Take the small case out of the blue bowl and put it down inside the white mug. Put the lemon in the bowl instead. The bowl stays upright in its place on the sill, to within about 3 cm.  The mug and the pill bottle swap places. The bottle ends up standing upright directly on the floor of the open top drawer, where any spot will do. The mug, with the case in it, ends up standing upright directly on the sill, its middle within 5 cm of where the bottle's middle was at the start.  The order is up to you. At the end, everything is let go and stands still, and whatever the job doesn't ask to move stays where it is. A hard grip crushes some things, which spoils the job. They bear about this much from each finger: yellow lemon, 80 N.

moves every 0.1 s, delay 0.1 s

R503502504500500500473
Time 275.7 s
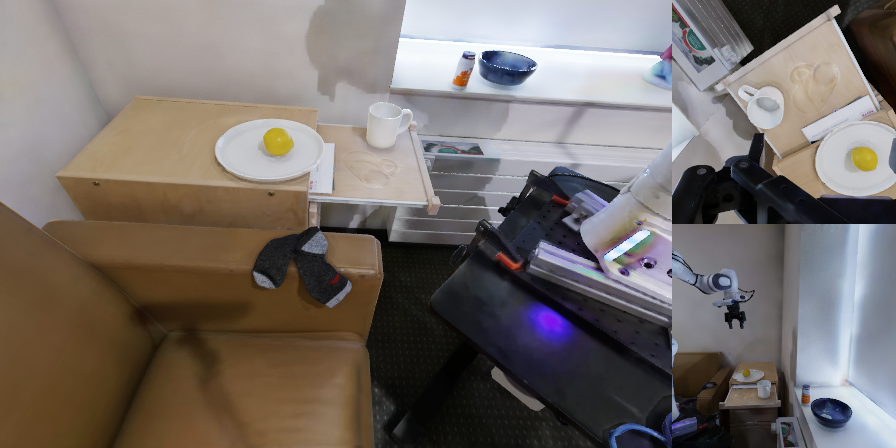C545 R555510417495599511442506419088e647440327

R506505507499500500473
R514512518499500499476
R522518529498501498486
R533527544498501497500
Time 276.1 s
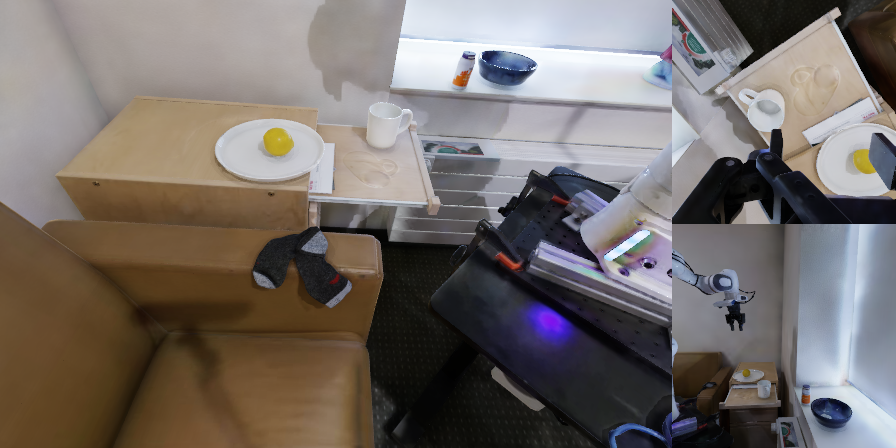C545 R557511419496599510441505420063e646439328

R540534556497500497500
R546540564497500497500
R549543568496500496500
R550544570496500496500
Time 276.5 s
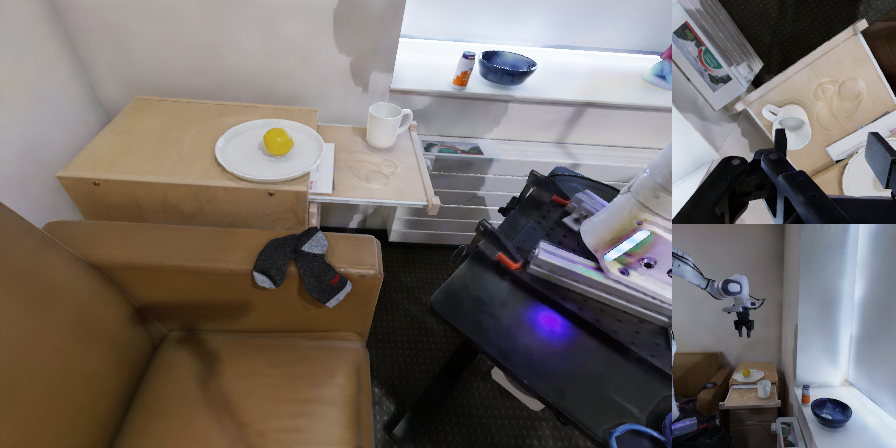C545 R569521433499600506439504421061e642438334

R549543571496500495500
R548541573496500495500
R548540575497500494500
R548540576497500494500
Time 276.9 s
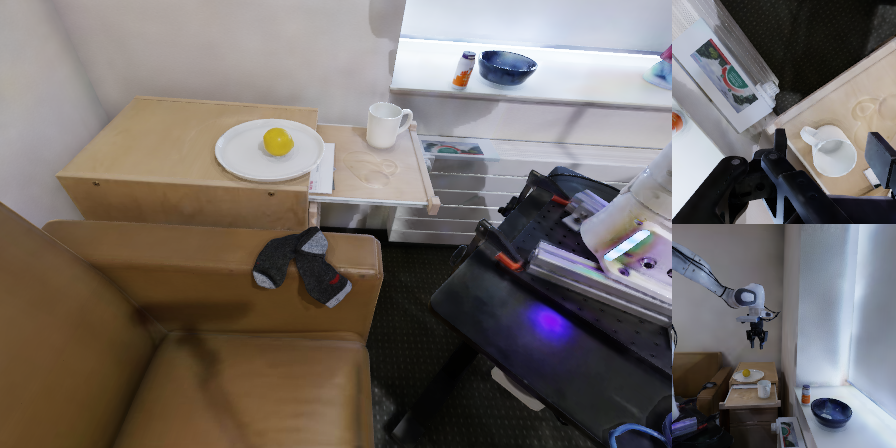C545 R584535451502600500438502422061e634436347

R549541577496500494500
R549542578496500495500
R548542578496500495500
R547543579495500496500
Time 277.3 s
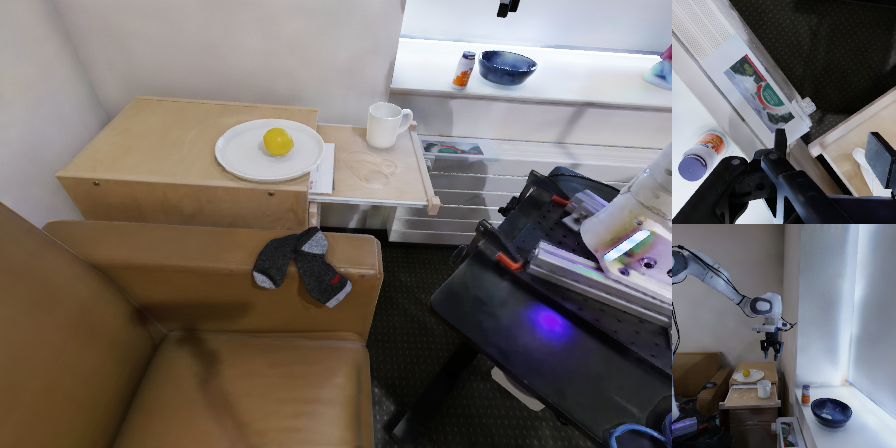C545 R600547471508600496436502423061e625439364

R546543579495500496500
R547544580495500496500
R548544579495500496500
R548544577494500496500
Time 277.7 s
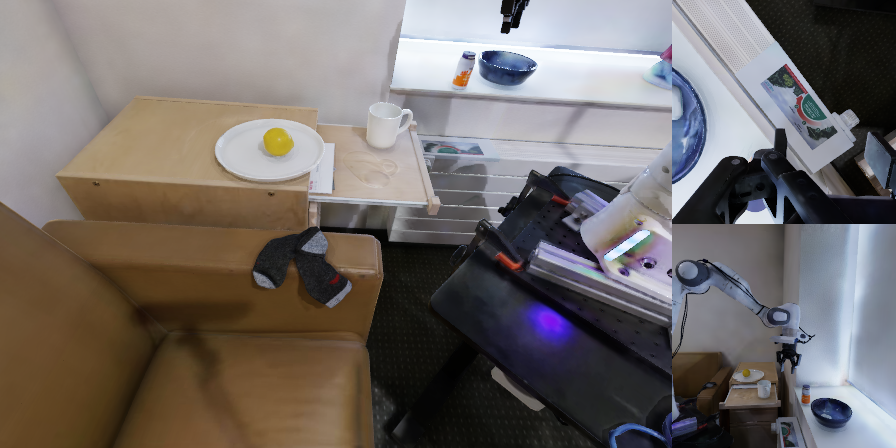C545 R615560491513599492435502424061e617449385

R548543576494500496500
R545540573495500497500
R541538570496500498500
R535534563497499499500
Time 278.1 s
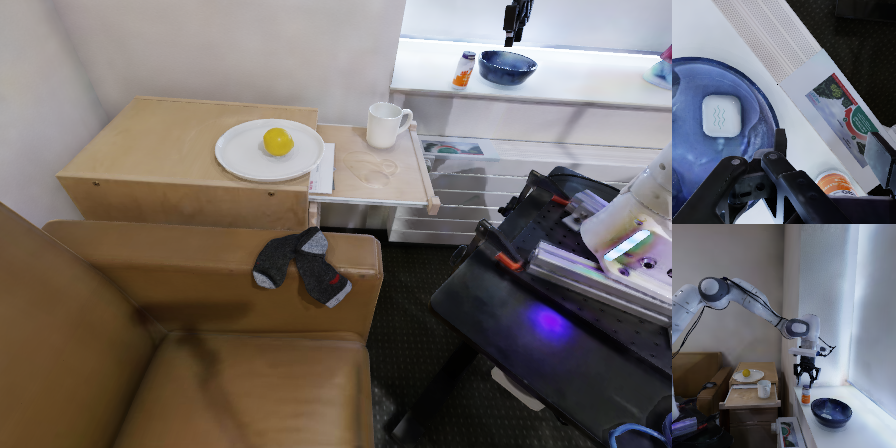C545 R630573510517598487434502425061e616465405

R530530558
R523524549
R518518542
R511512532
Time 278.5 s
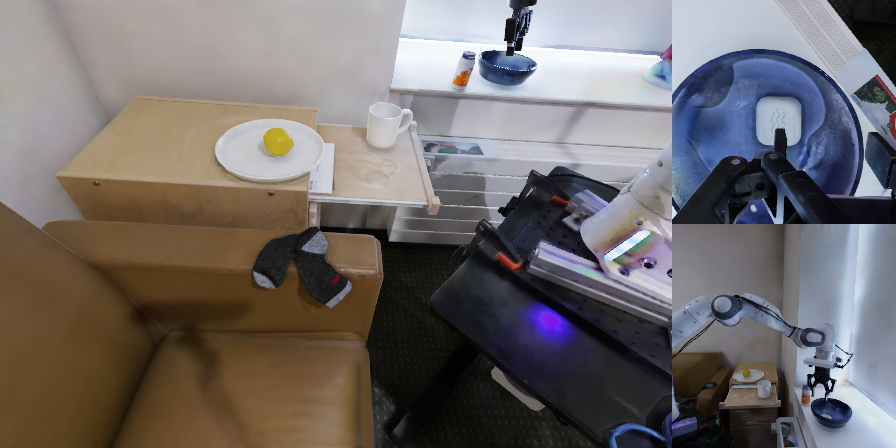C545 R640583524519597485434501425061e619483418

R506507525
R501502518e511534512
R499499513e508524508
R498497509
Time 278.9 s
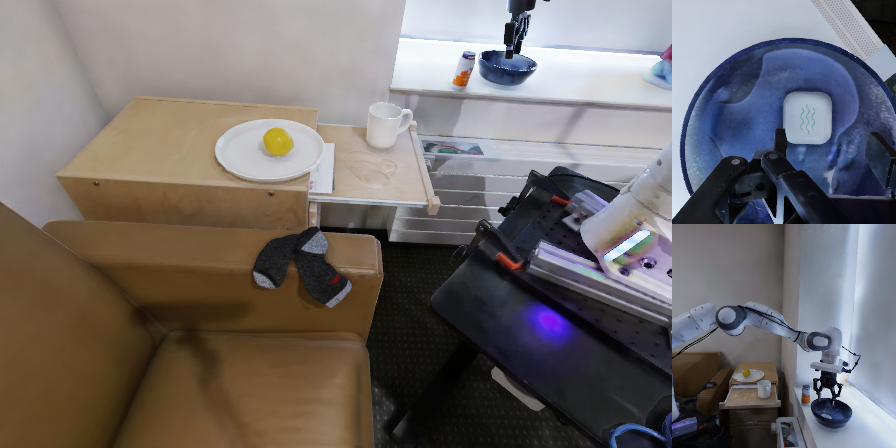C545 R643586529519597485434501425061e622494422

R498497506
R499497504
R499497503
R500497503e505509503
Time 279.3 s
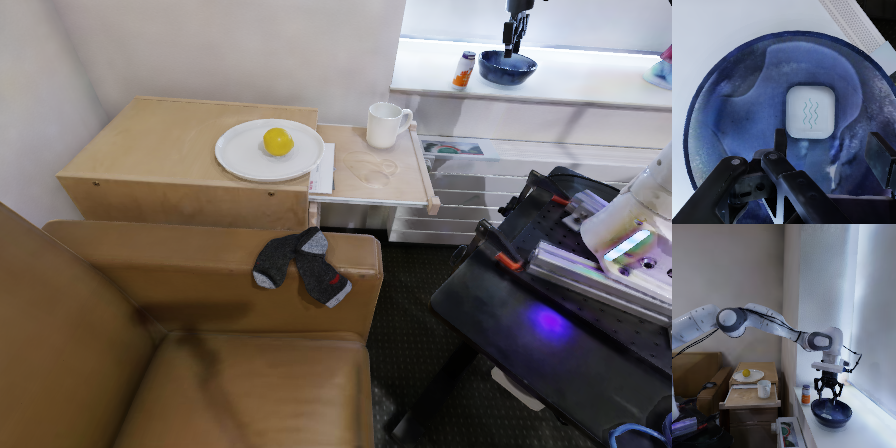C545 R643586530519597485434501425061e623496423

R500499502e504508502
hold
hold
hold
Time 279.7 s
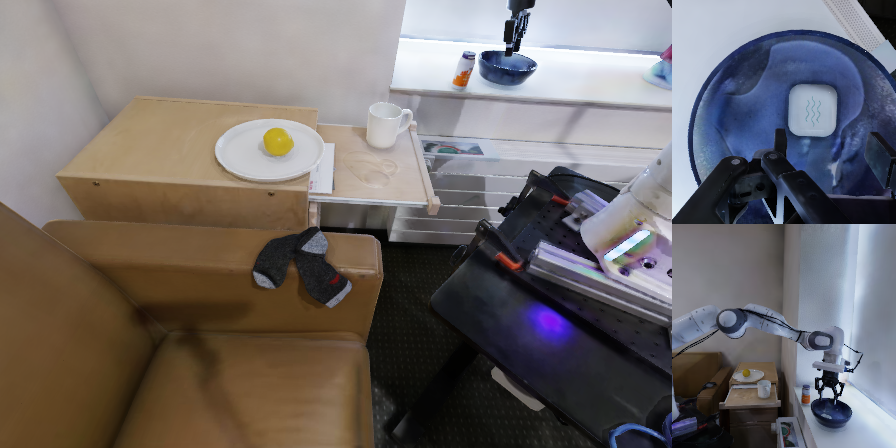C545 R643585531518597485435500424061e624497423

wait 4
R502503499
R503507498
R506518497499500500500
R507529496499499500500
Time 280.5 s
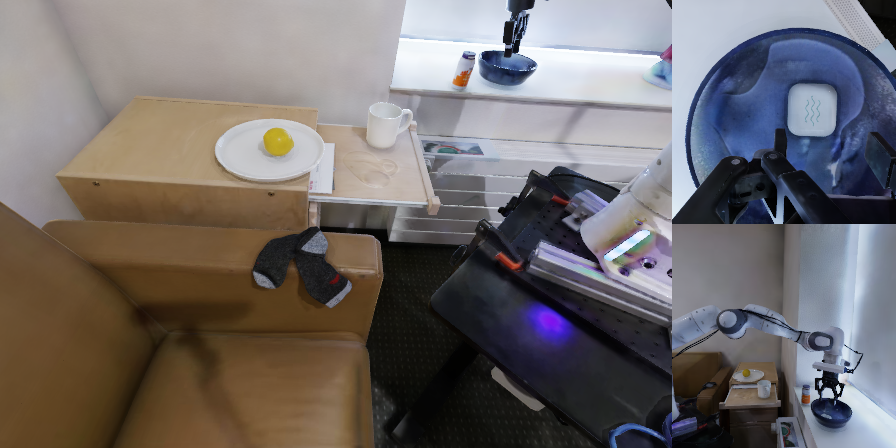C545 R643586531518597485435500424061e624497423

R507536496
R506539498
R505534500
R503528501
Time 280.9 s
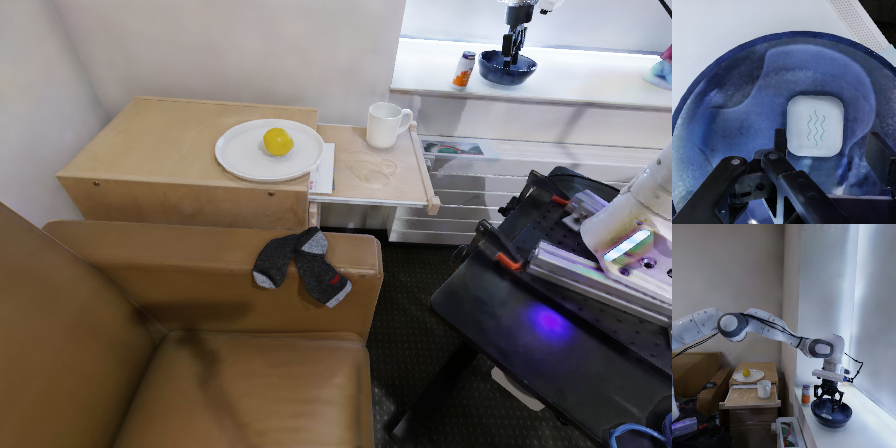C545 R645596529518597482435498424061e624501424

R502520501
R501514502
R501508502
R501505502
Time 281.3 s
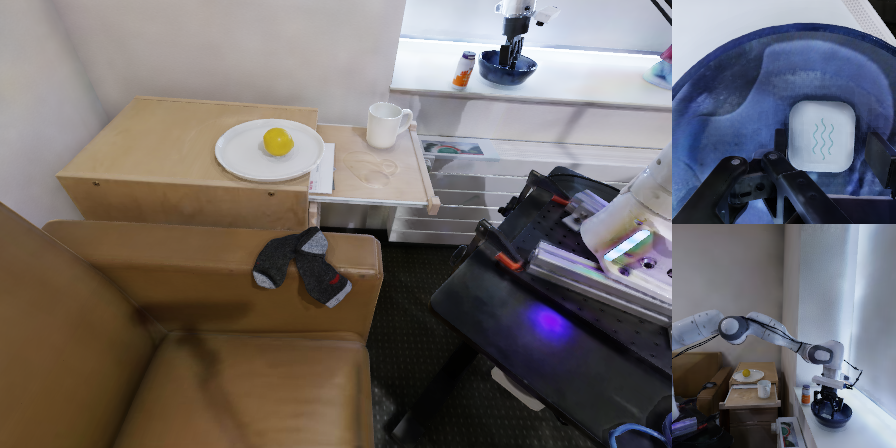C545 R645602529518597482435498424061e625504425

R501503502
R500503502
R500503502
R500502501
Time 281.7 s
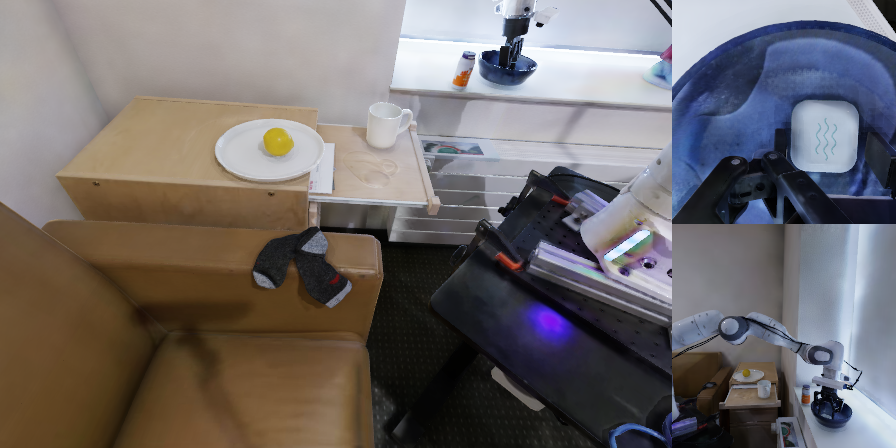C545 R646602529518597483435499424061e625504425

hold
hold
R499498498
R499497498
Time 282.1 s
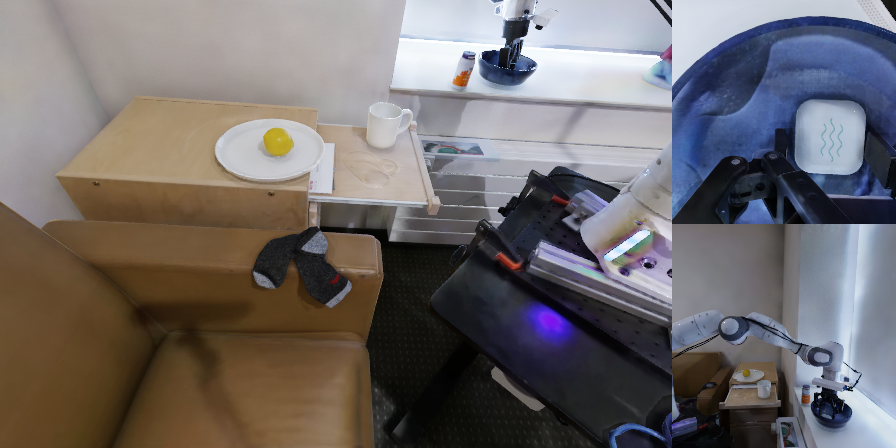C545 R646603530518597484435500424061e625504425

R499497498
R499497498
R499498499
hold
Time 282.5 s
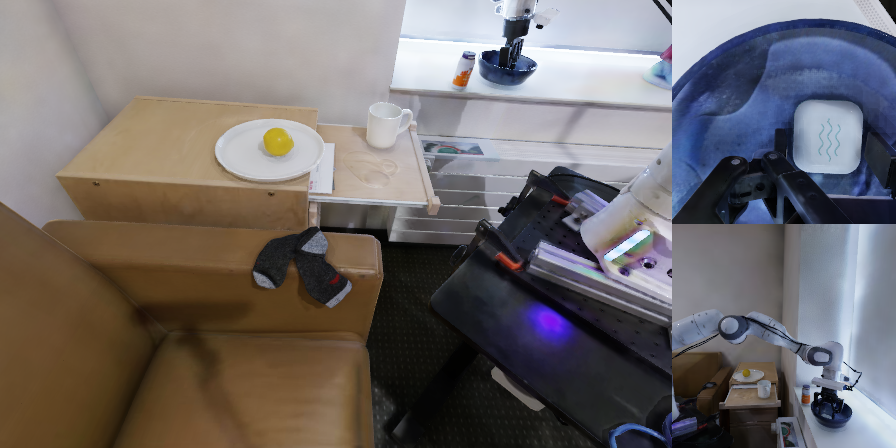C545 R646603529518597484435499424061e624503424

hold
hold
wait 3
R500500501500500499460
R500500501500500499460
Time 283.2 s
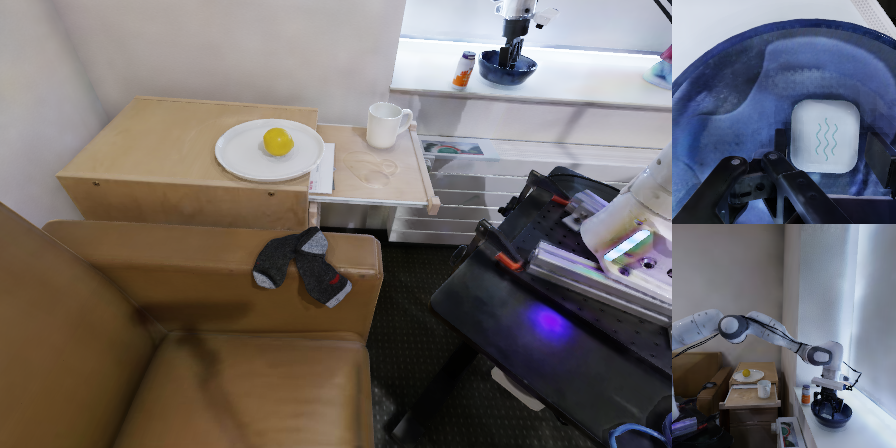C545 R645603529518597484435499424059e624503424

R500500501500500499460
R501500500500500499460
R501500500500500499460
R501500500500500499460
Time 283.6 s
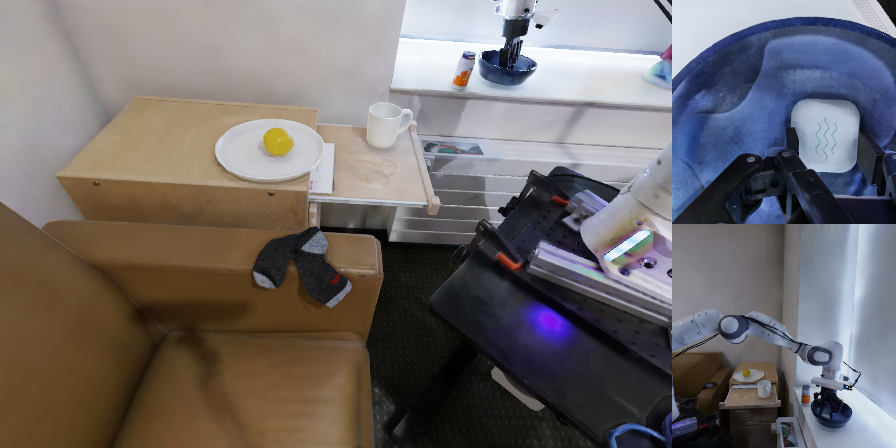C545 R645603529518597484435499424047e624503424

R502500500500500499460
hold
R502500500
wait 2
R501495500
R501489500
R500473500
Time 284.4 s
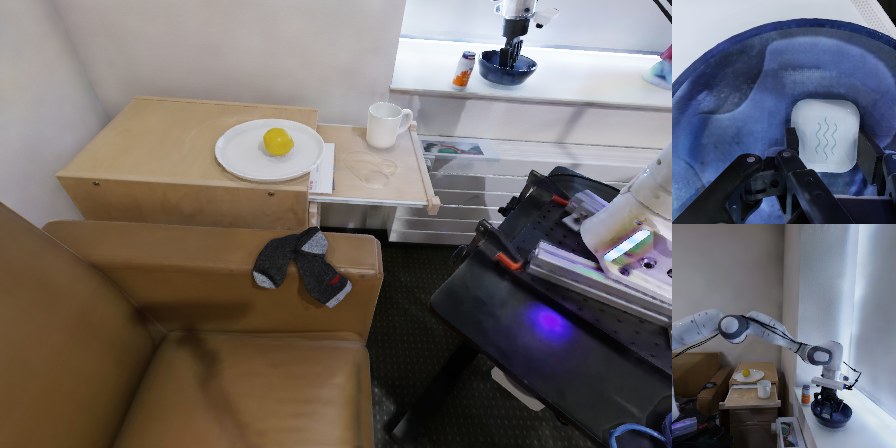C545 R645602529518597484436500424047e624502424

R500456499
R493442490500500501490
R486434480
R471441460498498502490
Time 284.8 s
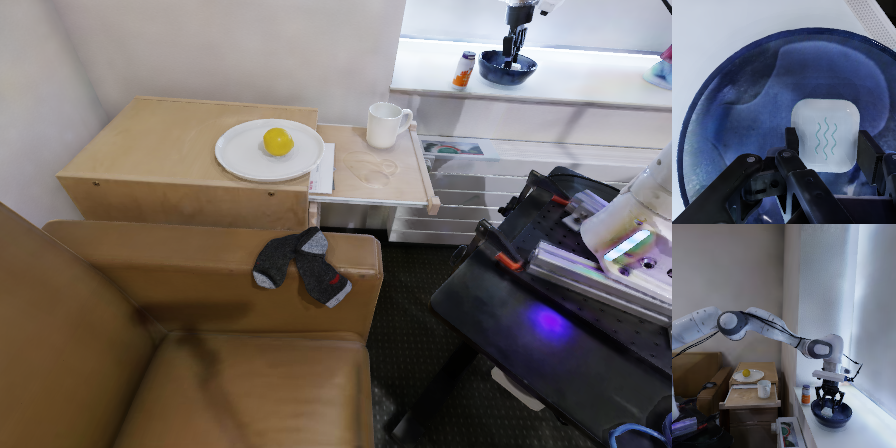C545 R645592531519597487435502424047e623496422

R459451443498497503490
R446470426499496504490
R438485416500495505490
R433500408500495506490
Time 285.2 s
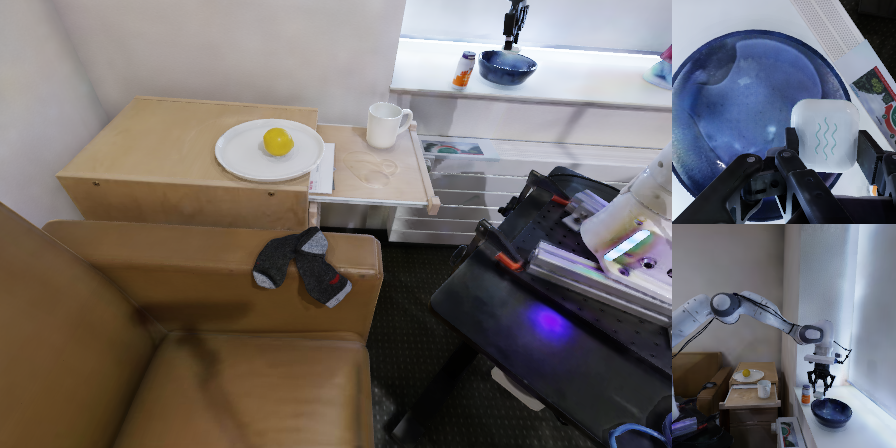C545 R633577522517598489439502421047e617477414

R433513401499495506490
R431520405500495506490
R426516416502495506490
R420508430504495506490
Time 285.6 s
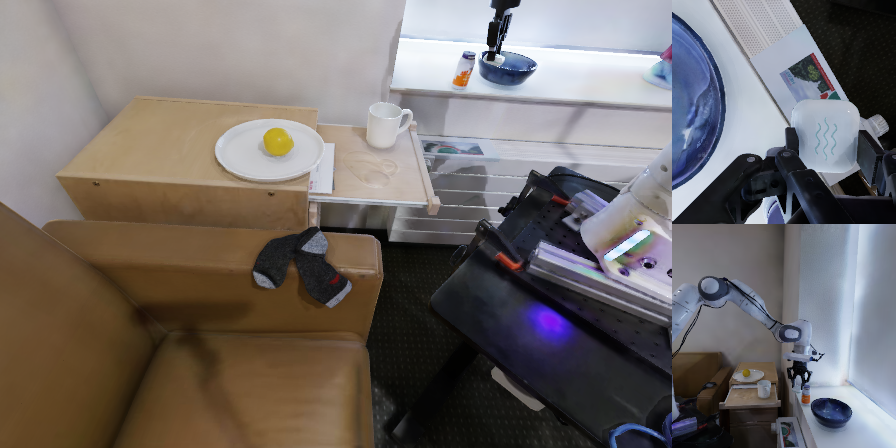C545 R613581499512599490444499417047e611460399

R416503440505495506490
R415501449505495505490
R415501455505495505490
R414502461505495505490
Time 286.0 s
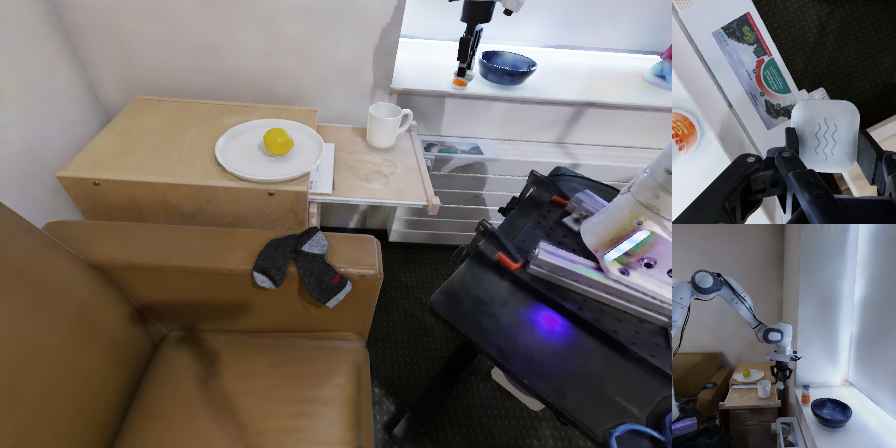C545 R587584480507600493450498414047e607453388

R414503466505495506490
R416503471505496506490
R419503474504497505490
R427503479503499504490
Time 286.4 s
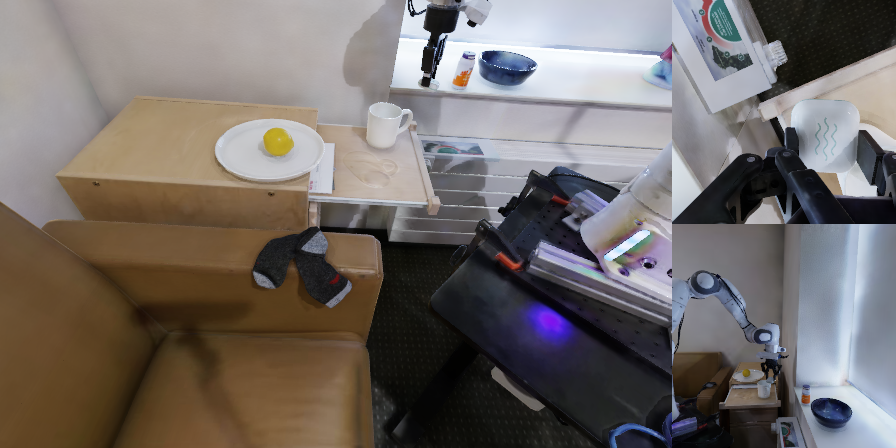C545 R560587469503600498456499410046e602452383

R434504484502500503490
R446505491502501503490
R453506498
R464505503
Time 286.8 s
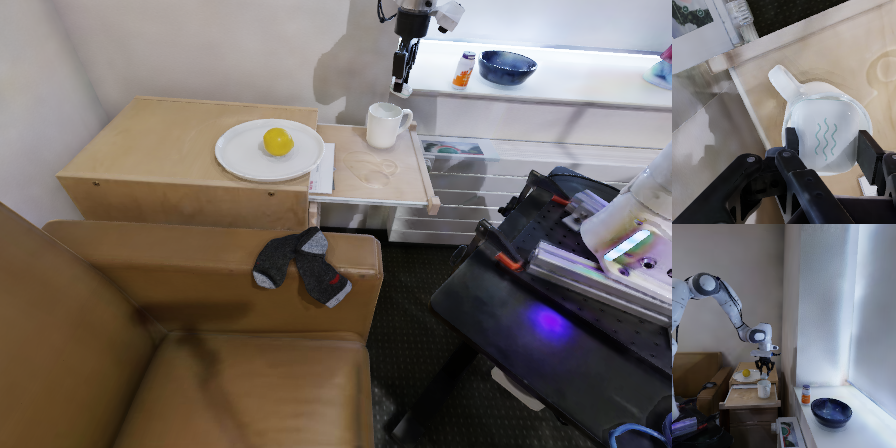C545 R543587460501600500459500409046e597452381

R472504506
R480503507
R485502508
R488501508
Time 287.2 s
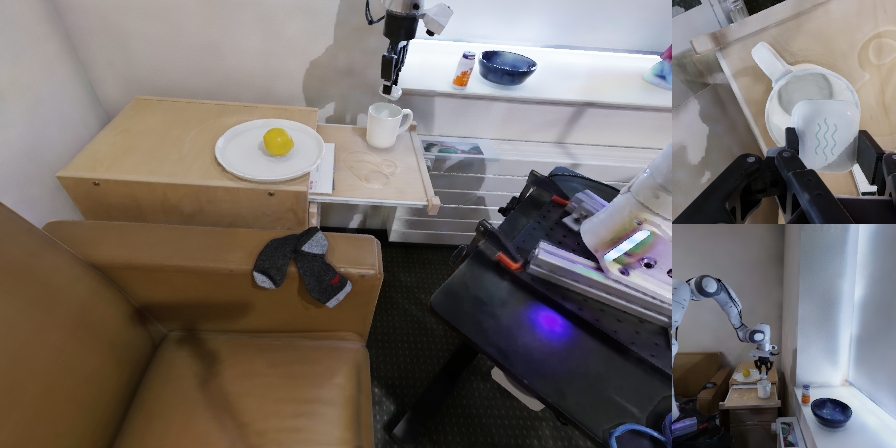C545 R537588459500600500459500409046e595454381

R489501507
R489501507
R489501507
R491501506
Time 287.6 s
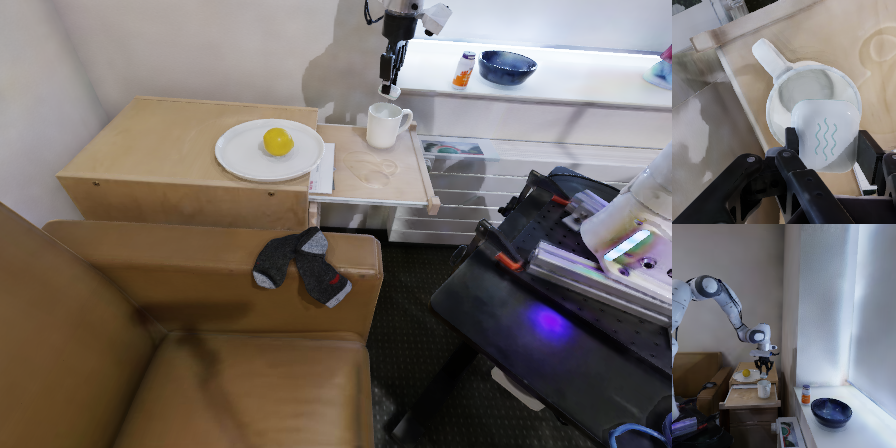C545 R536588460500600501458501409046e594454381

R494501504
R497501502
hold
hold
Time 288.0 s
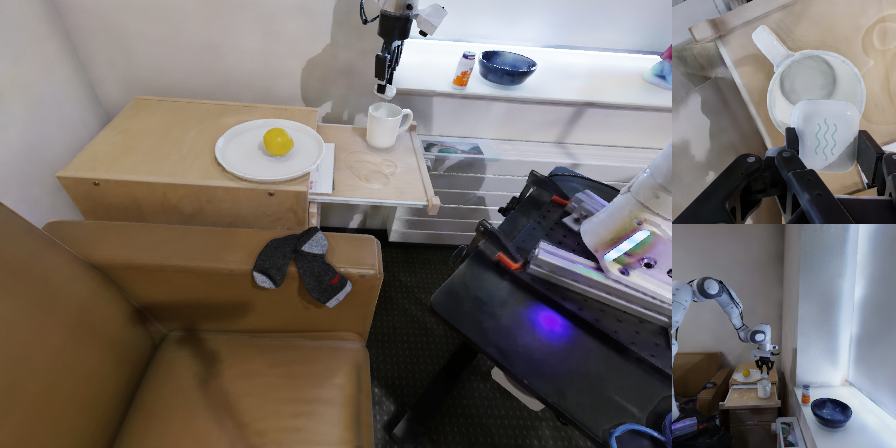C545 R534589461499600501457501410046e593455382

R502499499
R501499498
R501499498
R501499497
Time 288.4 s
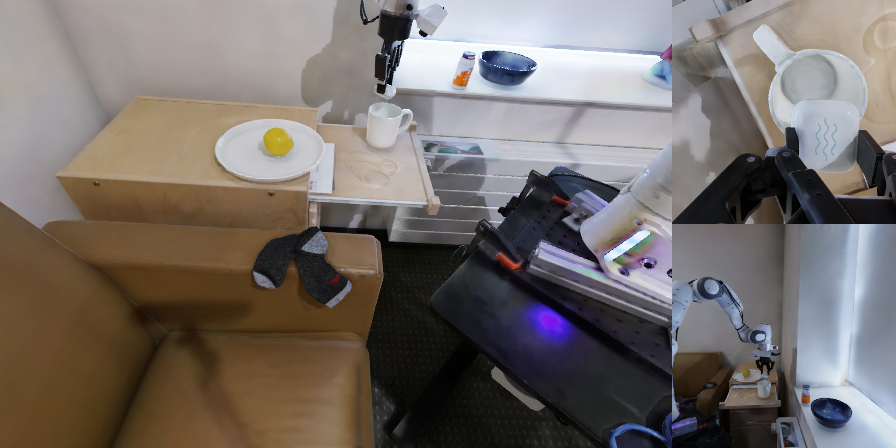C545 R534589461499600501457500410046e593455383

R501499498
R501499498
R502499498
R502499498
R502498498
R501498499
R501498499
R501498499
R501498499
R501498499
R503502498
R505507498
R508518497
R510527497
R507534499
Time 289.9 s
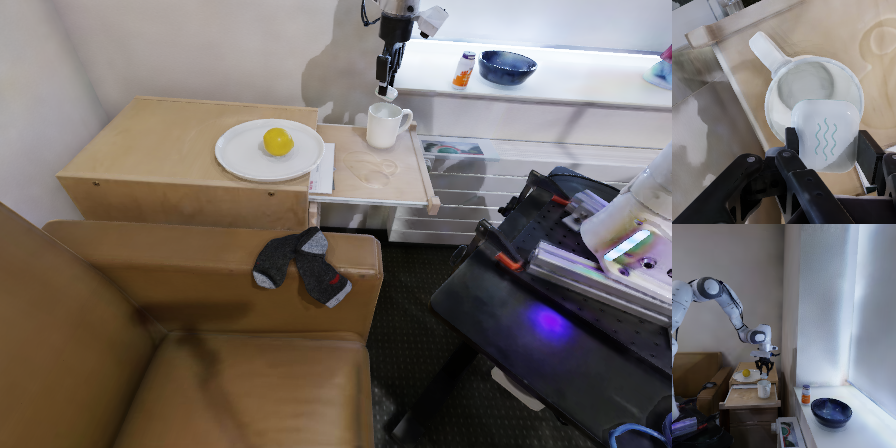C545 R535590460500600499456499410046e593456383

R503538502
R499539504
R497538505
R496534506
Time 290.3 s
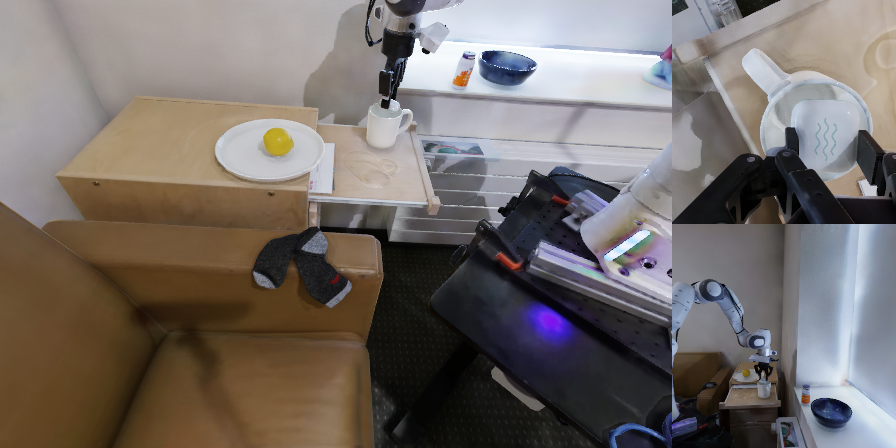C545 R538598458501600499456499410046e592458385

R496531507
R495527508
R495524508
R494521508
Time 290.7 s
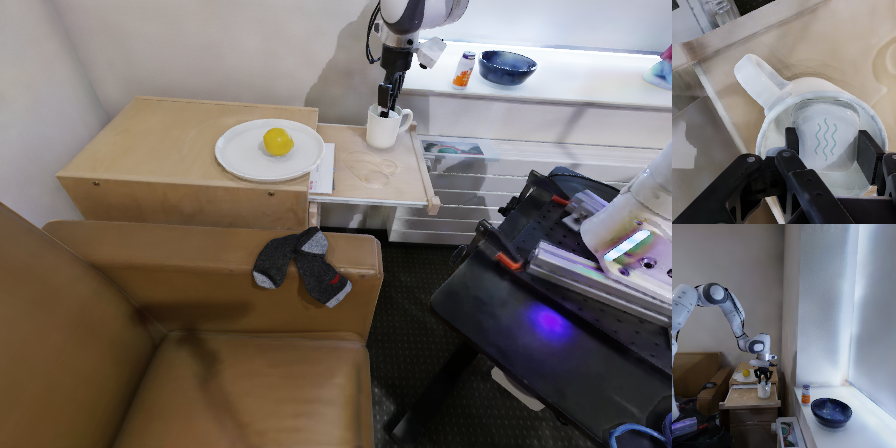C545 R538605458501600499456499410046e589461388

R494520507
R494517507
R494515507
R494513507
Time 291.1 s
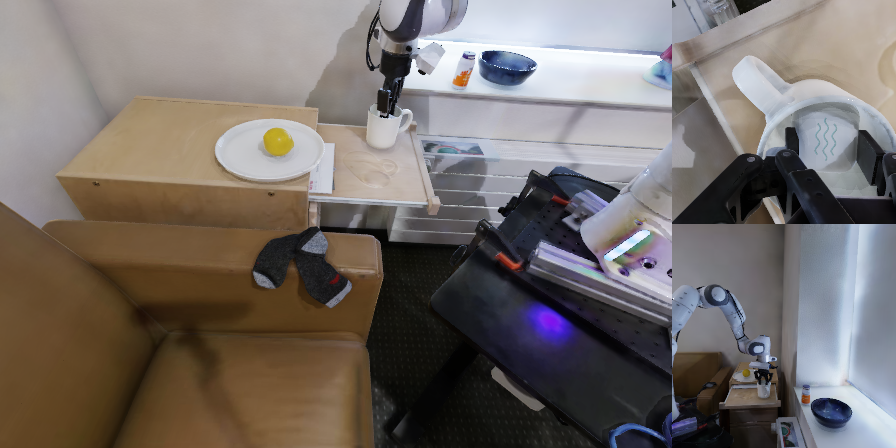C545 R538608458501600499456499410046e589463389

R494511507
R494510507
R494510507
R495509506
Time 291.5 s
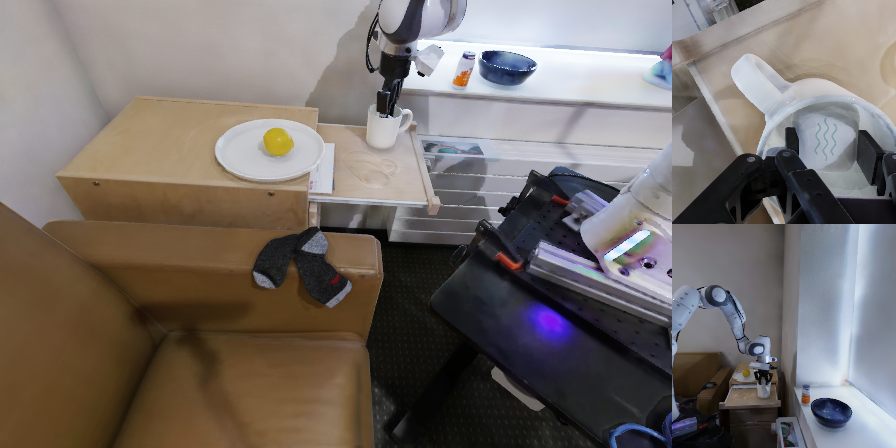C545 R538609459500600499456499410046e588464389

R497507505
R498503503
R499500502
R500498501
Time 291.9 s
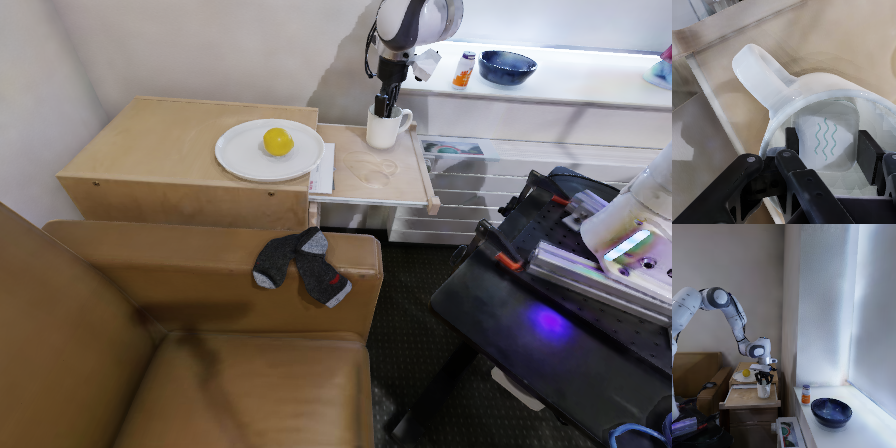C545 R537612460499600500457500410046e587466391

R501498500
R501498499
R501498499
R501498499
R501498499
R501498499
R501498499
R501498499
R501498499
R501498499
R501498499
R501498499
R501498499
R501498499
R501499499
R502499498
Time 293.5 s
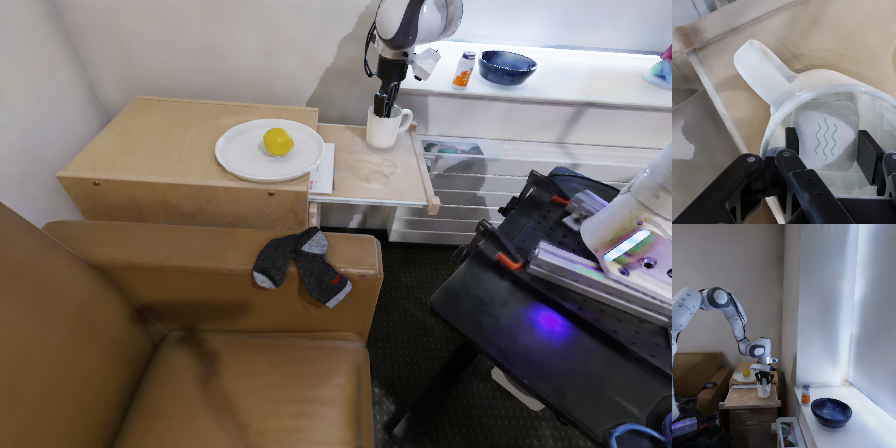C545 R536611460499600501457500410046e587466391

R502500498
R502500498
R502500498499500499514
R502501498
R501501498
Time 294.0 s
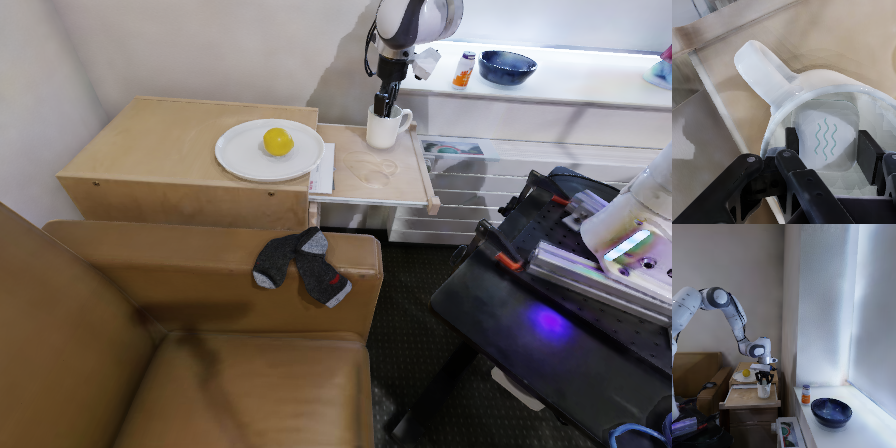C545 R536611460499600501457500410049e587465390

R501500499500500499496
hold
hold
hold
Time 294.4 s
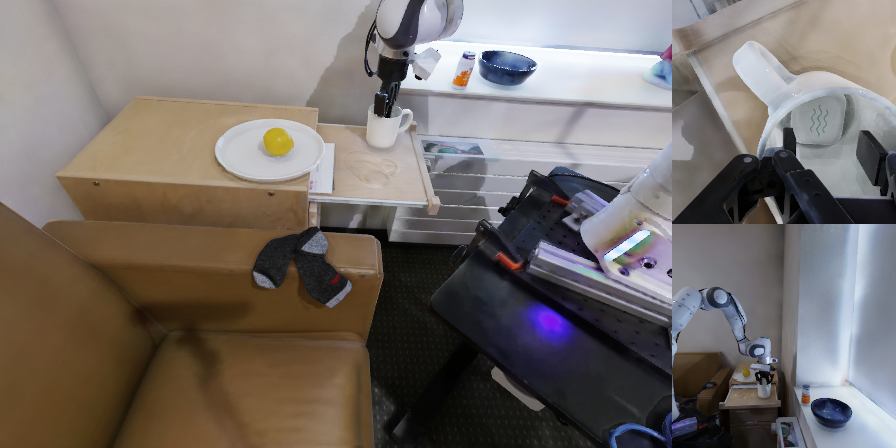C545 R537611460499600500457500410049e587465390

hold
hold
hold
hold
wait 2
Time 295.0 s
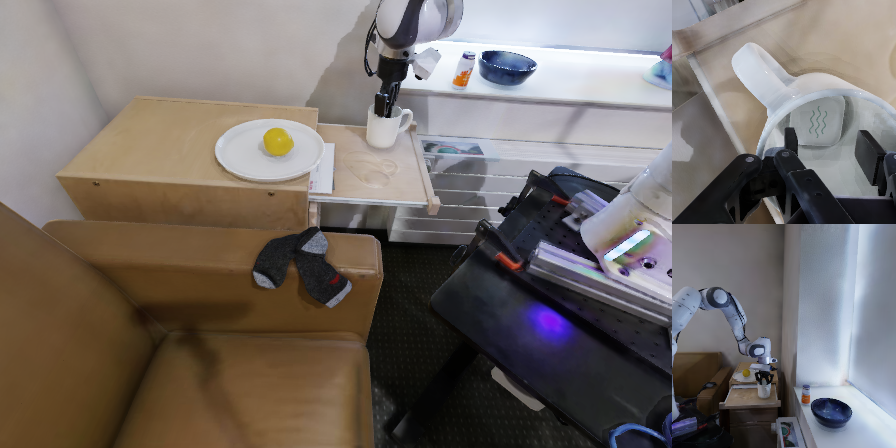C545 R537611460500600500457500410048e587465390

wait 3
R500495500
R500491500
R500482499
R500476499
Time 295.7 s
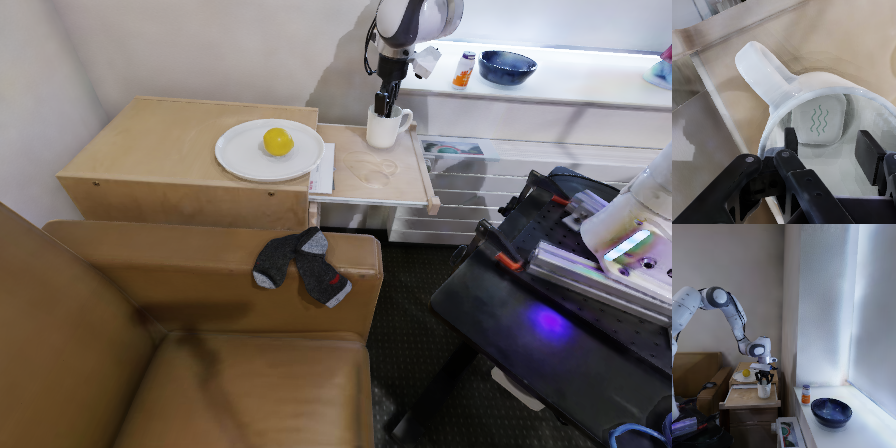C545 R537610460500600501457501409048e587465390

R500465498
R500457497
R495453494
R489452491499500501500
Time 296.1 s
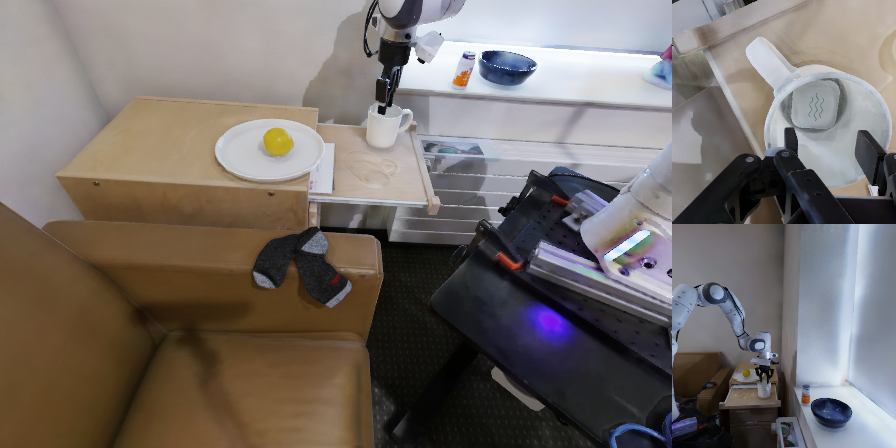C545 R536600461500600501457501410048e590460386

R475464483499498501500
R463477478499497500500
R446492470500495500500
R431501465500493500500
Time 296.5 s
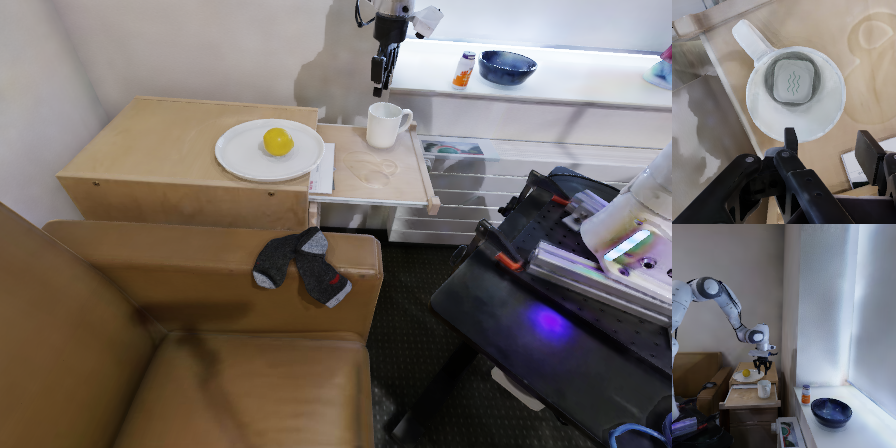C545 R529589456500600500460500409048e592455381

R421506464499491500500
R416509466499491500500
R414512469499490500500
R413514471500491500500
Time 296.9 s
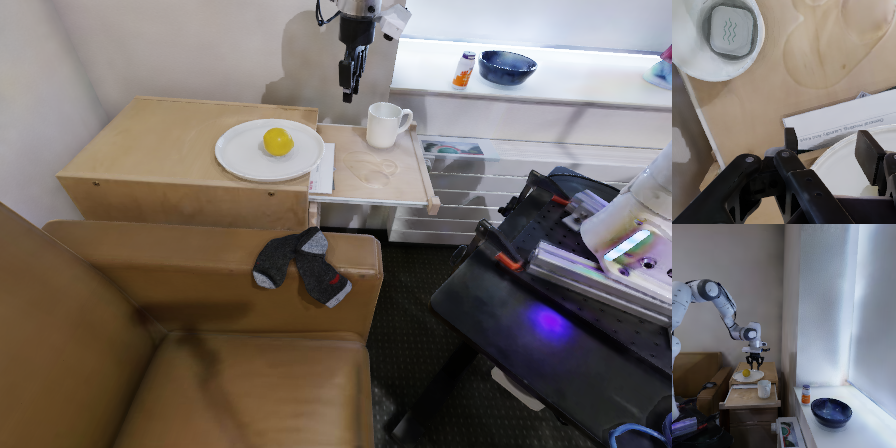C545 R509587441499600500469500405048e586457377

R417514474500491500500
R421514476499492500500
R430514481499494500500
R436513485499496500500
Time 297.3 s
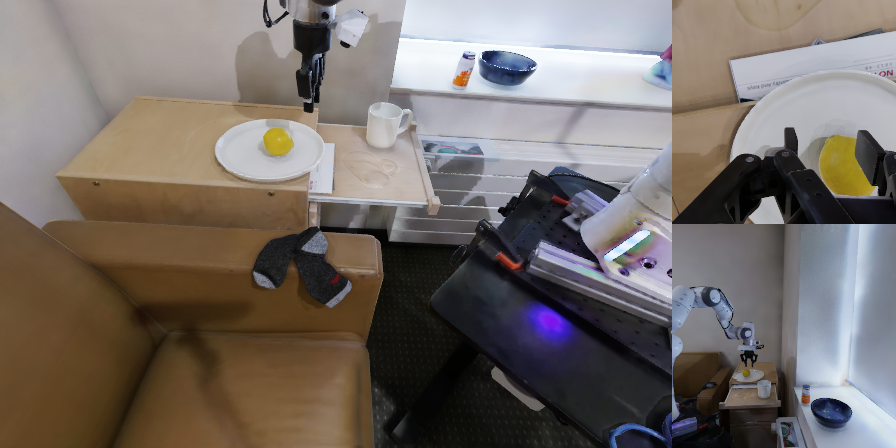C545 R487588430500600501478500402048e577464375

R446513490
R453512492
R464511496
R472510498
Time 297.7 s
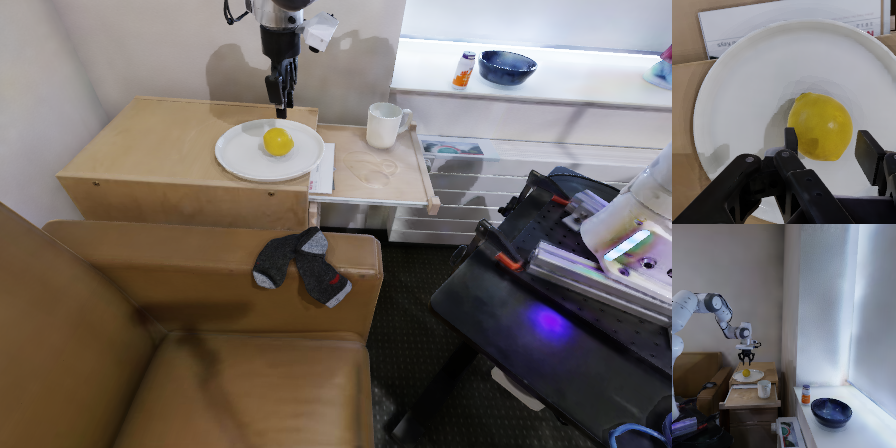C545 R474589424500600501481501402048e570470374

R480509501
R486509502
R489508502
R490508502
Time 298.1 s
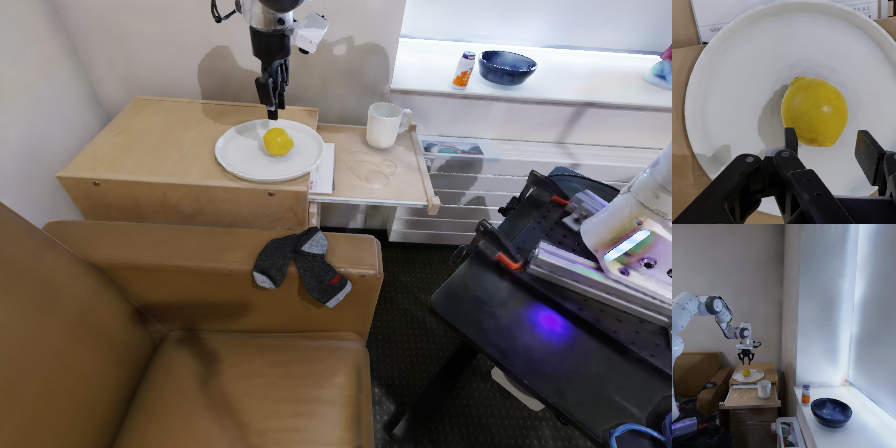C545 R470590423500600501481501402048e568473374

R491508501
R491508501
R492508501
R494506501
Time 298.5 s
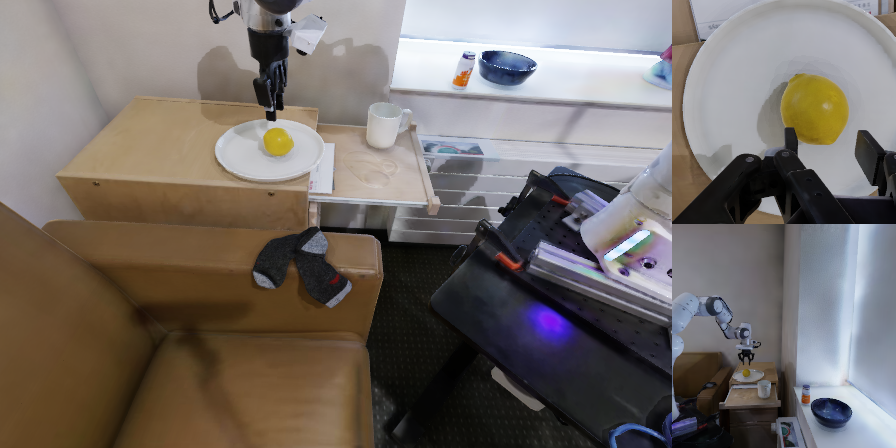C545 R469590423500600501481501402048e567474374

R497503502
R499500502
R500498501
R501497499
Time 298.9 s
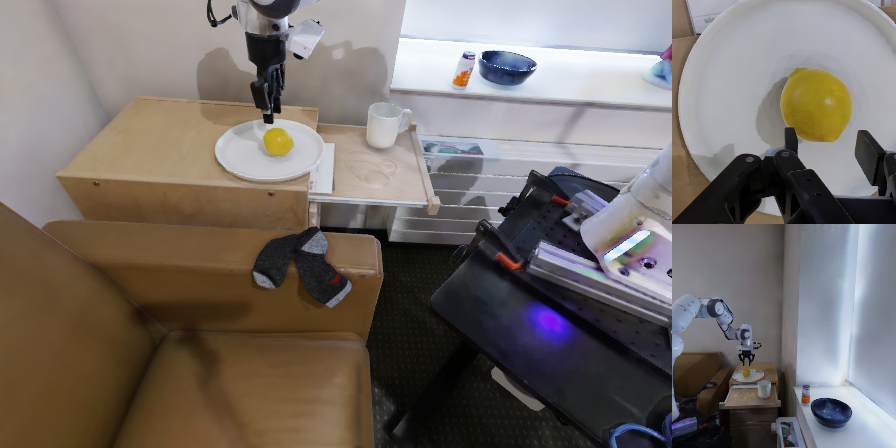C545 R468592424500600500481500402048e566477375

R501498498
R502499498
R502499499
R502499499
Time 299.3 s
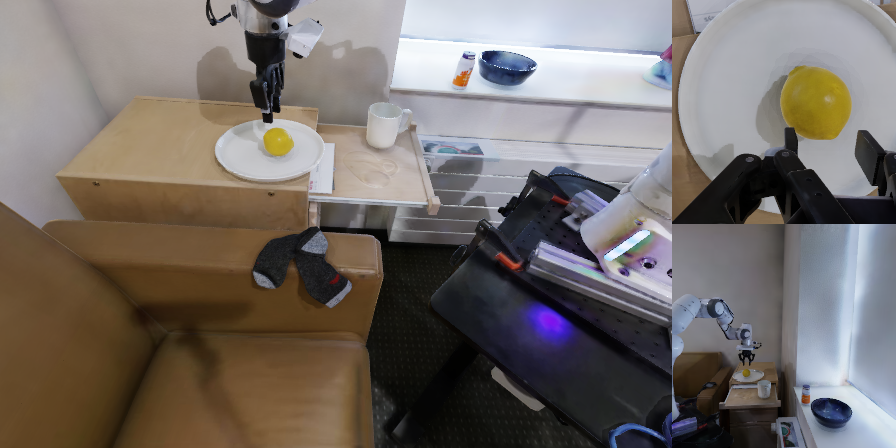C545 R467592424499600500481499402048e566477375

R502499499
R502499499
R502499499
R502499499
R502499499
R502499499
R502499499
R502499499
R502499499
R502499500
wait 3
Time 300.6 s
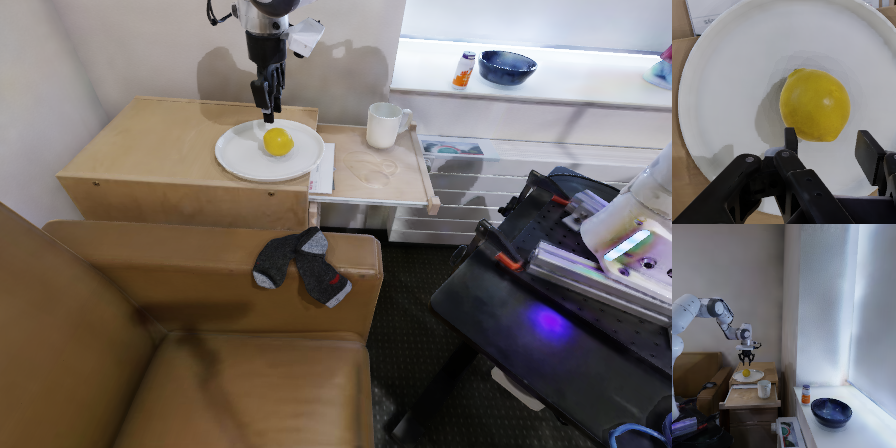C545 R468592424500600499481499402048e567476375

hold
hold
hold
R500505500500500500540
R501509500500500500540
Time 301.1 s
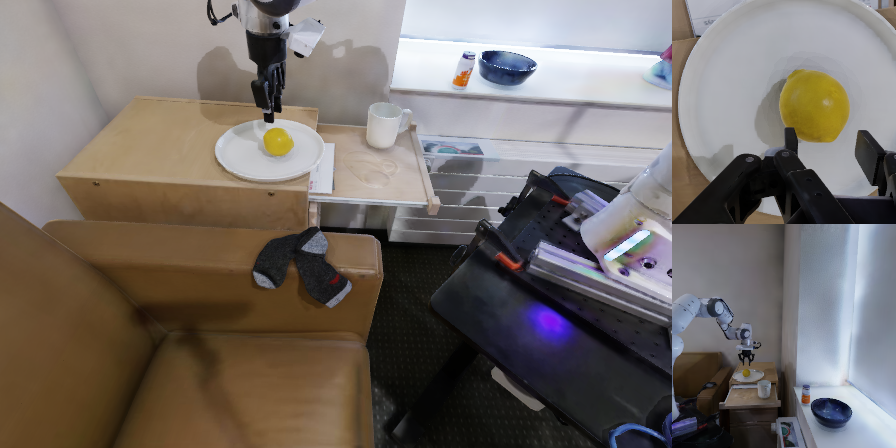C545 R468592423500600499481499402049e567476375

R502517500500500500537
R502523500501500501528
R499533502501500501519
R497543503501500502510
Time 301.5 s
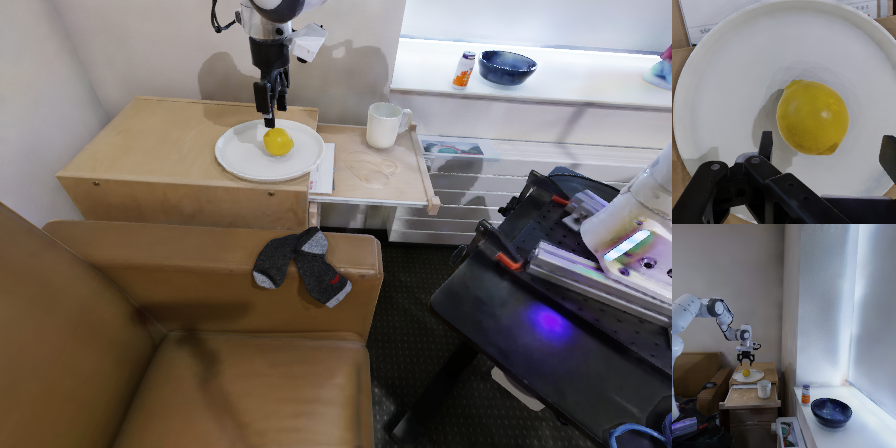C545 R470595422501600499481499402082e566477375

R495545504
R493545505
R492535505
R491526506
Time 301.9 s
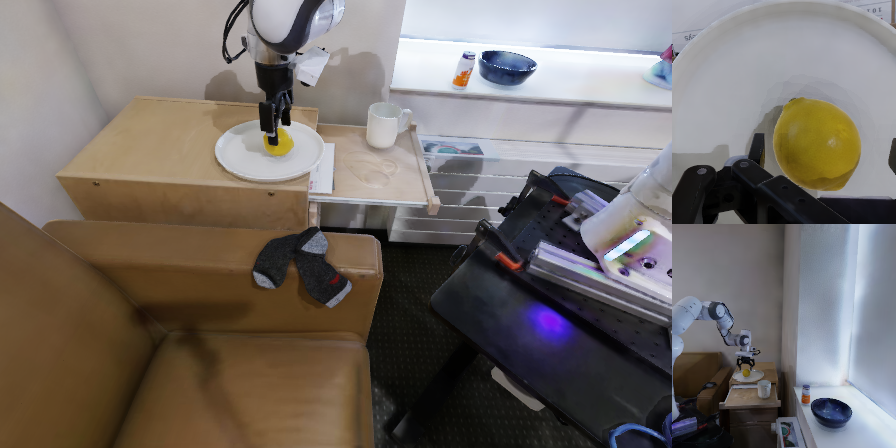C545 R472605422501600499481499402088e565480376

R490515506
R489509507
R488506507
R489506507
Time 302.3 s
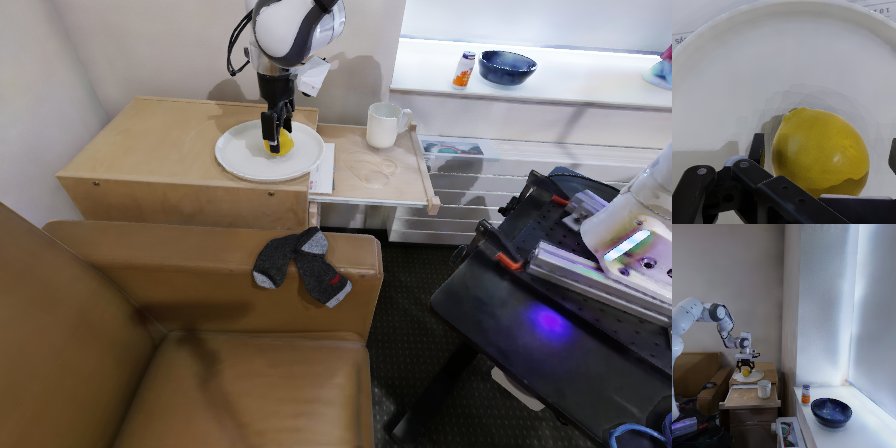C545 R472609422501600499481499402088e564483377

R489507507
R489507507
R491507506
R493506504
R495504502
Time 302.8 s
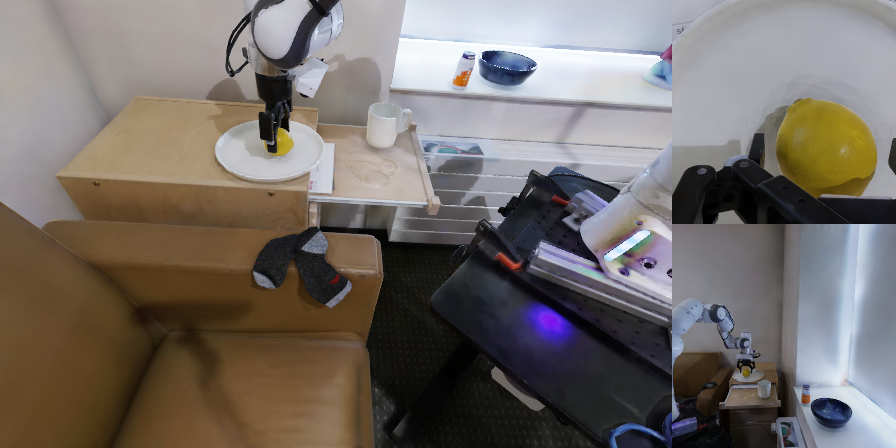C545 R470610423500600500481500402088e563484377

R497501501
hold
hold
R502498499
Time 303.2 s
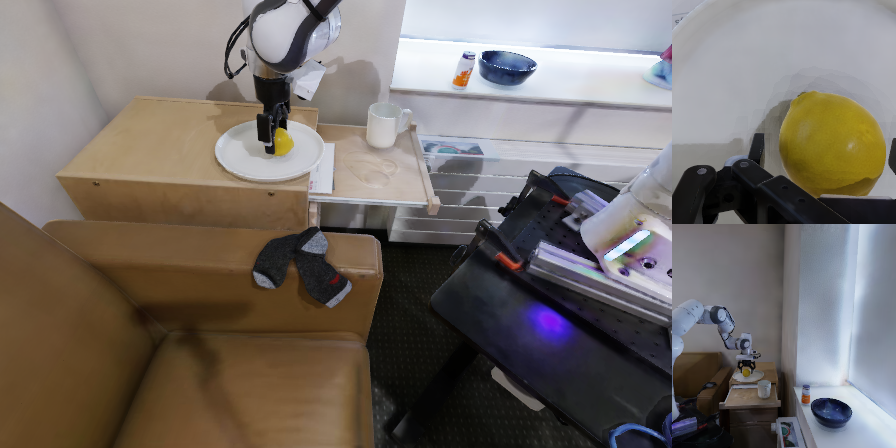C545 R469611424499600500481500402088e562486378

R502499498
R502499498
R502499498
R502499498
R502499498
R502499498
R502499498
R502499498
R502499498
R502499498
R502499498
R502499499
R502499499
R502498499
R501498499
R501498500
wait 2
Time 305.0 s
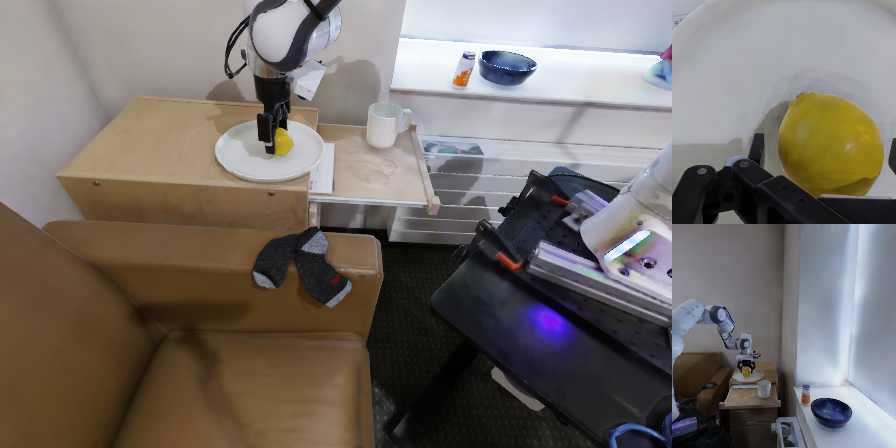C545 R469611423499600500481500402088e563485377

hold
hold
R500500500500500499460
R500500500500500499460
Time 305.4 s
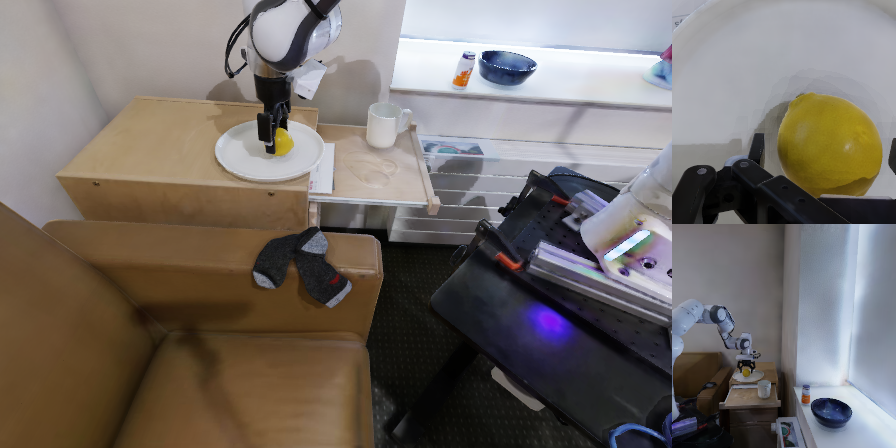C545 R469611423499600500481500402087e563485377

R500500500500500500460
R500500500500500500460
R499500500500500500460
R499501500500500500460
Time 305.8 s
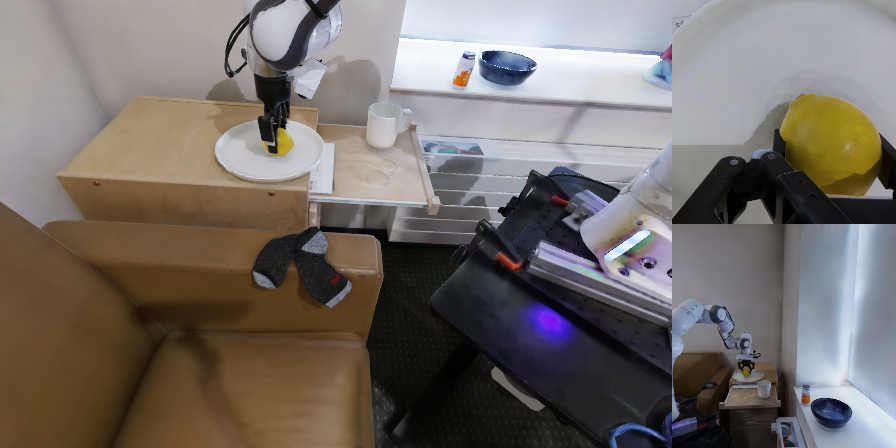C545 R469610423499600500481499402062e563485377

R499501500500500500460
R499501500500500500460
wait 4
R499496500
R500490501
R503476502
R507461504
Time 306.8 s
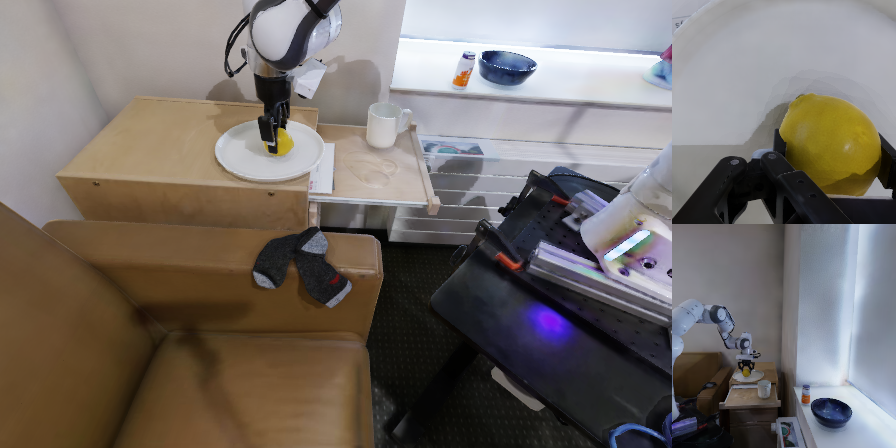C545 R469610423500600500481499402062e563484377

R524453512
R542450519500501500490
R565458528500503500490
R582466533499504500490
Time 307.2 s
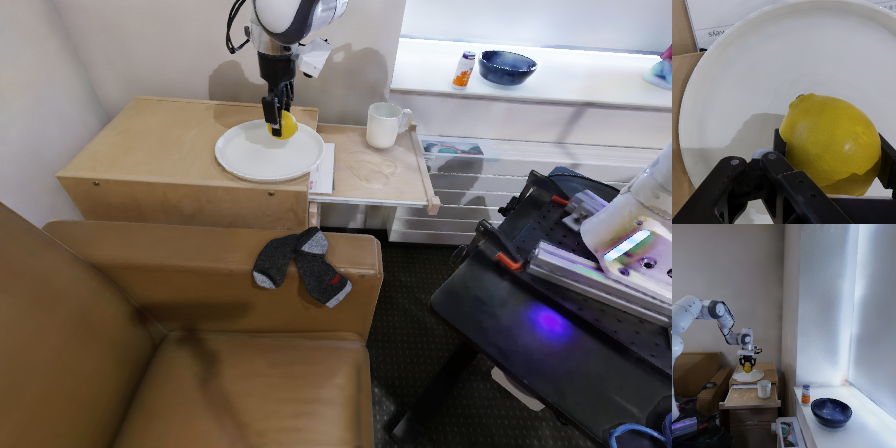C545 R474600428500600501480500402062e567477377

R591472535499506500490
R592475535500508502490
R589476533501509503490
R587476532501510503490
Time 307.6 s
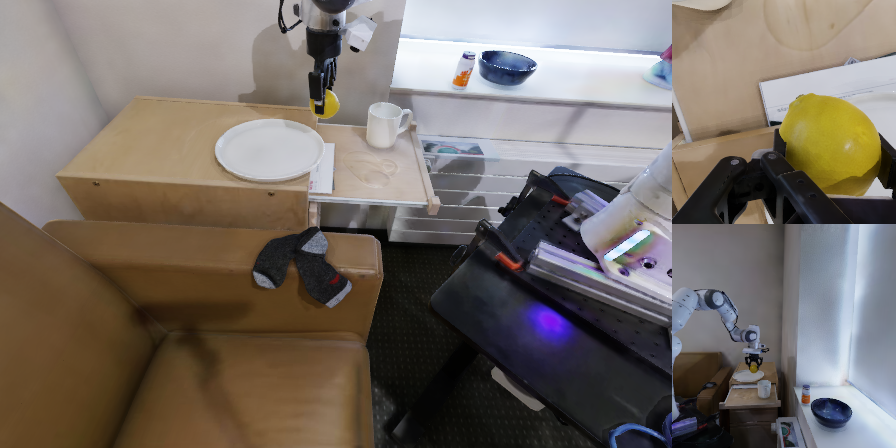C545 R499593442502600499473500404062e579465380

R585476532501511503490
R583476533501511503490
R581476535502511503490
R579477537502511503490
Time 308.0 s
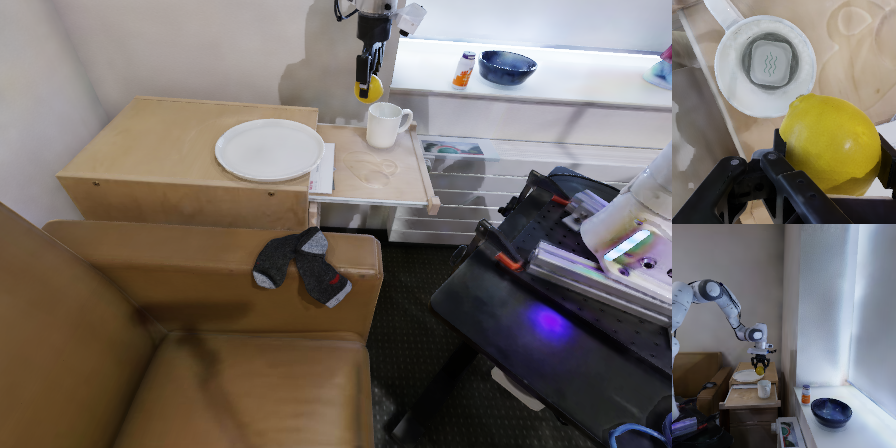C545 R526588454503600498462499408062e590456381

R578477539503511503490
R577477541503511503490
R576478543503511503490
R574478544502511503490
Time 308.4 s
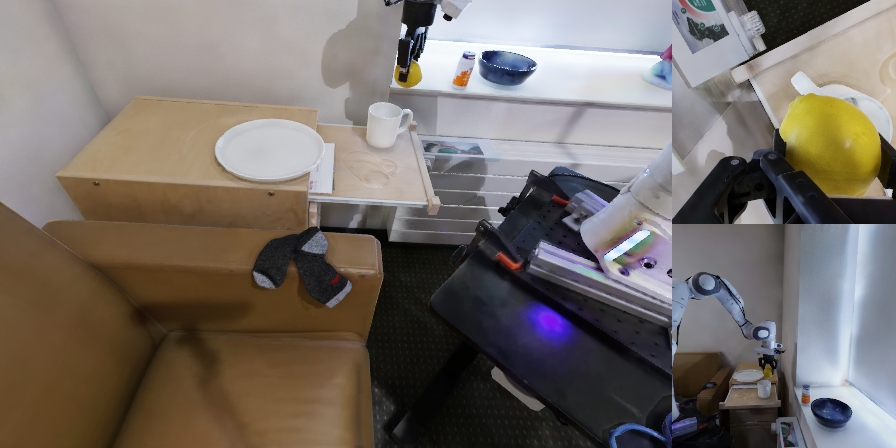C545 R551582468502600498451500413062e600452382

R573478545502510503490
R573478546501510502490
R572477549501511501490
R570476553500511501490
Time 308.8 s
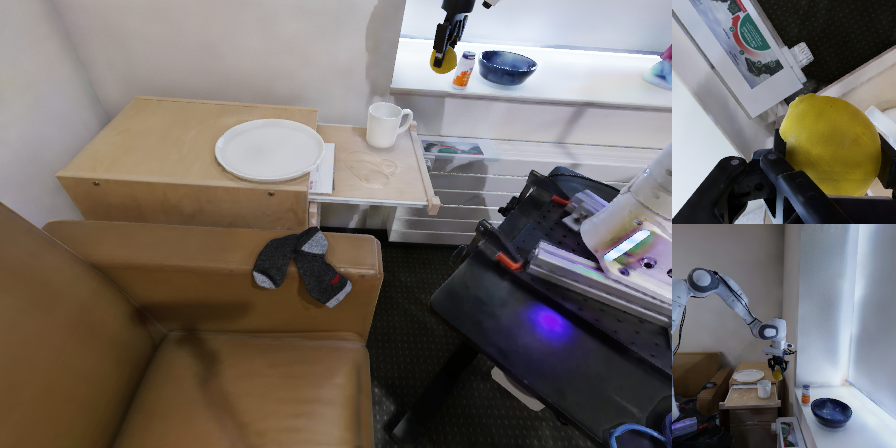C545 R576577482500600500440500420062e608450385

R568477557500511501490
R568480561500510501490
R568485565501510500490
R568489567501511500490
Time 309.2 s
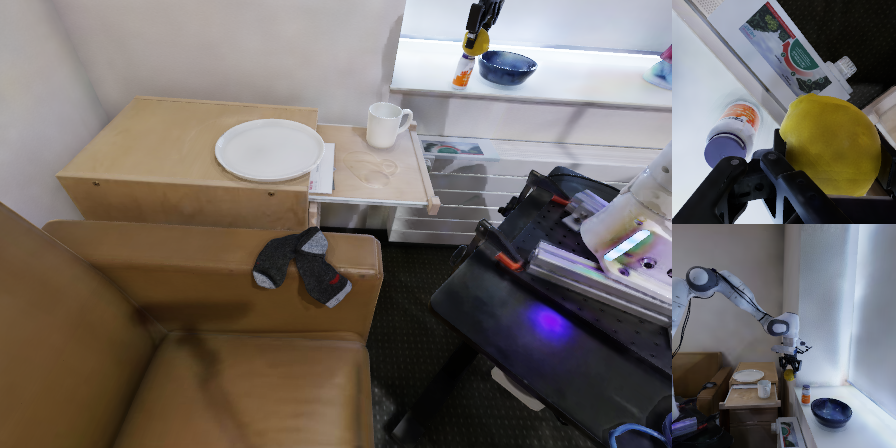C545 R599570497499600500431499428062e613452390

R569495569500511499490
R569499570500510499490
R569510571500509499490
R569520571500508499490
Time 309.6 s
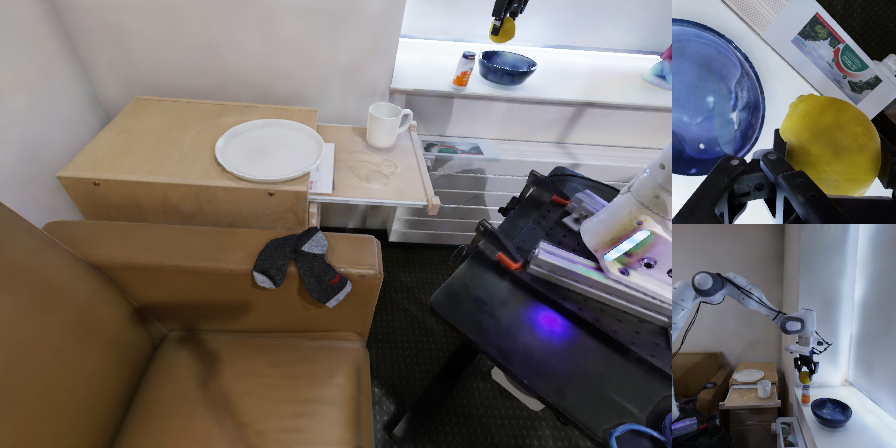C545 R621566513499600500423499437062e618459400

R561538565500506499490
R553551559500504499490
R536562547
R522566537
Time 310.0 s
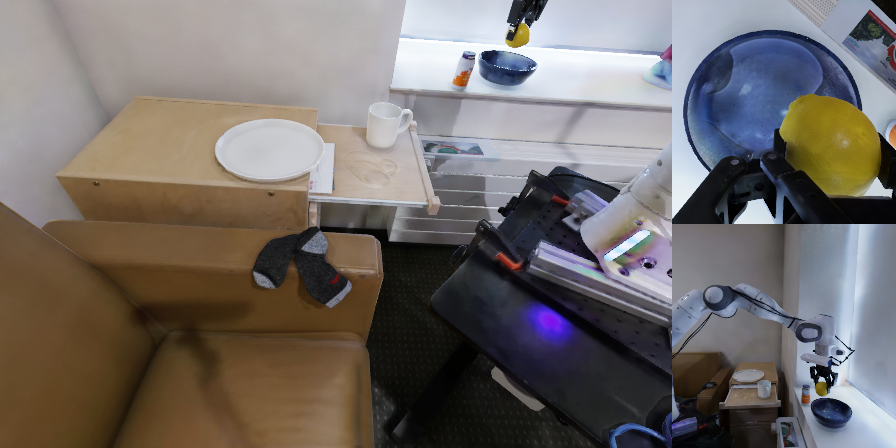C545 R640575528500600499418499442062e623474413

R510559527
R503550522
R501536520503500501490
R502527518504501501490
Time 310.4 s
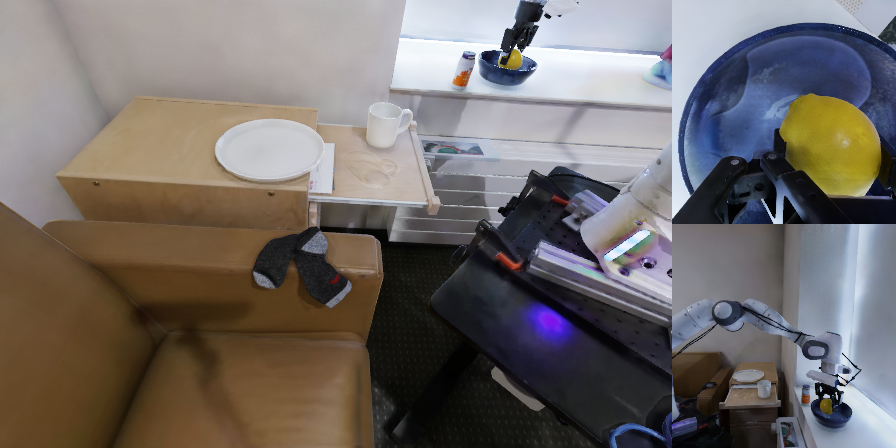C545 R643593532500600496418498442062e625489420

R503518517504501501490
R504514515504501501490
R503509515504501501490
R503506514504501501490
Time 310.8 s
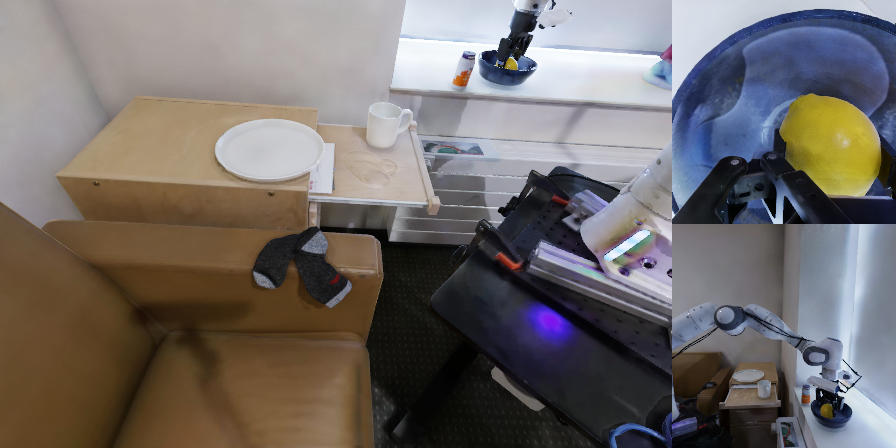C545 R643599533500600496418498442062e626493422

R503504513504501501490
R502503513504501501490
R502503513504501501490
R502503512504501501490
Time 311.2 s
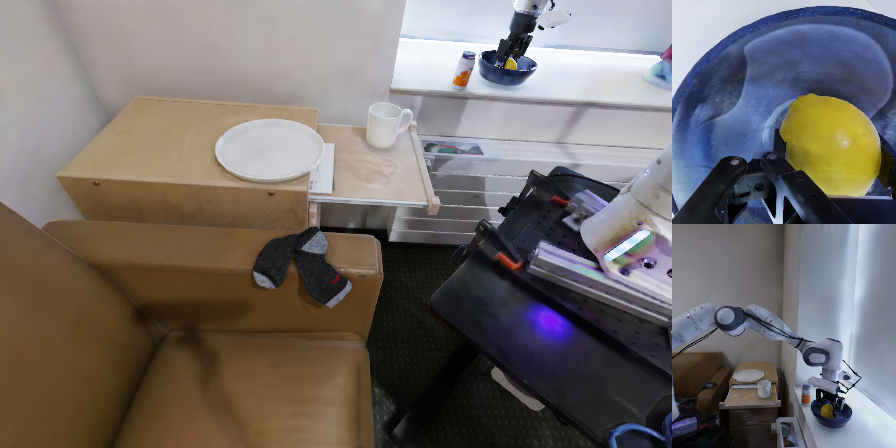C545 R643600533500600497418499442062e626494422

R503503510503501501490
R503503506
R501502504
R500501502
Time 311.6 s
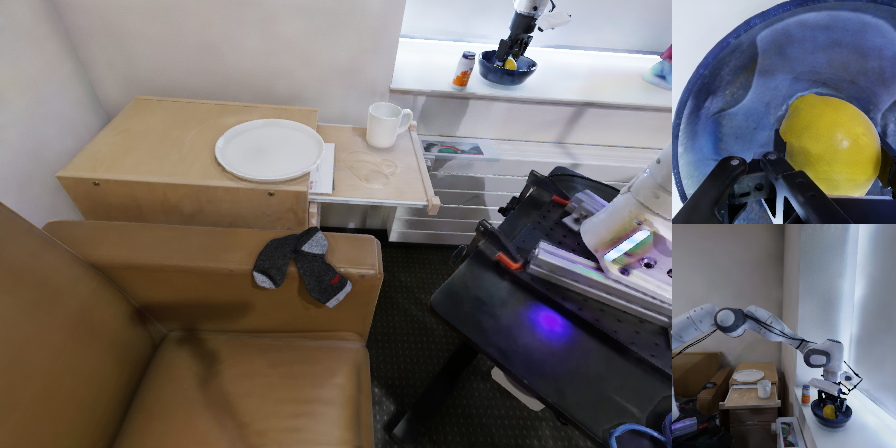C545 R644600536499600500418499443062e627495423

hold
hold
hold
hold
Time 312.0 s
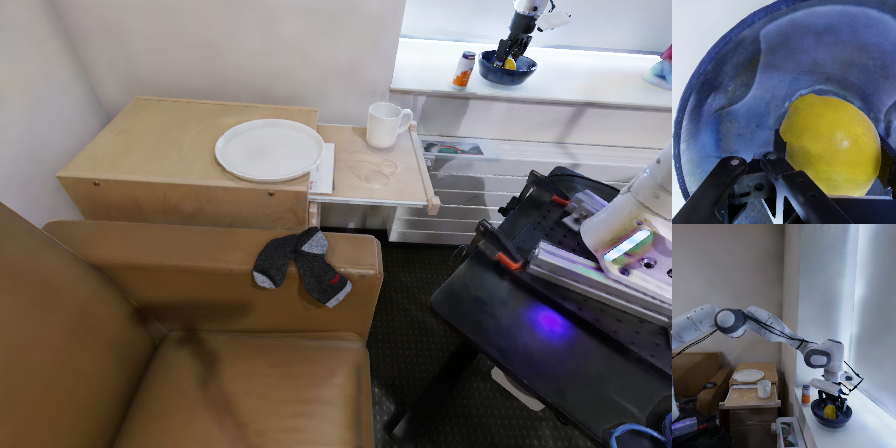C545 R644600536499600500418499443062e627496423

R500500499500500499519
R500500499500500499519
R500500499500500499519
R500500498499500499512
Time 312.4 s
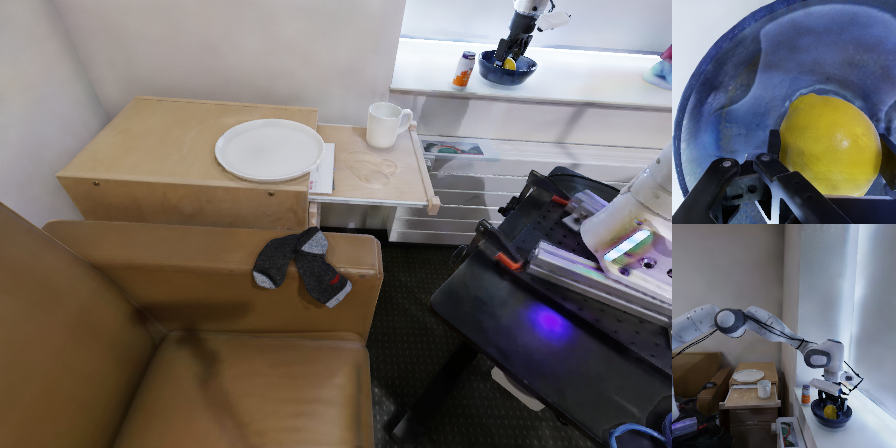C545 R644600536499600501418499443073e627496423

R500500498
R500500498
R501500498
R501500498
R502500498
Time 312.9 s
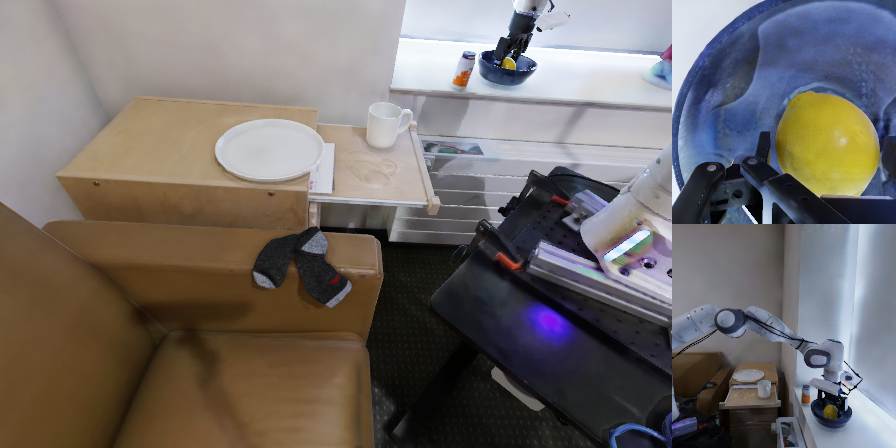C545 R643600537499600501418500443081e627496423

R501500498
R501500498
R501500498
R500495498
R500490498
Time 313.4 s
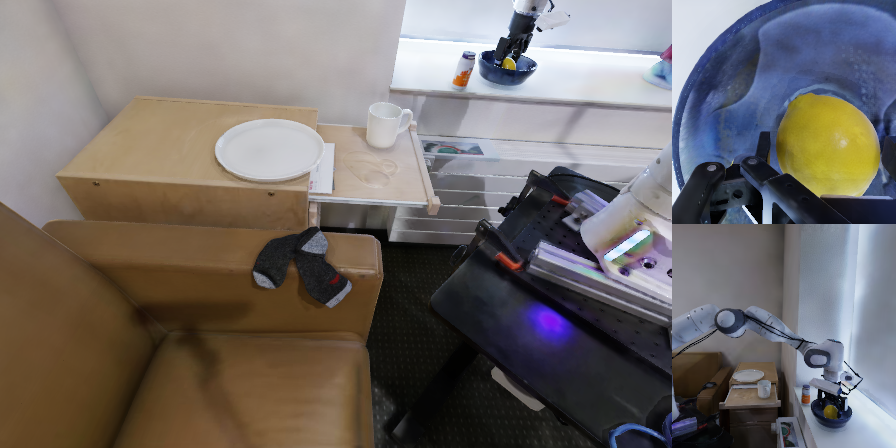C545 R643600536500600500418500443081e627495423

R500475499
R500462499
R496444496
R492431493
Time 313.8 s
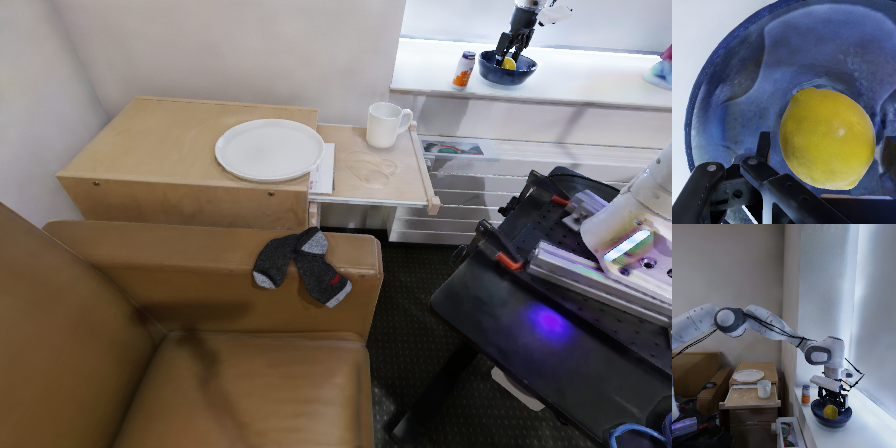C545 R644595537500600500418500443081e627494422

R480433487
R470441481
R454461471
R442478463
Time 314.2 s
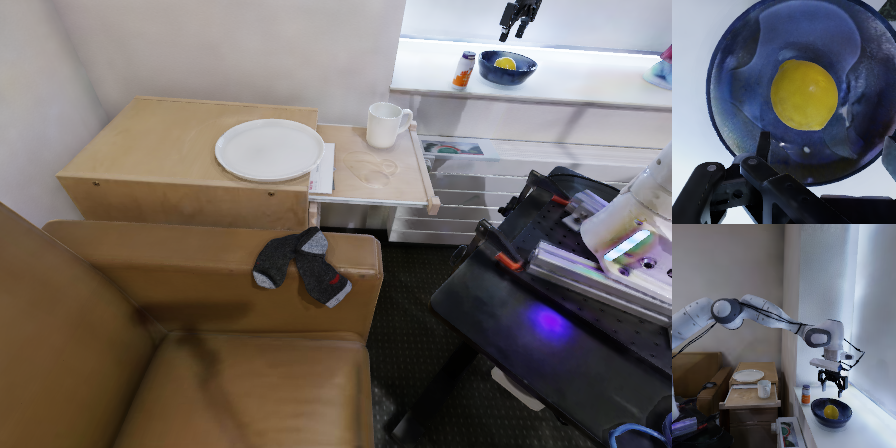C545 R638577537500600501418501443081e624485419

R435493458
R435501457
R443505461
R451505463
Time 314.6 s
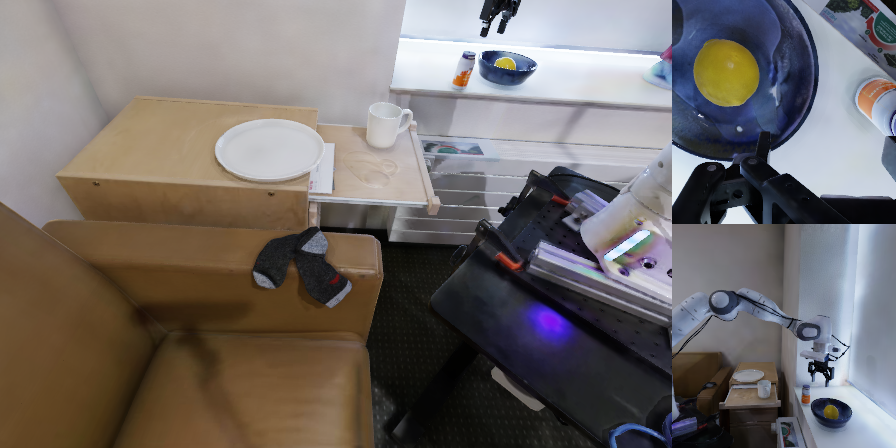C545 R618574528500600499418500443081e616476413

R463503469
R471501473
R481498479
R488497484
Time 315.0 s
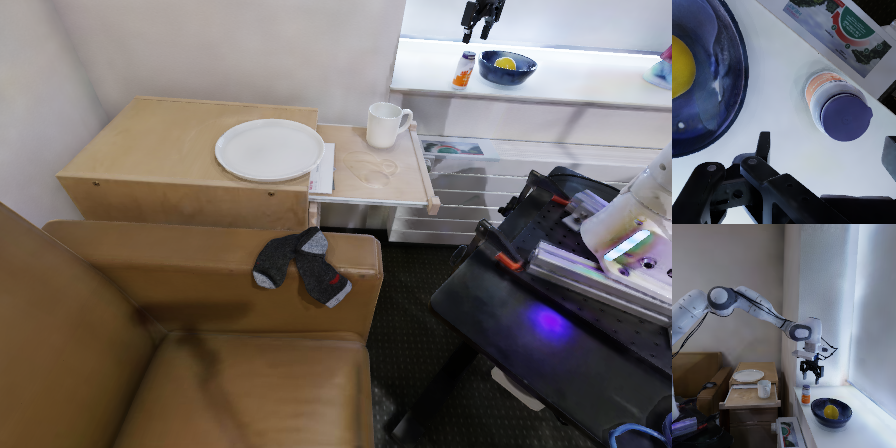C545 R605577521501600498418500443081e611471409

R494496488
R498496491
R500496492
R500497493
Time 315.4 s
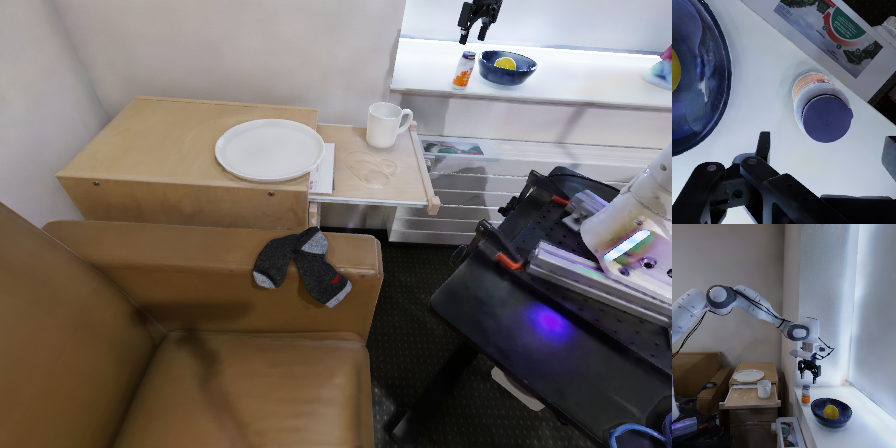C545 R603577519501600498418499443081e610469407

R500497494
R499497493
R499499493
R499501495
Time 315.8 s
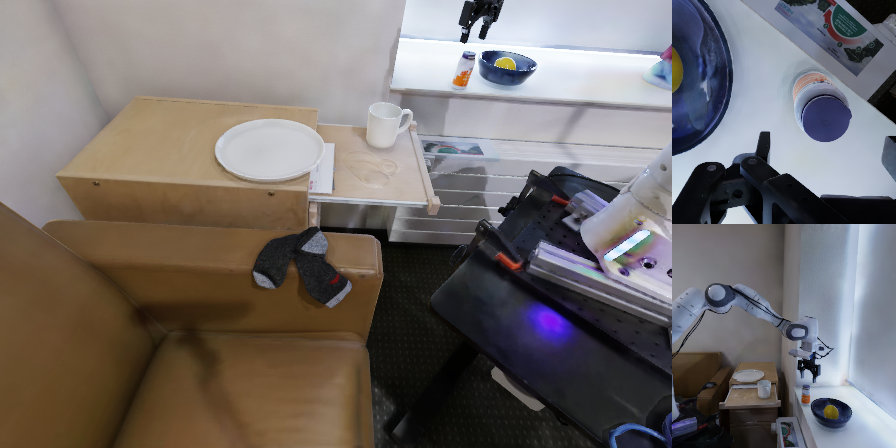C545 R603575519500600500418500443081e610468406

R499502497
R500502500
R500502501
R500501502
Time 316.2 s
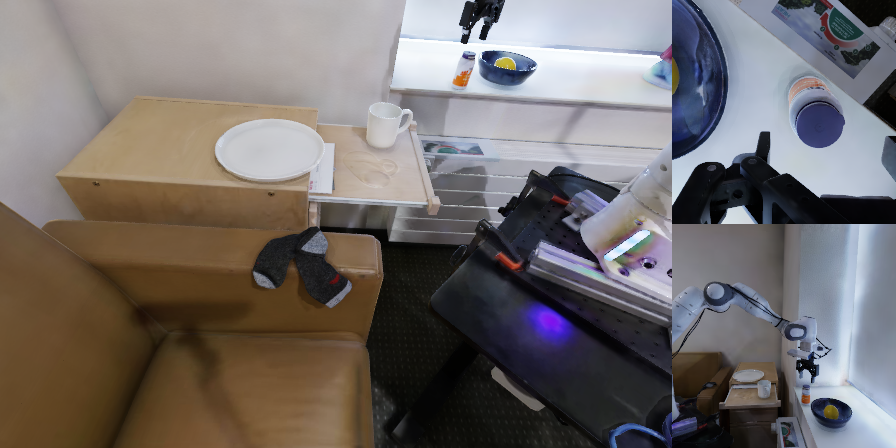C545 R603576517500600500418500443081e610466405

R500500502
R500500502
R500500502
R500500503
R500500503
R500500503
R500500503
R500500503
R501501502
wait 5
R500507500
R501512498
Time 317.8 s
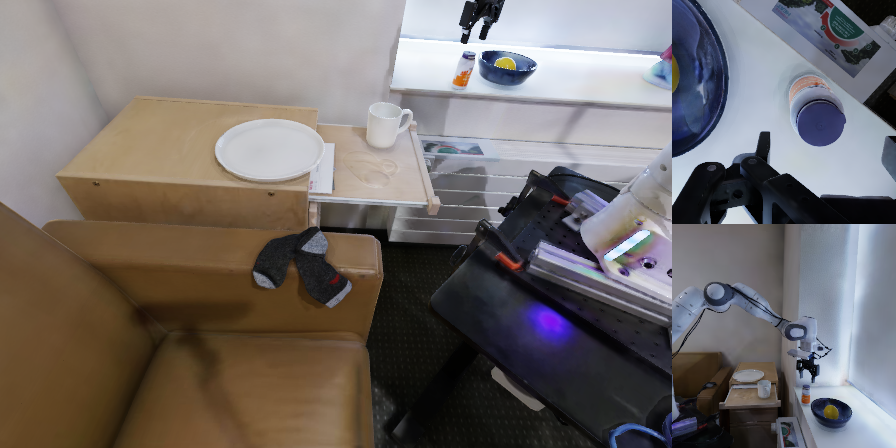C545 R603576518500600500418500443081e610467405

R501524498
R501535499
R500540499
R500541498
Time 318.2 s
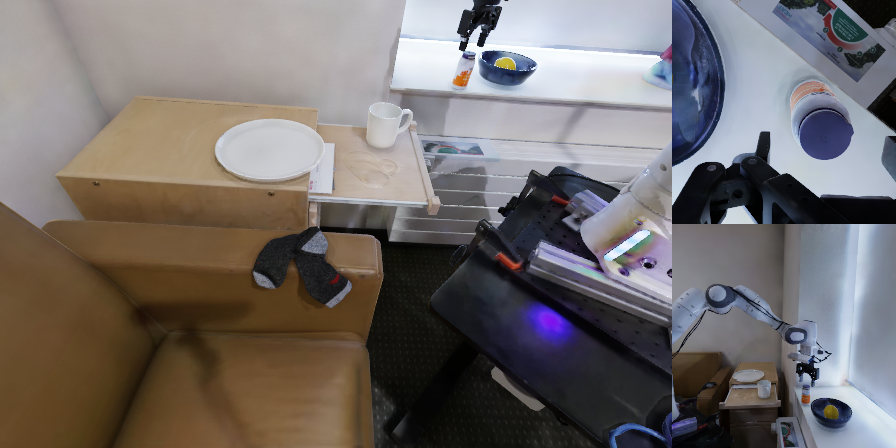C545 R603582517501600499418500442081e610469407

R499532498
R498522498
R498510499501501503500
R497502499502501503500
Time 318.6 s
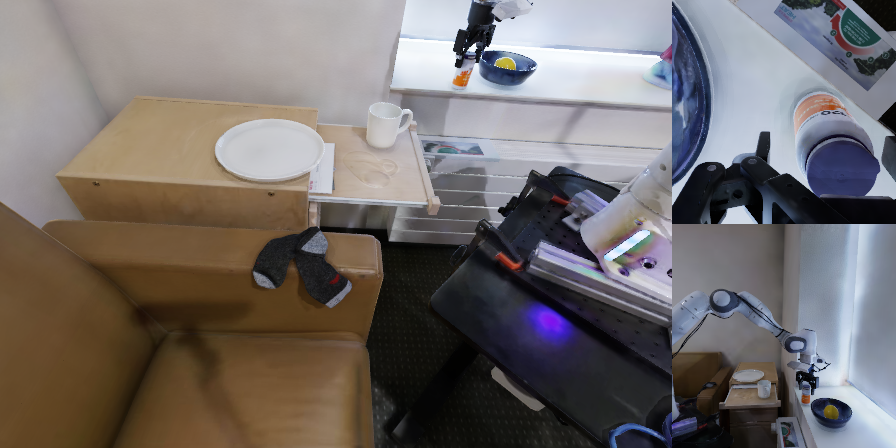C545 R604592517502600499419501442081e609474410

R497498499502501503500
R497498498501501503500
R497498497
R497499496
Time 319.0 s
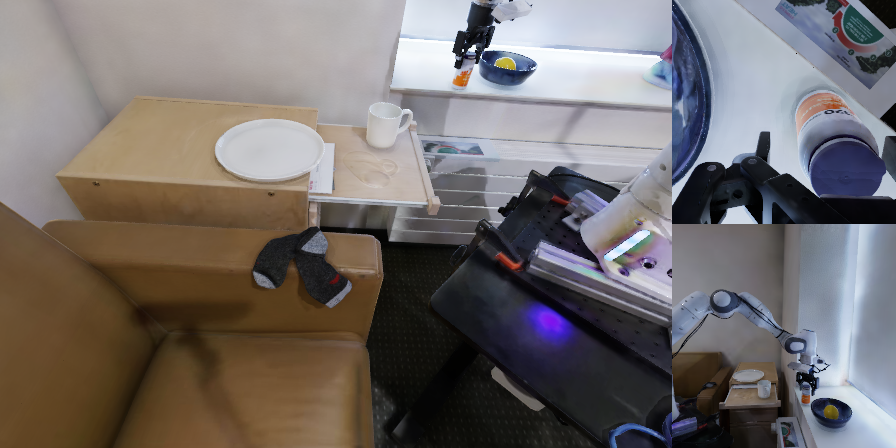C545 R604593518501600500419501442081e609474410

R498499496
R499499496
R500498496
R500497497
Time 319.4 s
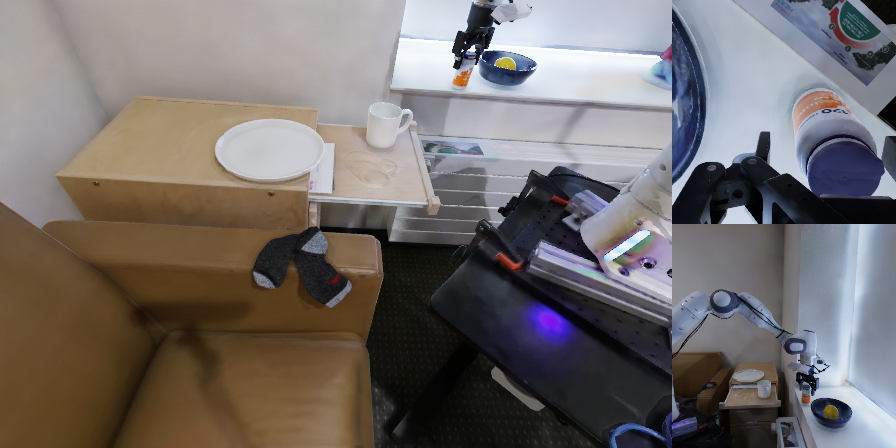C545 R603593518499600500418500443081e609474410

R500496497
R499497498
R499498499
hold
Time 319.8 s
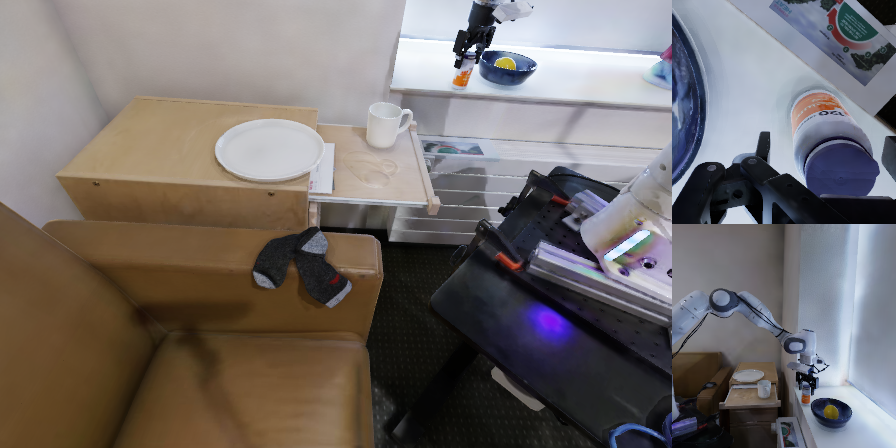C545 R603592517499600500418499443081e609473410

hold
hold
hold
R500501500500500499460
R500501500500500499460
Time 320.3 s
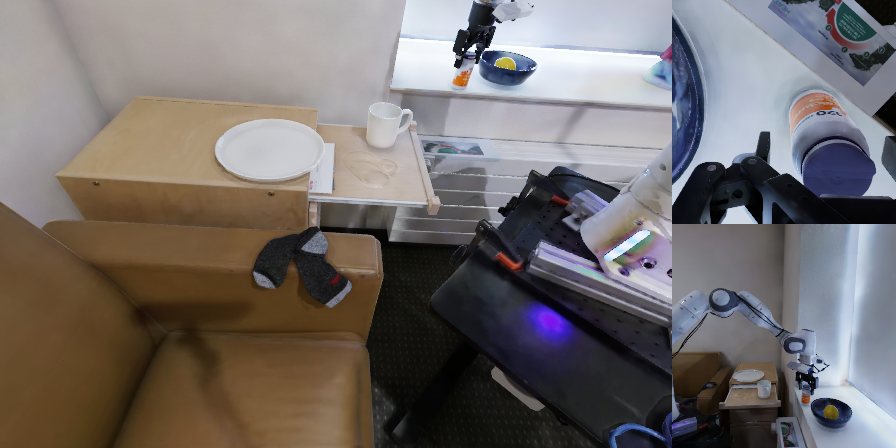C545 R603592517499600500418499443079e609473409

R500501500500500499460
R501501501500500499460
R501501501500500499460
R502501501500500499460
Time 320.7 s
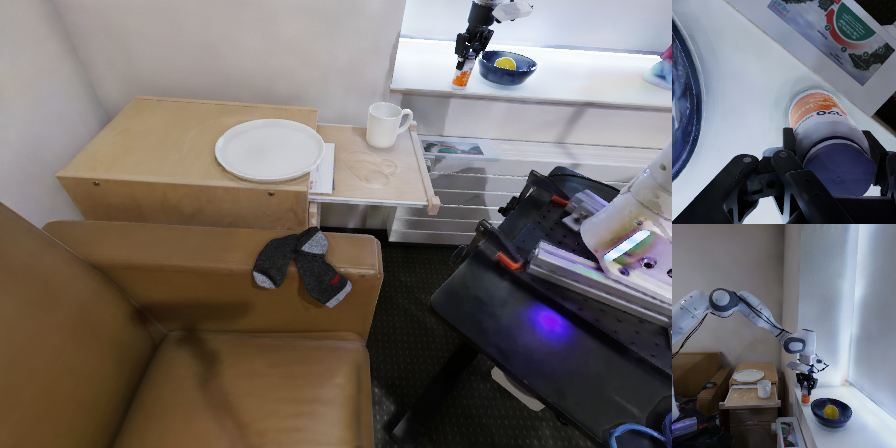C545 R603592517499600500418499443050e609473409

R502501501500500499460
R502501501500500499460
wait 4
R502496501
R501490501
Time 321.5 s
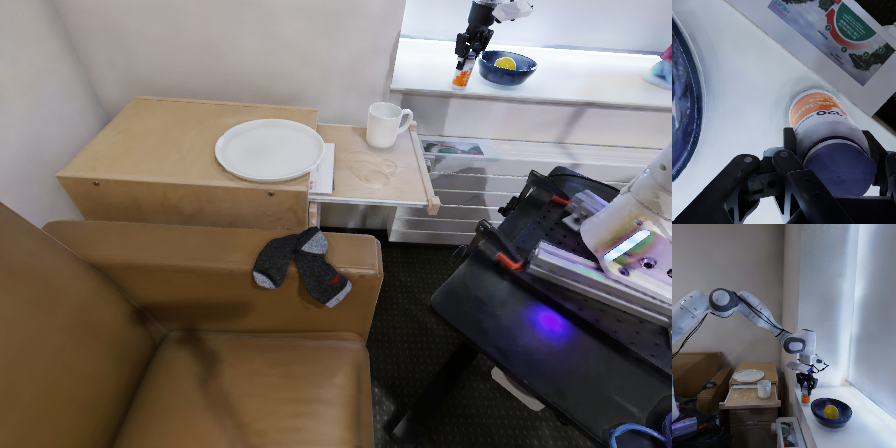C545 R603592517499600500418499443049e609473409

R499476498
R496462496
R487453483
R480450468
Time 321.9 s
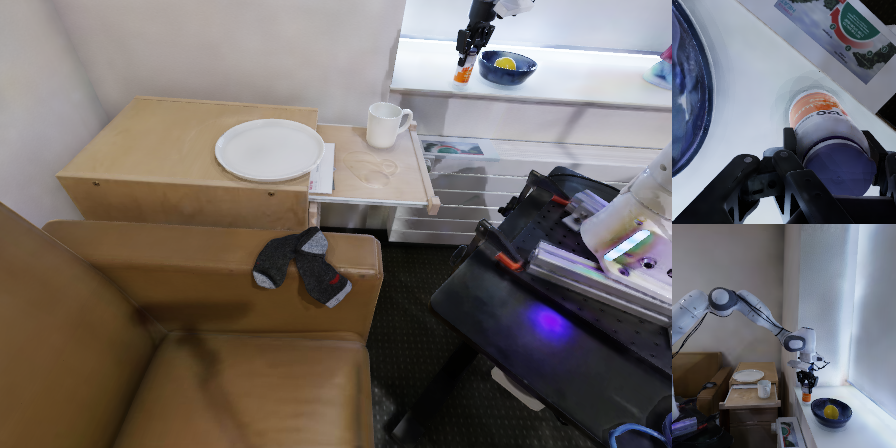C545 R603588518500600502419501442049e609471408

R467461446498502501490
R459473428498502501490
R452488415498502501490
R451497411
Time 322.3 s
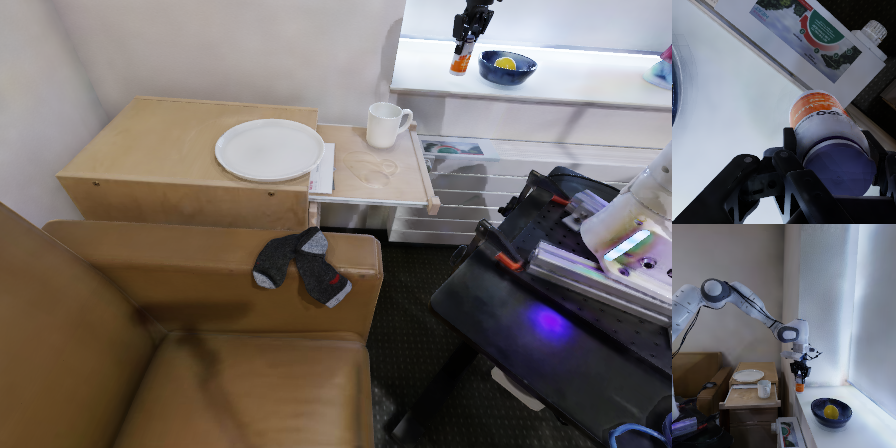C545 R593579507500600501419501441049e607461399

R451502409
R453504410
R453503412
R453502413
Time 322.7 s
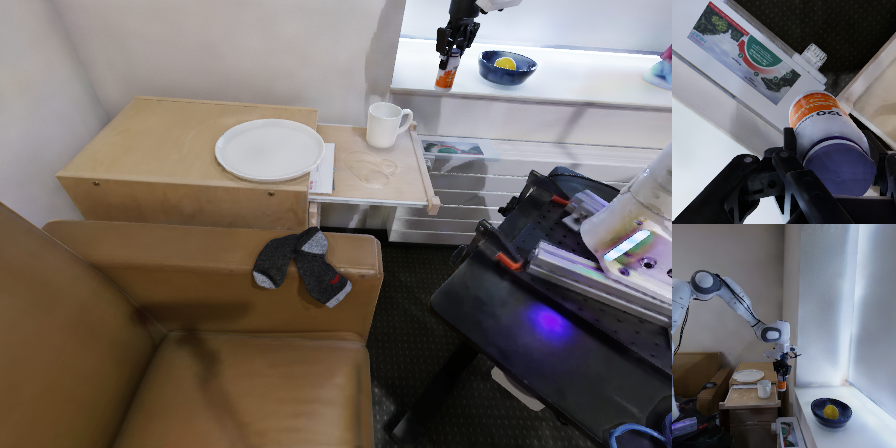C545 R578582482501600500419501441049e605452386

R452501415501502502490
R452501416501502502490
R453504418501502502490
R453509420501503502490
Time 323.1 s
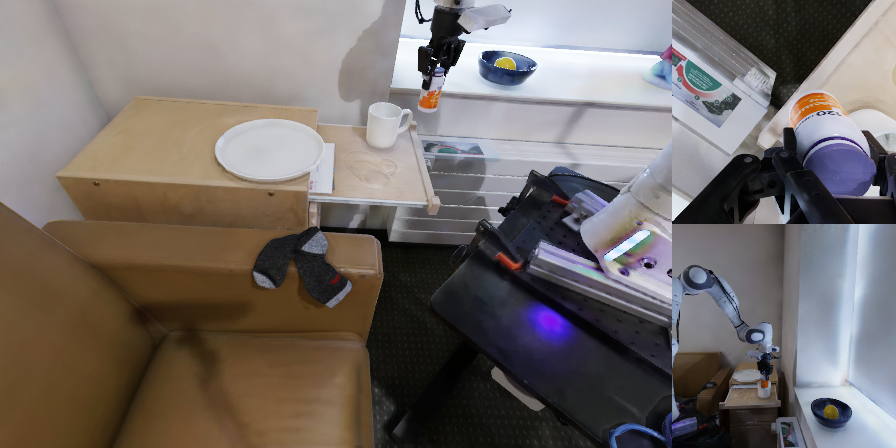C545 R562586457501600500419501441049e604447376

R459519429501503502490
R464529438
R475538456
R483545472
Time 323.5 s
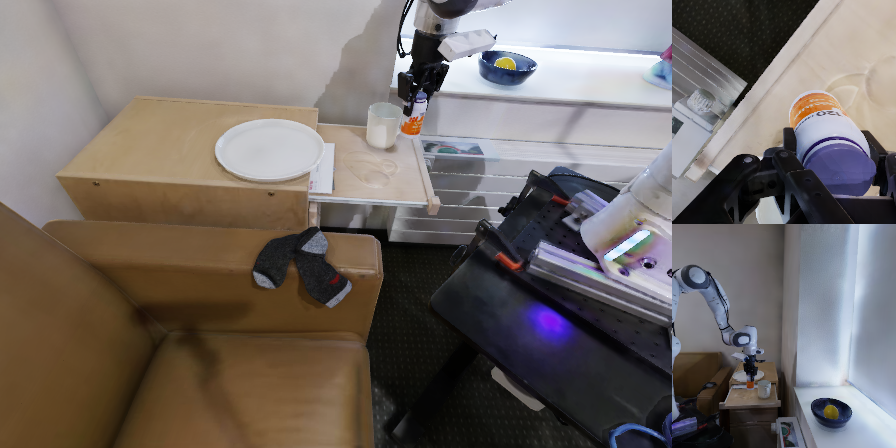C545 R550593435500600500419500441049e601446370

R490545488
R494543497500503500490
R495534502500503501490
R493526504499503501490
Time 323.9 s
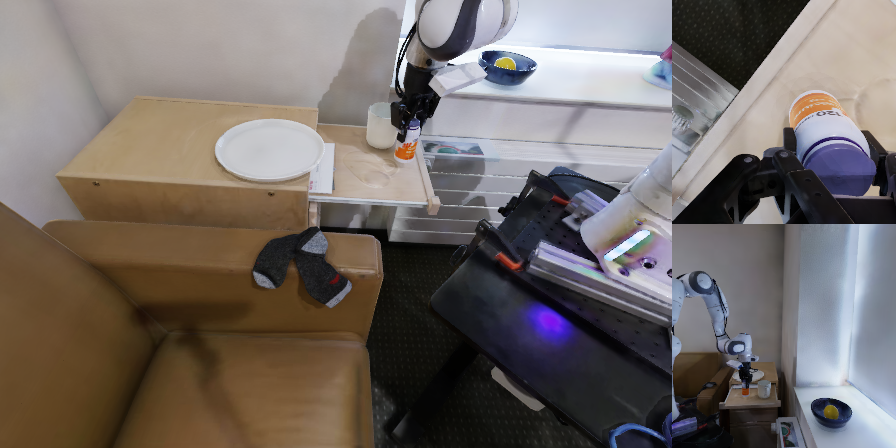C545 R548605429501600501419501441049e594450373

R492518505499503502490
R491513506499502502490
R492508505
R492504505
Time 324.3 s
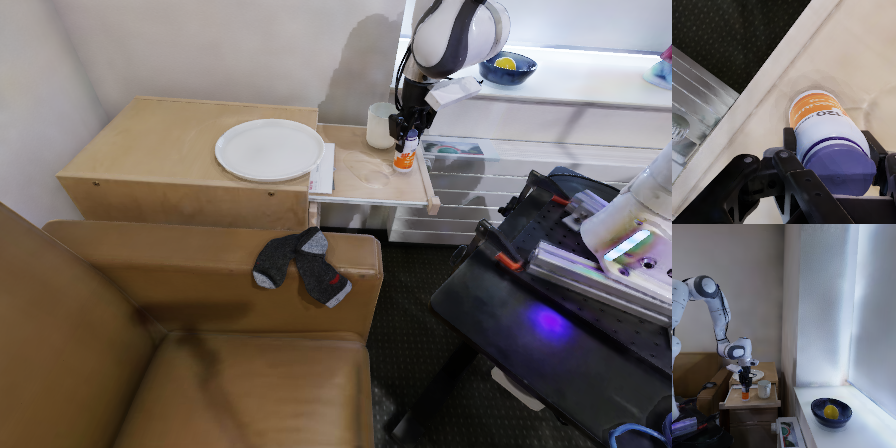C545 R548611429502600501419502442049e590453376

R492502504
R492500504
R492500504
R493500503
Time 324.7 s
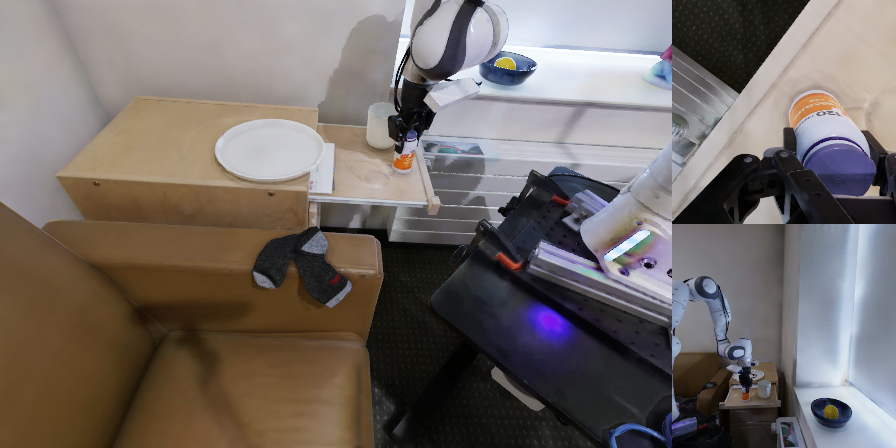C545 R548612429501600501418502442049e590454376

R495501503
R497501502
R499501501
hold
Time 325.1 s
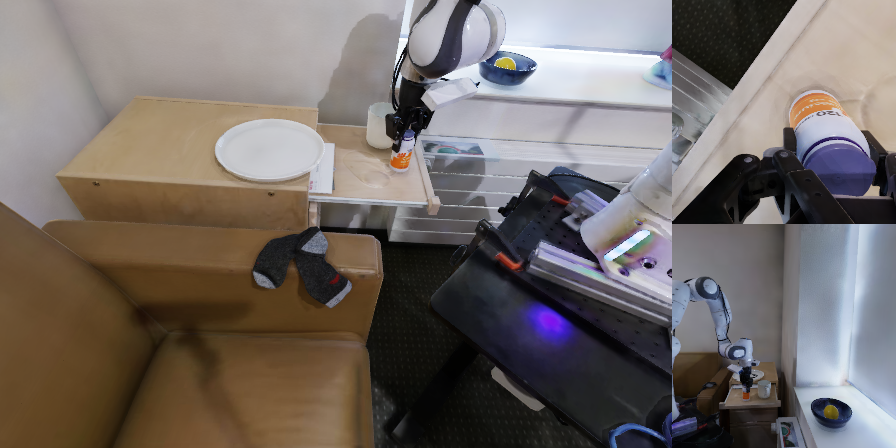C545 R547612430500600500418500443049e590454377

hold
hold
hold
R500499500500500500519
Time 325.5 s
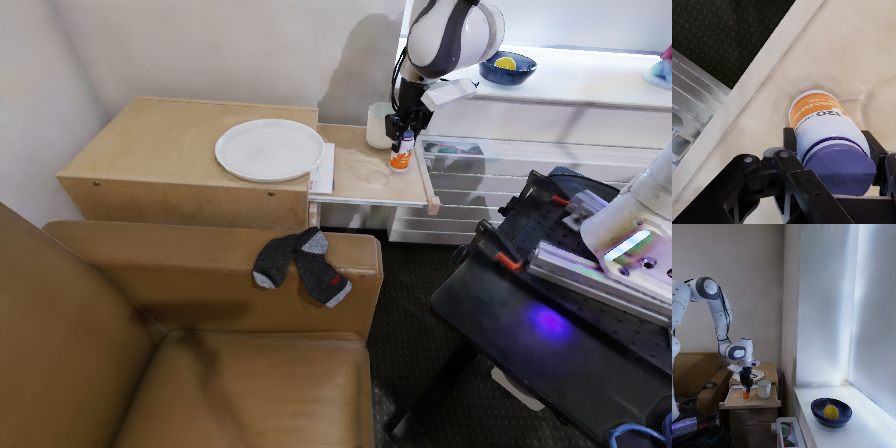C545 R546612430500600500418500443049e590455378

R500499500500500500519
R500499500500500500519
R500500499500500500512
R501500499
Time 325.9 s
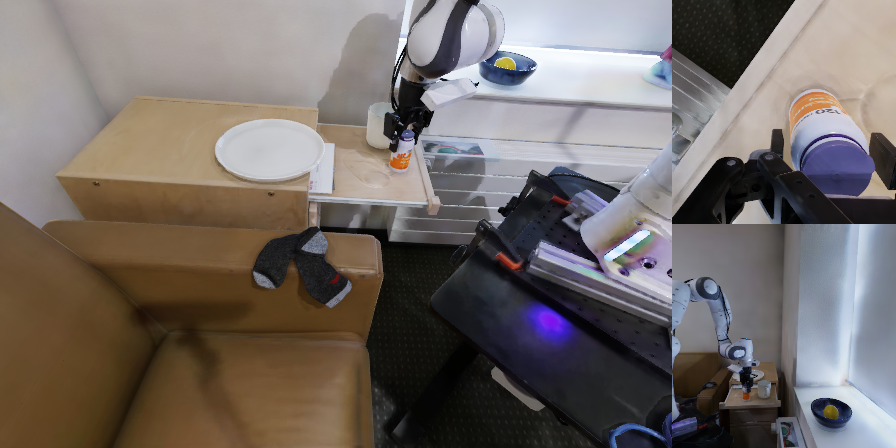C545 R546612430500600500418500443067e590455378

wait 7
R501495499
R501490499
R501474499
R501459499
R501446500
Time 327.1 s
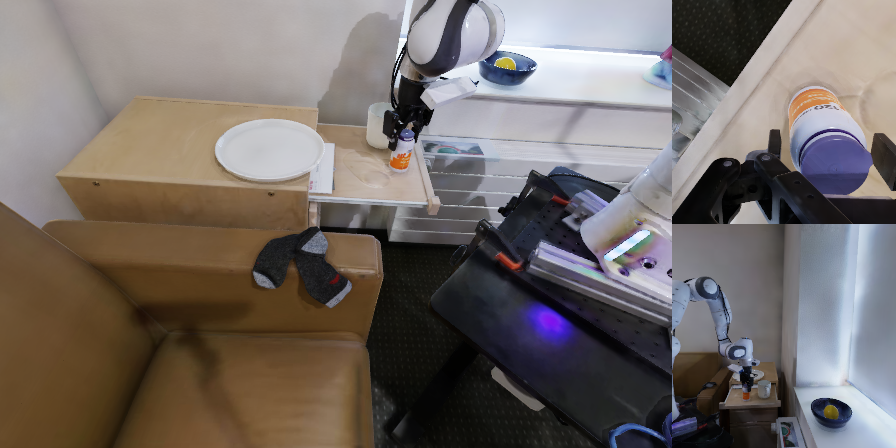C545 R546610431499600501418499443068e591454377

R501438500
R496446508500500497500
R491457516501501496500
R481477530502502495500
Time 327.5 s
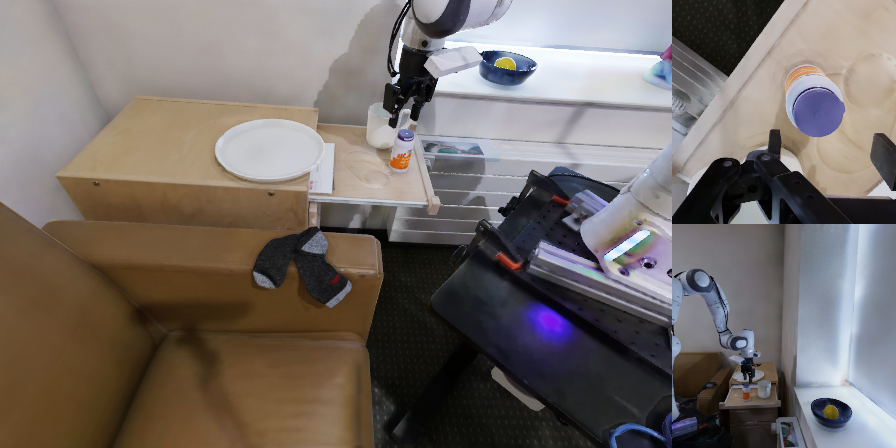C545 R543595433498600500419499441068e597448371

R473493543503502494500
R470505549503502493500
R469513552503503492500
R472516547502503492500
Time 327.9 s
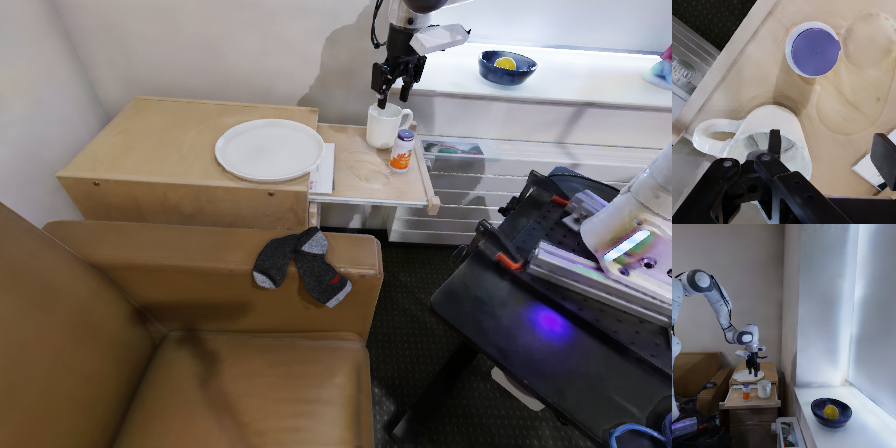C545 R536590443499600503419501441068e596449373

R476515542502502493500
R482511532501502494500
R488507525501502495500
R495504517501502496500
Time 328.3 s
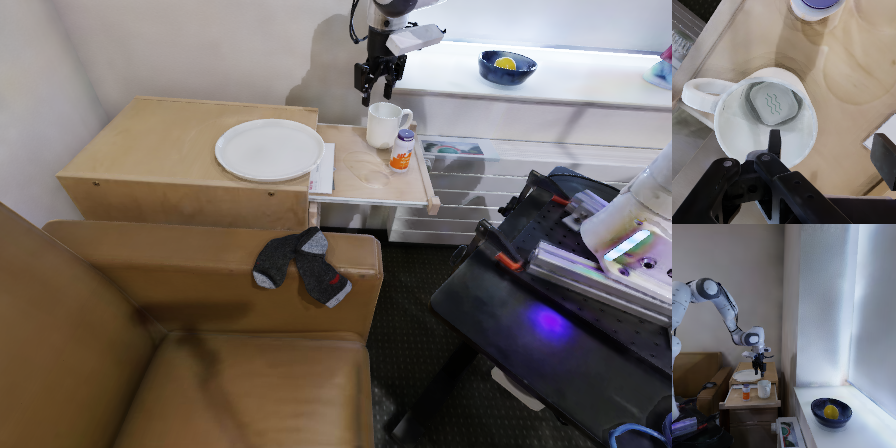C545 R528594452502600503419504441068e588456378

R499501512501503496500
R502500508501503496500
R503499506501503496500
R503499506501503497500
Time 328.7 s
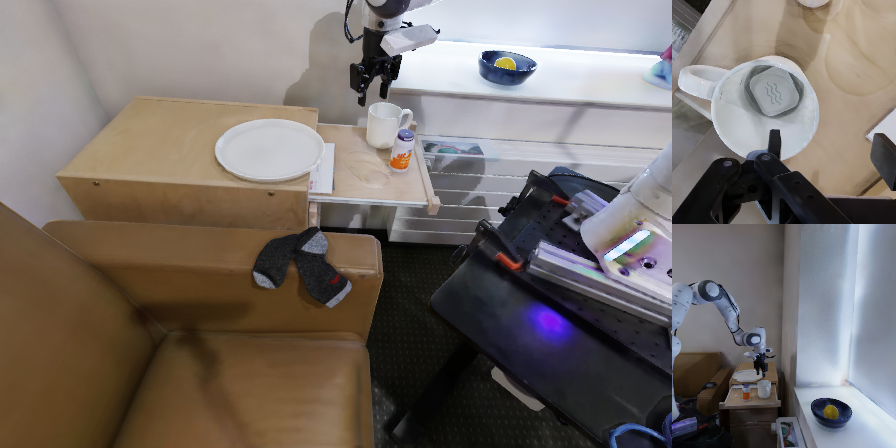C545 R527595454502600504419504441068e586458379

R503499506501502497500
R502500505501502497500
R501500503
hold
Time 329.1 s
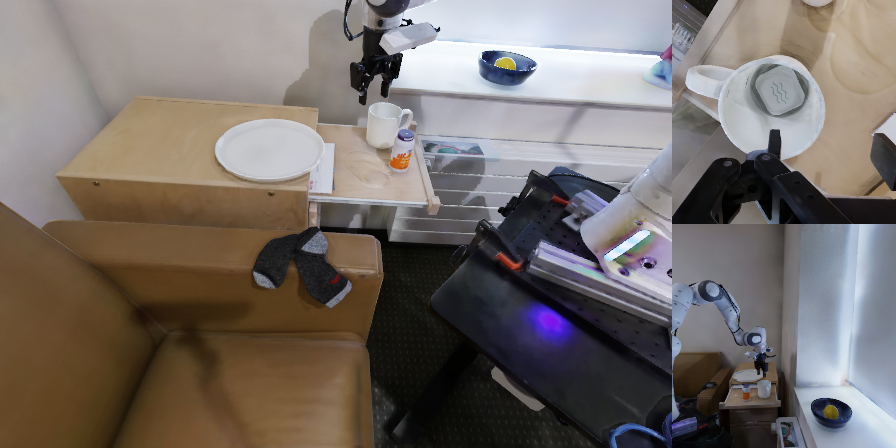C545 R527594456504600504418506443068e586458380

hold
hold
hold
hold
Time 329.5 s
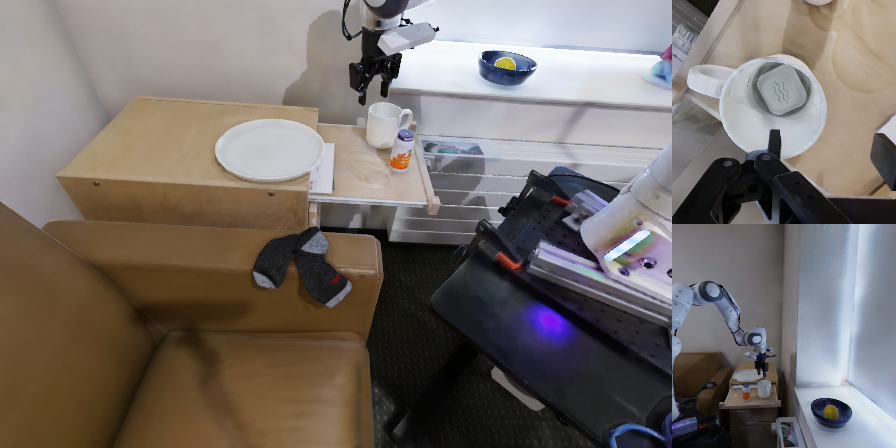C545 R527595456505600505418507443068e585459380

hold
hold
R502503498499500500468
R503507496499500500468
R503518494500500500472
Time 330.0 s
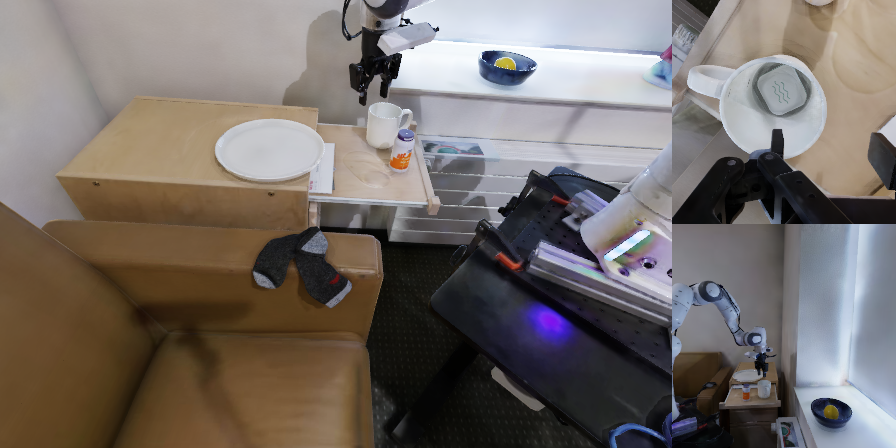C545 R527595456506600505418507443060e585459380

R503527493500500500482
R502532495500500501491
R500533497
R498526498
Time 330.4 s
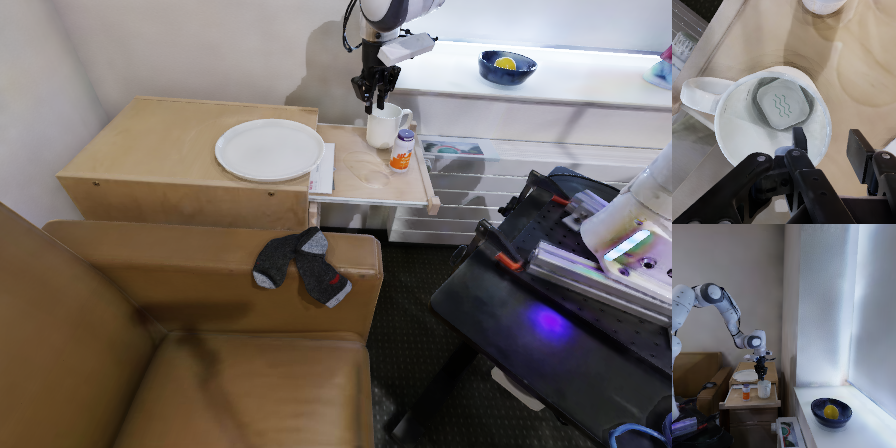C545 R529601454508600504418509443036e583462381

R496519499501500503500
R494510499501500504500
R493505499501500504500
R493502499500500504500
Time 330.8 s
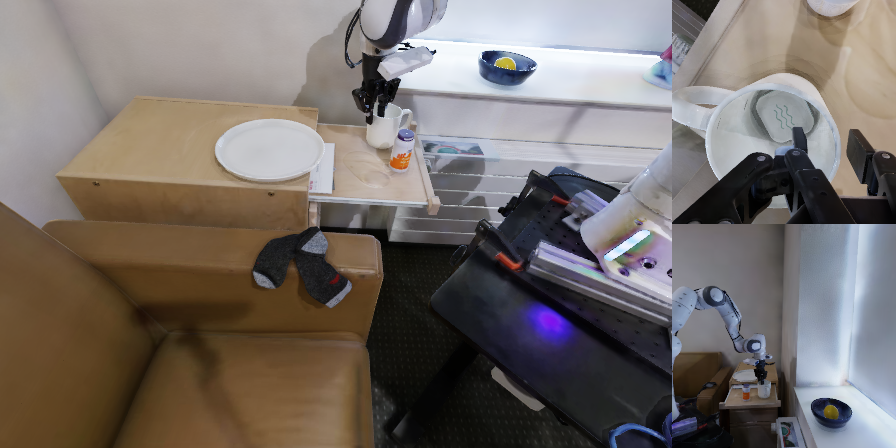C545 R530607454509600504419510443036e581464382

R493501499500501504500
R493501499500501504500
R494501499500501504500
R495502499500500503500
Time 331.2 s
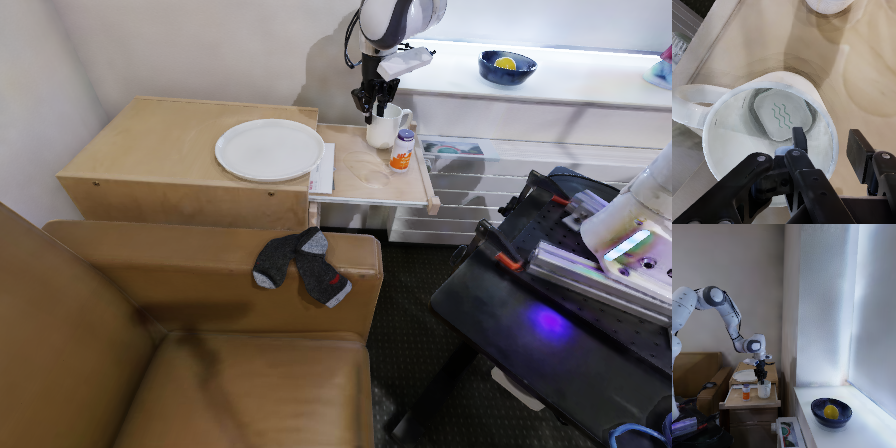C545 R529607454508600504418509443036e581464382

R498502499
hold
R502501500
R502501499
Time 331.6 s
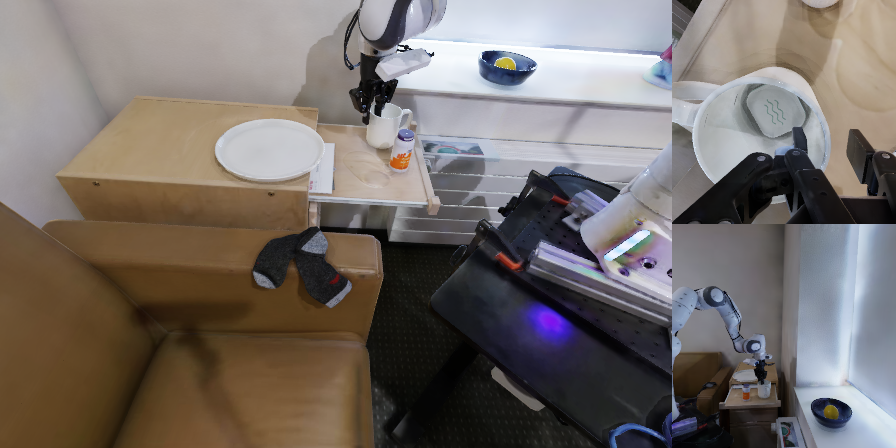C545 R528607454506600504418507444036e581465383

hold
hold
hold
hold
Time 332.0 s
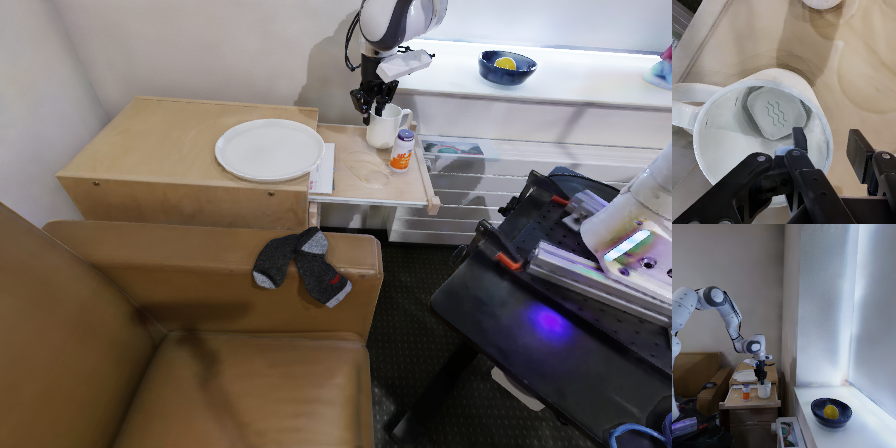C545 R528607454506600504418507443036e581465383

hold
hold
R500498500500500500464
R500498500500500500464
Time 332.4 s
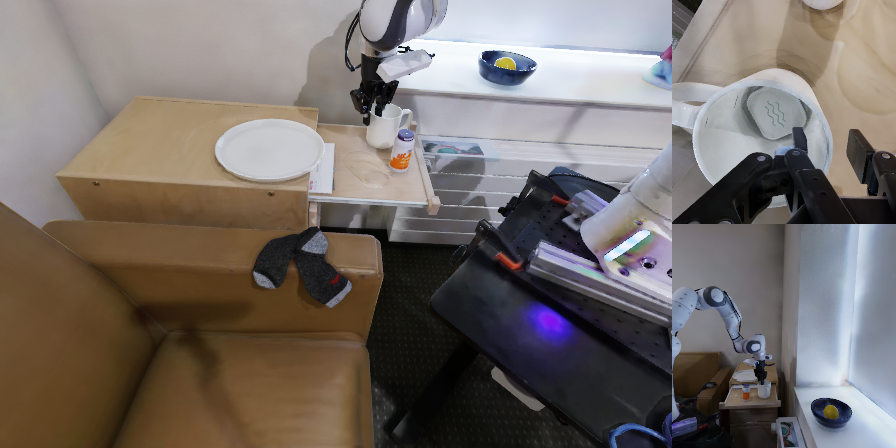C545 R528607454506600504418507443035e581465383

R500499500500500500467
R500498500500500500477
R500498500500501500486
R500499500500500500494
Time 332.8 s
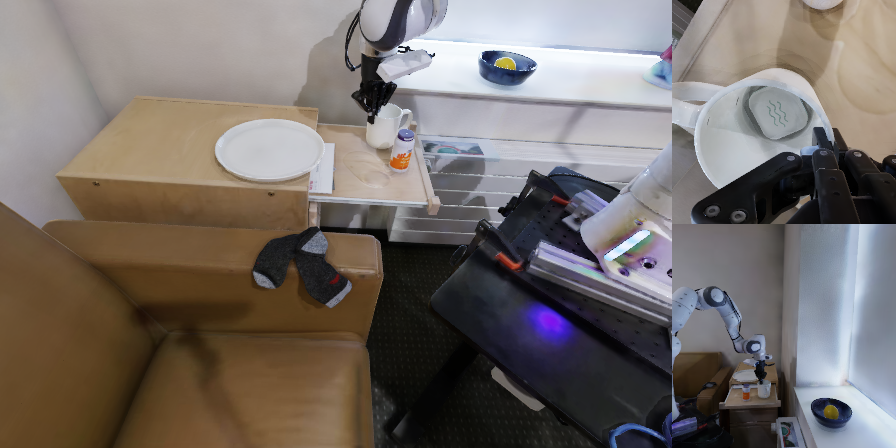C545 R528607454506600504418507443006e581464383

R500499500500500500494
R500499500500500500494
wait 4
R500493500
R500487500
R502471500
R504456500
R522446501500502500494
R539440503
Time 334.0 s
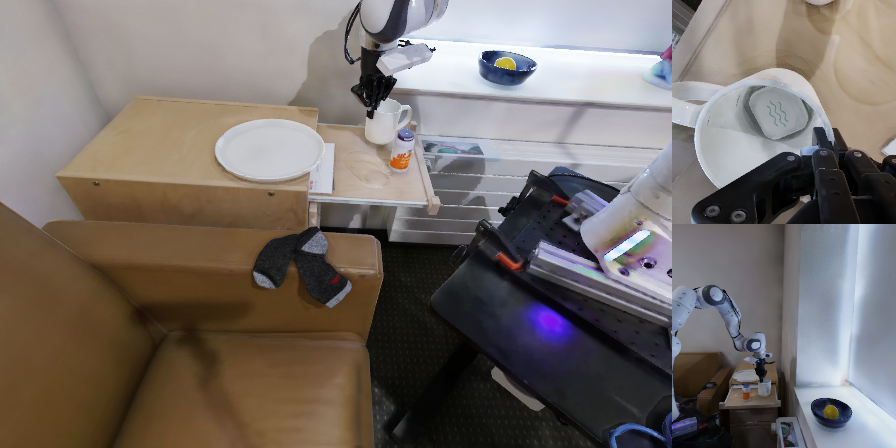C545 R527602455504600505418506443006e584462382

R564447505499506498494
R581454506499508498494
R591462508499511498494
R594467509499512498494
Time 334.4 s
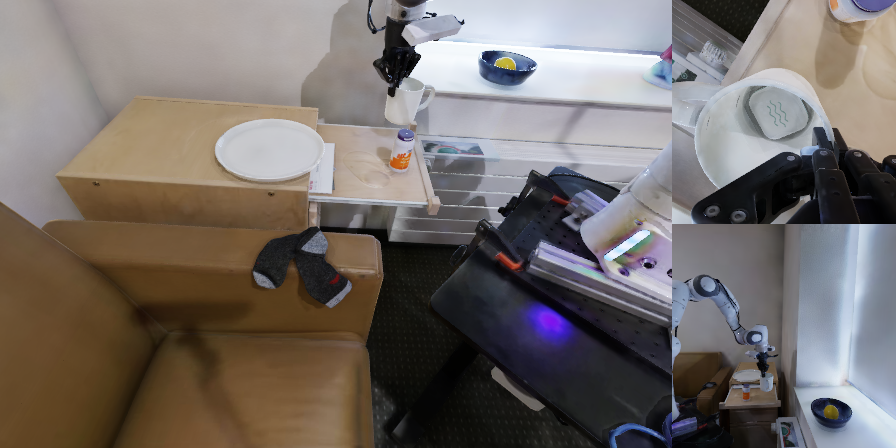C545 R543589459504600505414506449006e593453378

R590467517499513498494
R584466525499513498494
R572465540499513498494
R563465553500513498494
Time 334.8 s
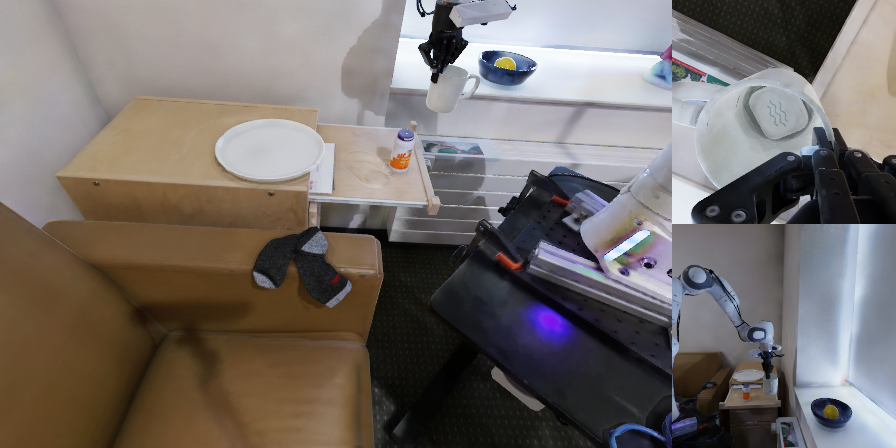C545 R570582466505600503407505463006e605447377

R548466567500513498494
R535468578500513498494
R522474588499513498494
R515482595498513497494
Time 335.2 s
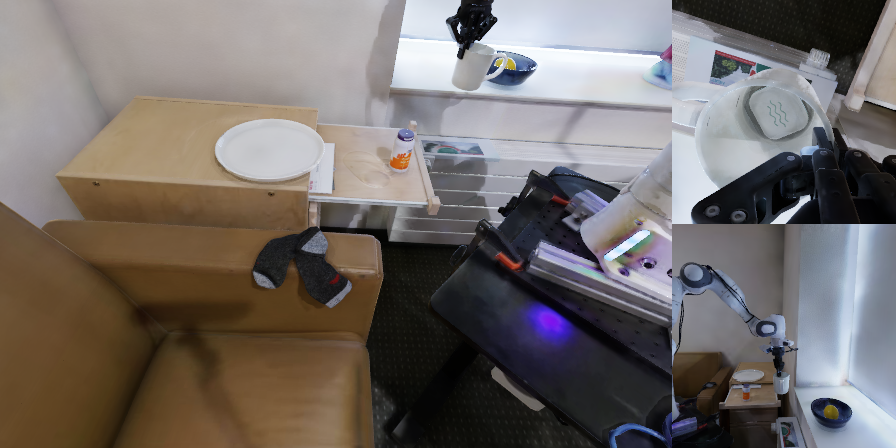C545 R585572483504600503403504477006e609448381

R511497595498511497494
R510509592498510496494
R507527577498507496494
R504539563498504496494
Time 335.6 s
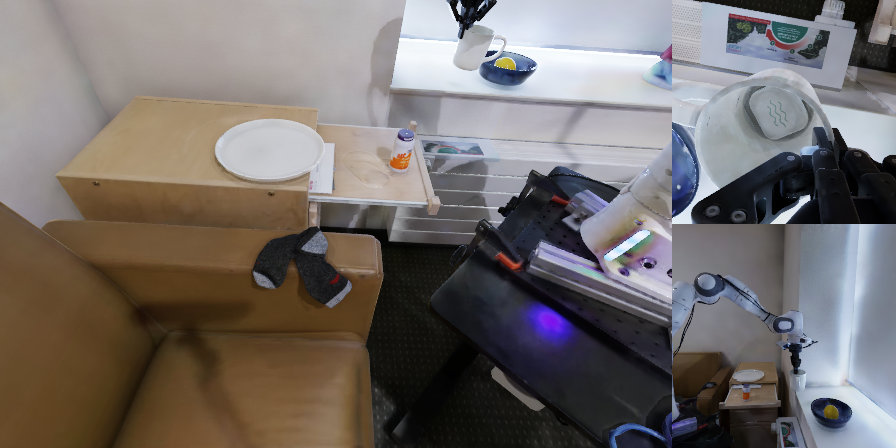C545 R590568507504600503401504489006e605458394

R500545543498502497494
R498544528498501497494
R497533518
R497523514
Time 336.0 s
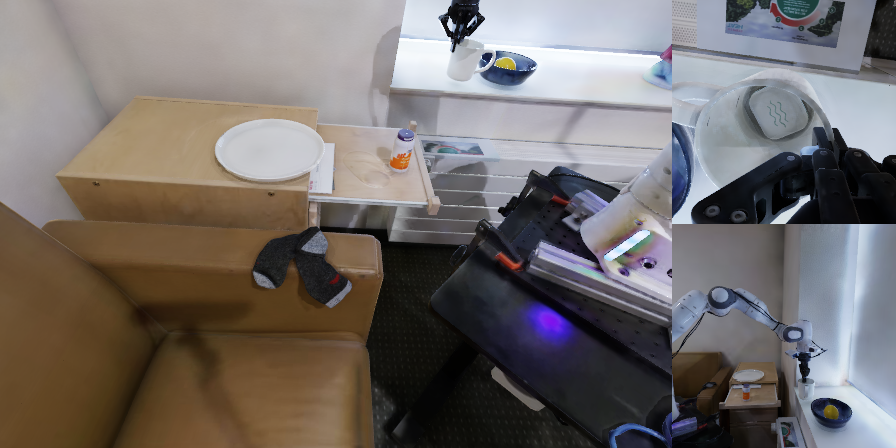C545 R591582517506600500400506492006e601471405

R498513513
R499509512
R499504512
R499502511
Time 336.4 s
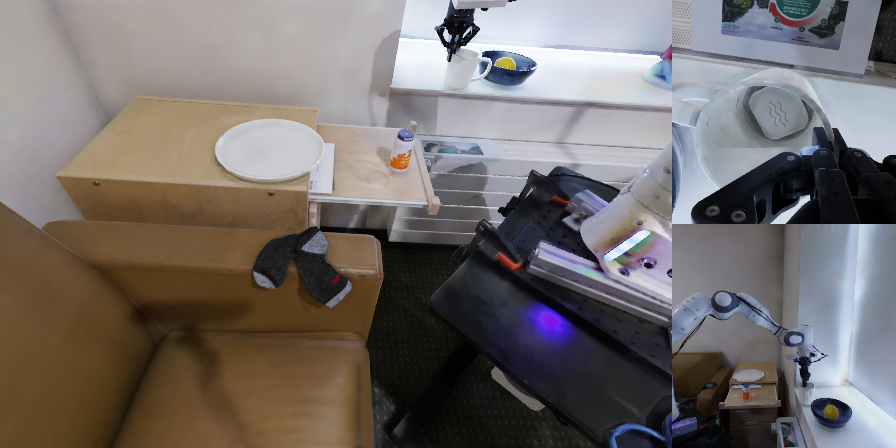C545 R591587518506600499401506492006e600475408

R499500511
R499500510
R499500510
R499500510
R500500509
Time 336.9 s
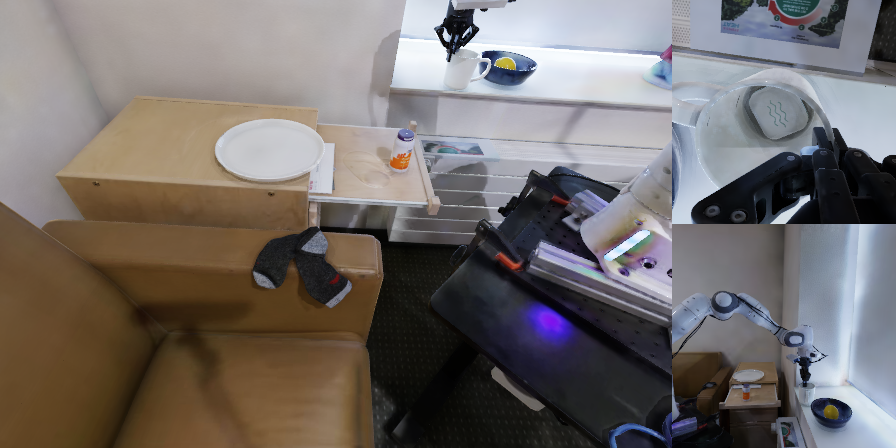C545 R590587518506600500401506492006e600476408

R500501506
R501501504
hold
hold
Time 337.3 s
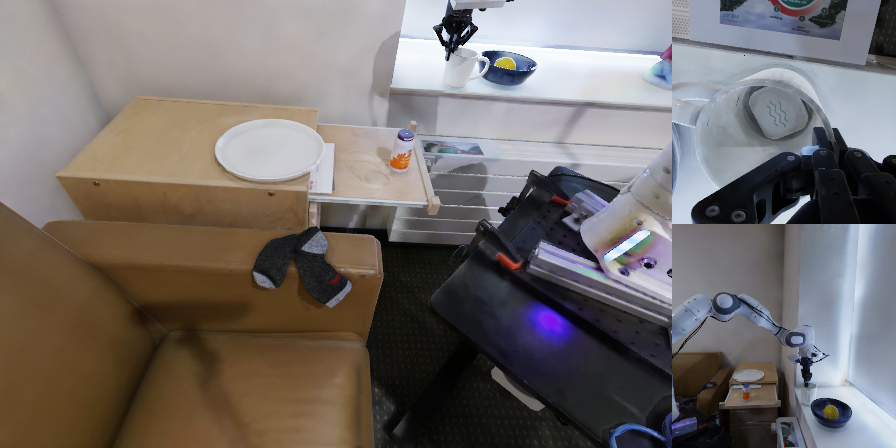C545 R590588521506600501401506492006e600477409

R501500498
R501500497
R501500497
R501500497
R501500497
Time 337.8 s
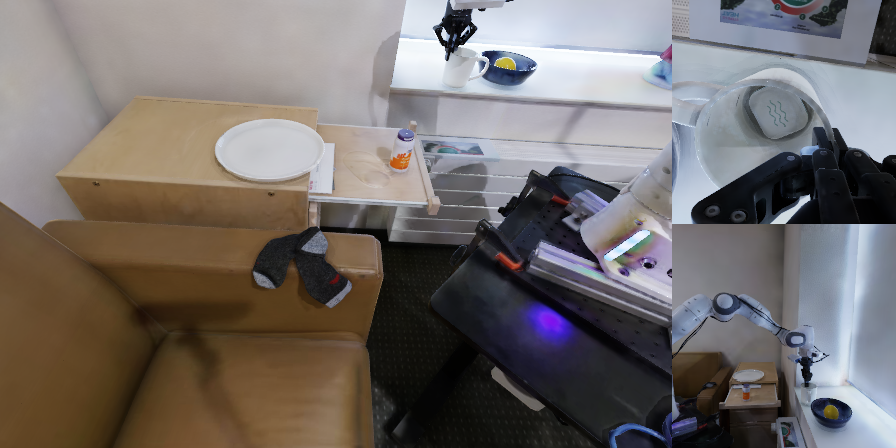C545 R590588521507600501401507492006e600477409

R501500497
R501500497
R501500497
R501500498
R501500498
R501500498
R501499498
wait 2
R500499498500500500540
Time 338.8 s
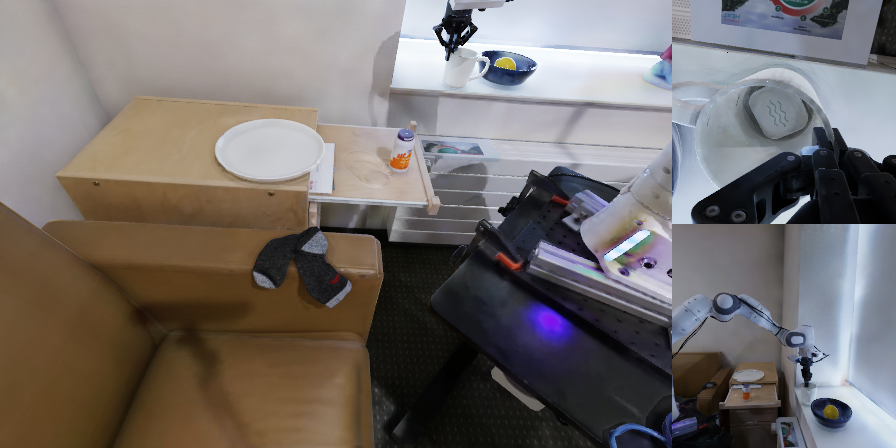C545 R590588521507600501401507492006e600477409

R500499499500500500540
R500499499500500500540
R500499499500500501538
R500499499501500501529
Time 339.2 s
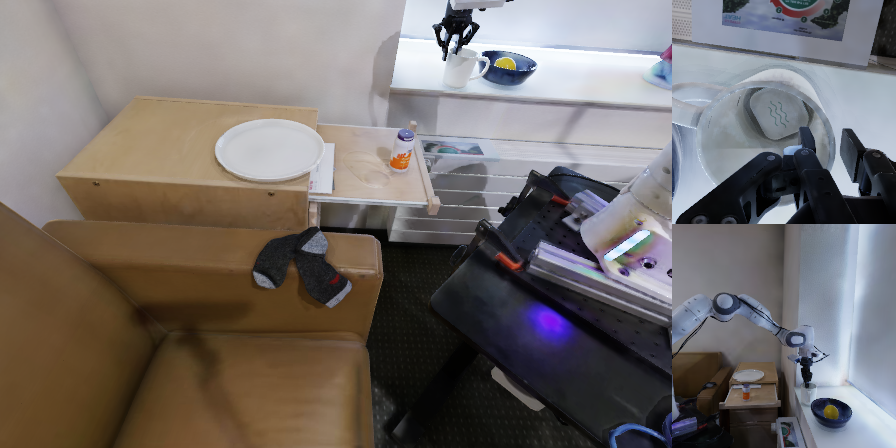C545 R590588520507600500401507492031e600477409

R499500499500500501520
R499501499500499500511
R499501499
R499501499
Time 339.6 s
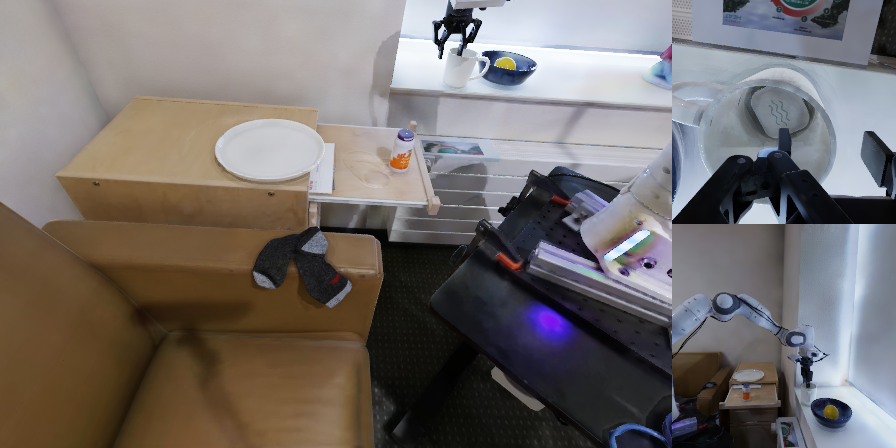C545 R591587521507600501401507492056e601477409

R499501499
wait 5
R500494500
R500488500
R501471500
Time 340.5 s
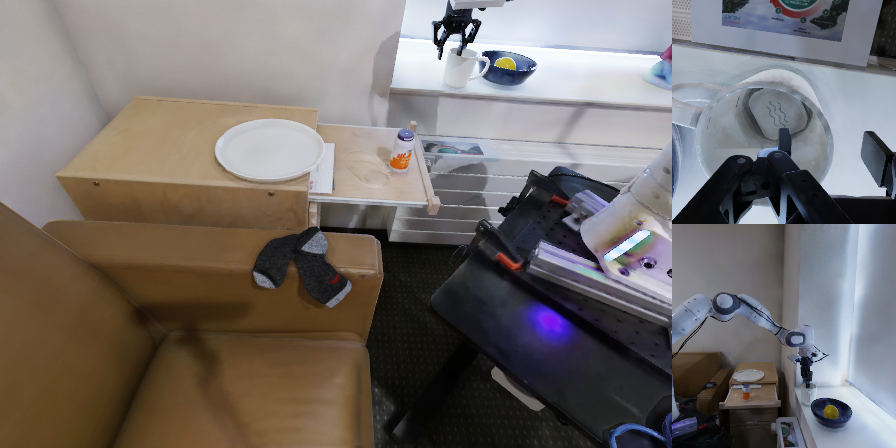C545 R590587520507600501401507492056e601477409

R501456499
R502444493
R502437489
R502445484
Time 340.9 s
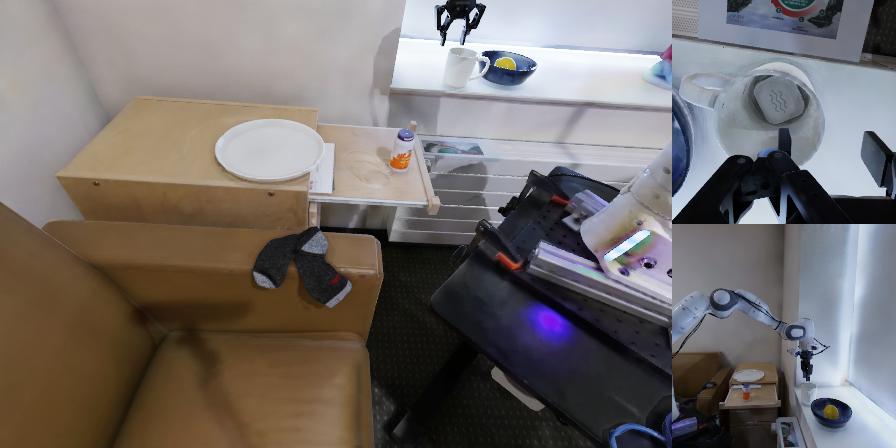C545 R590575520506600501401507491056e602472406

R502455480
R503472481
R504483484
R504493489
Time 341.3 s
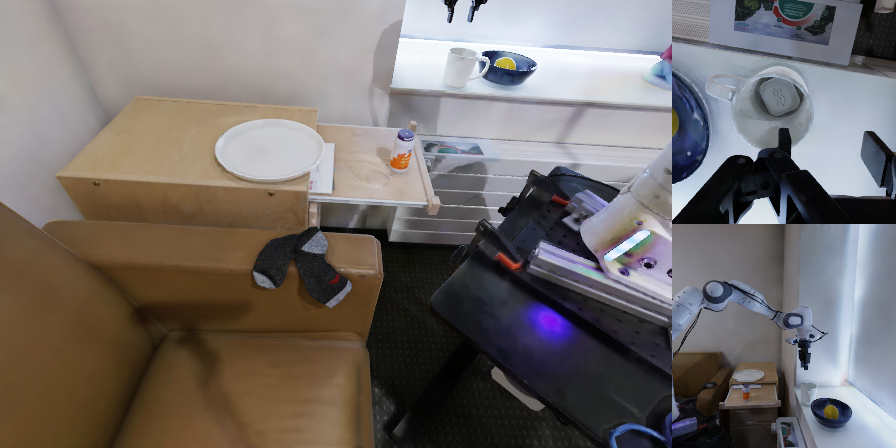C545 R589561516506600501401506490056e603464400

R504498493
R504500497
R504500499
R504499500
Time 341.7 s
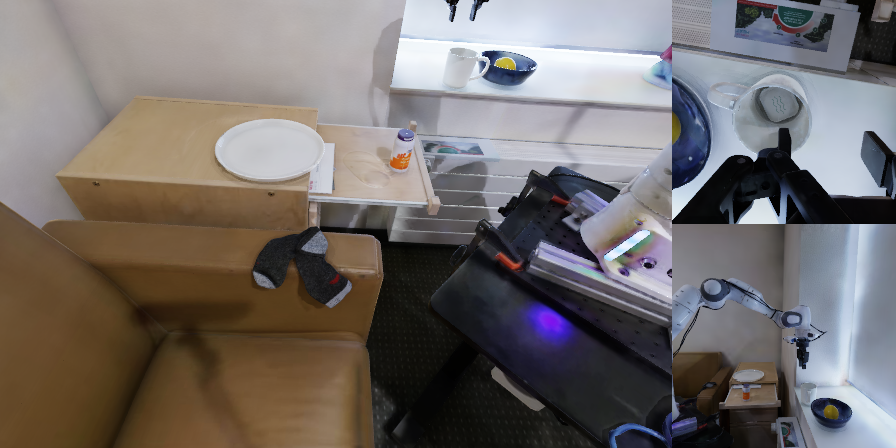C545 R589560514506600501401506489056e604462398

R503498500
R502498500
hold
hold
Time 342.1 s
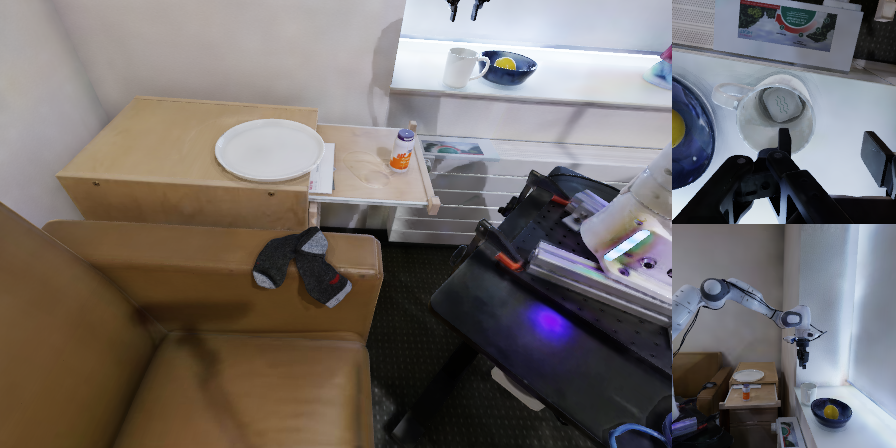C545 R590560514507600501401507490056e604462398

hold
hold
hold
hold
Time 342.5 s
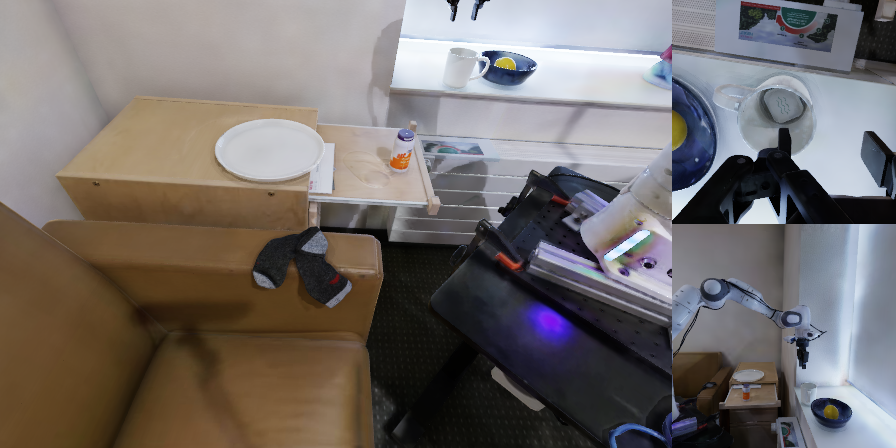C545 R590560514507600501401507491056e603462398

hold
hold
hold
hold
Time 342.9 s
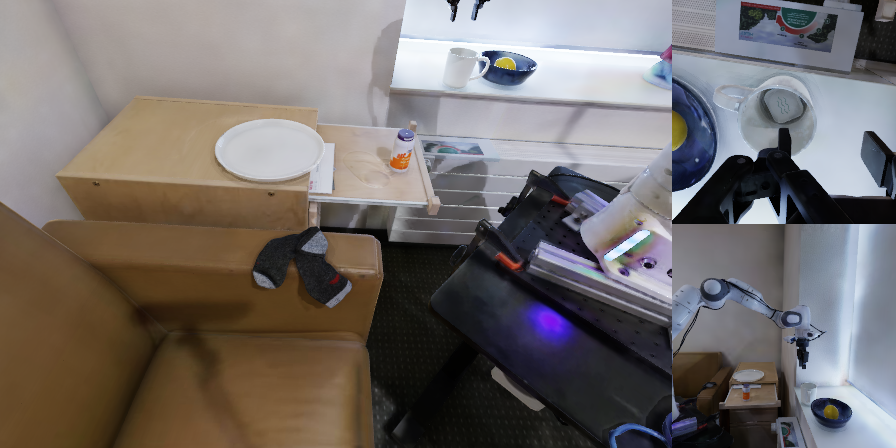C545 R590560514507600501401507491056e603462398

hold
hold
hold
hold
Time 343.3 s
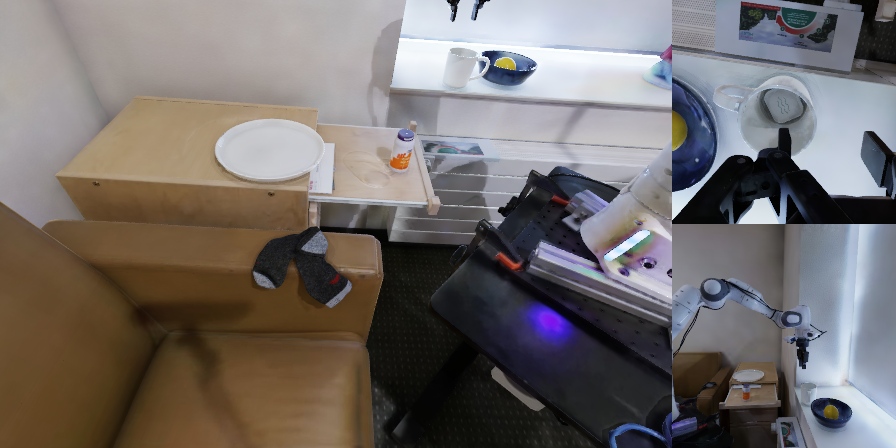C545 R590560514507600501401507491056e603462398

hold
hold
hold
hold
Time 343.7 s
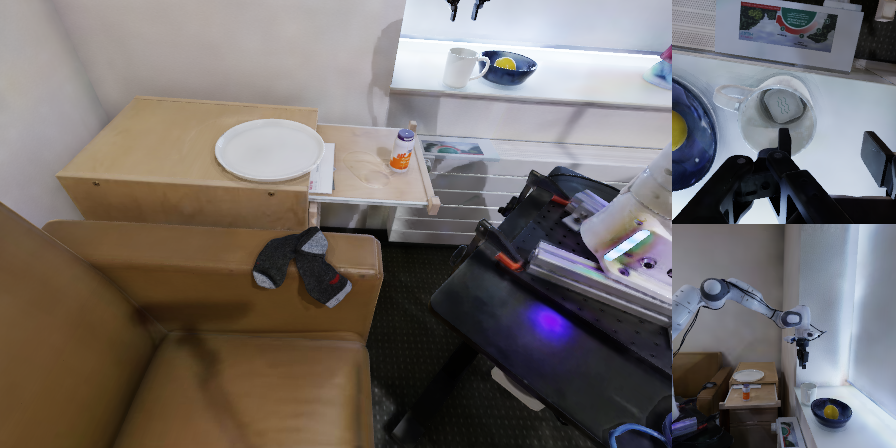C545 R590560514507600501401507491056e603462398

done
